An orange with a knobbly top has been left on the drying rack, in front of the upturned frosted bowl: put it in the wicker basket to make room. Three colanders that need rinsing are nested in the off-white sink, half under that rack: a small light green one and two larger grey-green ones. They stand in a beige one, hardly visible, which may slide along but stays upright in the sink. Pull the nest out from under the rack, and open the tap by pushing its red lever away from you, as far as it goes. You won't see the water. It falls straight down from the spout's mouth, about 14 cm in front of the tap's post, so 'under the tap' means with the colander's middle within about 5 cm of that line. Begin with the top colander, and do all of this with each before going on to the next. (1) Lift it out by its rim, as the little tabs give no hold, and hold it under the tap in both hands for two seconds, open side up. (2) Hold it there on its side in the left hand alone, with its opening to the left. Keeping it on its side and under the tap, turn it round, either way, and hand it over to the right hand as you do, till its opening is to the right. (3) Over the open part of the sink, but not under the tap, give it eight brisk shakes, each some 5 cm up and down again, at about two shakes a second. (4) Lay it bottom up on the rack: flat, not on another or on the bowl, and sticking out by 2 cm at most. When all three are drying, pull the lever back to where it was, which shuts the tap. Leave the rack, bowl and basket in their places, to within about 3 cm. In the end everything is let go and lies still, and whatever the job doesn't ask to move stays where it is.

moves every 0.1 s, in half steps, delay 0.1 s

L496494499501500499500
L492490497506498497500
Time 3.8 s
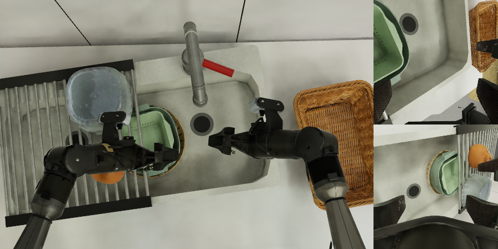C582 R509761278434575508425434505099 L475756272564576509577437490099

L459470484521494499500
L428446472537490498500
L403454469554498518500
L390476468562508537500
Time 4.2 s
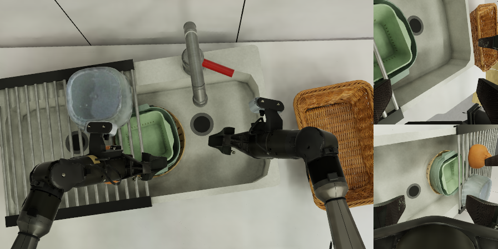C582 R509761278434575508425434505099 L464752267562576521579440484099

L383506472563522559500
L383526475561532571500
L387540479553530568500
L391546480546524561500
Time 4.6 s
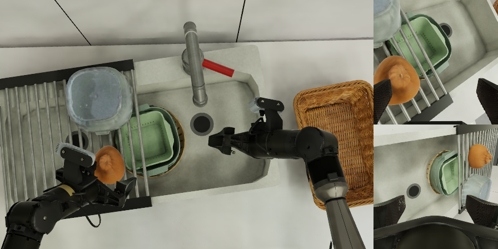C582 R509761278434575508425434505099 L446757260538584538588479457099

L424532488531514540500
L453516495521508521500
L479498504513504507500
L491492506508502503500
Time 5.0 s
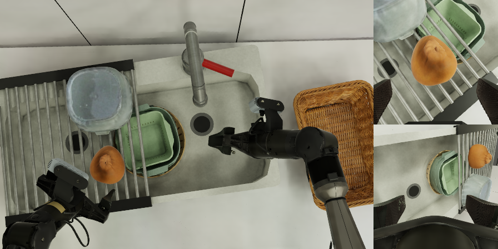C582 R509761278434575508425434505099 L436763257527585545586500449099

L497490506507500501500
L500490506507498499500
L500490506507498499500
L499490504506500500500
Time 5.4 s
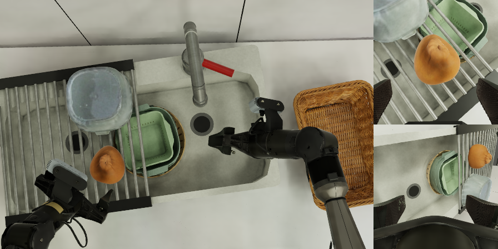C582 R509761278434575508425434505099 L436763258527585546586501449099

L499492504
L500496503
L501496501
L501496501
hold
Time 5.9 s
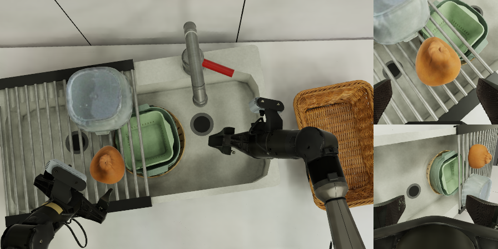C582 R509761278434575508425434505099 L436762258527584547586501449099

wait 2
L500502503
L501504504
L510524516
L517544523
L525566531
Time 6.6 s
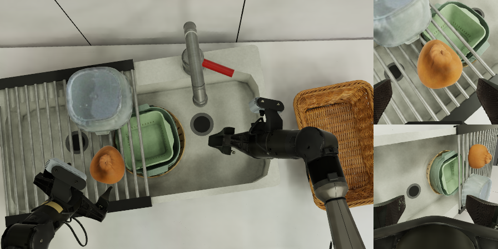C582 R509761278434575508425434505099 L436763261526583549586503449099

L531580531
L531578531
L528572529
L520552517
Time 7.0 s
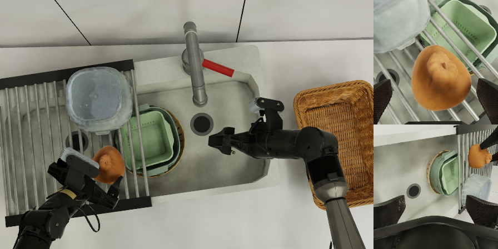C582 R509761278434575508425434505099 L440775266526583549586503449099

L513536507
L510522499496498499460
L507516496494500500460
L503516494494500500460
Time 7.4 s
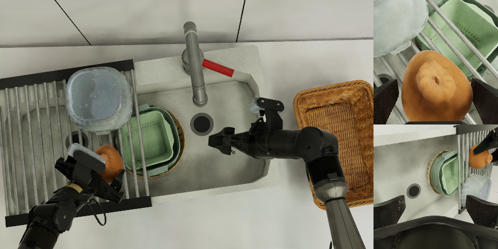C582 R509761278434575508425434505099 L442777268527583549586502449072

L503514494497500500469
L503514494496500501469
L503514494494498500469
L503508494
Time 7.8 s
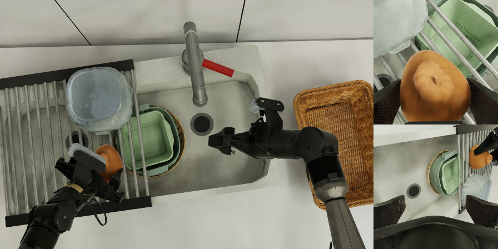C582 R509761278434575508425434505099 L442777268527583549586502450072

L503504494
L507476496497502500490
L514450497499504499490
R501494499 L547420502507510490490
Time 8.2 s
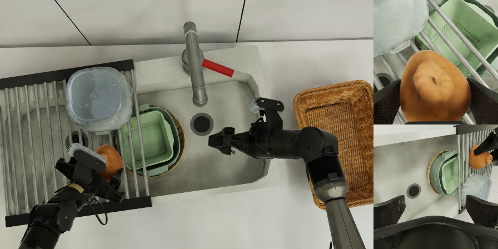C582 R509761278434575508425434505099 L442777267526584547586501450072

R506488497504500499500 L576390512517516483490
R521448488516498496500 L604374518526520475490
R536410479526498495500 L621368518527522468490
R543368469537498495500 L629366514530524465490
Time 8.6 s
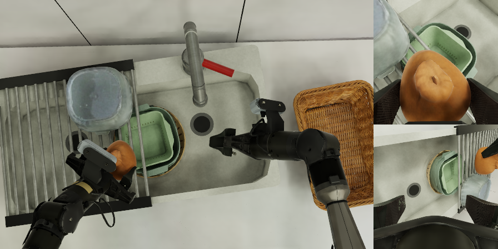C582 R511755277435575512424435501099 L456762269539577551581497442072

R543350461541498493500 L629364511530522465490
R505350456534500509500 L626360508532520464490
R469352457527500524500 L623358508532518461490
R438374463505502545500 L613370507529514464490
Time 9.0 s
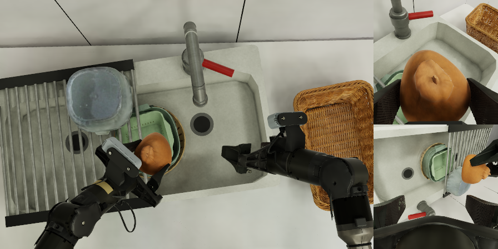C582 R514732271434570527425435488099 L478743270559559554572492431072

R417392467488500559500 L602378504524510465490
R431426475487498549500 L568408504517506475490
R455450483490498532500 L540434503513504485490
R478472488496498516500 L517458503509500492490
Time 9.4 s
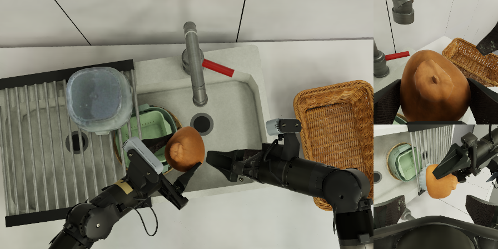C582 R504719268419552525444417492099 L491731270569546556567488426072

R487486493497500508500 L508468503507500493490
R492490494 L503472503506500494490
R494490494 L503472503506500494490
R494490494 L501474504504500496490
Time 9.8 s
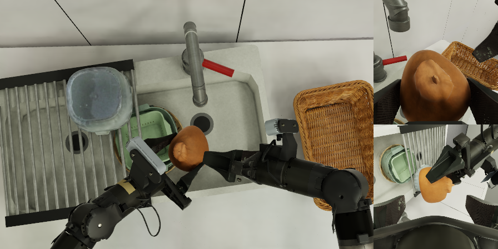C582 R504719268418551524446416493099 L492730270570545556566488426072

R494492494 L500474503504498496490
R496492496 L500478503
R496494496 L499484501
R497494497 L500488500
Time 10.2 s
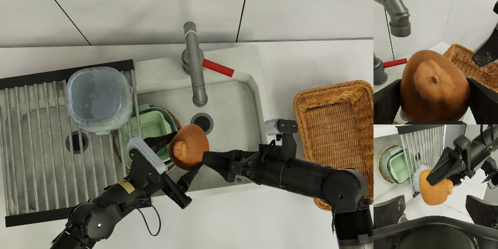C582 R503718268417550524447415494099 L492728271570544556567488426071

R500496497 L499490499
L499492499
L500494497
L500494497
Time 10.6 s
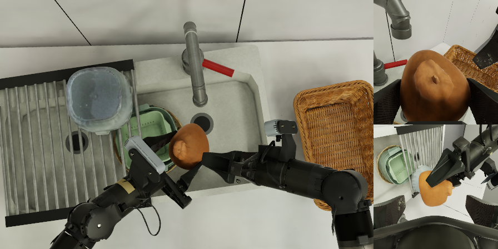C582 R503718267417550524447415493099 L492728271570543557567489426071

L501496499
hold
hold
hold
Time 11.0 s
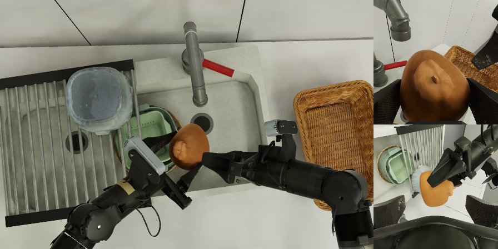C582 R503718267417550524447415494099 L492727271570543557567489426071

hold
R497502500
R494502503
R479512507
R462520512
R447532518
R442542526
R442546529
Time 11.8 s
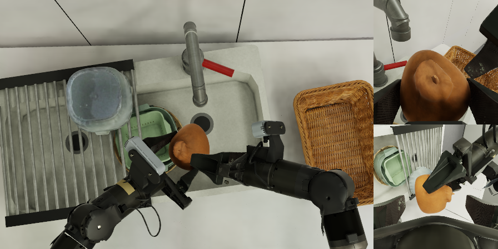C582 R495721268416550523448415492099 L492727271570543557567489426071

R445544526
R462532521
R477522517
R490514513500500500460
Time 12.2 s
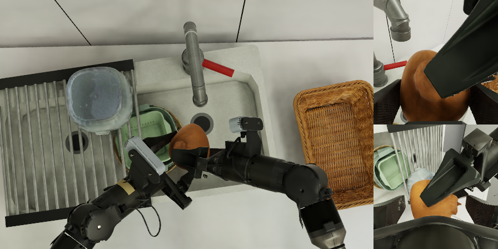C582 R488725270416550523447415493099 L492727271570543557567489426071

R494510511500500500460
R496508510501500499460
R498514510501500496468
R498514510501502496468
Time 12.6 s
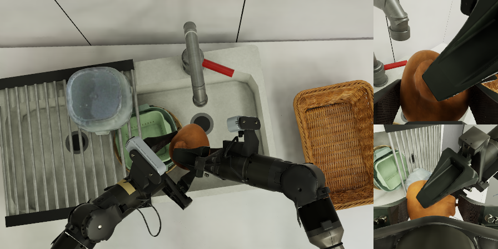C582 R488725270416549523449414493073 L492727271570543557567490426071

R498512510500502497468
R500512508 L499498499500500500528
R500510508 L499498499500500500528
R500508506 L496496496500502500521
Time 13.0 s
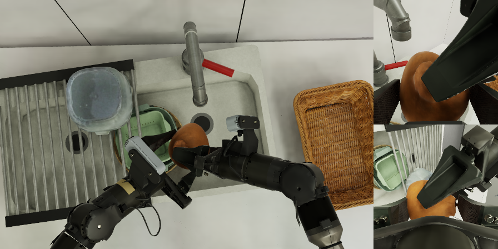C582 R488728271417550523447415494072 L492726271570542558567489427096

R500492497 L493504493
R506488494503498500490 L471496476
R510492496503500497490 L450488460
R545514503502500484490 L440512455494506517500
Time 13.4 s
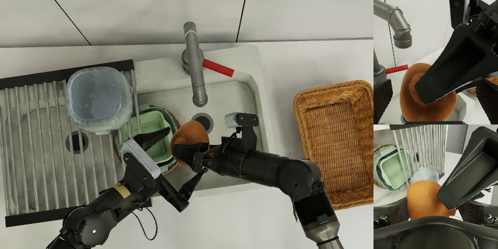C582 R488729272418552523446416494072 L489721268571539558567489426098

R578536511503502472490 L442540461494508531500
R614556514500504460490 L456608490489514561483
R631566514496506453490 L466658517484518583483
R641570510493506450490 L467692535481518597460
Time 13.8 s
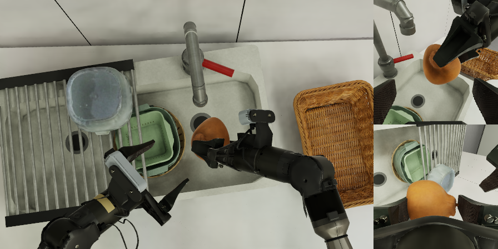C582 R503738275430567525430429495072 L482729265563556554563503422082

R644572507488508450490 L464704543479516604467
R647572504485510453490 L459704541482514607460
R647572504484512455490 L453698540483510609465
R648572503481514457490 L450678538490506602462
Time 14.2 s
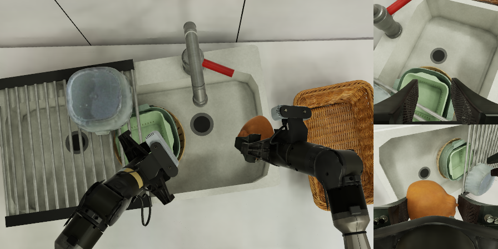C582 R527750277452584524413450501072 L477760273526586543547528416022

R648572500478516457490 L449660536495504595478
R650570499478518457490 L457610522496502568500
R651568497479518459490 L467568512498500544500
R654562497479518462490 L476532504498500524500
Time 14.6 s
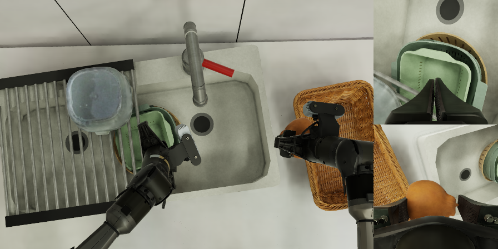C582 R551763278476595517404473512072 L471779278492590542532542415000

R654560495479518462490 L483518500498500516500
R639560493481516466490 L484518496497500511500
R623562491483514469490 L485520493496500510500
R582568495490510482490 L483522494494500511500
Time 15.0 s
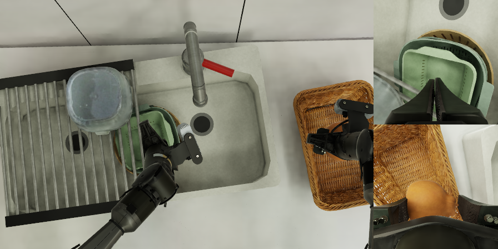C582 R573774277495600507402494521072 L471779279491590543531544416000

R548572501497508489490 L483522494494500511500
R523580497499506496490 L486518494496500510500
R511584497 L490512496497500506500
R507578499 L494506497
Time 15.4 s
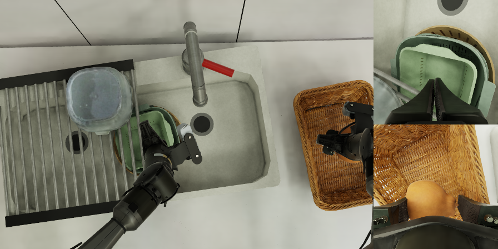C582 R578787277500600506403498522072 L470781278488590542530544415000

R508570500 L497504497
R507546499 L497504497
R509528497 L497504497
R507520496 L499504499
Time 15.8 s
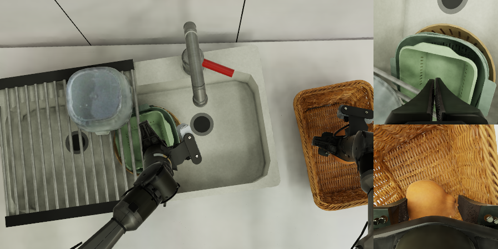C582 R578794277500600506403498522072 L470781278487590542530544415000

R507518496
R507518496
R509518494
R509518494
R507518493
R507518493
R509518494
R509518494499504499524 L499502501
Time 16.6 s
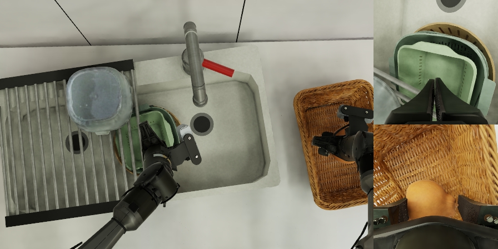C582 R578794277500600507403498522072 L470781278487590542529544415000

R507518493499504499524 L499506501
R507518493497504500517 L497528511
R506508492 L494546520
R506500494 L501560530
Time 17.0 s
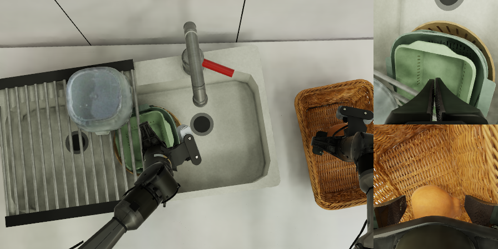C582 R578797277500600507403498523095 L469785278486590540528543414000

R504498496 L507564535
R501498496 L535544533506500492500
R500498497 L560520530506500486500
L583496531507500479500
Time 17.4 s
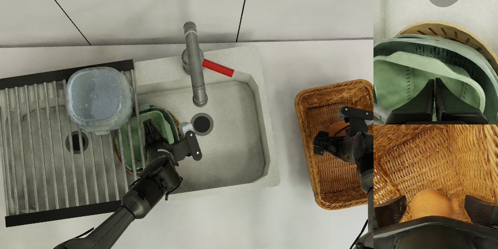C582 R579797277500600507403498524095 L471796282485591540528542414000

L602486524509502475500
L609486517506502472500
L612488514507502470500
L614488514506502469500
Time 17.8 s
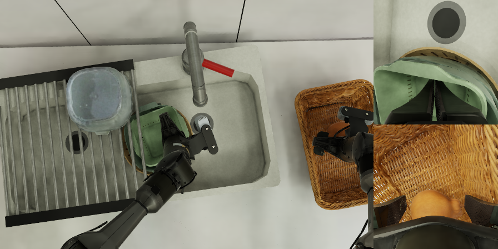C582 R579797277500600506403499524095 L484795285494590542530542414000

L616486513506502469500
L616484513506502469500
L616484513506502469500
L616484513505500468500
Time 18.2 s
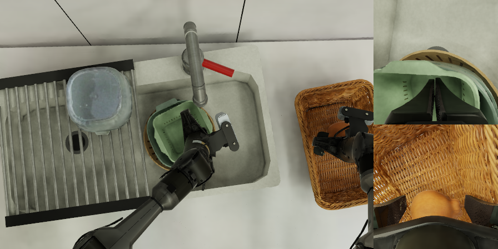C582 R579797277500600506403499524095 L499796288505589544534540415000

L614482511505500468500
L606482508505500470500
L596482507503502475500
L569484502503500480500
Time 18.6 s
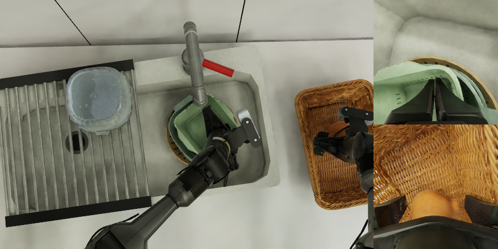C582 R579797277500600506403499524095 L515795290517587546539538416000

L547484499500500486500
L525486497500500489500
L517486497500500492500
L497488500501502493500
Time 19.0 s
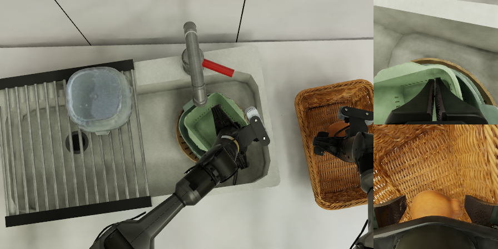C582 R579797277500600506403499524095 L518795291519586547540536416000

L479488504501500493500
R500494500 L460484511501500493500
R500490500 L447476521504500490500
R500458500 L443472528504498490500
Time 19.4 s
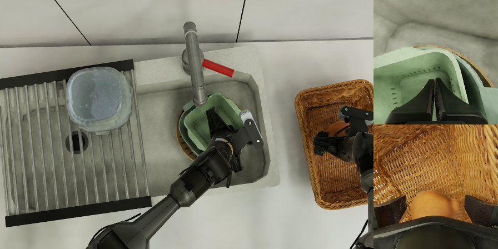C582 R579797277500600506403499524095 L511798289519588545539535415000

R500426500 L445472529504498490500
R496396501 L461472538504498490500
R493382501504502501500 L474472545504500490500
R457404519511512520500 L487472549504500490500
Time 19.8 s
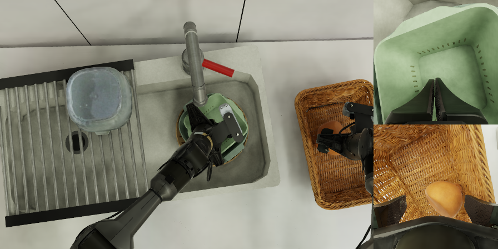C582 R579783278500600507403499525095 L502797294519588544539535415000

R423428536518522536500 L497472551506500492500
R386454558522536557500 L502476540506498492500
R363464572525544571500 L501484524503498494500
R356468582522550577488 L503484511
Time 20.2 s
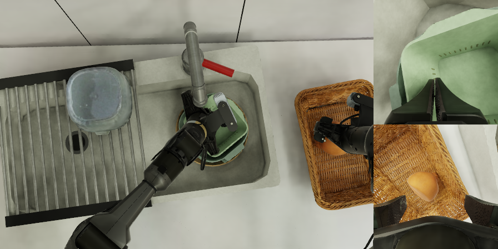C582 R566773284479596517412474540095 L501795299521586546539536415000

R358474586518552578488 L504480507
R365482582508554579478 L507458501500498494500
R372484578501556581483 L507434496501498493500
R378488572492556581476 L514414475501500496514
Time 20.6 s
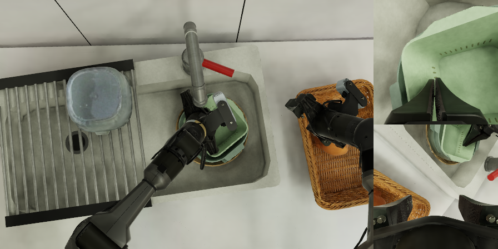C582 R545769298449579535447439559068 L500794299519587545539535415000

R382490568486556580483 L522400456500502497506
R389490564482554579483 L531420417496510504500
R393490560478554578490 L532446390491512511500
R407492554475550572495 L527478381490514515510
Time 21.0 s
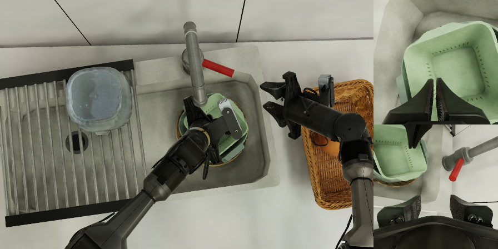C582 R527767309433556548496432573043 L503783288518589541534534412002

R420496547472546566500 L520498386491516520511
R449502531478532546500 L511500422494510514506
R469506517486520528500 L506494458499506507500
R486508505491512511500 L503486486
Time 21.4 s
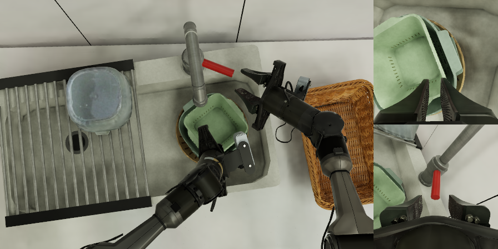C582 R517766315429542557529444578042 L506785272512593535523532408013

R493510501494506506500 L501482499
R496512499494504503500 L501482501
R494510497 L503480500
R494510497 L504484501
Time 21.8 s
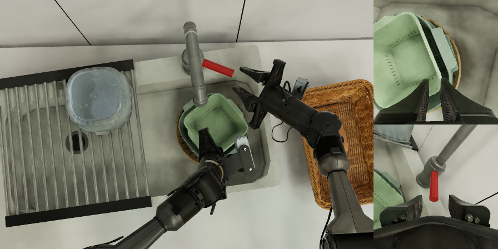C582 R517766316430542558531445578042 L505784272512593535523532408013

R494510497 L504490501
R496510499 L503496500
R499508499
R499504499
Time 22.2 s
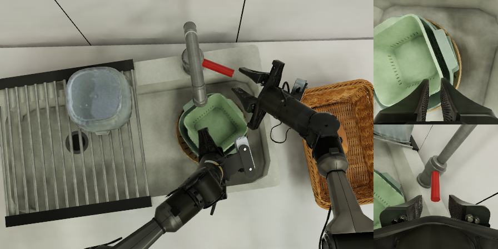C582 R516767315430542558533447578042 L505783272512593536524532408013

hold
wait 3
R497502503
R494502506
R480510520
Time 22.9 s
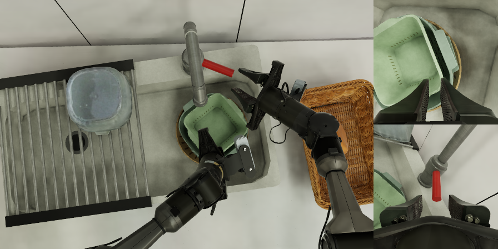C582 R516768315430543558533447578042 L506783272512592536524532408013

R466516531
R457516539
R456514541
R471506531503500503494
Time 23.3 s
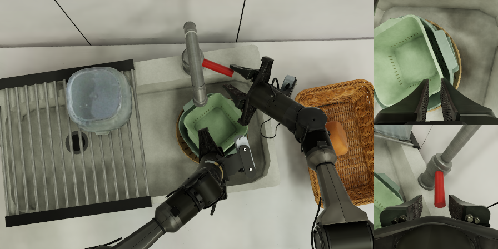C582 R509772320430543557532447579042 L506783272512592536524533408013

R484500521503500503494
R496494513503502500470
R500488508503502500473
R497492503503498500486
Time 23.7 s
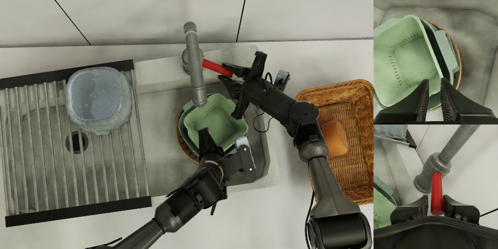C582 R508773323431542559534447578019 L506783272513592536524533408013

R494496500503496500491
R496496504510492493491
R497494508517488486491
R500494525540478469490
R504494541559468454490
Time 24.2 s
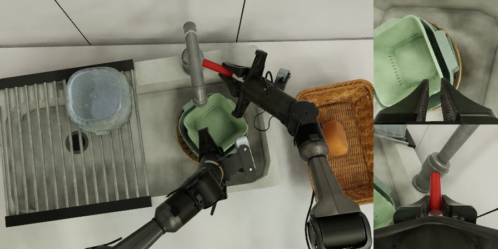C582 R509773324430542558528442576018 L506783272513592536524533408013

R498492561573464443490
R492490575576462440490
R479492582571466444490
R467492580566470447490
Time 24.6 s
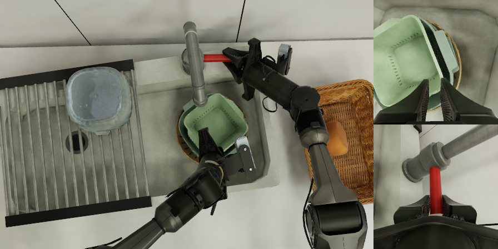C582 R509772335430540560495414551018 L506783272513592536524533408013

R463492562550478460490
R460494545537484469490
R467496524526488478490
R474498511517492486490
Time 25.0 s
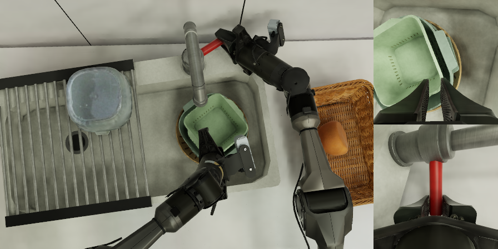C582 R505772344431538561477408532018 L506783272513592536524533408013

R480498503511494489490
R483498500510496490490
R483498497509496492514
R483498497509496492512
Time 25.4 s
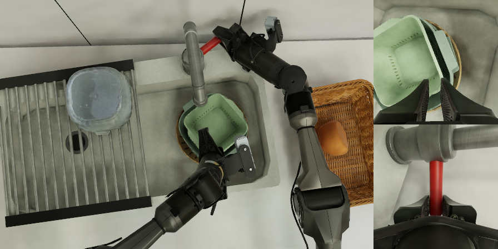C582 R504772345431538561475408529021 L506783272513592536524533408013

R484498498507496493522
R500500503504500496514
R514498506501502499507
R518496504
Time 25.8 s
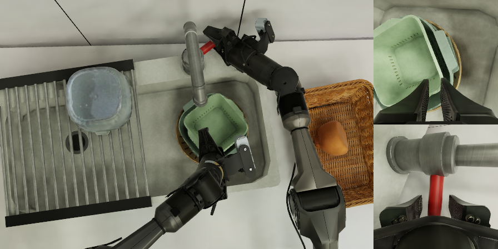C582 R500772344430539560471408526043 L506783272513592536524533408013

R528488492
R537482481
R544470462506496494500
R547454454511490492500
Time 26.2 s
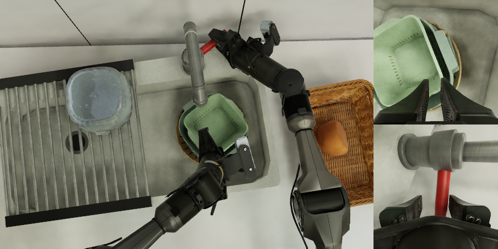C582 R505773341431541560468409526043 L506783272513592536524533408013

R536450448524474476500
R522452442533462465500
R506460438540450455500 L500498500
R501466435546444450500 L500496500
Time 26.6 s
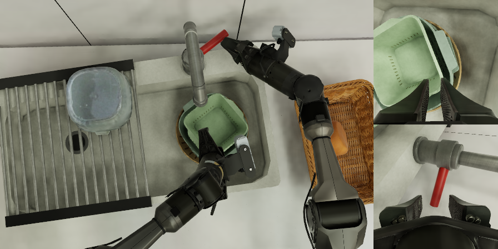C582 R511766333429544555450414505043 L506783272513592536524533408013

R497470433547438448494 L500496500
R499472434549438447494 L500496500
R504472432547436448493 L500498500
R505468434547436448500 L500502500
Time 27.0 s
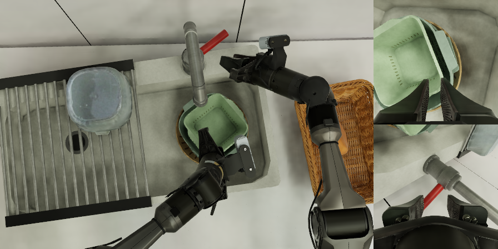C582 R510763324426553543433436463036 L506783272513592536524533409013

R505470436544440454500
R505468439543442458500
R503472455531458472500
R502478470519474482500
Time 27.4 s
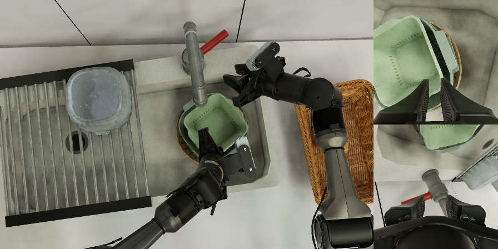C582 R511760315428562533438465430034 L506783272513592536524533409013

R500484483507488493500
R500486489501494499500
R497484491
R497484491
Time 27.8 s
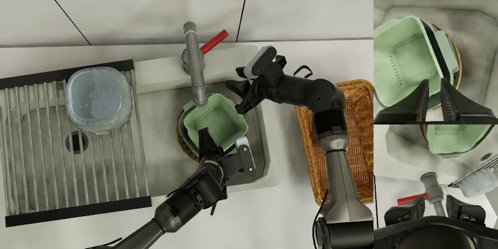C582 R512759314429563531440469426034 L506783272513592536524533409013

R496484493
R497486494
R500490497
R499494499
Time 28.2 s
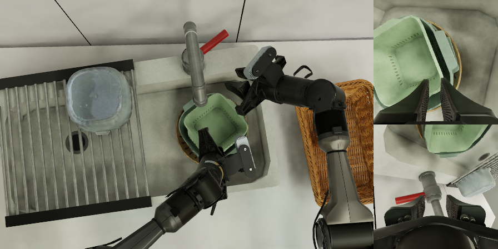C582 R512758313429563531441469425034 L506783272513592536524533409013

hold
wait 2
L501502501500496500500
L504500501501494499500
L517502506503476492500
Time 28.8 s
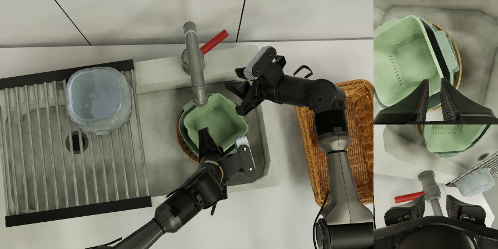C582 R511758313428563530441470425034 L506783272512592537525533409013

L528504512504460487500
L537504515506450483500
L537504515507446482500
L523504509506458489500
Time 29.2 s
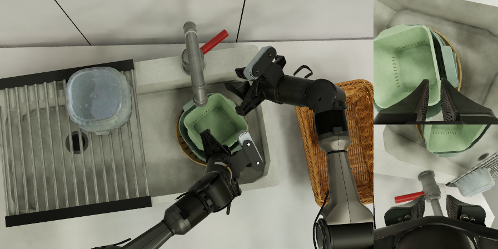C582 R511758313428563530441470425034 L512783274511589543548533419013

L510504507503474494500
L500504503500486500500
L497502503499494501500
L496502501
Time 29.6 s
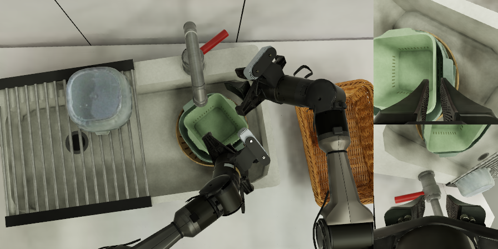C582 R511758313428563530441470425034 L514783275509588546558533425013

L496502501
L496502501
hold
hold
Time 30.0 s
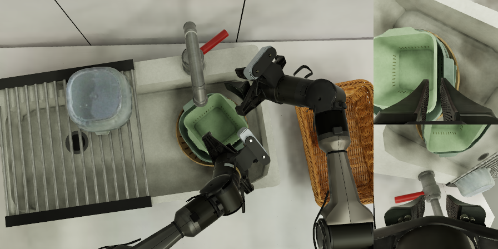C582 R511758313428563530441470425034 L514783275508589546558533426013

hold
hold
L500502503
L500504503
L501514507
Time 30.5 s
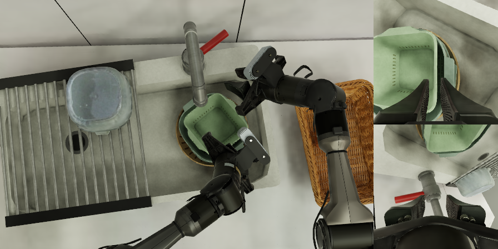C582 R511758313428563530441470425034 L514784275508589546558533426013

L503524514
L504534521
L505540526
L507536527
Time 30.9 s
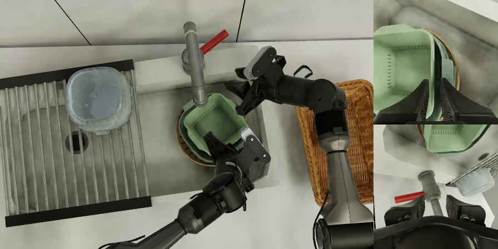C582 R511758313428563530441470425034 L514789276506589545558533425013

L507532527
L507522518
L508512511
L507504507
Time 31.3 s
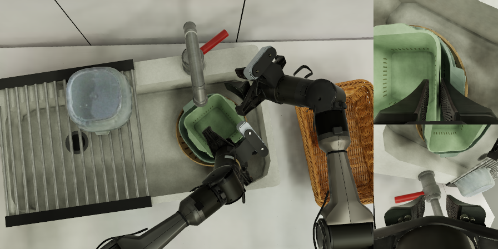C582 R511758313428563530441470425034 L514793279506589545559533426013

L506502506
L506502506
L506500506
L506500506
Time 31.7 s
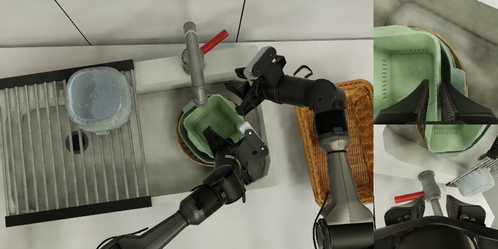C582 R511758313428563530441469425034 L514794280507589545559533426013

L504500504
hold
hold
hold
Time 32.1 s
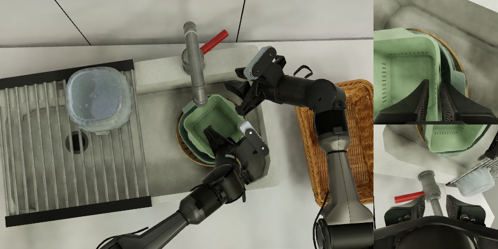C582 R511758313428563530441469425034 L515794280508589545558533426013

hold
L500500500500500500487
L500500500500500500487
hold
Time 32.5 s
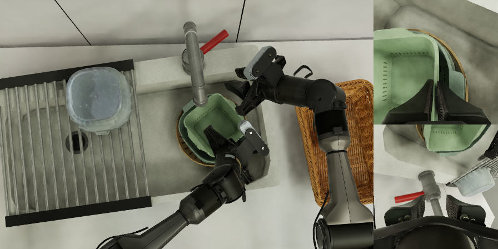C582 R511758313428563530441469425034 L515794280508589545558533426003

hold
L499496499
L499492499
L499468499
L499444499
L494422497500502500498
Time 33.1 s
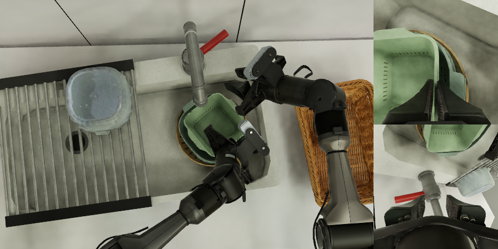C582 R511758313428563530441469425034 L515792281508589546558534426003

L492408494500504500498
L479420493500522500498
L466438491501540501498
L449458491504560504498
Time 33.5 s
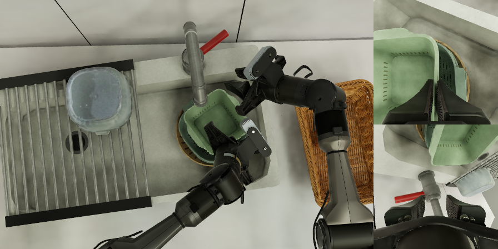C582 R511758313428563530441469425034 L513780279512589545548534420003

L439472492504574504498
L438476491507580504498
L439472489508580503498
R496502493501496499500 L444472488508580503498
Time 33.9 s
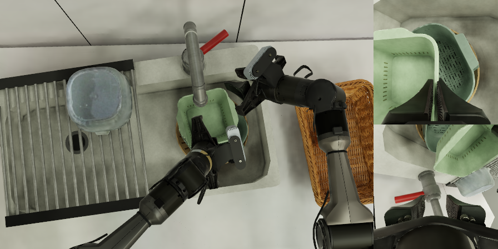C582 R511758313428563530441469425034 L500778278526589537509536407003

R495504486503490497500 L445472487507578501498
R482516456506472492500 L449474485507574501498
R470528426509454486500 L452474482506570500498
R474532430506458486500 L466482480501550501498
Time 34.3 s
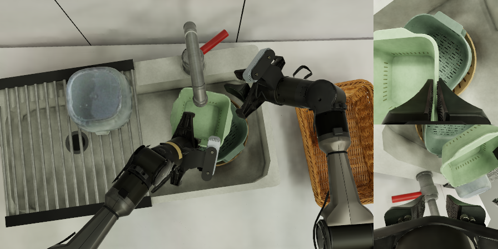C582 R510758308427564525448473419034 L491774278539588527469540414003

R482530447503468489500 L480486480499532501498
R495522472500482492500 L492492480497514500498
R500516483499490493500 L497490483496506499498
R500514489499494496500 L499490487
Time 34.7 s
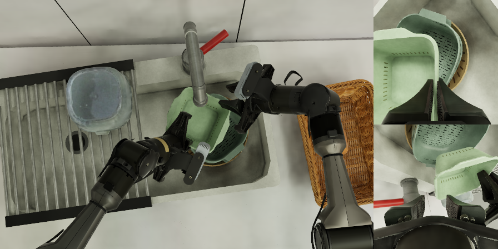C582 R508760303426566517458476413034 L488774277541588522457540419003

R500512492499496496500 L499492487
R500512492 L500490486
R500512492 L502490487
R499512493 L500492489
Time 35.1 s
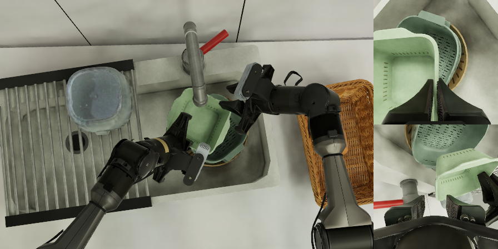C582 R508760303427566517458476412034 L488773277542588521457539419003

R499508493 L499498493
R499506496 L499500496
hold
hold
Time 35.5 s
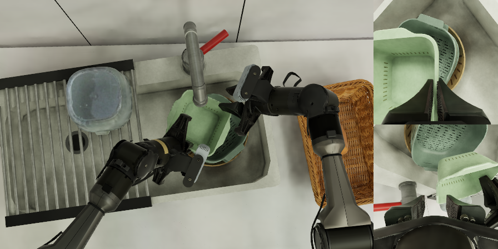C582 R508761302427567516459476412034 L488772276542588520457539418003

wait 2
R499502501
R496504501
R482520504
R469534508499500501500
R457548514
R456556518
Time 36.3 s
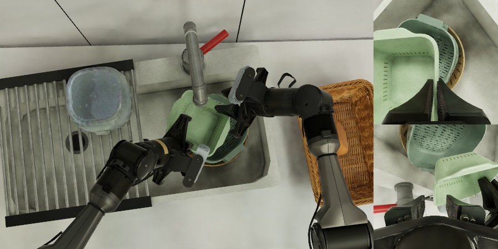C582 R504765301427567513461476411034 L488772276542589520457539418003

R467542518499504504500
R480524517500506506500
R491510514501506504500
R497504514501506504500
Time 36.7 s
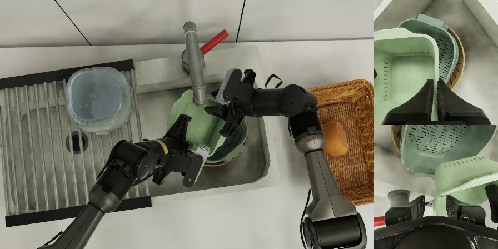C582 R499770302427567513461475411034 L488772276542589520457539418003

R497504511500504503466
R498504510500504503466
R498504510500504503481
R500504511
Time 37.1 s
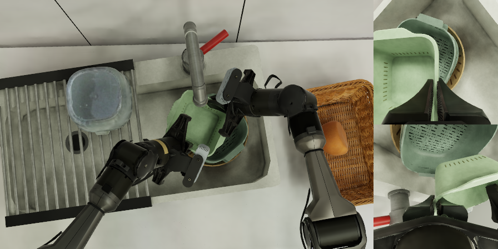C582 R499770302426566513461474412003 L488772276542589520457539418003

R501504510
R503502509
R503502509
R503502509
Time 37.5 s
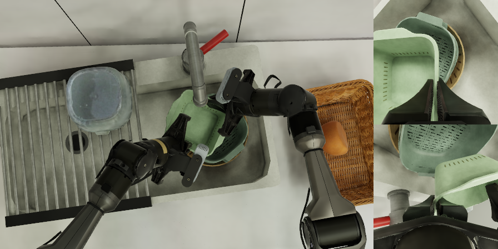C582 R498770302426566513461474412002 L487773276542589520457539418003

R503502509
R501502507
R503502506
R503500506
R501500504
R501500504
R501500504
R501500504
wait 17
R501500501500500500532
R503500500500500500532
R504498493497498500521
R503492477491494503500 L493504504
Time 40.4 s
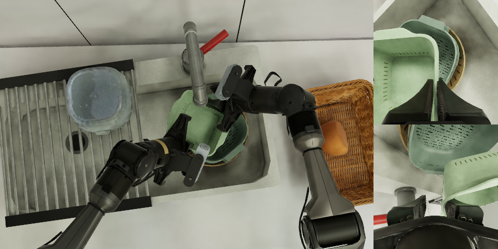C582 R499771306427566519458478412033 L489772275543588520459538417003

R524472471493494501500 L491504506
R548454467494496500500 L493504504
R574442464503504494500 L493502504501496501498
R588438461510512490500 L491504506500490500498
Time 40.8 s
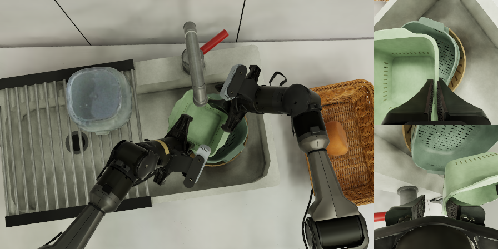C582 R505767305428567520456480412033 L489772275543588520458540419003

R578440451513526496500 L498498510499466493498
R561442443511536506500 L505494517499444484498
R532440424510542518500 L517484526502426470498
R511434414510544527500 L522474531502416459498
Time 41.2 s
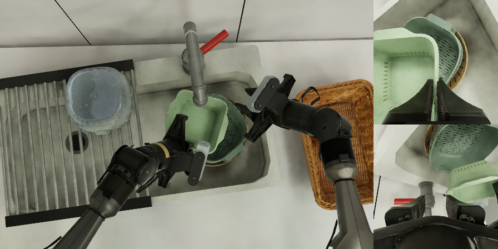C582 R519758299437566542438491422034 L490771276542586529482540410003

R507436412511544528500 L525470534501414449498
R505440411511544528500 L524466536501416441498
R498456429505528523500 L522464534499424434498
R492472449501514518500 L522460534498430426498
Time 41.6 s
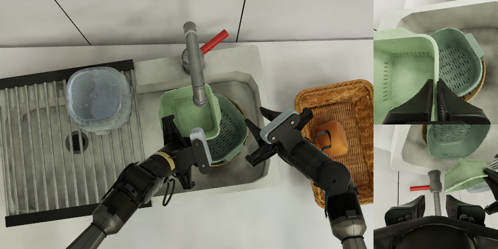C582 R523749289447554565419490442034 L495767281545574550536536414003

R483484466497502514500 L521454530497440419498
R478492471497494511500 L520448526495446412498
R475494474496492510500 L514448520494458416498
R473494473496490510500 L510456513492472435498
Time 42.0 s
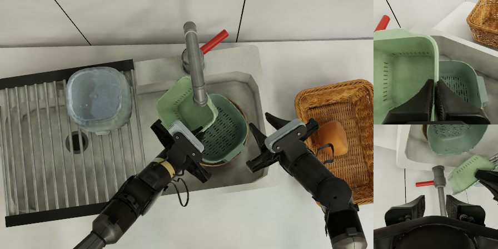C582 R524748288449553568417489446034 L498761285554555564573507432003

R473494473496490510500 L510452507489478429498
R473494473496490510500 L504446507485484419498
R478494477496492507500 L501440507478484406498
R480496483497492506500 L494440506473490404498
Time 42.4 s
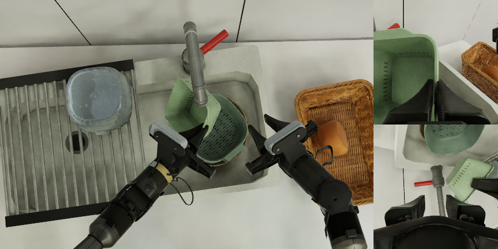C582 R523747286447552567418487445034 L499754286563537568577469445003

R489498489497496506500 L492440500470496403498
R494500494 L487446496468502411498
L486454491468508419498
L492468491478508443498
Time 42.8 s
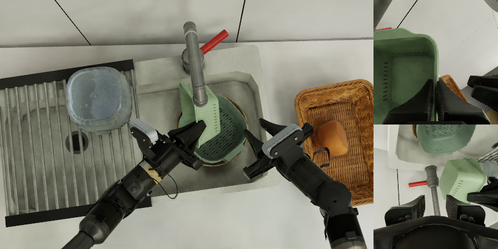C582 R521747285444552565419485443034 L497745287574515566553426458003

L494482491488508465498
L497496494496506484498
L499502496499504493498
L499506499
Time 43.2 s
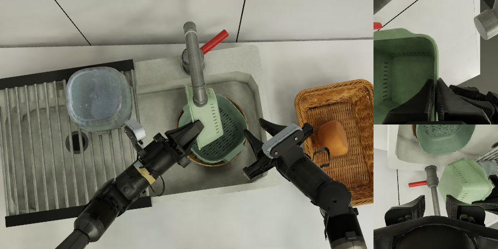C582 R521747285444552565419485443034 L496742286576508564541417462003

L499506499
L499506499
L499506499
L500506500
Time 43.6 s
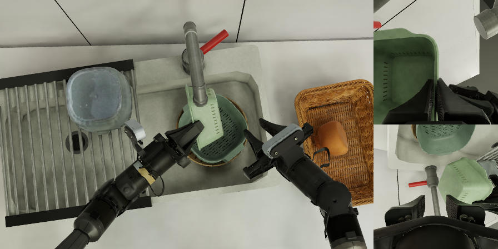C582 R521747285444552565419485443034 L496742286577508564540417462003

L500504500
hold
hold
hold
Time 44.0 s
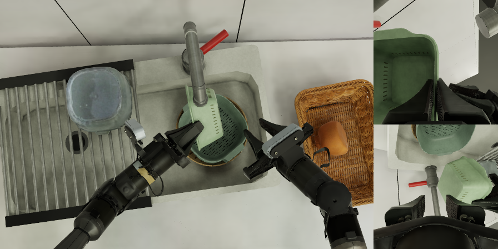C582 R521747285444552565419485443034 L496742286577507563540417461003

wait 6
L500500503499498499498
L499498504496494499498
L498494513480480491498
L496490521465464487498
L497484523454456481498
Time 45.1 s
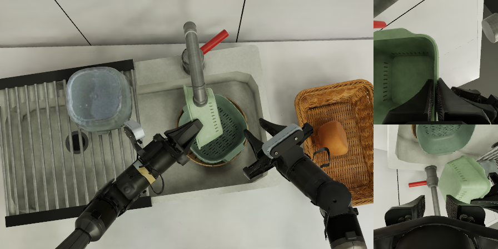C582 R521747285444552565419485443034 L496744288571512569540412474003

L494474523451454475498
L493474518455456471498
L491478514459460470498
L491484508462464470498
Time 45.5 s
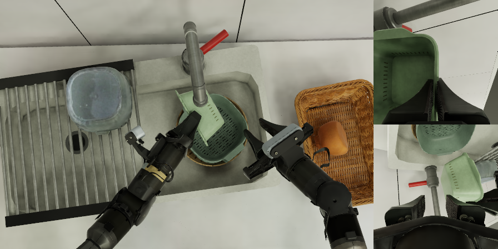C582 R521747285444552565419485443034 L494743293553523582530405507003

L493484507464466468498
L491486506462464461498
L491490503462460456498
L490498498461456446498
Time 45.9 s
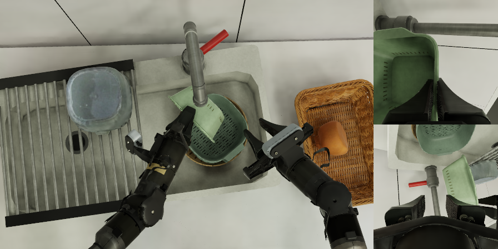C582 R521747285444552565419485443034 L490742295538532587505405532003

L486504497461450440498
L483512494465446433498
L485516490470446429498
L487520484477444422498
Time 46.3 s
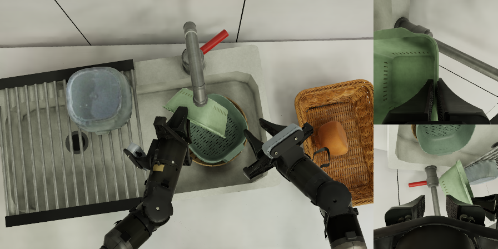C582 R521747285444552565419485443034 L485745295522538590462419544003

L493522482483444419498
L497522477492444418498
L502524476500444417498
R499502504 L506524475507448421498
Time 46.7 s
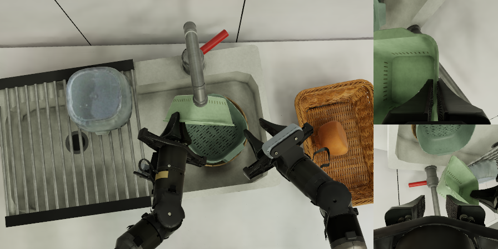C582 R521747285444552565419485443034 L481750292506538592419448527003

R497504506 L510524476512454429498
R480518522 L513514482512470452498
R467530541 L513504487510484470498
R458544552 L513496493506496486498
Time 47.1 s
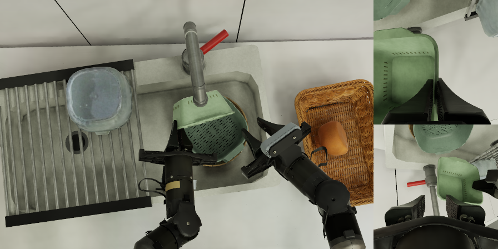C582 R518748287443551565420483442034 L480755288495533594404474504003

R461550558 L513492496504500493498
R464546552 L514494497
R467542546 L516494496
R478530532 L517494497
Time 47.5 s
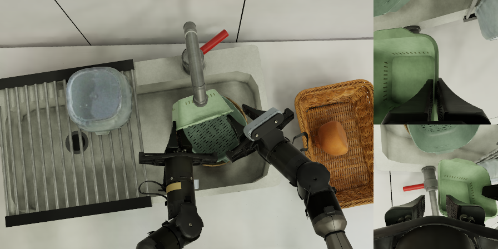C582 R512754295444551565419484443034 L480755288494531595403476502003

R490522521 L514494497
R497516511 L510494499
R499512507 L506496500
R500512506500498497466 L504498501
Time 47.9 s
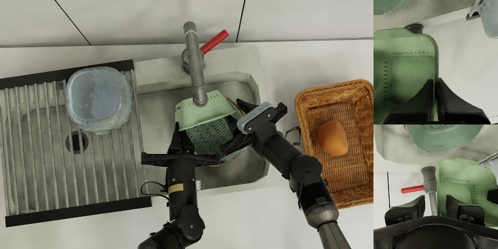C582 R510756297444551565419484443034 L482754288496531595403476503003

R501512504500498497466
R501512504499500496482
R507512507497504497495
R507510507496504501500
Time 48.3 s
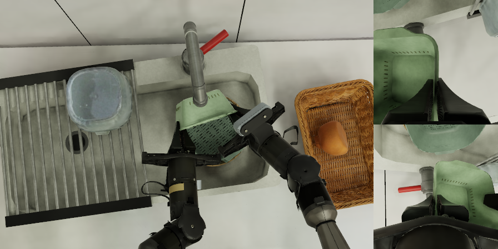C582 R509756297443551565421487441004 L482754288496530595403476503003

R506508506
R507504504
R506502503
R506502503
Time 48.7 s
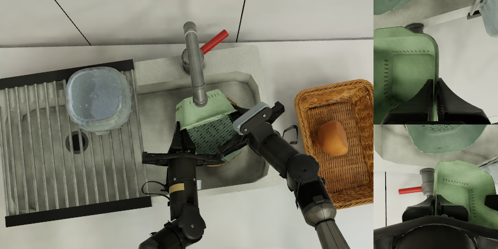C582 R509757297444552564420487441003 L482755288496531595403475504003

R504500501
R504500501
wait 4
L499498499500500497527
L499498499499500499527
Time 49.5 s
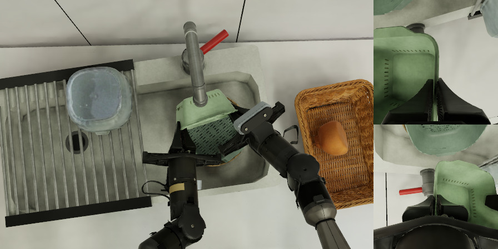C582 R510757297444552565419484443003 L482754288496531595403478503012

L497500494500502503517
R485496493506492494497 L499504490499502507500
R483496491506492494497 L499494465499502507500
R485498493504492496497 L501480441500502506500
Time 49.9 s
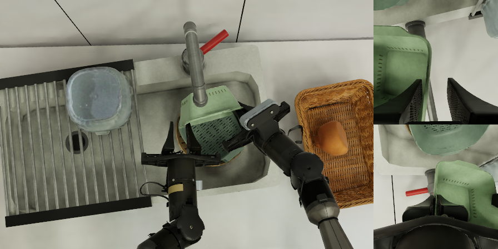C582 R511758298445552565418483445003 L482753287497530595402480504028

R490496496504494496497 L478448440507500499500
R494496500503494497497 L454422453514496492500
R494490506504480487497 L430398471526498495500
R493484510507466479497 L421384482533502502500
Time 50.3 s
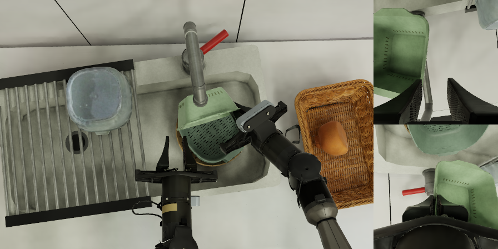C582 R510756298444551565420487441003 L477741278499524597401487502028

R491482511510448468497 L441408485534514531500
R494484511513438459497 L461438485532520558500
R491486508517430455497 L487480487525524582500
R490486504522428454497 L507506490520524595500
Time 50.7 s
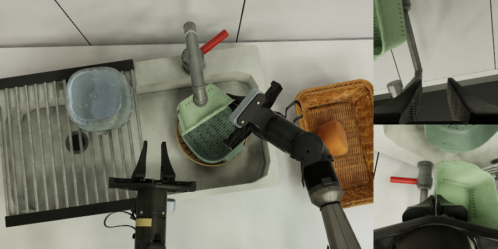C582 R507752302435558550444508418003 L471728275507508599406467509028

R487488498527426456497 L521522493519522599506
R484488496532424458497 L528530495520524601506
R486490491533430465497 L531536498521524602511
R487492490533436471497 L534542498523524604508
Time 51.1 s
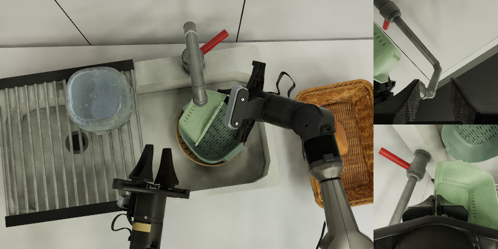C582 R504748302431565532486532406003 L475729273518503598435425514038

R493498490521456482497 L534544498526522604512
R496502493511472489497 L533544496529524601509
R500506494503488494497 L530540496533524599512
R501508496500494497497 L530538493537526598508
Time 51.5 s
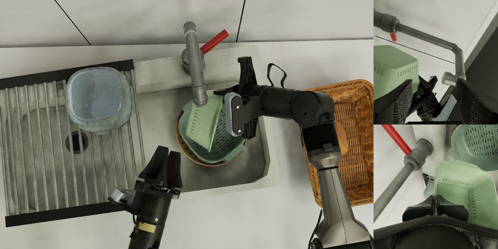C582 R503747302430567525508543410003 L481733272532500595482402507054

R503508497 L527532490541526597511
R503508497 L526530489544528594508
R501508499 L524526485548530590512
R501506499 L521524479551532587509
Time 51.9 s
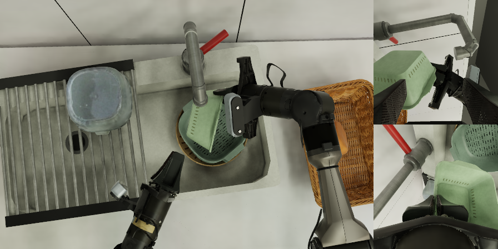C582 R503747302430567525509543410003 L485736270548498588527405483070

R506504497496504499497 L520522472556534583512
R509502494494506500497 L519520468559534580508
R527504473482520507497 L519518465561534577511
R544502454466536514497 L520518463564534574508
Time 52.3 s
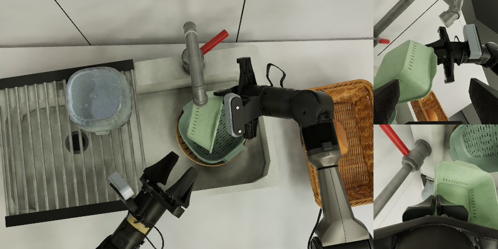C582 R504749299431568523508539408003 L489739265566498575555433450085

R562496437456550524497 L520528463567532574508
R570490431453562532497 L519534465567530574505
R566490430457560533497 L517538469563526567500
R560492433461558535497 L516544473560524561500
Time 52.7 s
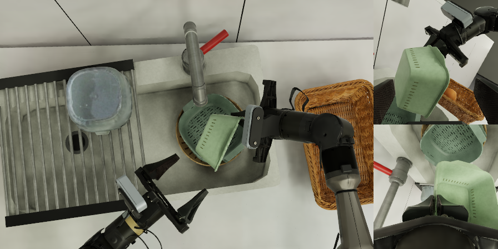C582 R515750287429566525478512403003 L493743258579502561560478423093

R539492457476540527497 L510536485543516544500
R523490478487526518497 L504532493527510530500
R511490494496516510497 L500526500513504516500
R506490500499510504497 L499520504507500510500
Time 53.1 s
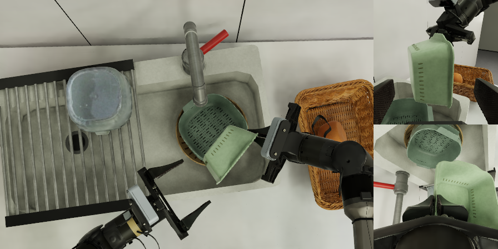C582 R519749280427562529462499408003 L494746255584505554554503416093

R503490503500508503497 L499516504504500507500
R503492503500506503497 L499514504503500506500
R503492503501506501497 L497514506503498506500
R503492503 L499512504
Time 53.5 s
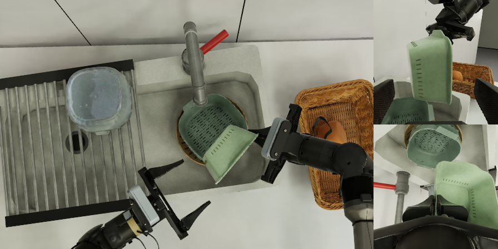C582 R519749281427562530460498408003 L494747255584506554554505416093

R501494501 L499508504
R501496501 L497504503
hold
hold
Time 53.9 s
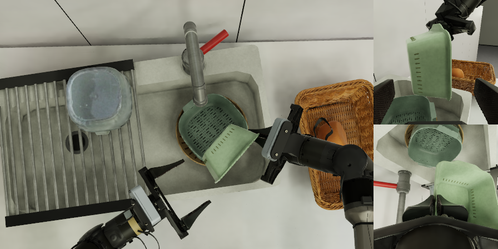C582 R520748281428561532459498409003 L494748256584507554554506416093

hold
hold
hold
hold
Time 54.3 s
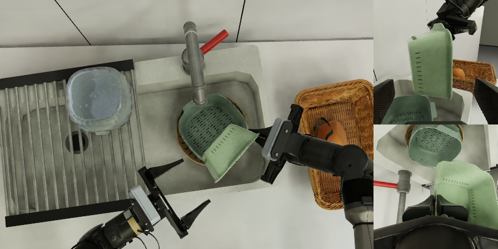C582 R520748281428561532459498409003 L494748256584507555554506416093

R500560500
R500620500
R500606503
R501566504
R500446503
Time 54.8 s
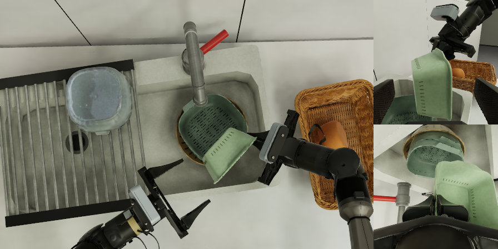C582 R520762280428561533457498410003 L494748256584507555554506416093

R497354500
R497454497
R497594491
R499548490497492497497
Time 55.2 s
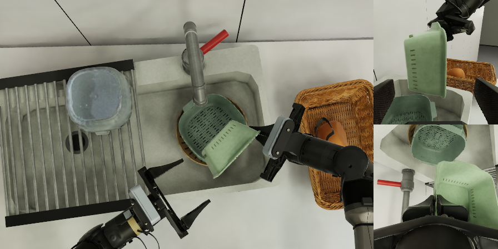C582 R519753281427560534457498410003 L494749256584507555554506416093

R501422496
R500460500
R499574493
R499614493499494496497
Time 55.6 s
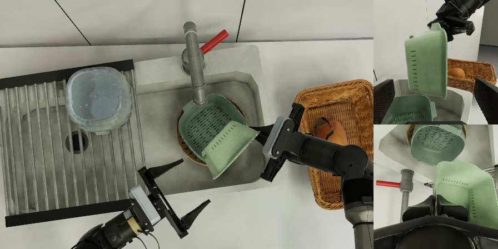C582 R519752281427559533457498410003 L494749256584507555554506416093

R501582499
R500450503
R497354500
R497454497
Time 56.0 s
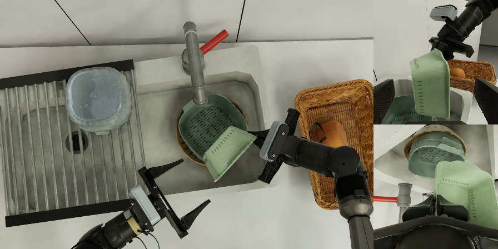C582 R520754282428561534456498410003 L494749256584507555554506416093

R496596490
R497548489499494496497
R500422494
R499460499
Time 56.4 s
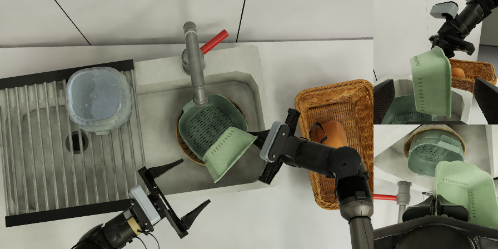C582 R520755282428561533457498410003 L494749256584507555554506416093

R497572494
R499614493499494499497
R499582499
R499452501
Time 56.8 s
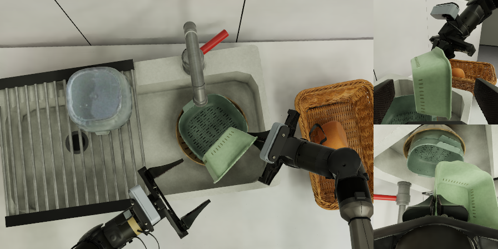C582 R520762280428561533457498410003 L494749256584507555554506416093

R497352500
R497452497
R497594491499494499497
R499550490499492496497
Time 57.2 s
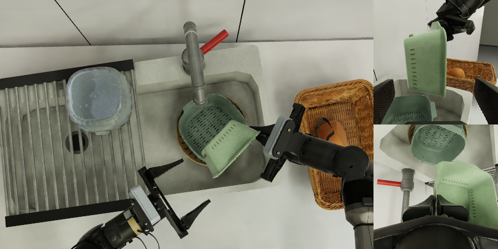C582 R519753281427559533457498410003 L494749256584507555554506416093

R500424497499496496497
R500460500
R497572494
R497614491499494496497
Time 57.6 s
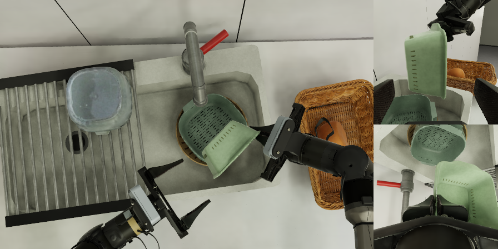C582 R519752281427559533457498410003 L494749256584507555554506416093

R500582497499496496497
R499452501
R496352499
R496452499
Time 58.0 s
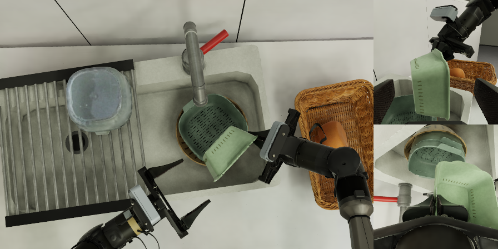C582 R520754282428560534456498410003 L494749256584507555554506416093

R497594491
R497550489499492496497
R500424494499496496497
R499460499
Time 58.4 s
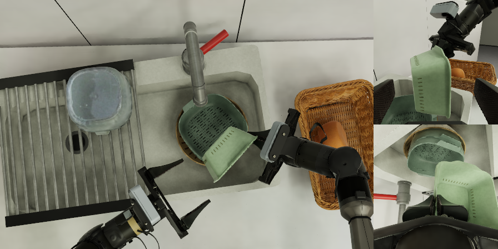C582 R520755282428561533457498410003 L494749256584507555554506416093

R497572494
R496614493499494496497
R499582499499496496497
R499468501
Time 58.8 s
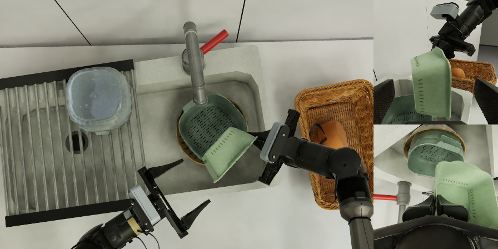C582 R520762281428561533457498410003 L494749256584507555554506416093

R497386500
R496396496
R496440490
R496488490497494497497
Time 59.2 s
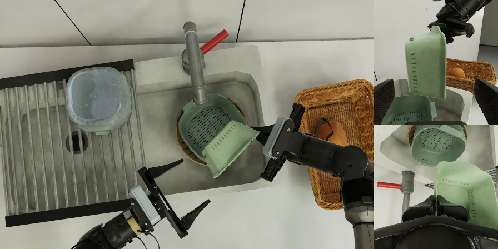C582 R520748282428560535455498411003 L494749256584507555554506416093

R497504491497494497497
R497502494500494497497
R497502494500494497497
hold
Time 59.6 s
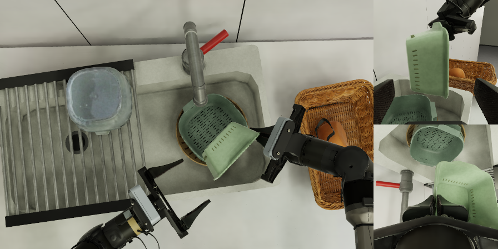C582 R520748281428560534456498410003 L494749256584507555554506416093

hold
hold
hold
hold
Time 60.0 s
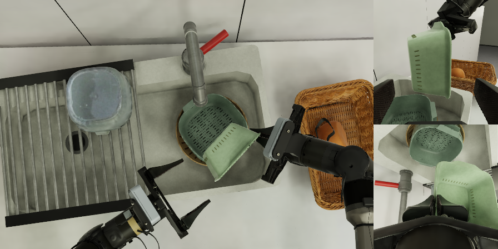C582 R520748281428561533458498409003 L494748256583507555554506416093

L504500501
L507502504
L524502519
L542502534501502499500
L558502542
L563502542
L548504529499502499500
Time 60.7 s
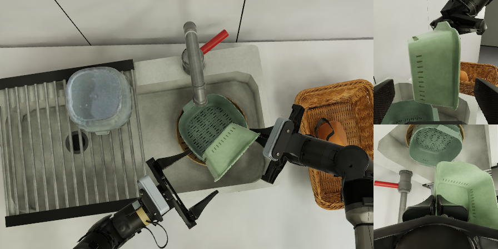C582 R520748281428561533458498409003 L501749262584506555554506416093

L531502517
L517502506
L513498502
L511498500499502499460
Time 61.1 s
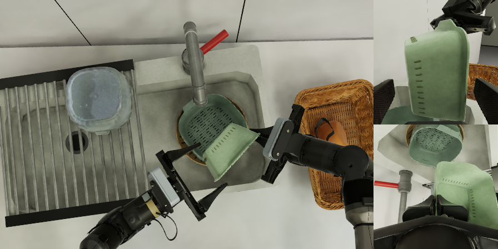C582 R520748281428561533458498409003 L503750264583507555554506416093

L510498499499502499460
L510498499499502499467
L508498500500500497481
L508498500500500497481
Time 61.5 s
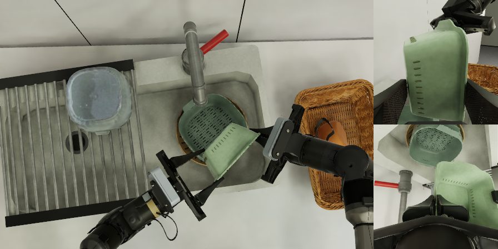C582 R520748281428561533457498410003 L503750264584507555554506416063

L507498499501502499481
R497498500 L506496500
R496498499 L504494499
R496498499 L503496497
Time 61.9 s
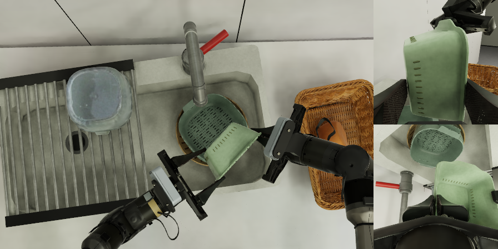C582 R521748281428561533457498410003 L504750265583507555554506416063

R496498499 L503496497
R496498499 L503496497
R496498499 L501496499
R496498499 L501496499
R496498499 L501496499
R496498499 L501496499
R496498499
R496498499
R496500499
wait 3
R497500497500498500531
R497500497499500501531
R504498499499500501521
R523498506 L494506503
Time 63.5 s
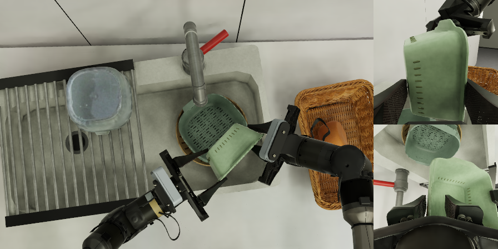C582 R518748280426561530460497408033 L505749264585505553553505415063

R542482498 L489508508500496503490
R564468491501506496500 L483508511501494504490
R579474490492512483500 L444512532511484511490
R588486490483518472500 L407516551521476519490
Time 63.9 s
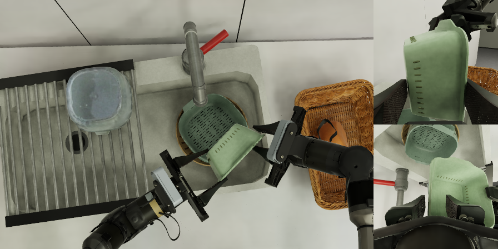C582 R523744278427561530460496409033 L504750265584506554554507416063

R589508511471538461500 L368510565536466532490
R587520529465554459500 L348496568548462540490
R569518553464572471500 L342478565553458552490
R547514568466582485500 L342466562554456559490
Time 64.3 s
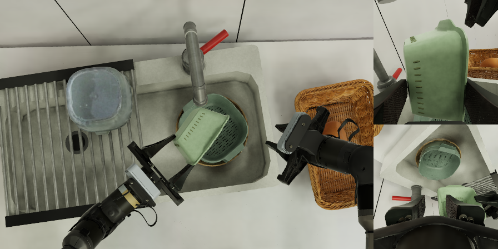C582 R533744280447579530440490421033 L482751276571507570563538432063

R525512579469588502500 L338466560542452560490
R512508586474590511500 L332474560529450555490
R502516591477590514500 L327490557512448547490
R496524590477590514500 L325500553504448538490
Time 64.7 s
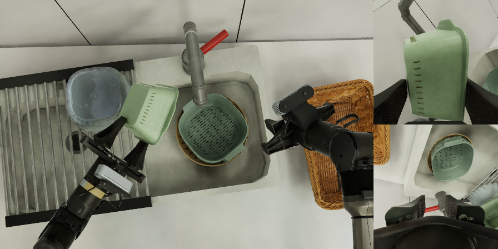C582 R531746292459584536412475459033 L457744287550507587560570460063

R491534582480584514500 L324510546495448530490
R486540575483578514500 L321516540491450525490
R495530555491554508500 L320522533487452524490
R507516541499536504500 L320526528486452525490
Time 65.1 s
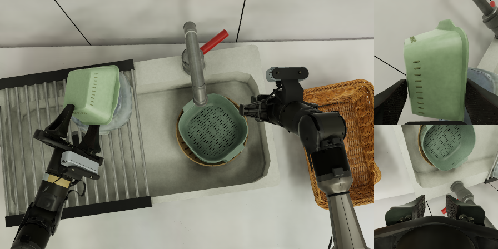C582 R525753301468587537407464502033 L429747295523516596556578474063

R519504529506518500500 L329536519481458535490
R524496524509512497500 L333548512475462544490
R525496523507508496500 L360568508467476560490
R525498520507506496500 L385582506458490572490
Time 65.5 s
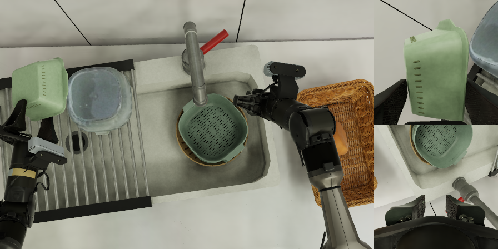C582 R524754302469587538407463508033 L402753298499528596542588476063

R524496519507506496500 L424582502458502569490
R525498517507504496500 L451576498461510563490
R521498516507504496500 L470564498474508539490
R517500512503504497500 L479556501484504521490
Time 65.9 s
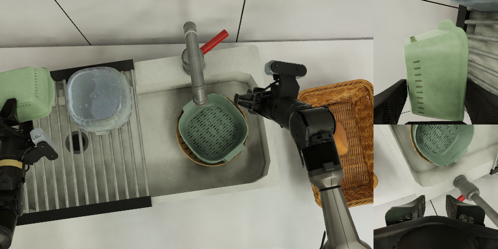C582 R525753304470586541407464508033 L394765299491544590506590457063

R511500506 L483548503491498508490
R504502501 L484540504497496503490
R500500500 L487524501
L490514498
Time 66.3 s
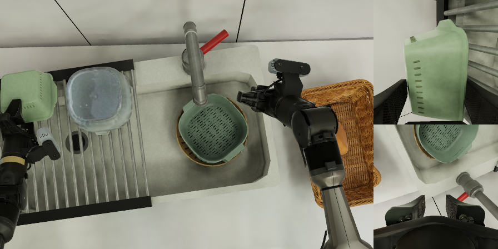C582 R527753305471586542407465508033 L393771300490546588503589454063

L490510496497496500509
L490510493
L490504496496496499514
L490500498496496499514
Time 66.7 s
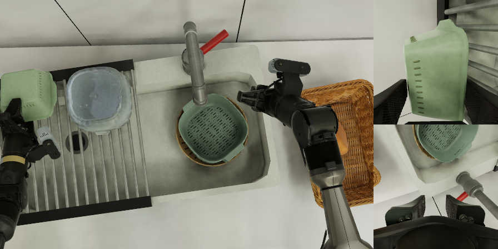C582 R527753305471586542407465508033 L392771300490545589503589455070

L492500497496498499507
L493502496
L494502494
L493502496
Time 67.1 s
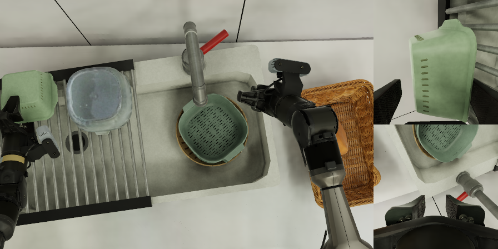C582 R527753305471586542407465509033 L392771300490545588503589455077

L493502496
L493502496
L496502496
hold
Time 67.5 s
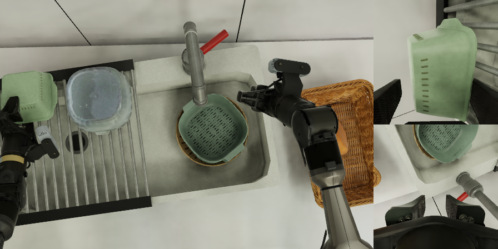C582 R527753305471586541407465509033 L391772300489547588504588453077

hold
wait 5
L500500497
L500500494
L502502479
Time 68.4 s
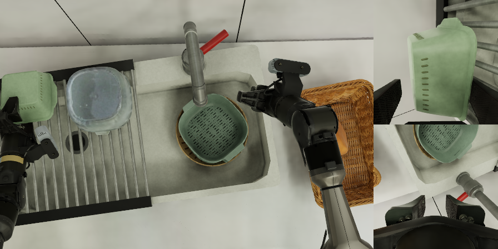C582 R527753305471586541407465509033 L391771300489547588504589454077

L505504462
L508498451
L508486448
L519464462499500493500
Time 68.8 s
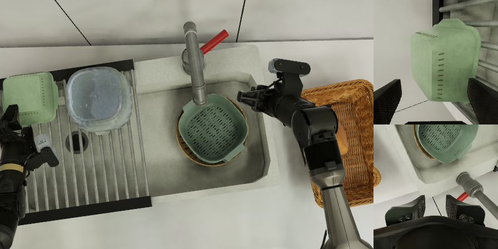C582 R527753305471586541407465509033 L392769293489547588504588454077

L530452471495498486500
L574468478481492460500
L618484483471488442500
L636498485467484435500
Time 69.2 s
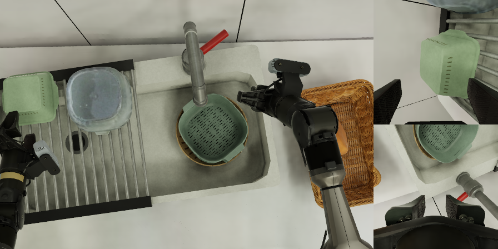C582 R527753305471586541407465509033 L402761289494553584519584448077

L606504483472482449500
L613506479469476449500
L632504475464468449486
L656504471460460444486
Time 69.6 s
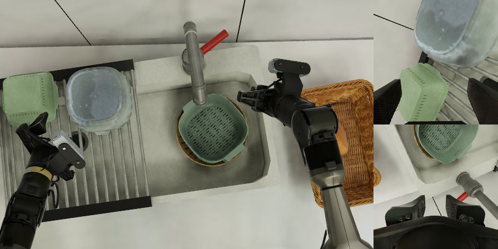C582 R527753305471586541407465509033 L422760286503567574549564441070

L659518468458450443484
L657532466457442447490
L645544468458434449485
L633550470461428451489
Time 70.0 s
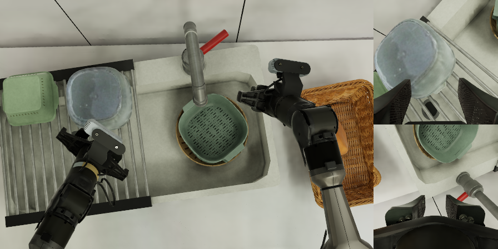C582 R527753305471586541407465509033 L450760282506580560582530451048

L619556473464422454485
L611558476467420457489
L601560477469418460486
L596562476471416459490
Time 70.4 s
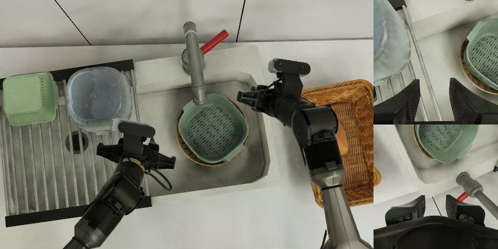C582 R527753305471586541407465509033 L469767281503587548600502490028

L592564474472414460493
L589566474475414460500
L582564473478420466500
L574560473479426470500
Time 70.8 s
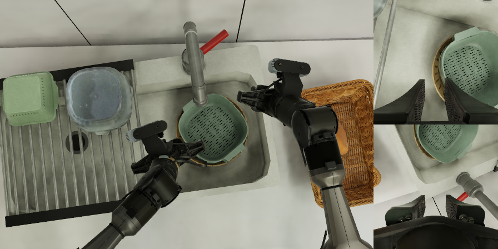C582 R527753305471586541407465509033 L483775279503592539590481539022

L551546478483450480500
L530534482487470490500
L513522485493488499500
L507516487496496501500
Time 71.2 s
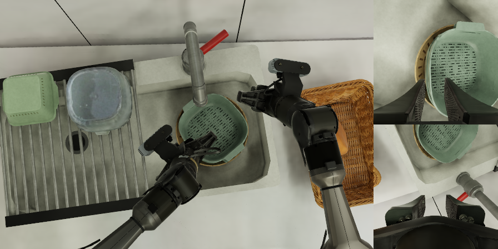C582 R527753305471586541407465509033 L489779279503593536576475559022

L507516487
L506516489
L504516490496502504500
L503512492
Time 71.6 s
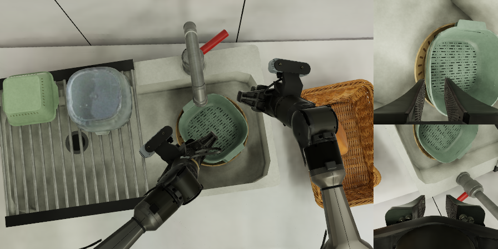C582 R527753305471586541407465509033 L490780278503594535576475560022

L503508494
L501502496
hold
hold
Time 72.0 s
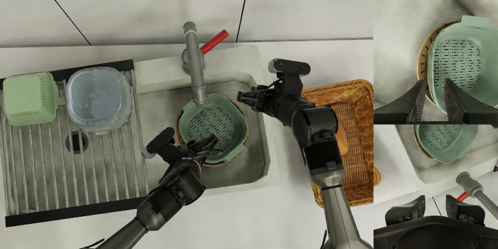C582 R527753305471586541407465509033 L490781277502594534576477560022

hold
L500502500
L501504501
L500516506499498501500
L500526508
L500536511499496504500
L500542514499496504500
L497540517500496506500
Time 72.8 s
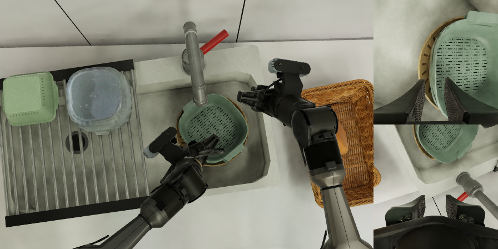C582 R527753305471586541407465509033 L490787277499595532576480561022

L496536518501496504500
L496522518
L496512516
L496502516
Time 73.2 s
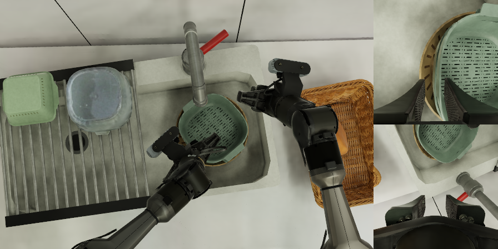C582 R527753305471586541407465509033 L490792278496595530576483563022

L496498516
L497498514
L497498514
L497498514
L497500511
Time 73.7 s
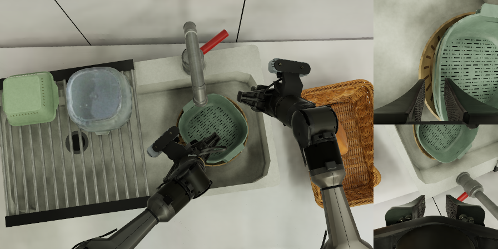C582 R527753305471586541407465509033 L490792278497595531576482563022

L497500508
L499500504
hold
hold
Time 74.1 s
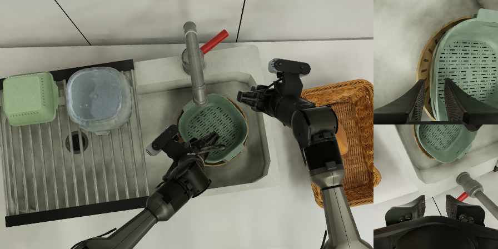C582 R527753305471586541407465509033 L490792279497595532576481563022

hold
L500500500500500500478
L500500500500500500478
L500500500500500500493
hold
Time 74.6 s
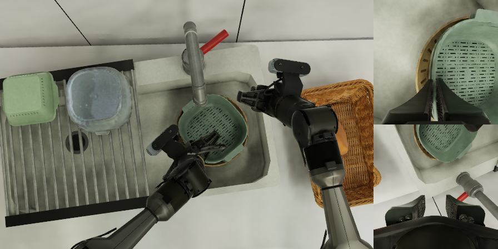C582 R527753305471586541407465509033 L490792279497595532576481563003

L499498499
L499494499
L499470499
L499448499
L496424501500502500498
L493408501500506500498
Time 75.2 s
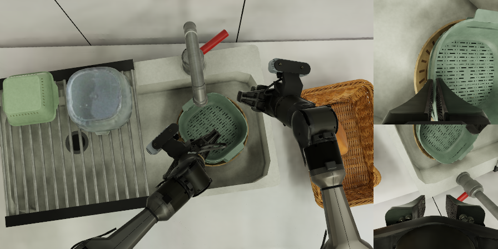C582 R527753305471586541407465509033 L490787280496594533576481562003

R497502497 L484414518500528497498
R494504494500498497500 L471428534501548496498
R475520471494490491500 L461446549503566497498
R455536449489484486500 L460454559504576496498
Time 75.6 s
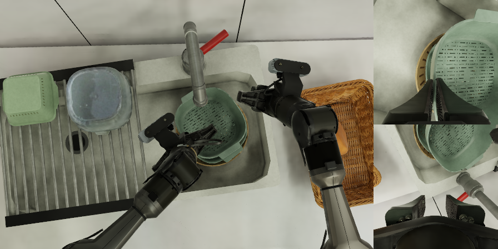C582 R526754304472587541406466508033 L485776285503595532587482546003

R440544430485478484500 L464462555506576494498
R439542423486478483500 L471464548506572494498
R458526443492484489500 L487464532507550493498
R478512463496490493500 L500468520507532493498
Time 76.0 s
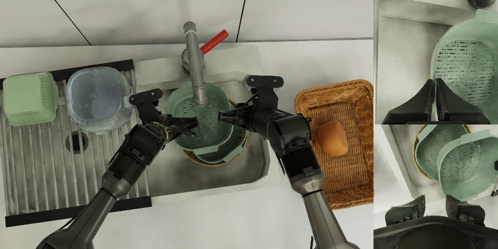C582 R516762293476592530403475498033 L478774293516595528598481510003

R490502482 L510478504504516493498
R499496490 L511480500501508493498
R501496493 L511482500503504494498
R500494492 L510482502503502494498
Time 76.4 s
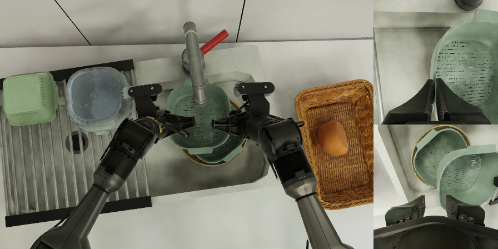C582 R515763292476593529403476497033 L478773294518594528598480504003

R500494492 L508484500
R500496492 L508484500
R500496494 L508486500
R499498496 L506486500
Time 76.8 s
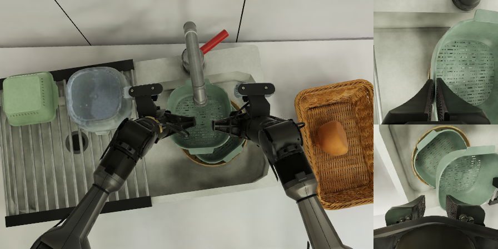C582 R515762292476593529403476497033 L479772294519594528598479503003

L503488500
L501492501
L501496501
hold
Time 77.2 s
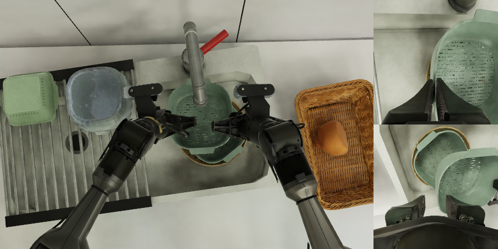C582 R515762291476593529403476497033 L479771294520594528597478503003

hold
R499504501
R500506503
R493526510
R488544520
R484558527
R483568528
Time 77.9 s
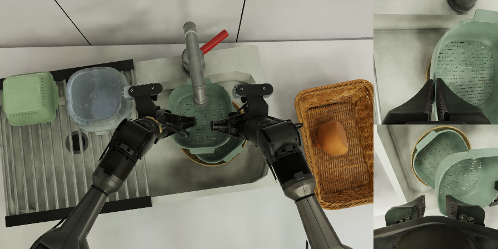C582 R514766293476593529403476497033 L479771294521594529597478503003

R486554522
R490536515
R494520511
R496512510
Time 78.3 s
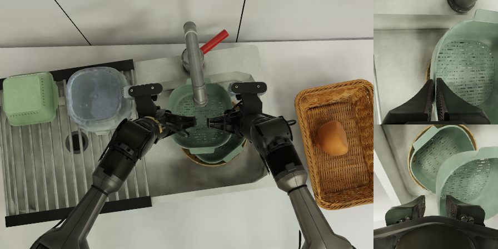C582 R513772294477593529403477497033 L479771294521594529597478503003

R496510507501500501467
R496510507501500501467
R497508506501500501482
R503510503
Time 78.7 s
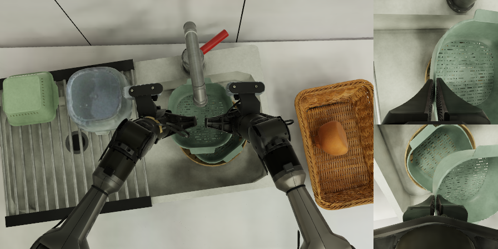C582 R512772295476592530403476496002 L479771294521593529597478503003

R503510503
R503508503
R504506501
R504506501
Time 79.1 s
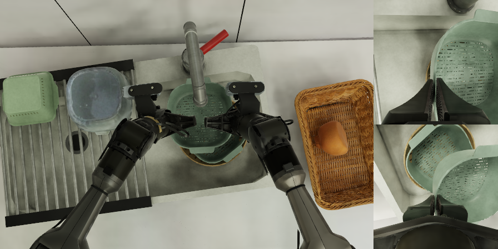C582 R511772295475592530403475496002 L479771294521594529597478503003

R504506501
R504504501
R504504501
R504504501
R504502501
R503502500
R503502500
R503502500
R503502500
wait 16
R503500500499500499532
R501500499499500499532
R499492496500500500521
R487472493 L497506503
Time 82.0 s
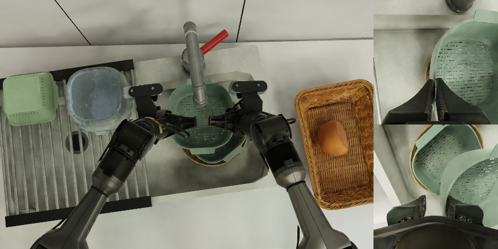C582 R514776296478593529402478498033 L479770293521593529597477502003

R496438484503498506500 L496508504
R505408473504496507500 L496508504
R519378459515486516500 L497506506501502501498
R530362454528476526500 L496504507504504501498
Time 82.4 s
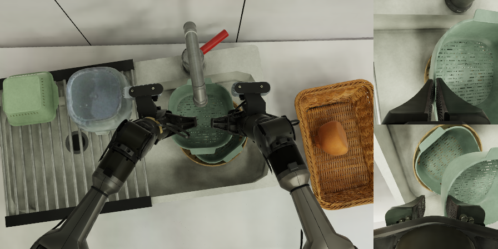C582 R517768293477593530403477495033 L480770293521593529597477502003

R527384448541472539500 L497494514521520504498
R519410454550474549500 L497484523537534506498
R503430463553484549500 L500470528554550512498
R497436472553496543500 L502460531565556518498
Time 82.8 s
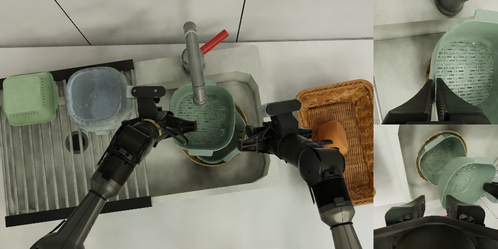C582 R525757284454578542411460477033 L480768295525589538597480484003

R492442486541502530500 L507454530570560523498
R490448496528504520500 L512452527572560528498
R487454501517502512500 L521452519570560532498
R489460503511502509500 L527452513567560535498
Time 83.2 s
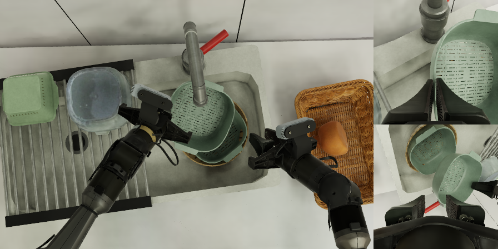C582 R525754282446566553416454472033 L480762299530574560586506450003

R487462501510500507500 L530452507567560538498
R486464500507500507500 L531452503566558539498
R486464500507498507500 L534454498565558540498
R489470500506498506500 L535456493565558540498
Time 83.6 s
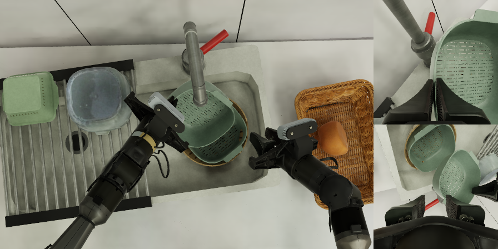C582 R525752282446564555416454472033 L483756301537558573561544434003

R490478501504498504500 L537460486565560543498
R492486500 L538464482565560543498
R493492499 L537468478563558542498
R496496499 L534472475563558542498
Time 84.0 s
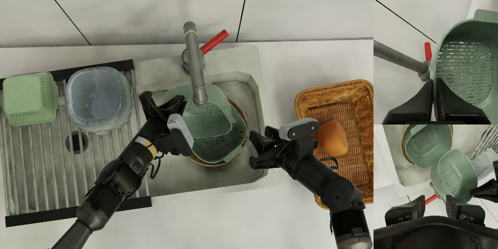C582 R524750282445562556417453471033 L488751299551543575523577440003

L530476471560558542498
L527480468562558543498
L527486462560560542498
L526490458562560540498
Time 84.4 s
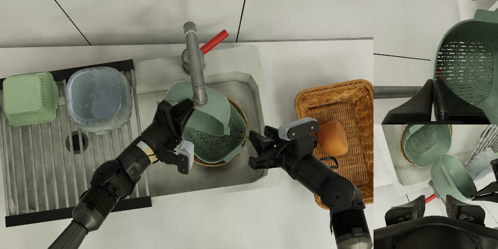C582 R524749282445562556417453471033 L492748296566532568486594469003

L522494454560560539498
L519498451560560539498
L516502448560560536498
L513506445560562536498
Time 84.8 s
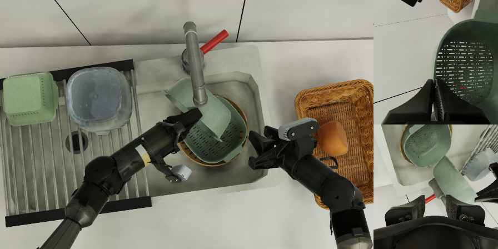C582 R524750282445562556417453471033 L495746290580528553461592511003

L506510443562564532498
L503512443560564530498
L499514448556560526498
L496516450552556522498
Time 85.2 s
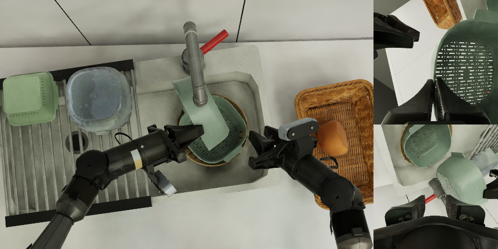C582 R524750282445562556417453471033 L495746282591528532458573555003

L496516465537540515498
L496514479520524509498
L499510490508512503498
L500508497
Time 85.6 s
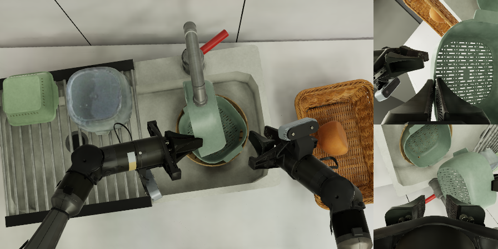C582 R524750282445562556417453471033 L495747278593530520465560572003

L500508500
L500508500
L500508500
L500506500
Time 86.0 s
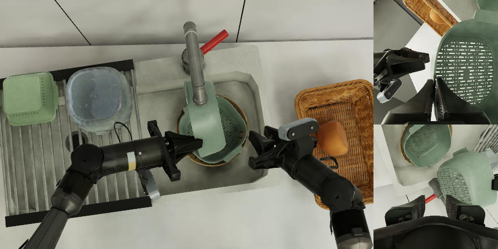C582 R524750282445562556417453471033 L495748278594530519466559573003

L500504500
hold
hold
hold
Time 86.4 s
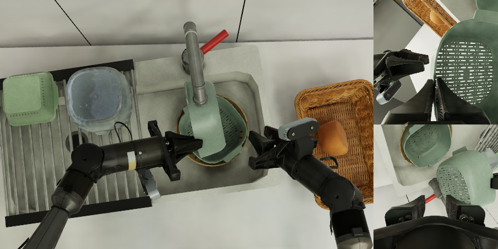C582 R524750282445562556417453471033 L495748278594530519467560573003

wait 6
L500498503497496500498
L501496504494494500498
L506488511475482497498
L510478521455468494498
L512466530439454487498
L514458531434448481498
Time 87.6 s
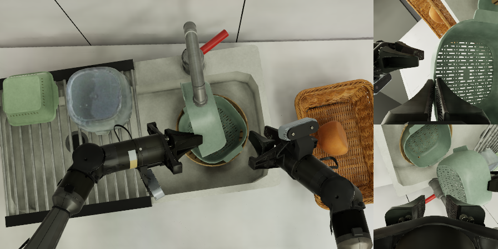C582 R524750282445562556417453471033 L496747281591531526459574553003

L508460534432446474498
L502460540432444468498
L494464540435442460498
L490466538437440455498
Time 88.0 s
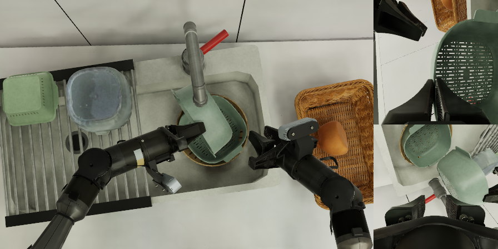C582 R524750282445562556417453471033 L496743286586531542463592509003

L484474532441442451498
L480484525444444448498
L476494518452448451498
L474496514460452453498
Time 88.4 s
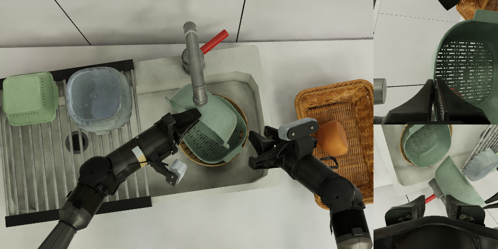C582 R524750282445562556417453471033 L494741291576523560493596472003

L476498507468458456498
L477498503472460457498
L479500498476462456498
L477500494479462456498
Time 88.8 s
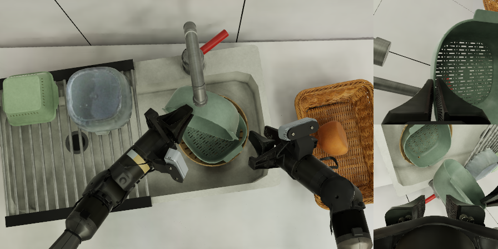C582 R524750282445562556417453471033 L491742293564518574524587458003

L477500491482460450498
L475498488484456446498
L473502484487448438498
L472512483488444433498
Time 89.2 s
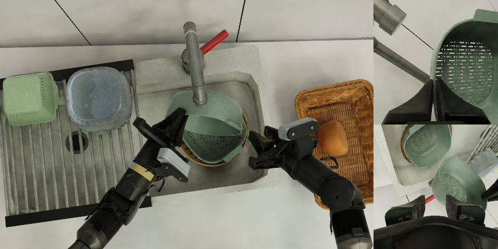C582 R524750282445562556417453471033 L488743292548511587558571460003

R497502503 L473522478492444438498
R494506506 L473530476495446443498
R480520520 L480522477498462460498
R469538534 L489510483500478475498
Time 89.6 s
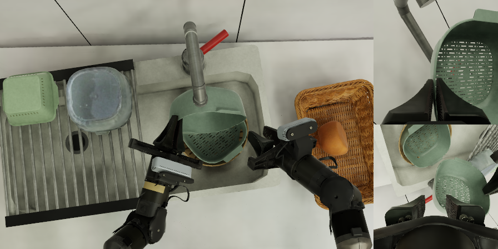C582 R523750282444562555417453469033 L484747289521504598586547480003

R461548546 L496498490502492487498
R461552552 L504492493503498492498
R464546549501506501500 L507492493
R468540545501506501500 L510492493
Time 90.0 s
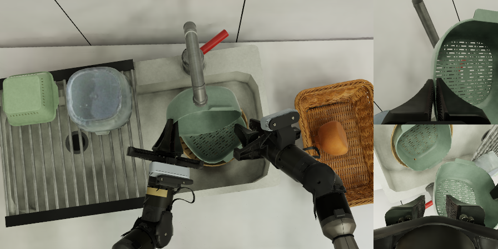C582 R515758289444562554418453469033 L483747289516503599589543484003

R481528532 L510492493
R493518521 L507494496
R498510513 L506496497
R501506510 L504496499
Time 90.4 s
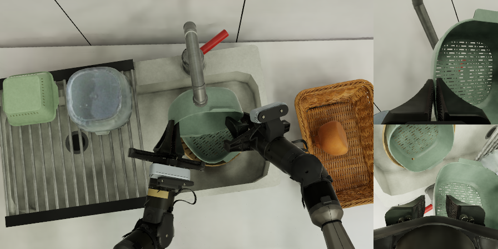C582 R512761292444562555418453469033 L484747288516502599590541484003

R503504509500504500466 L504498499
R504504507500504500466
R504506507500504500482
R504504504
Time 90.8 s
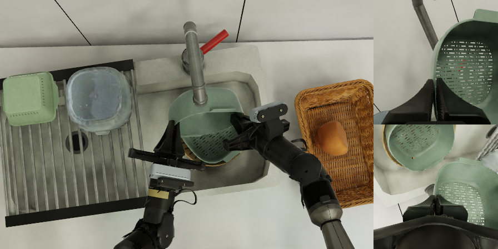C582 R512761292444562555417453468002 L484747288517502599590541484003

R504504504
R504504504
R503504503
R503502503
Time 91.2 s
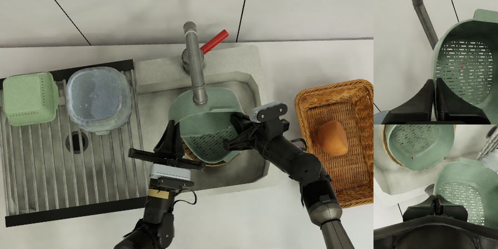C582 R512761292444562555417453468002 L484747288516502599590542484003

R503502503
R504502501
R504502501
R504502501
R504502501
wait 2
L501498499500500500527
L501498499500500500527
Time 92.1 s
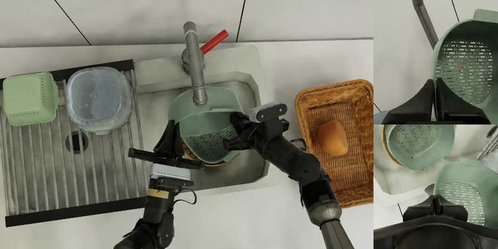C582 R513762293445562556417453469002 L484747288517501599590542484011

L499500496499500501518
R492496491499494501498 L492504494
R490496490499494501498 L485506467497500500500
R492496491 L479508442
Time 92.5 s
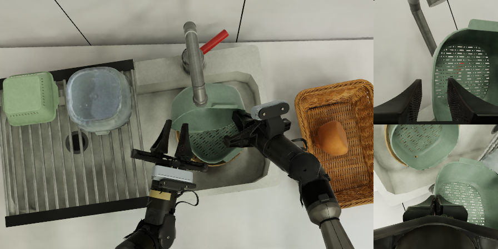C582 R513762294446562557416453472002 L486745286519500598589541482029

R493494496501492499498 L473512423490516493500
R494492497503488497498 L467514418483530486500
R497482511509472483498 L460536405469546483500
R500472525519456471498 L460558393456556484500
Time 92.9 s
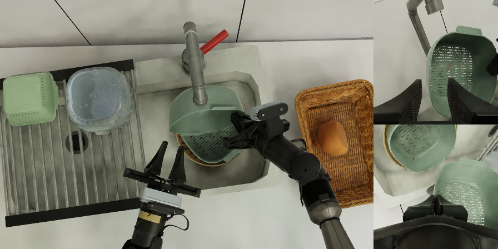C582 R512762294444562554418454468002 L483745271535504594588533466029

R500468534526440458498 L448584386446550491500
R500468534532430452498 L439596381443542497500
R493466532537426452498 L426594387443524494514
R490466530542424454498 L418586396444510491514
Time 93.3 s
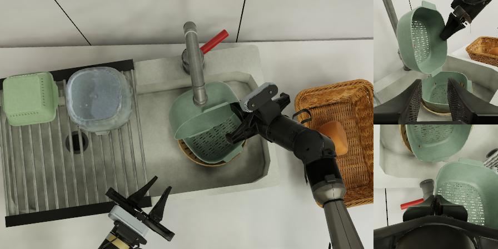C582 R512756300440568543428480433002 L474755250559525576576514436037

R483464525547426457498 L431532444455488474519
R479464521551426461498 L446484488467472460513
R473464515556426468498 L467432532482462453518
R467464510557426472498 L480406556493458450513
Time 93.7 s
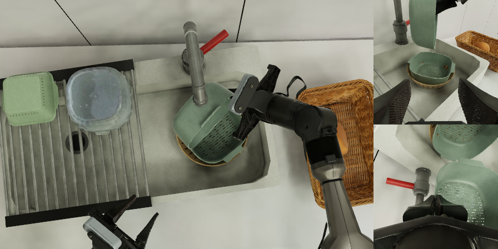C582 R509751304438570536462514409002 L466753245558528576581488443062

R465466504555432479498 L490418541503478469519
R463466497552436488498 L491442517510498487513
R470474495537456495498 L497482491517518514516
R477480497524472499498 L503510480518528530511
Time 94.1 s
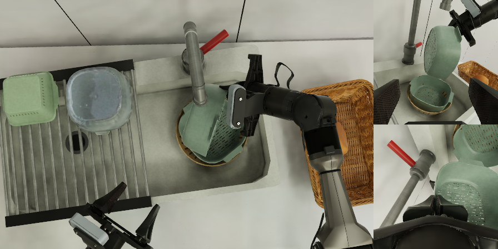C582 R505747304432566532498542409002 L467740249558516580581480445086

R487488498510488502498 L516504490526528538508
R492490500504494501498 L524492505533526540500
R492492500 L518486513525516529500
R493492501 L511490517517508517500
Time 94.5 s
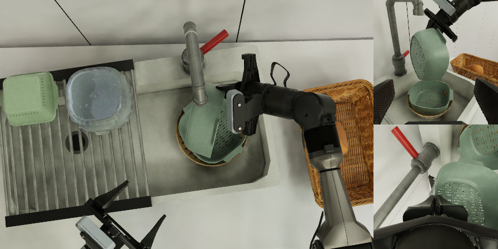C582 R504746304431565531502546411002 L471737247568513572572507431093

R493492501 L500504514503500509500
R494494500 L494514511499496504500
R493496496499500501498 L491514511497496503500
R493498493496502504498 L491516511494496503500
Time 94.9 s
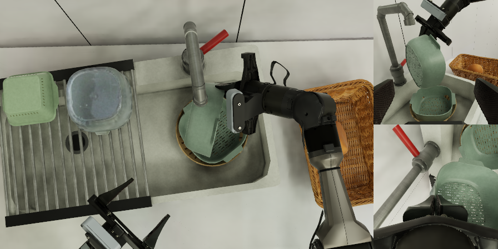C582 R504745305430564531503546411002 L472736248569513571570511429093

R483496474479510512498 L491516511496494501500
R475496457462518518498 L491514511496494501500
R467492435446524528498 L491512508496496501500
R460486422439528535498 L494508506
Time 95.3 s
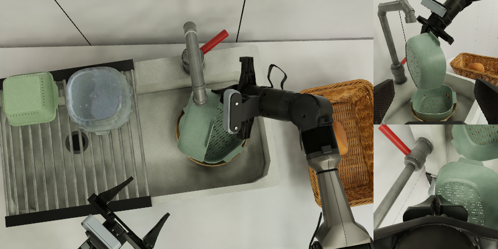C582 R500746300427564526492531405002 L471737249568514572571511430093

R460486419442526538498 L497506503
R460486422446524536498 L500506500
R472488446463518525498 L499504499
R483490472479514515498
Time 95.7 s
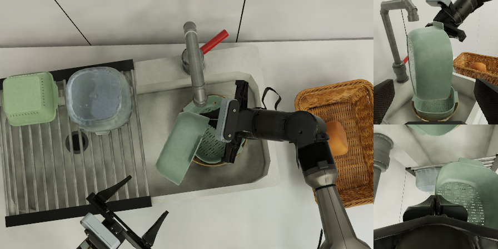C582 R493744286419556517478497403002 L471738249568514572571510431093

R494492491493510507498
R501494499497506503498
R503494500
R503494500
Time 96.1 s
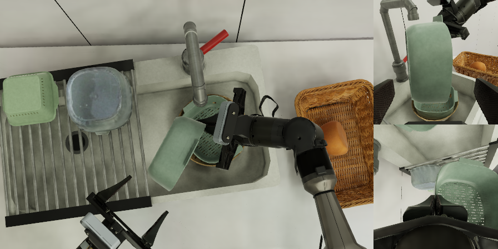C582 R493744285418554517475493403002 L471738249568515572571510431093

R503494500
R504494501
R503494500
hold
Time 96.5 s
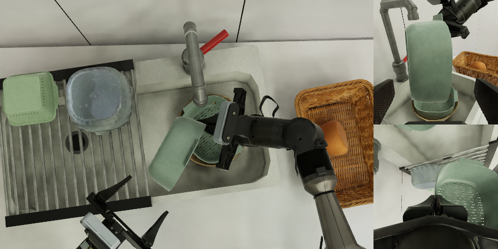C582 R493743285418554517475493403002 L471738249568515572571510431093

hold
hold
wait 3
R501560501
R500622503
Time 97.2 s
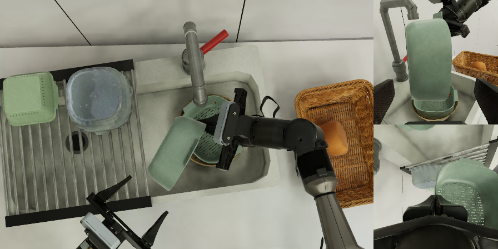C582 R493745285418554518474492404002 L471738249568515572571510431093

R500606503
R500566506
R500446503
R500352500
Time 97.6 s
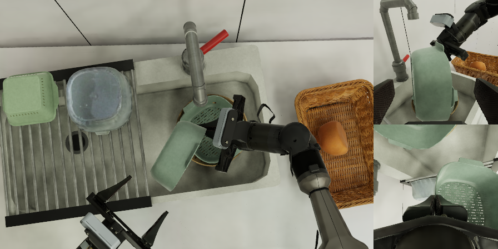C582 R493756285418554519473492404002 L471738249568515572571510431093

R499452499
R500592492
R501548493500494497498
R501428499
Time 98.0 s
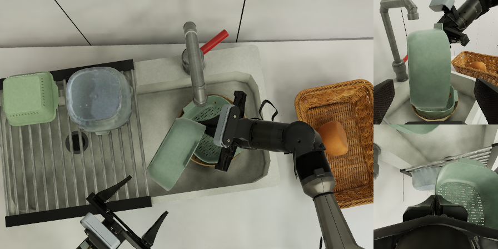C582 R493754285418554518474493404002 L471738249568515572571510431093

R501462501
R501568496
R500610494
R501584501
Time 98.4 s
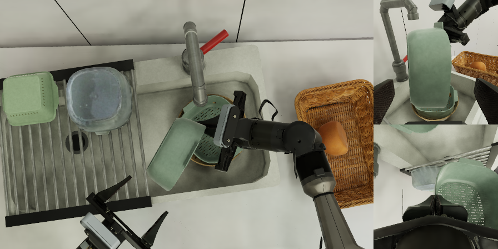C582 R492754284417553518474493404002 L471738249568515572571510431093

R501456504
R500352500
R500452497
R501592493
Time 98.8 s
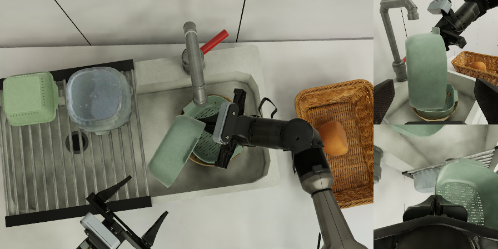C582 R493743286417552521472493404002 L471738249568515572571510431093

R501548493499496496498
R501428499
R501462501
R501568496
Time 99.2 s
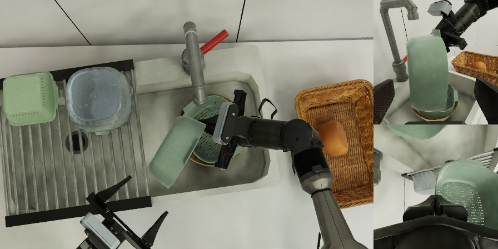C582 R493744286418553521471493405002 L471738249568515572571510431093

R500610494501494496498
R501584501
R501456504
R500352500
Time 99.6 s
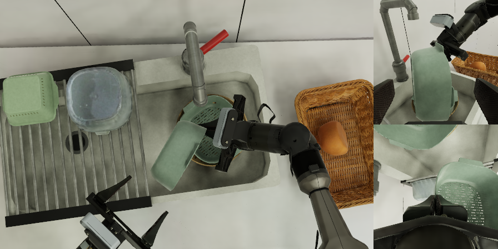C582 R493756286419555519473493404002 L471738249568515572571510431093

R500452497
R500590492
R500548492500494497498
R501428499
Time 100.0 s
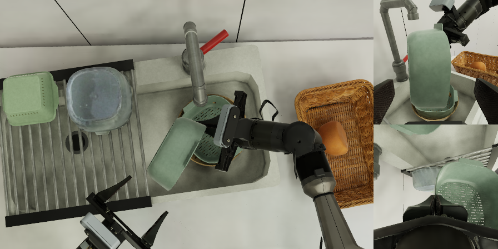C582 R493754285418554519474493404002 L471738249568515572571510431093

R499462501
R499568496
R500610494
R501584501
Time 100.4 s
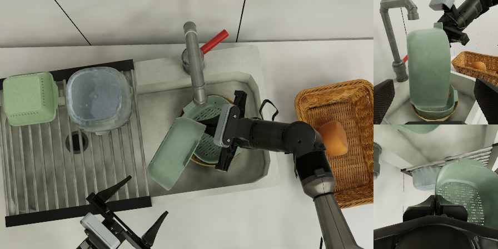C582 R493754285418554519474494404002 L471738249568515572571510431093

R500456503
R499352499
R500452497
R500592492
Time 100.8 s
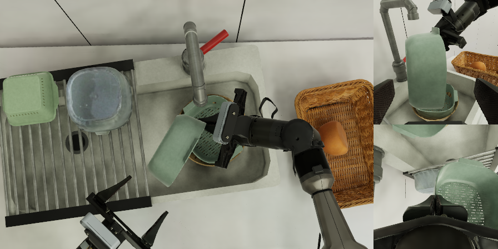C582 R493743287418553521471494404002 L471738249568515572571510431093

R500548492499494496498
R501428499
R501462501
R500568494
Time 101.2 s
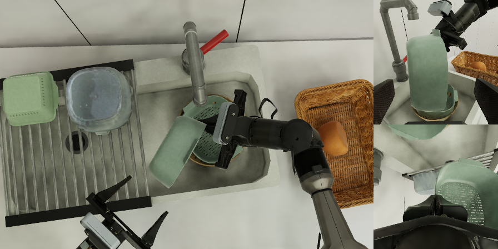C582 R493744287418554521471493404002 L471738249568515572571510431093

R499610493
R501584501
R501472504
R499384501
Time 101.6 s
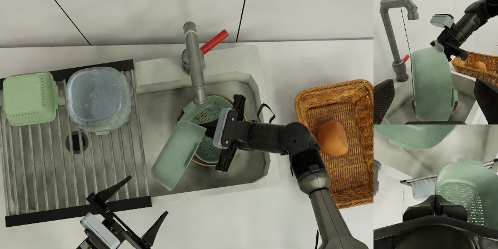C582 R493757285419555519473493404002 L471738249568515572571510431093

R499394499
R500436492
R500486489
R500506492
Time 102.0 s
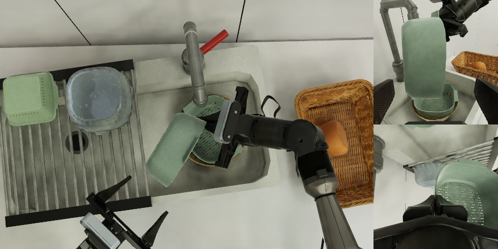C582 R493743286418554520472493404002 L471738249568515572571510431093

R499504496
hold
hold
hold
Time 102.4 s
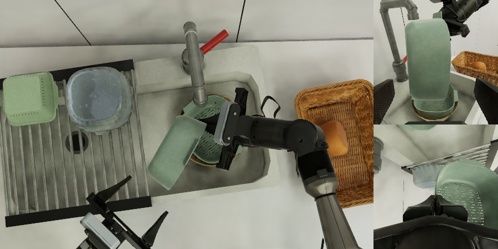C582 R493743285418554519474494404002 L471738249568515572571510431093

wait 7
L503500503
L504502507
L518504524
L531506543
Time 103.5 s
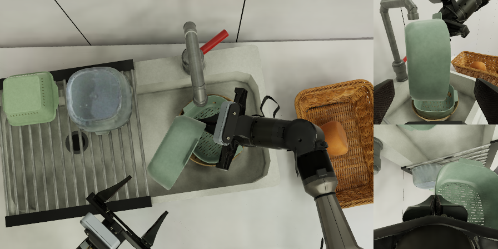C582 R493743285418555519474494404002 L471739250568516572571510430093

L540502556
L543498561506502497500
L532494544506502497500
L522492529506502497500
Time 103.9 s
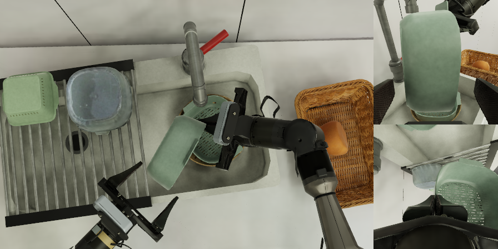C582 R493743285418555519474494404002 L477741258568517572571509430093

L514490514
L510490510
L507490507504500499460
L506490506504500499460
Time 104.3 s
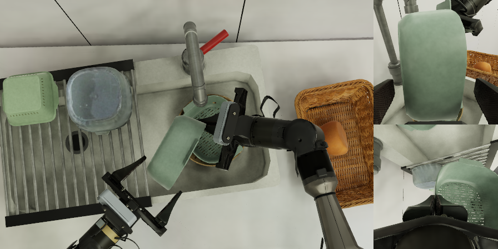C582 R493743285418555519474494404002 L478742259568517571571510430078

L506490506504500499466
L507490504504502499478
L506492503504502499478
L504492501503500497479
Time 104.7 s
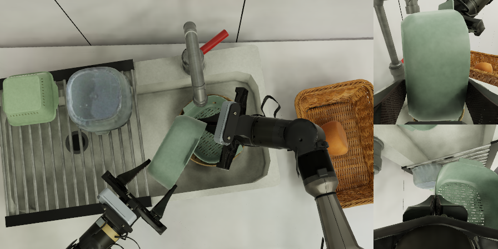C582 R493743286418555519474494404002 L478742260568516572571510430066

L503492500
L503492500
R497502497 L503492500
R497502497 L503492500
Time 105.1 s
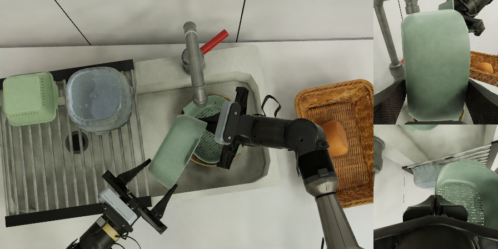C582 R493743286418555519474495404002 L478742260568516572571510431066

R497502497 L503494500
L503494500
L503494500
R497502497499500501532 L501494499
R497502497499500501532 L501494499
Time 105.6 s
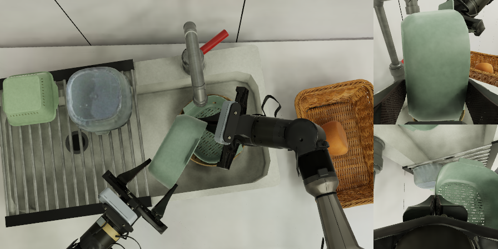C582 R493743286418554519474494404012 L478741260568515572571511430066

R504500499499500501521
R518496504 L494512500
R544482499500502497500 L487514501499498507490
R565470492 L482512501501498510490
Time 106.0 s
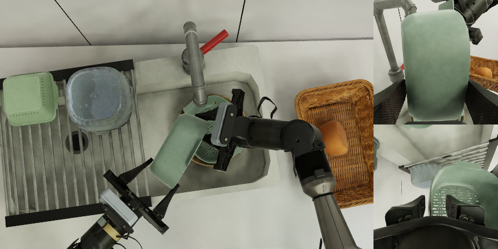C582 R492743284418554517475492404033 L479739260569513572571511430066

R578484491487514484500 L441514502518496527490
R581504491475524471500 L401514505533494546490
R574534504459544464500 L373520499546492567490
R566550516452558463500 L367524493553492577490
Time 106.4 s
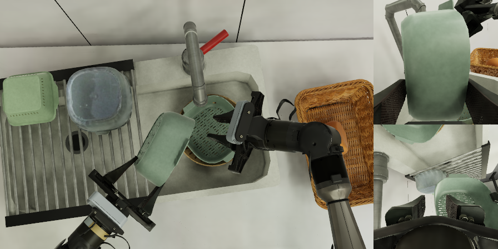C582 R503743283426565518462482409033 L466740262563514576569535436066

R560554530452572466500 L359530490550488583490
R553554540455580471500 L353534487544484583490
R553556546461586474500 L346538483530474574490
R556560549465588473500 L340544477520464564490
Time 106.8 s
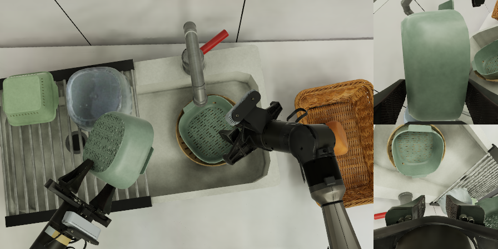C582 R510753286448582521426468440033 L440744262549517586548577458066

R555556547472584477500 L339556470506456552490
R552548547480580480500 L339564464497452545490
R541528539492556486500 L350574467487462552490
R531512531499534490500 L357582472478472563490
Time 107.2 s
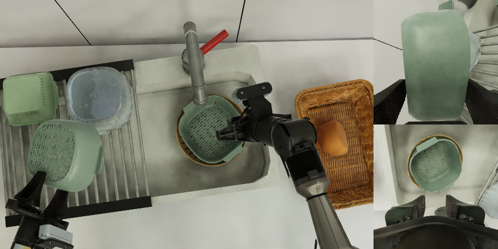C582 R515762290469592524405472484033 L413752258519525595532590470066

R521500524504516493500 L387584482475490566490
R517494520507506496500 L410586490472504566490
R515494519507502496500 L446572499480508545490
R515494519507500496500 L470558504488506525490
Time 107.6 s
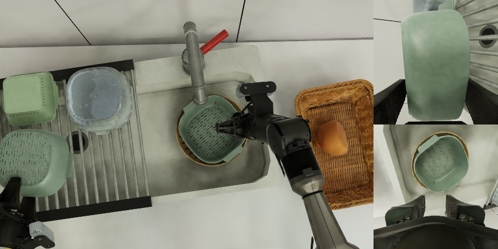C582 R516763291471592525404473490033 L396765256506541591500591459066

R515494519507500496500 L484548504494502511490
R514496514506500497500 L491542503
R510498510 L494534497
R508500506 L500528494496496496490
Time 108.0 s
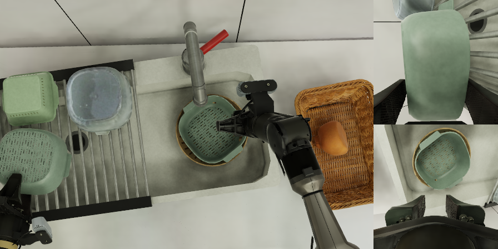C582 R517762293472592527404474490033 L394770258505542591493591458066

R506500503 L501520493496496496506
L503518492496498496500
L503512492496498496514
L503508494494498494511
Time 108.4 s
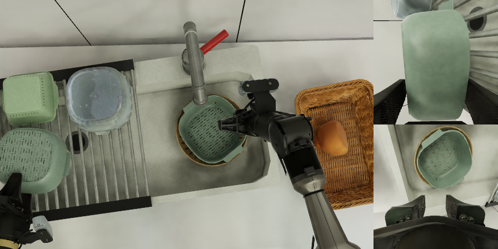C582 R518762293472592527404474489033 L394770258505541591493591459072

L503508494494498494505
L501508493494498497500
L500508494
L499510493
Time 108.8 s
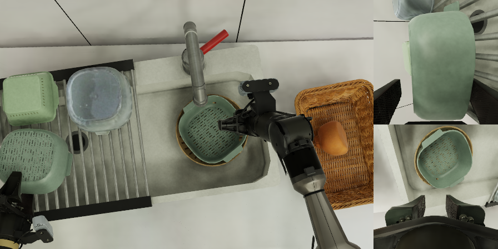C582 R518762293472592527404474489033 L395770258506541591495591459078

L499510493494496500500
L496510493494496500500
L497510494
L497508494
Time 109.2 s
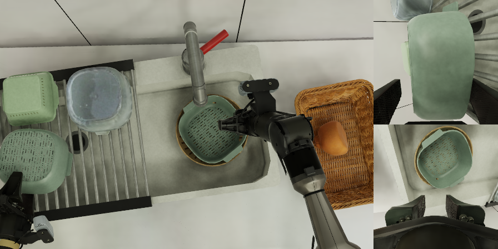C582 R518762293472592527404474489033 L395770258505543590495590457078

L499504496
L500504497
L500504497
L500504497
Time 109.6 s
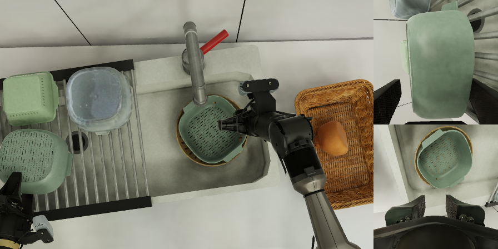C582 R518762293472592527404474489033 L394771257504543590496590457078

L501504499
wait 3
L500500497
L500500494
L497500477
L496500462
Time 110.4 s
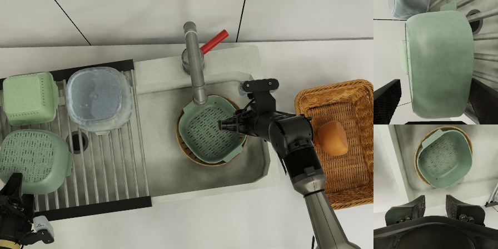C582 R518762293472592527404474489033 L394771256504544590496590456078

L499486453
L506472452
L519448468501508496500
L530432482499510496500
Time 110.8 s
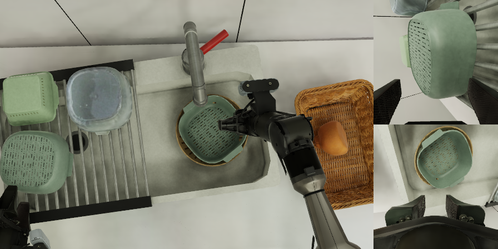C582 R518762293472592527404474489033 L393767249503543590496590457078

L556424509499516487500
L579424529497520480500
L594444545492516466500
L597460553488508456500
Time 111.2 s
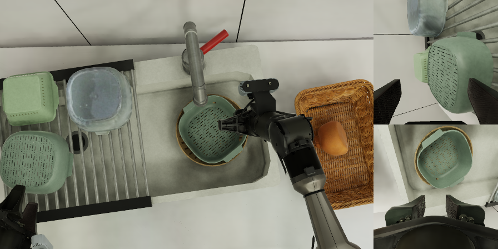C582 R518762293472592527404474489033 L406756252518543588501590456078

L598488563478496443491
L601508572468488433491
L601532575456474429488
L602544576450464429491
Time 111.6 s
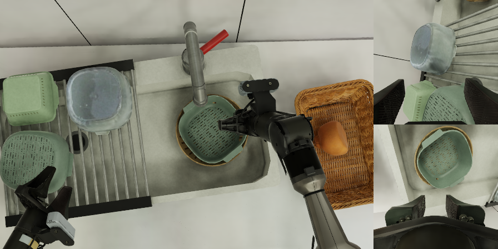C582 R518762293472592527404474489033 L425757262532549581530576442065

L601554569447452434488
L600552565446444439491
L594548553447438443488
L593542546447432446491
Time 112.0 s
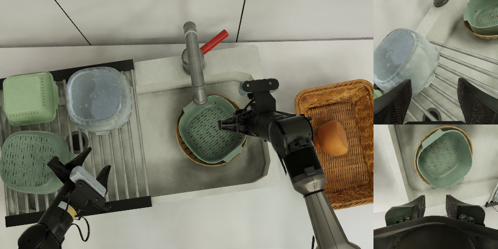C582 R518762293472592527404474489033 L444766272530562573568539439048

L593532535450428449487
L593526527451426450491
L592520517454424453488
L592518511454424453491
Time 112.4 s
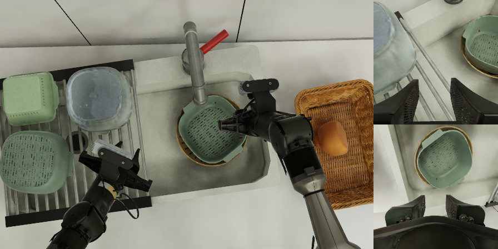C582 R518762293472592527404474489033 L460770277521574564594502467031

L593522504454422458491
L593526501454422461494
L593540495454418467500
L591550490455416471500
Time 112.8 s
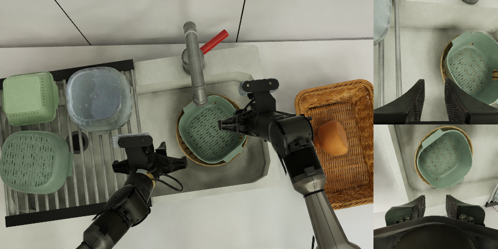C582 R518762293472592527404474489033 L476775278513585551596477514022

L579558484459420478500
L571562481463426485500
L547544485476448493500
L526526489486468497500
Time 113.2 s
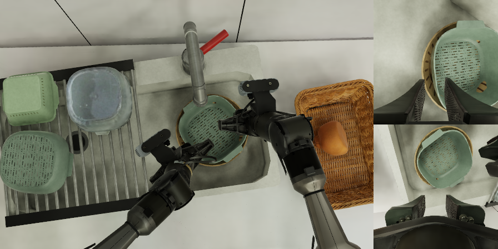C582 R518762293472592527404474489033 L489785276503593535578476557022

L509508497494486500500
L503500503
L501498504
L501498504
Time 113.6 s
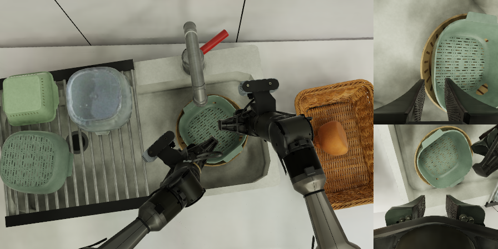C582 R518762293472592527404474489033 L490786276502594533575477562022

L501496504
L501496504
L503496503
hold
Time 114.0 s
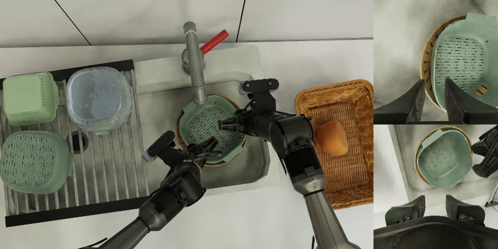C582 R518762293472592527404474489033 L490786276502594534575477562022

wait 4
L499502501
L499504504
L499516507
L498526513
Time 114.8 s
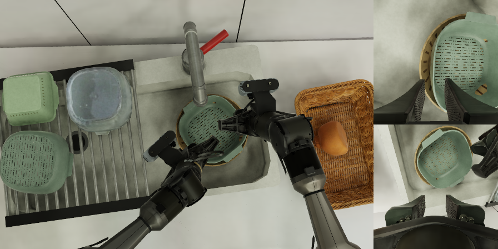C582 R518762293472592527404474489033 L490787276501594533575477562022

L497536517501502501500
L497542523501504501500
L497540525
L495536527
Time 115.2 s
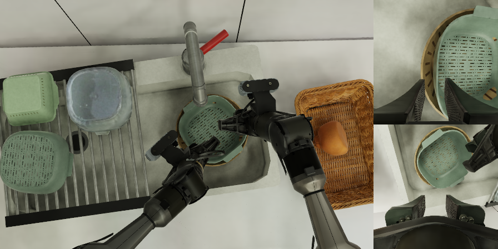C582 R518762293472592527404474489033 L490794277499595532576480562022

L497522523
L498512518
L500502514
L498498513
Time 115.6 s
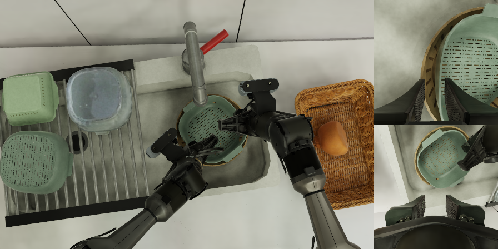C582 R518762293472592527404474489033 L490797278499595532576480562022

L498498513
L497500511
L497500511
L498500510
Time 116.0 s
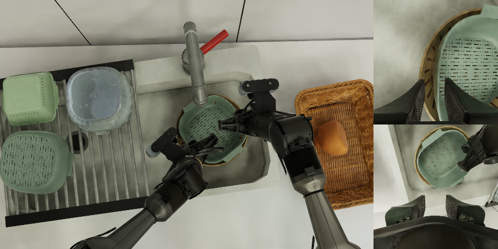C582 R518762293472592527404474489033 L490797279500595533576479562022

L499500504
hold
hold
hold
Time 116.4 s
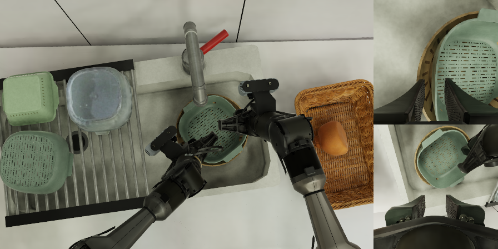C582 R518762293472592527404474489033 L490796280501594533576478561022

L499500499499500501477
L499500499499500501477
L499500499499500501492
hold
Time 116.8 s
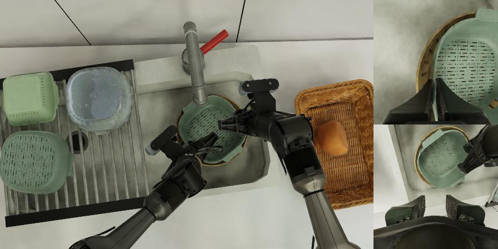C582 R518762293472592527404474489033 L490796280501594533576478561003

L499498499
L500494500
L500470500
L499448499
L499424501500502497498
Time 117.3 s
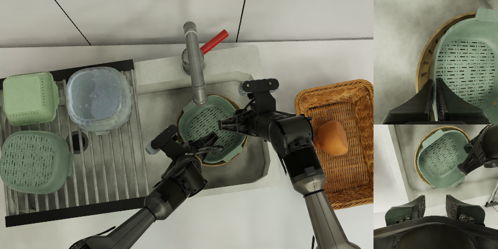C582 R518762293472592527404474489033 L489795280499595532577480560003

L499406504501506496498
L488410522501526496498
L477422537501546496498
R497500500500502500500 L465438553501564496498
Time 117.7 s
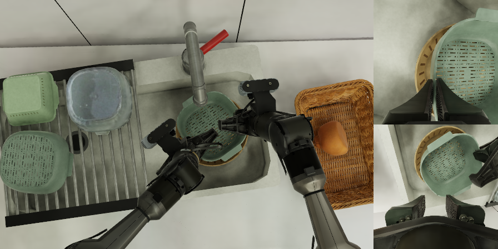C582 R518762293472592527404474489033 L487783283503595532584481550003

R496502499499504499500 L461444560503572497498
R490510493496510499500 L468446559506572494498
R483518488492516497500 L474448553507570493498
R483518488492514497500 L485460534504548493498
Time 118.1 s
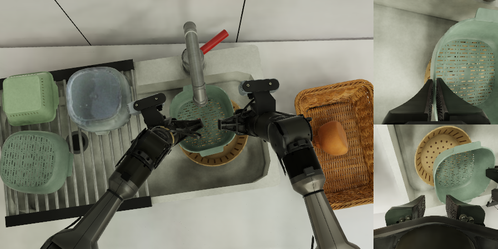C582 R517763293474593527403475493033 L479777292516595527597480514003

R487518490492510497500 L497474517501530496498
R493512493494506497500 L506488503500512497498
R497506494 L509492497500506497498
R497502494 L509492497
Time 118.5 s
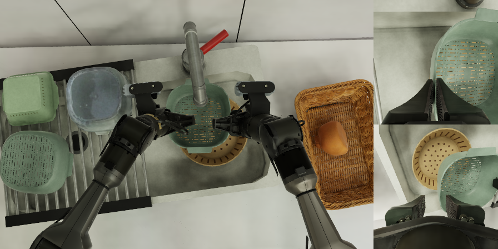C582 R516765292476594526403476498033 L478775295520595526598479501003

R497502494 L509492497
R497502494 L509492497
R499502496 L509492497
L507492499
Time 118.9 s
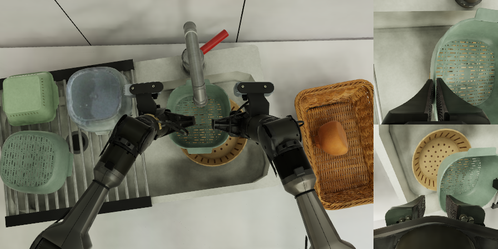C582 R515765291477594525403476499033 L478775294520595525598479501003

L504492499
L503492500
L503494500
L503494500
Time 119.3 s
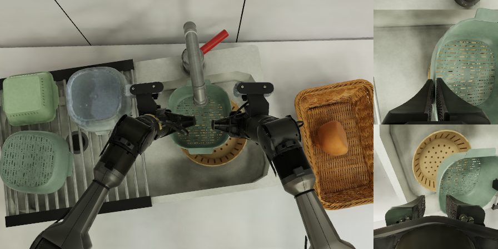C582 R515765291477594525403476499033 L479775294521595525598478501003

L501494501
L501494501
L501496501
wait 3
R499502501
R499504501
R493524510
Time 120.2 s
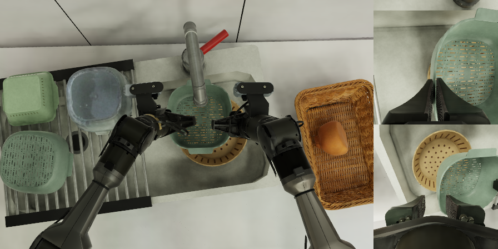C582 R515765291477594525403476499033 L479774294521594525598478501003

R488542517
R483554522
R483558525
R487542518
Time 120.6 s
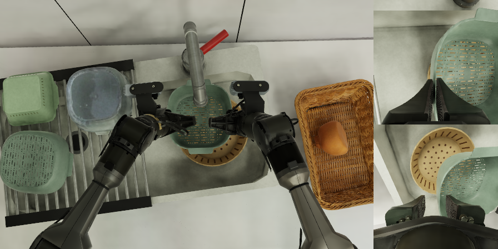C582 R513772294477594524403477499033 L479774294521594525598478501003

R493528510
R496514504
R499506501
R499506501503500503467
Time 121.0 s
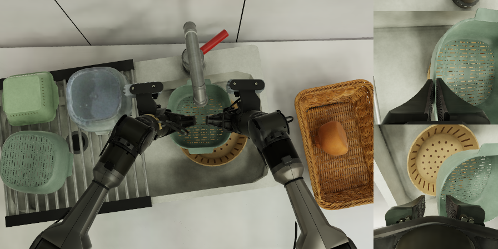C582 R513775295477594525403477499033 L479774294521594525598478501003

R500504500501500501467
R500504500501500501482
R506504500
R506504500
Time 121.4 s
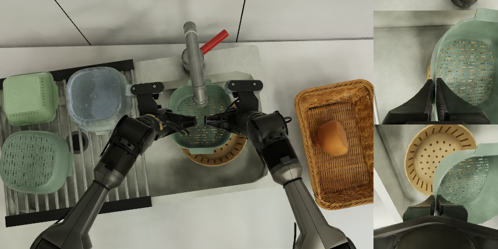C582 R512776295476594525403476499002 L479774294521594525597478501003

R503502500
R504502501
R504502501
R504502501
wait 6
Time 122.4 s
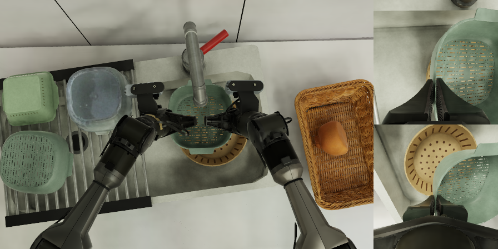C582 R512776295476594525403475498002 L479774294521594525597478501003

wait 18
R500500500500500500532
R501500499500500500532
R497494497499502501521
R485484493
R490458484500500506500
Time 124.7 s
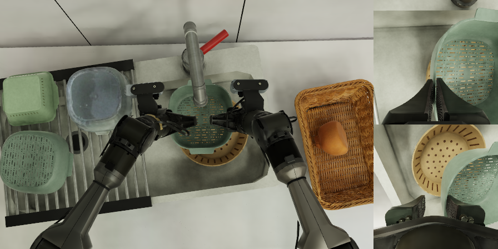C582 R515777295478594525402478499033 L479774294521594525597478501002

R497430477
R515418463506482509500 L501498501503502500498
R526416455510468510500 L501498504504504501498
R529424464528460520500 L504492516523520506498
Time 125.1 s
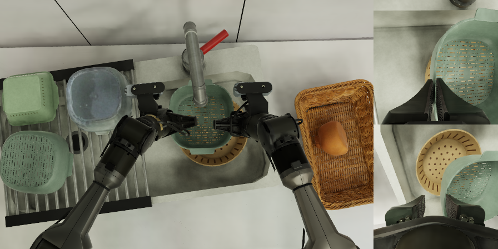C582 R519769291476594524403478490033 L480774294522594526597477500002

R520432472544458527500 L508488526541536510498
R506428480552476542500 L512476535559552518498
R502418487556496552500 L521470536569562522498
R493414484549514553500 L528466531572568528498
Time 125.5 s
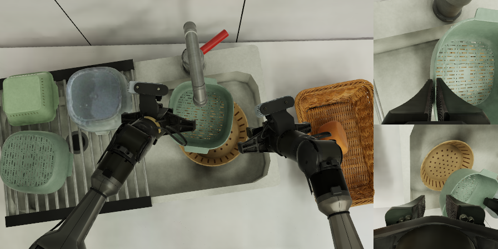C582 R525761285455582537411466468033 L480770298524587544595488473002

R489416480542520551500 L528464529573568529498
R486434486528518537500 L531462523572566533498
R485450493518512524500 L531460517572566533498
R489464503511508514500 L535458510572566536498
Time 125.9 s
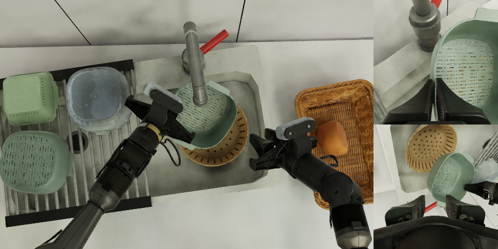C582 R525754281445564553417454469033 L483765303530570565578520441002

R490472504507506510500 L537458503570566538498
R490474504506504509500 L538460496570566538498
R490474504506504509500 L541460491569566539498
R490474504504504507500 L540464483569566539498
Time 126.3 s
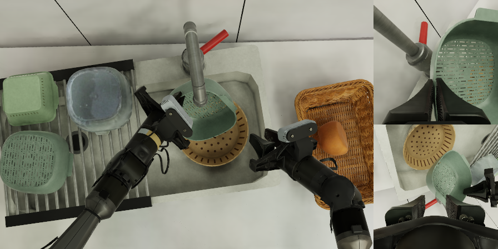C582 R525753281444562555417453469033 L487759303544551574545559433002

R491478503504502504500 L537466478569564539498
R493486501 L533470471569564539498
R493490501 L533472465569564539498
R496494501 L530474456569564539498
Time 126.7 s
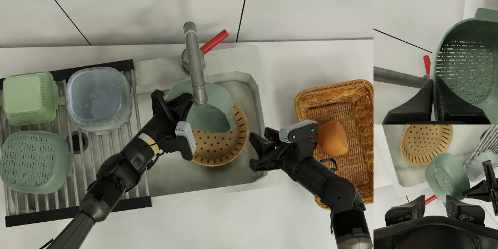C582 R524751282444561556418452470033 L491754301561535571506587452002

R499494501 L529478449569564539498
R499496501 L526482444567564538498
R499496501 L523486441567564538498
L518490435567562538498
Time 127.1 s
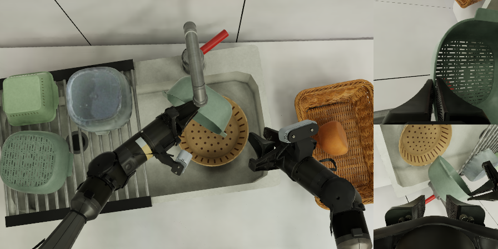C582 R524751282444561556418452470033 L495750295577525558474596492002

L513494434569562536498
L509496432569564536498
L505500431569564533498
L501500435563560530498
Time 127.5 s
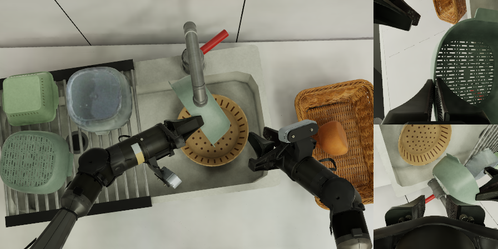C582 R524750282444560556418452470033 L495748286589525538460583540002

L498498441559556526498
L496498456542540517498
L499500470525526509498
L500502483511514503498
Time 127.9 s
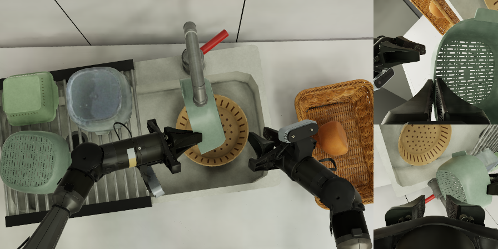C582 R524750282444560556418452470033 L495747280594528522465564569002

L502500490504508501498
L501500493
L501502496
L501502496
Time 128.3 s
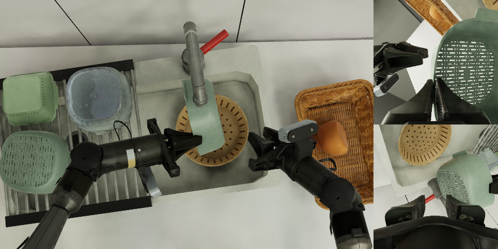C582 R524750282444560556418452470033 L495747279594528520466562571002

L501500496
hold
hold
hold
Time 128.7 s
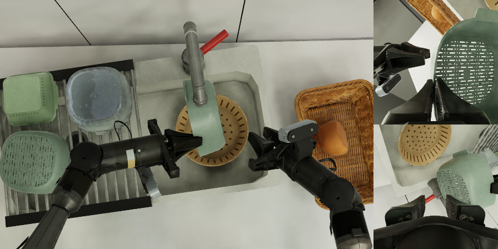C582 R524750282444560556418452470033 L495747279594528519467562571002

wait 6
L501502501496496499498
L503500503493494499498
L507492510475482497498
L508482520456468492498
L511472528442456487498
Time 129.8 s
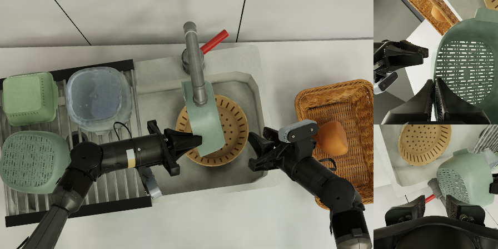C582 R524750282444560556418452470033 L495747280593529523463571560002

L512460533438448480498
L508460537435444471498
L502462540434442467498
L495468538437444461498
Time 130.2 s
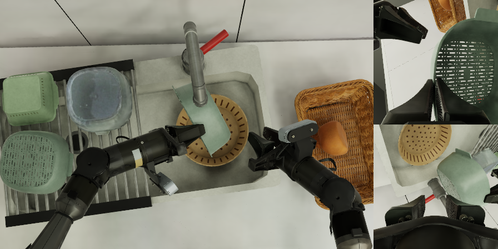C582 R524750282444560556418452470033 L496743285587529539461590520002

L488474537438442457498
L484482530444444451498
L479490524445444450498
L476496518454450453498
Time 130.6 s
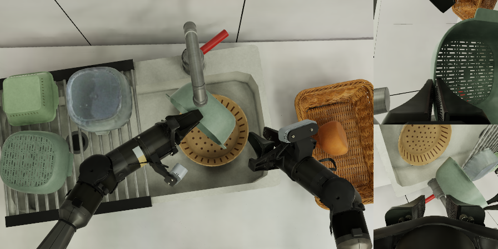C582 R524750282444560556418452470033 L495740290578523558486597480002

L476498512461454454498
L476500507469458457498
L477504503474460459498
L476506498476462459498
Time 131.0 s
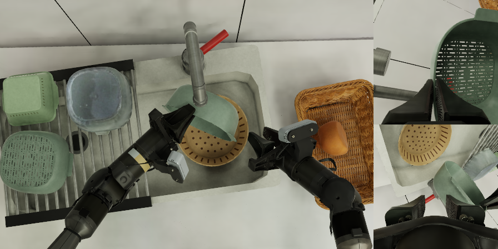C582 R524750282444560556418452470033 L492741293566518572517591462002

L476506495478462457498
L475502491482458450498
L475502488484454446498
L472508486487448440498
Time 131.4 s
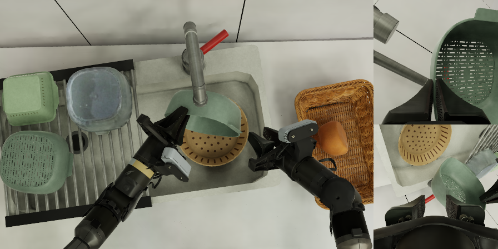C582 R524750282444560556418452470033 L489743292552513584548577458002

L469518483488444436498
R497502503 L471530478492444441498
R497504506 L472536474494446445498
R481520521 L479526479496462462498
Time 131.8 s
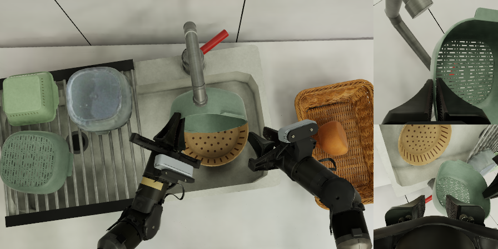C582 R524750282444560557418452469033 L486745290526504596582553476002

R469538534 L485514484497478477498
R457552545 L493502493500490489498
R454556548 L500498494503496494498
R458550543 L506498494
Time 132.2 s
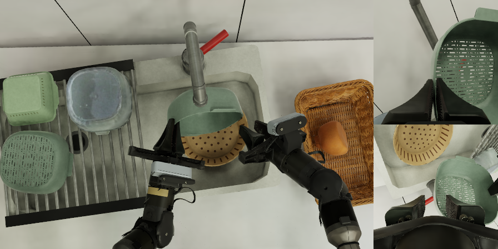C582 R518756288444560557418453469033 L483747289516503599588545484002

R463546539 L506498494
R476534527 L506496494
R486524517 L504496496
R494514508 L503498497
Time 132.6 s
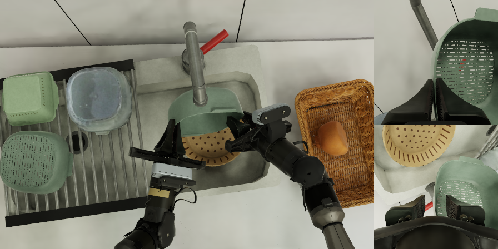C582 R513761292444560557418453469033 L484747288516502599588544484002

R497510506
R497510503497500503467
R499512501497500503467
R499512501499500501482
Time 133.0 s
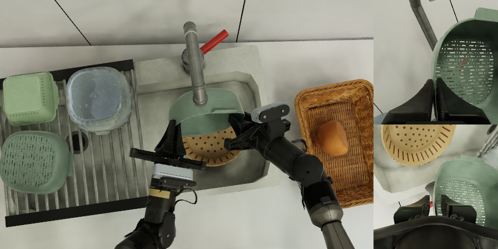C582 R513761293444560557418453469003 L484747288516502599588544485003

R500510500
R500508500
R501506499
R501506499
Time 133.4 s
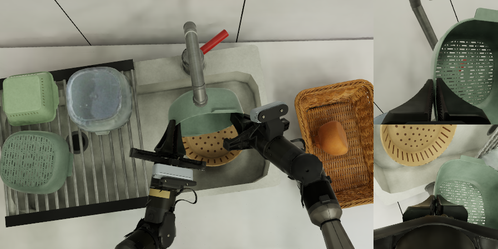C582 R512761293444560557418453468003 L484747288516502599588545485003

R501506499
R500506497
R500504497
R500504497
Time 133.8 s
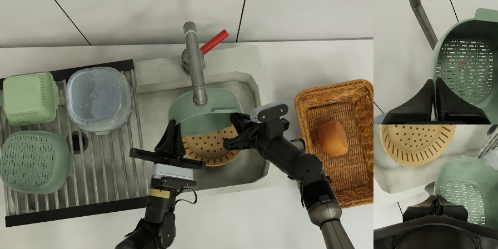C582 R512762293443560557418453468003 L484747288516502599588545485003

R501504499
hold
L500498500499500499527
L500498500499500499527
L500500494500500503518
R499492501 L499502490
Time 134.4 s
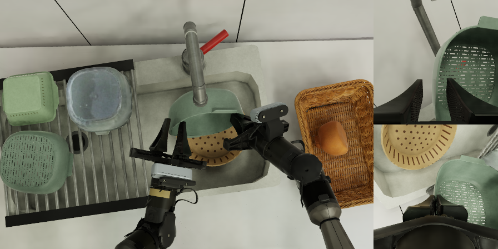C582 R512763293444561556418451471003 L484746288516502599589542485029

R499490501 L492504463499502504500
R500490503 L487508438
R501490504503496497498 L478524415489516494500
R500488506504492496498 L476536404480528483500
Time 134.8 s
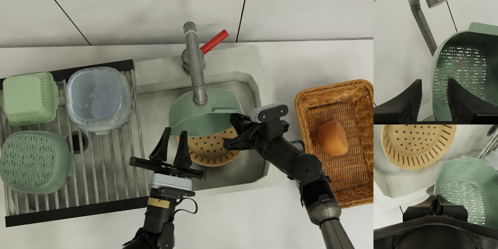C582 R512763293444561556418451470003 L484746279520503598590540481029

R501480516512476483498 L462556395464538474500
R500474523516458473498 L457574388452544471500
R497470528523440461498 L433568397447534474512
R497472528526430452498 L408556411447520477512
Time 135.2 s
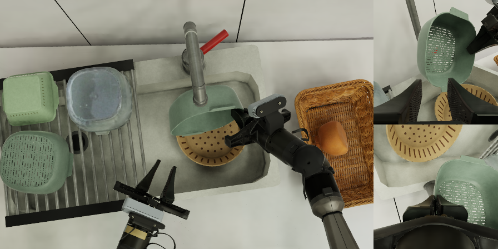C582 R513759297441562551420465452003 L476753261542518589588514456035

R493472527533426451498 L402502448466506485522
R488472525539424451498 L408458478485498493517
R481472521544426457498 L455438488503510506524
R477470517547426460498 L496438484514524517517
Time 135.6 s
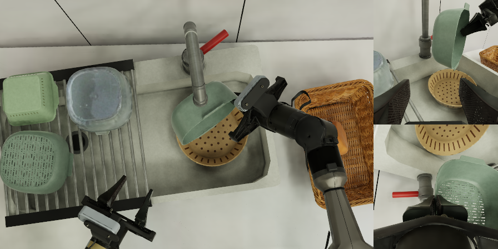C582 R510754303439568540443496418003 L462746255546524586589497454066

R472470511551426467498 L536472471515538524522
R466468505554426469498 L554504461512544524516
R463472497553430477498 L548502469514538511512
R465474493551434484498 L538486482517528500506
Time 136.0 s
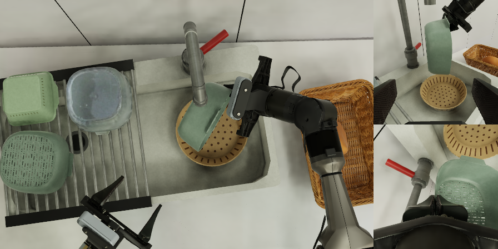C582 R507748305435567535481530406003 L469741249562521576576508436091

R475482491535454490498 L520484495514516495500
R482488493520472497498 L508488503511508494500
R489492494507488501498 L500500506506502500500
R490494496501494501498 L499510504
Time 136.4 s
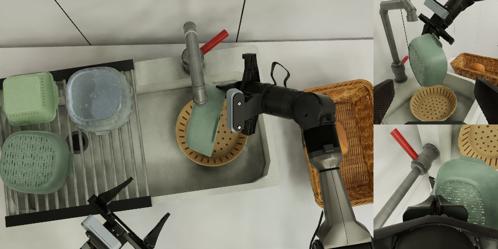C582 R504747305431565532501545411003 L472737248568513572571509431093

R493496496 L497514506501500507500
R494496497 L497514506501500507500
R494498497 L497514506
R494498497 L497514506
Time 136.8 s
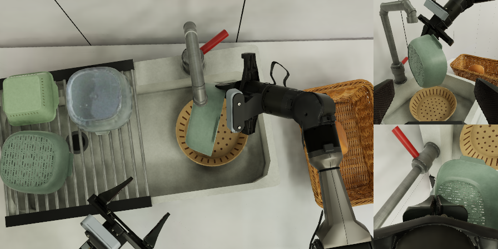C582 R504746305430564532502546411003 L472737249568513572571509431093

R494498494497500503498 L497512503
R493498493494502503498 L499508501
R485496473479510510498 L500506500
R476494456462516518498 L499504499
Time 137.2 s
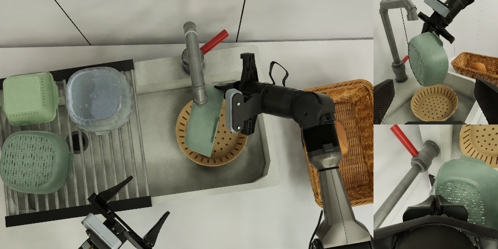C582 R503746304430564531500543410003 L472738249568514572571510431094

R468492433447524526498
R460486419440526533498
R460484416444526535498
R461484423449524533498
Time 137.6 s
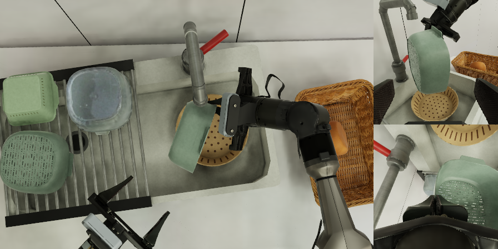C582 R497746292423561521483512402003 L471739249568514572571511431094

R474488447466518525498
R486490472480514514498
R497492491493510507498
R501492499497506503498
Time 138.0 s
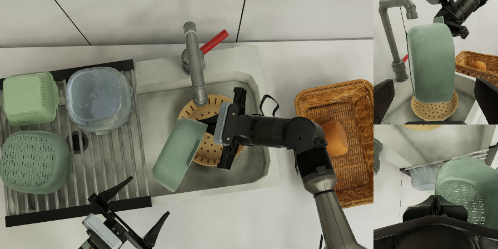C582 R493744285419556517476494403003 L471739249568515572571511431094

R503494500
R503494500
R503494500
R503494500
R503496500
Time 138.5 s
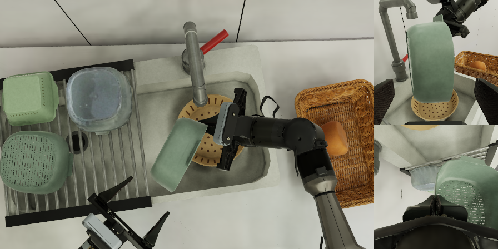C582 R493744285418555517475494403003 L471739249568515572571511431094

hold
hold
hold
hold
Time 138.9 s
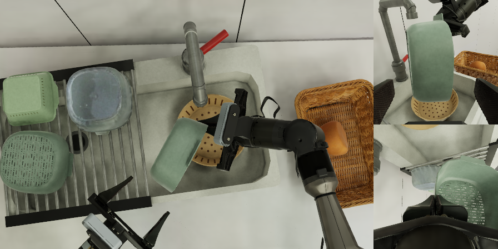C582 R493744285419555518475494403003 L471739249568515572571511431094

R500560503
R500620503
R500604503
R501566504
R500448503
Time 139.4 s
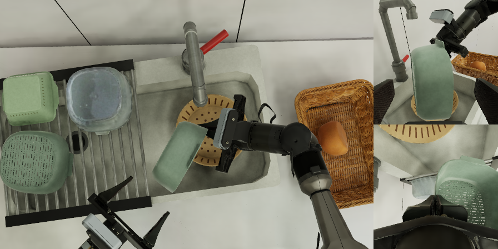C582 R493758285419555519473493404003 L471739249568514572571511431094

R499354499
R499454496
R503592492
R501548493499494496498
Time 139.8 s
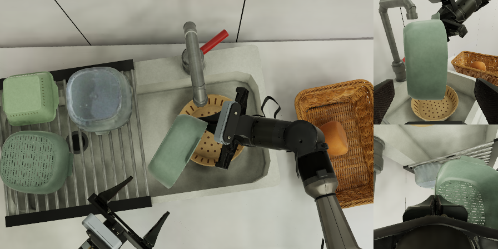C582 R493748285418553519473494404003 L471739249568514572571511431094

R501428499
R501464501
R501572496
R501612493501496496498
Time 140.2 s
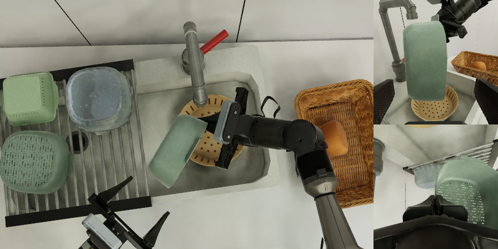C582 R493747285418553519473493404002 L471739249568514572571511431094

R503586500
R501456501
R500354500
R499452499
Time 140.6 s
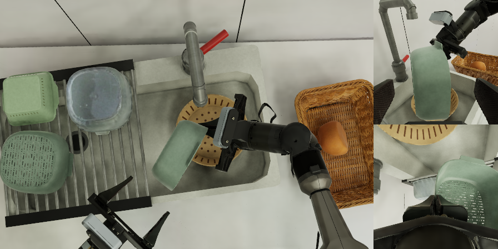C582 R493750286419555520472493404002 L471739249568514572571511431094

R500592492
R500548492499494496498
R503428497
R500464500
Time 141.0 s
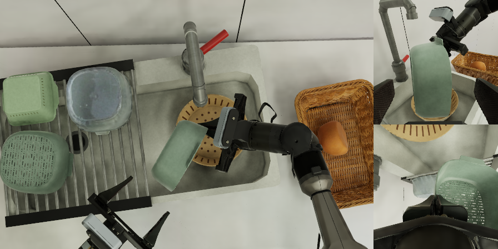C582 R493750286419555519472493404002 L471739249568514572571511431094

R500570494
R500612494500494497498
R500586500
R500456503
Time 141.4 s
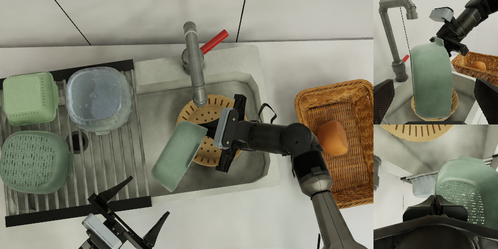C582 R493758285419555519473493404002 L471739249568514572571511431094

R500354500
R500452497
R502592490
R502548490501494496498
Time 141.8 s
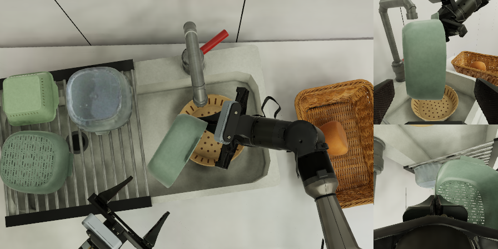C582 R493748285418553520473493404002 L471739249568514572571511431094

R503428497501496496498
R501462501
R501570496
R500612494500494497498
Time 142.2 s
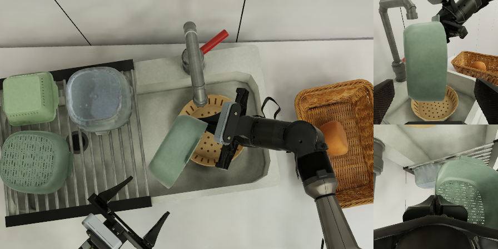C582 R493747285418553520473494404002 L471739249568514572571511431094

R501586501499496496498
R501456504
R500354500
R500454497
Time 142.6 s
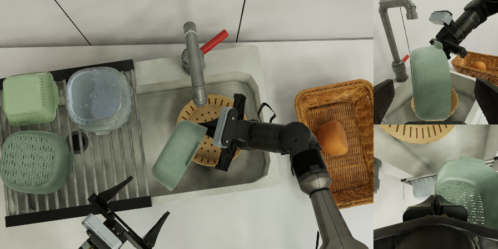C582 R493749286418554520472493404002 L471739249568514572571511431094

R502592490
R503548492500494494498
R503428497
R501464501
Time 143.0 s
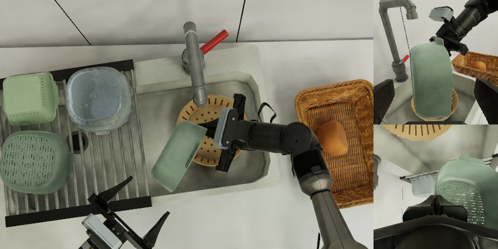C582 R493750286419555519473493404002 L471739249568514572571511431094

R501570496
R500612494
R501586501
R501472504
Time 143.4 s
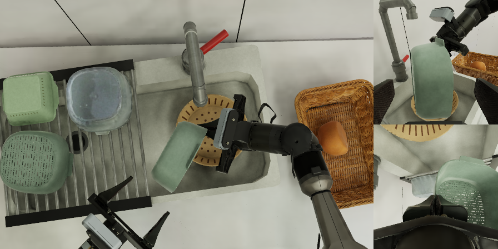C582 R493758285419555519474494404002 L471739249568514572571511431094

R500386500
R500396497
R502438490
R502488490
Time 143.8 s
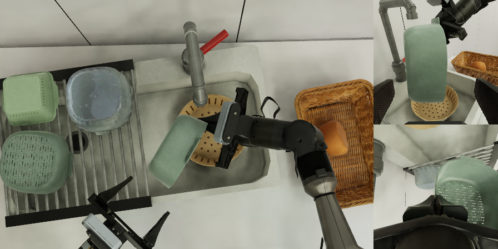C582 R493742286418553521472494404002 L471739249568514572571511431094

R501508493
R501506496
R501506496
R500504497
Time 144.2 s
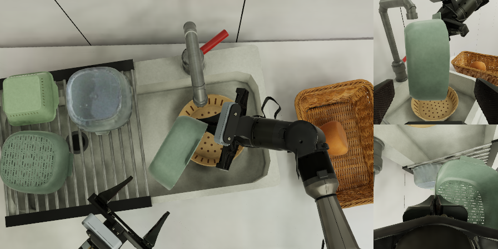C582 R493743285418555519473494404002 L471739249568514572571511431094

hold
hold
R499504501
R499504501
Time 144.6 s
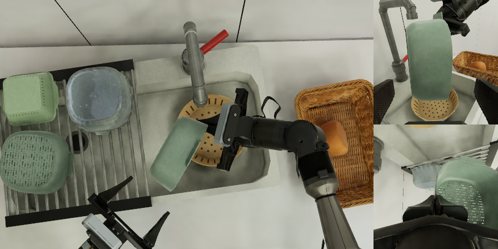C582 R493743285419555519474495404002 L471739249568514572571511431094

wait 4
L501502504
L504502507
L518506524
L531510540
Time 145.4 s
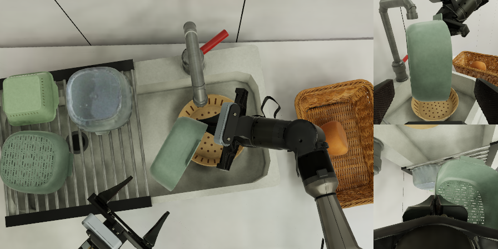C582 R493743285419555519474494404002 L472740250568515572571511431094

L539510554501500496500
L542506557503500494500
L531500546503500494500
L518496530
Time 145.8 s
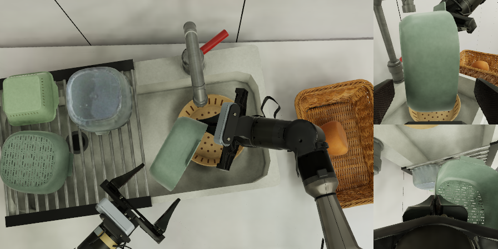C582 R493743285419555519474494404002 L478743257568515571571510430094

L511494517
L507494510
L506494509503500497460
L504492507503500497460
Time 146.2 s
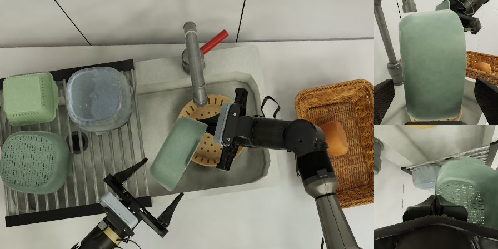C582 R493743285419555519474494404002 L478743258568515572571510430078

L504494507501500499466
L506494506501500499479
L504494504501500499479
L503494503501500499479
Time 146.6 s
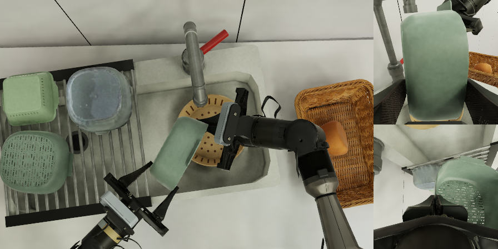C582 R494743285419555519474495404002 L478743259568515572571510431066

L501494501
L501494501
L501494501
L501496501
L501496501
L501496501
L500496500
L500496500
hold
L500496500
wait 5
R500500497499500501532
R500500497499500501532
R507498499500500500521
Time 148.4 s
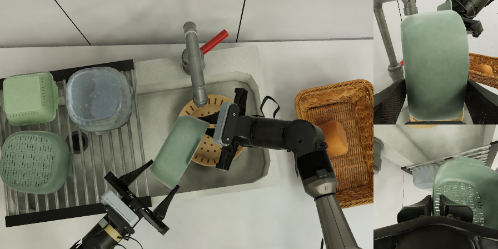C582 R492743284418555518475494403030 L479740260568512572571510431066

R523496506 L497514497
R545482503 L494518497499500507490
R571468501501506499500 L492518497501500510490
R595478522499522490500 L469530494514504528490
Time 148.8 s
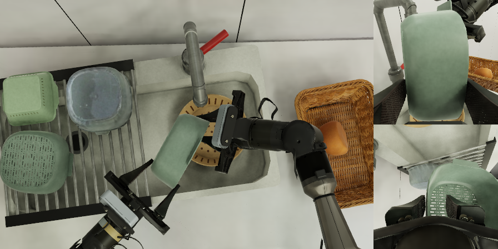C582 R494741283418554517476493403033 L479740260568511572571511431066

R607498541496536482500 L449540491526506547490
R601526572487558484500 L429550485537510564490
R591540596485574490500 L421552482544512574490
R561540608479584507500 L414556478546512581490
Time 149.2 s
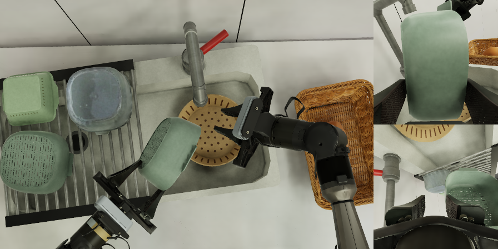C582 R507743291427561531453488413033 L469746259567518572560543433066

R538536608476584521500 L411560475546512584490
R517538601470580535500 L407564473541514585490
R502540591468578542500 L406568469540514587490
R496540585467576546505 L403568469536512588490
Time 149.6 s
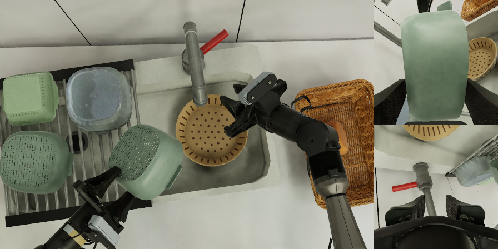C582 R508749305436558550424466445033 L453755256563528572526580446066

R498540583468576548505 L399566471536512588490
R506542584471578548500 L410562479527508577490
R516542585474580548500 L424560485520506567490
R523538587481582546500 L453554492511504543490
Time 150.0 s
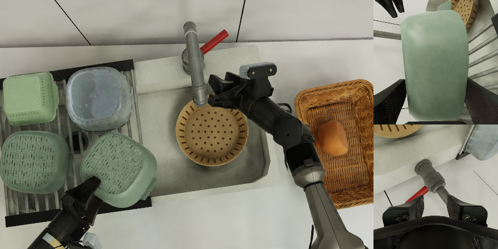C582 R504758316446554564423437488037 L438763254553539575484592463066

R530532588487584544500 L475552497504500524490
R533522582495586544500 L487552498498498510490
R533516577501586547500 L494548500
R533514560505576542500 L496534499
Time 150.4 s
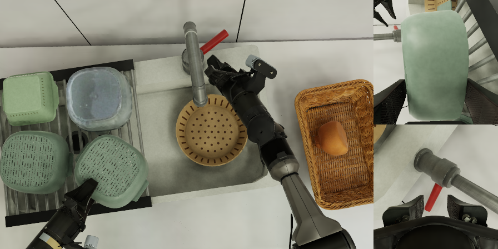C582 R504765327465549580445420525037 L435769254550542575474591467066

R533512548507570541500 L496524499496496499490
R534502534508550528500 L497518494496496499506
R532494524510534516500 L497516491496496499500
R529488519507518504500 L499510493494496500514
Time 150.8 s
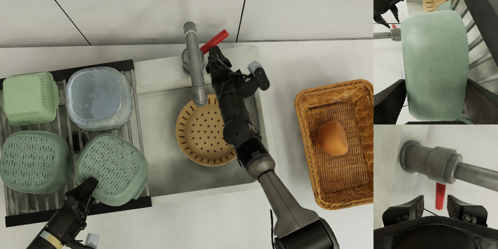C582 R505769331482544588472412538037 L435770255549542576474591467066

R528484517507510499500 L501506496493498499511
R527484516507506496500 L500504497494498500505
R527486516507506493500 L497504497
R527486516507506493500 L499504499
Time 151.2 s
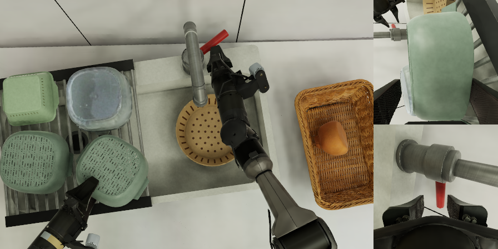C582 R505769332483543589474411539037 L435771254550542576476591465077

R522488514506504494500 L497504500
R515492510504502496500 L497504500
R511498506 L494504500
R506500503 L497502500
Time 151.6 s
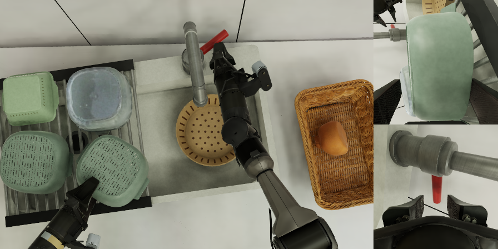C582 R508767333485541590473411537037 L435771254549543576475590465077

hold
hold
hold
L499498499
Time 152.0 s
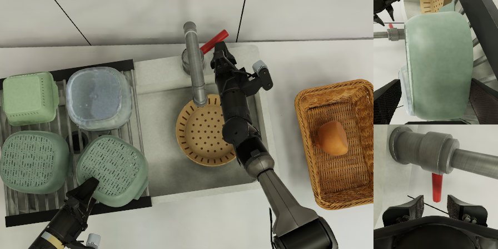C582 R508767333486541590473411536037 L435771254549544576474590465077

L496500496
L486500483
L478502469
L476494456
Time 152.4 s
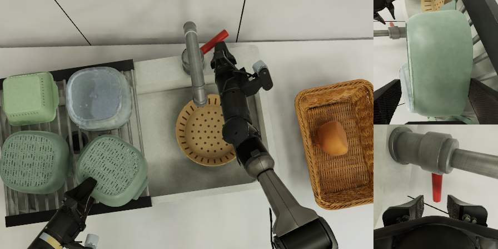C582 R508767333486541590473411537037 L432770253547543577474590465077

L481488449
L488470456497504497500
L495458463494504497500
L499466476494502497500
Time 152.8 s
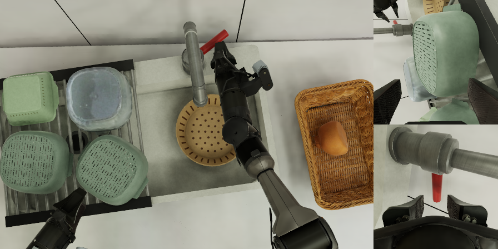C582 R508767333486541590473411536037 L429765247548542577474590466077

L500478486
L501492493
L501498496
hold
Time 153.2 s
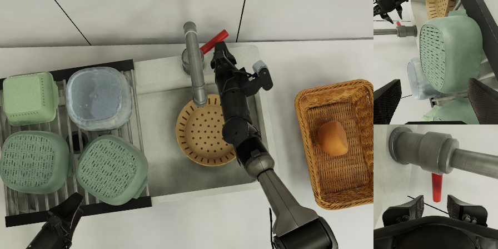C582 R508767333486541590473411536037 L429762246548543576475590465077

hold
hold
R500500503
R500502506
R495510524
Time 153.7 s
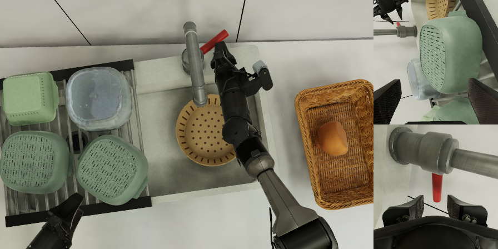C582 R508768334486541590473411536037 L429762245548543576475590465077

R492516544
R491524554
R488528554
R488520537
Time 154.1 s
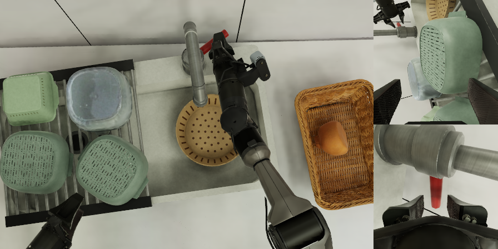C582 R507771342487540591473411536037 L429762245548543576475590465077

R490512521
R493502507499496501472
R494498503499496501472
R494500500499496501485
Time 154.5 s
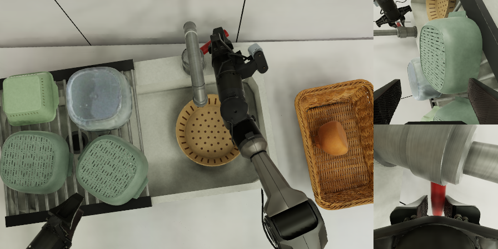C582 R506772345487540591472411536019 L429762245548543576475590465077

R496506499499498501491
R496506499499498501491
R496506499497498503491
R499504496
R500506494496500504490
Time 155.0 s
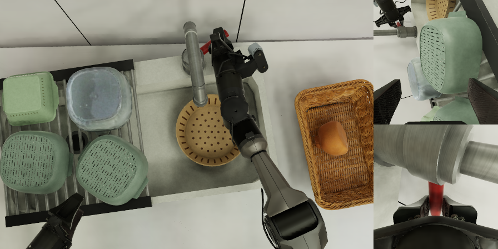C582 R506772345487541590472411536019 L429762245548543576475590465077

R509508475491506517490
R517508458487512527490
R519510437483518539490
R515512427478522546490
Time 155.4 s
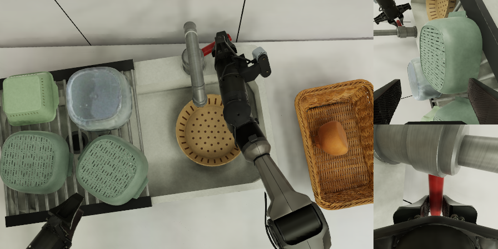C582 R509772340487543589482411541019 L429762245548543576475590465077

R505512419475530555490
R492512415475534561490
R478514421475538566490
R470514426477538570490
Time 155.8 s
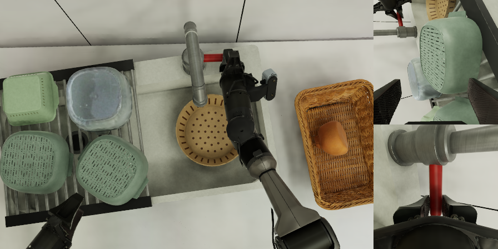C582 R511772329490549586508414550019 L429762245548543576475590465077

R469512446481530558490
R471510461485522545490
R475510474490514535490
R476508481491510531490
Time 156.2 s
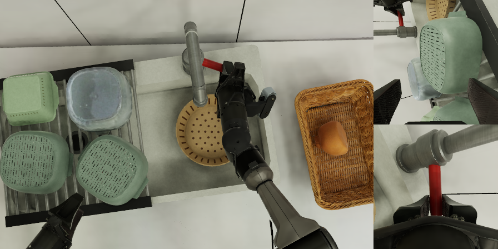C582 R510772324492552585525418552019 L429762245548543576475590465077

R478508483491510528490
R478508486493508527490
R478508486494508525525
R479508487494508523525
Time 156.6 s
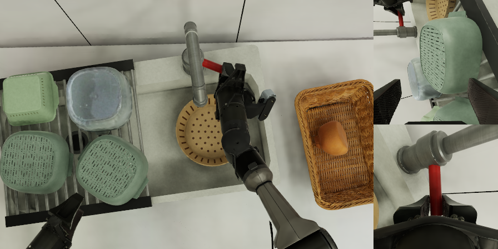C582 R509772323491553584534422552027 L429762245548543576475590465077

R485506490496502510516
R499500499501496493500
R500496497502494490500
R500494494501494493500
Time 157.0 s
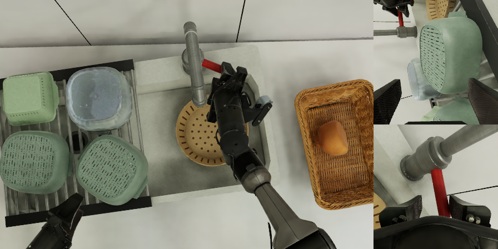C582 R508773321489554583542426553043 L429762245548543576475590465077

R503484475501496493500
R506472455501496493500
R509464444501498493500
R512464441503498494500
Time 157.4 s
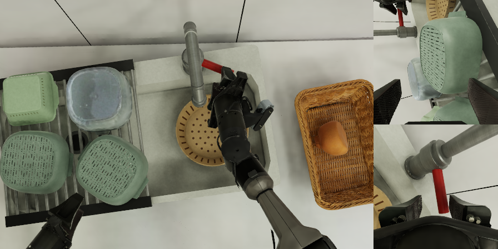C582 R507770315487555583540427555044 L429762245548543576475590465077

R516470462503502494500
R523470486506504494500
R523474503507504493500
R524480507506504492500
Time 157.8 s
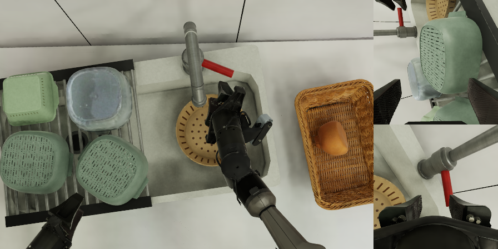C582 R506768309485556582540428557044 L429762245548543576475590465077

R524482510506504492500
R524482510506504492500
R524482510507506493500
R524482510507506493500
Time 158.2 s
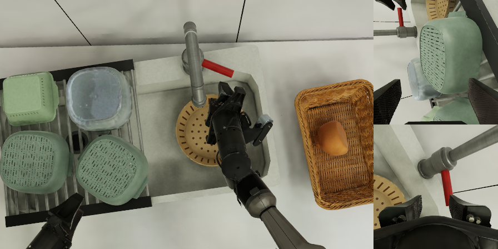C582 R506768309486556582539427556044 L429762245548543576475590465077

R521484510506504494500
R515490507504502496500
R510494504
R506498503
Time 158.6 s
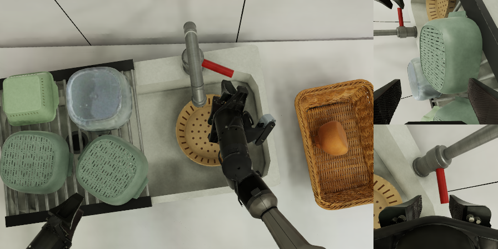C582 R508766309488554583538425554044 L429762245548543576475590465077

hold
hold
hold
hold
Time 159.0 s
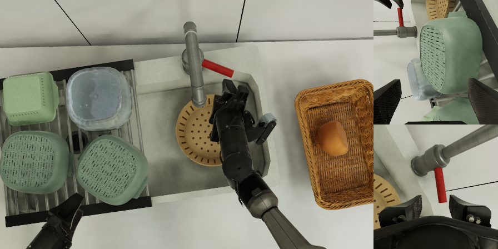C582 R508766310488554583538425554044 L429762245548543576475590465077

hold
hold
hold
hold
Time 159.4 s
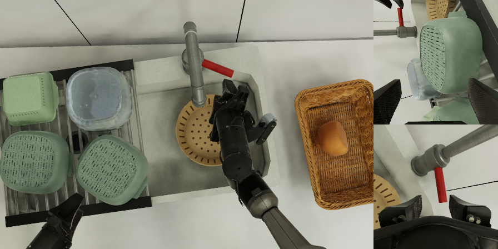C582 R508766310488554583538425554044 L429762245548543576475590465077

hold
hold
hold
hold
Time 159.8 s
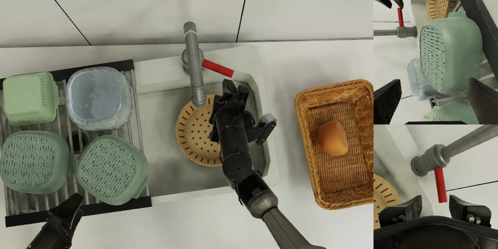C582 R508766310488554583538425554044 L429762245548543576475590465077

hold
hold
hold
hold
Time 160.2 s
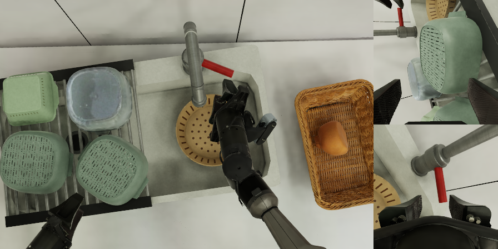C582 R508766310488554583538425554044 L429762245548543576475590465077

done
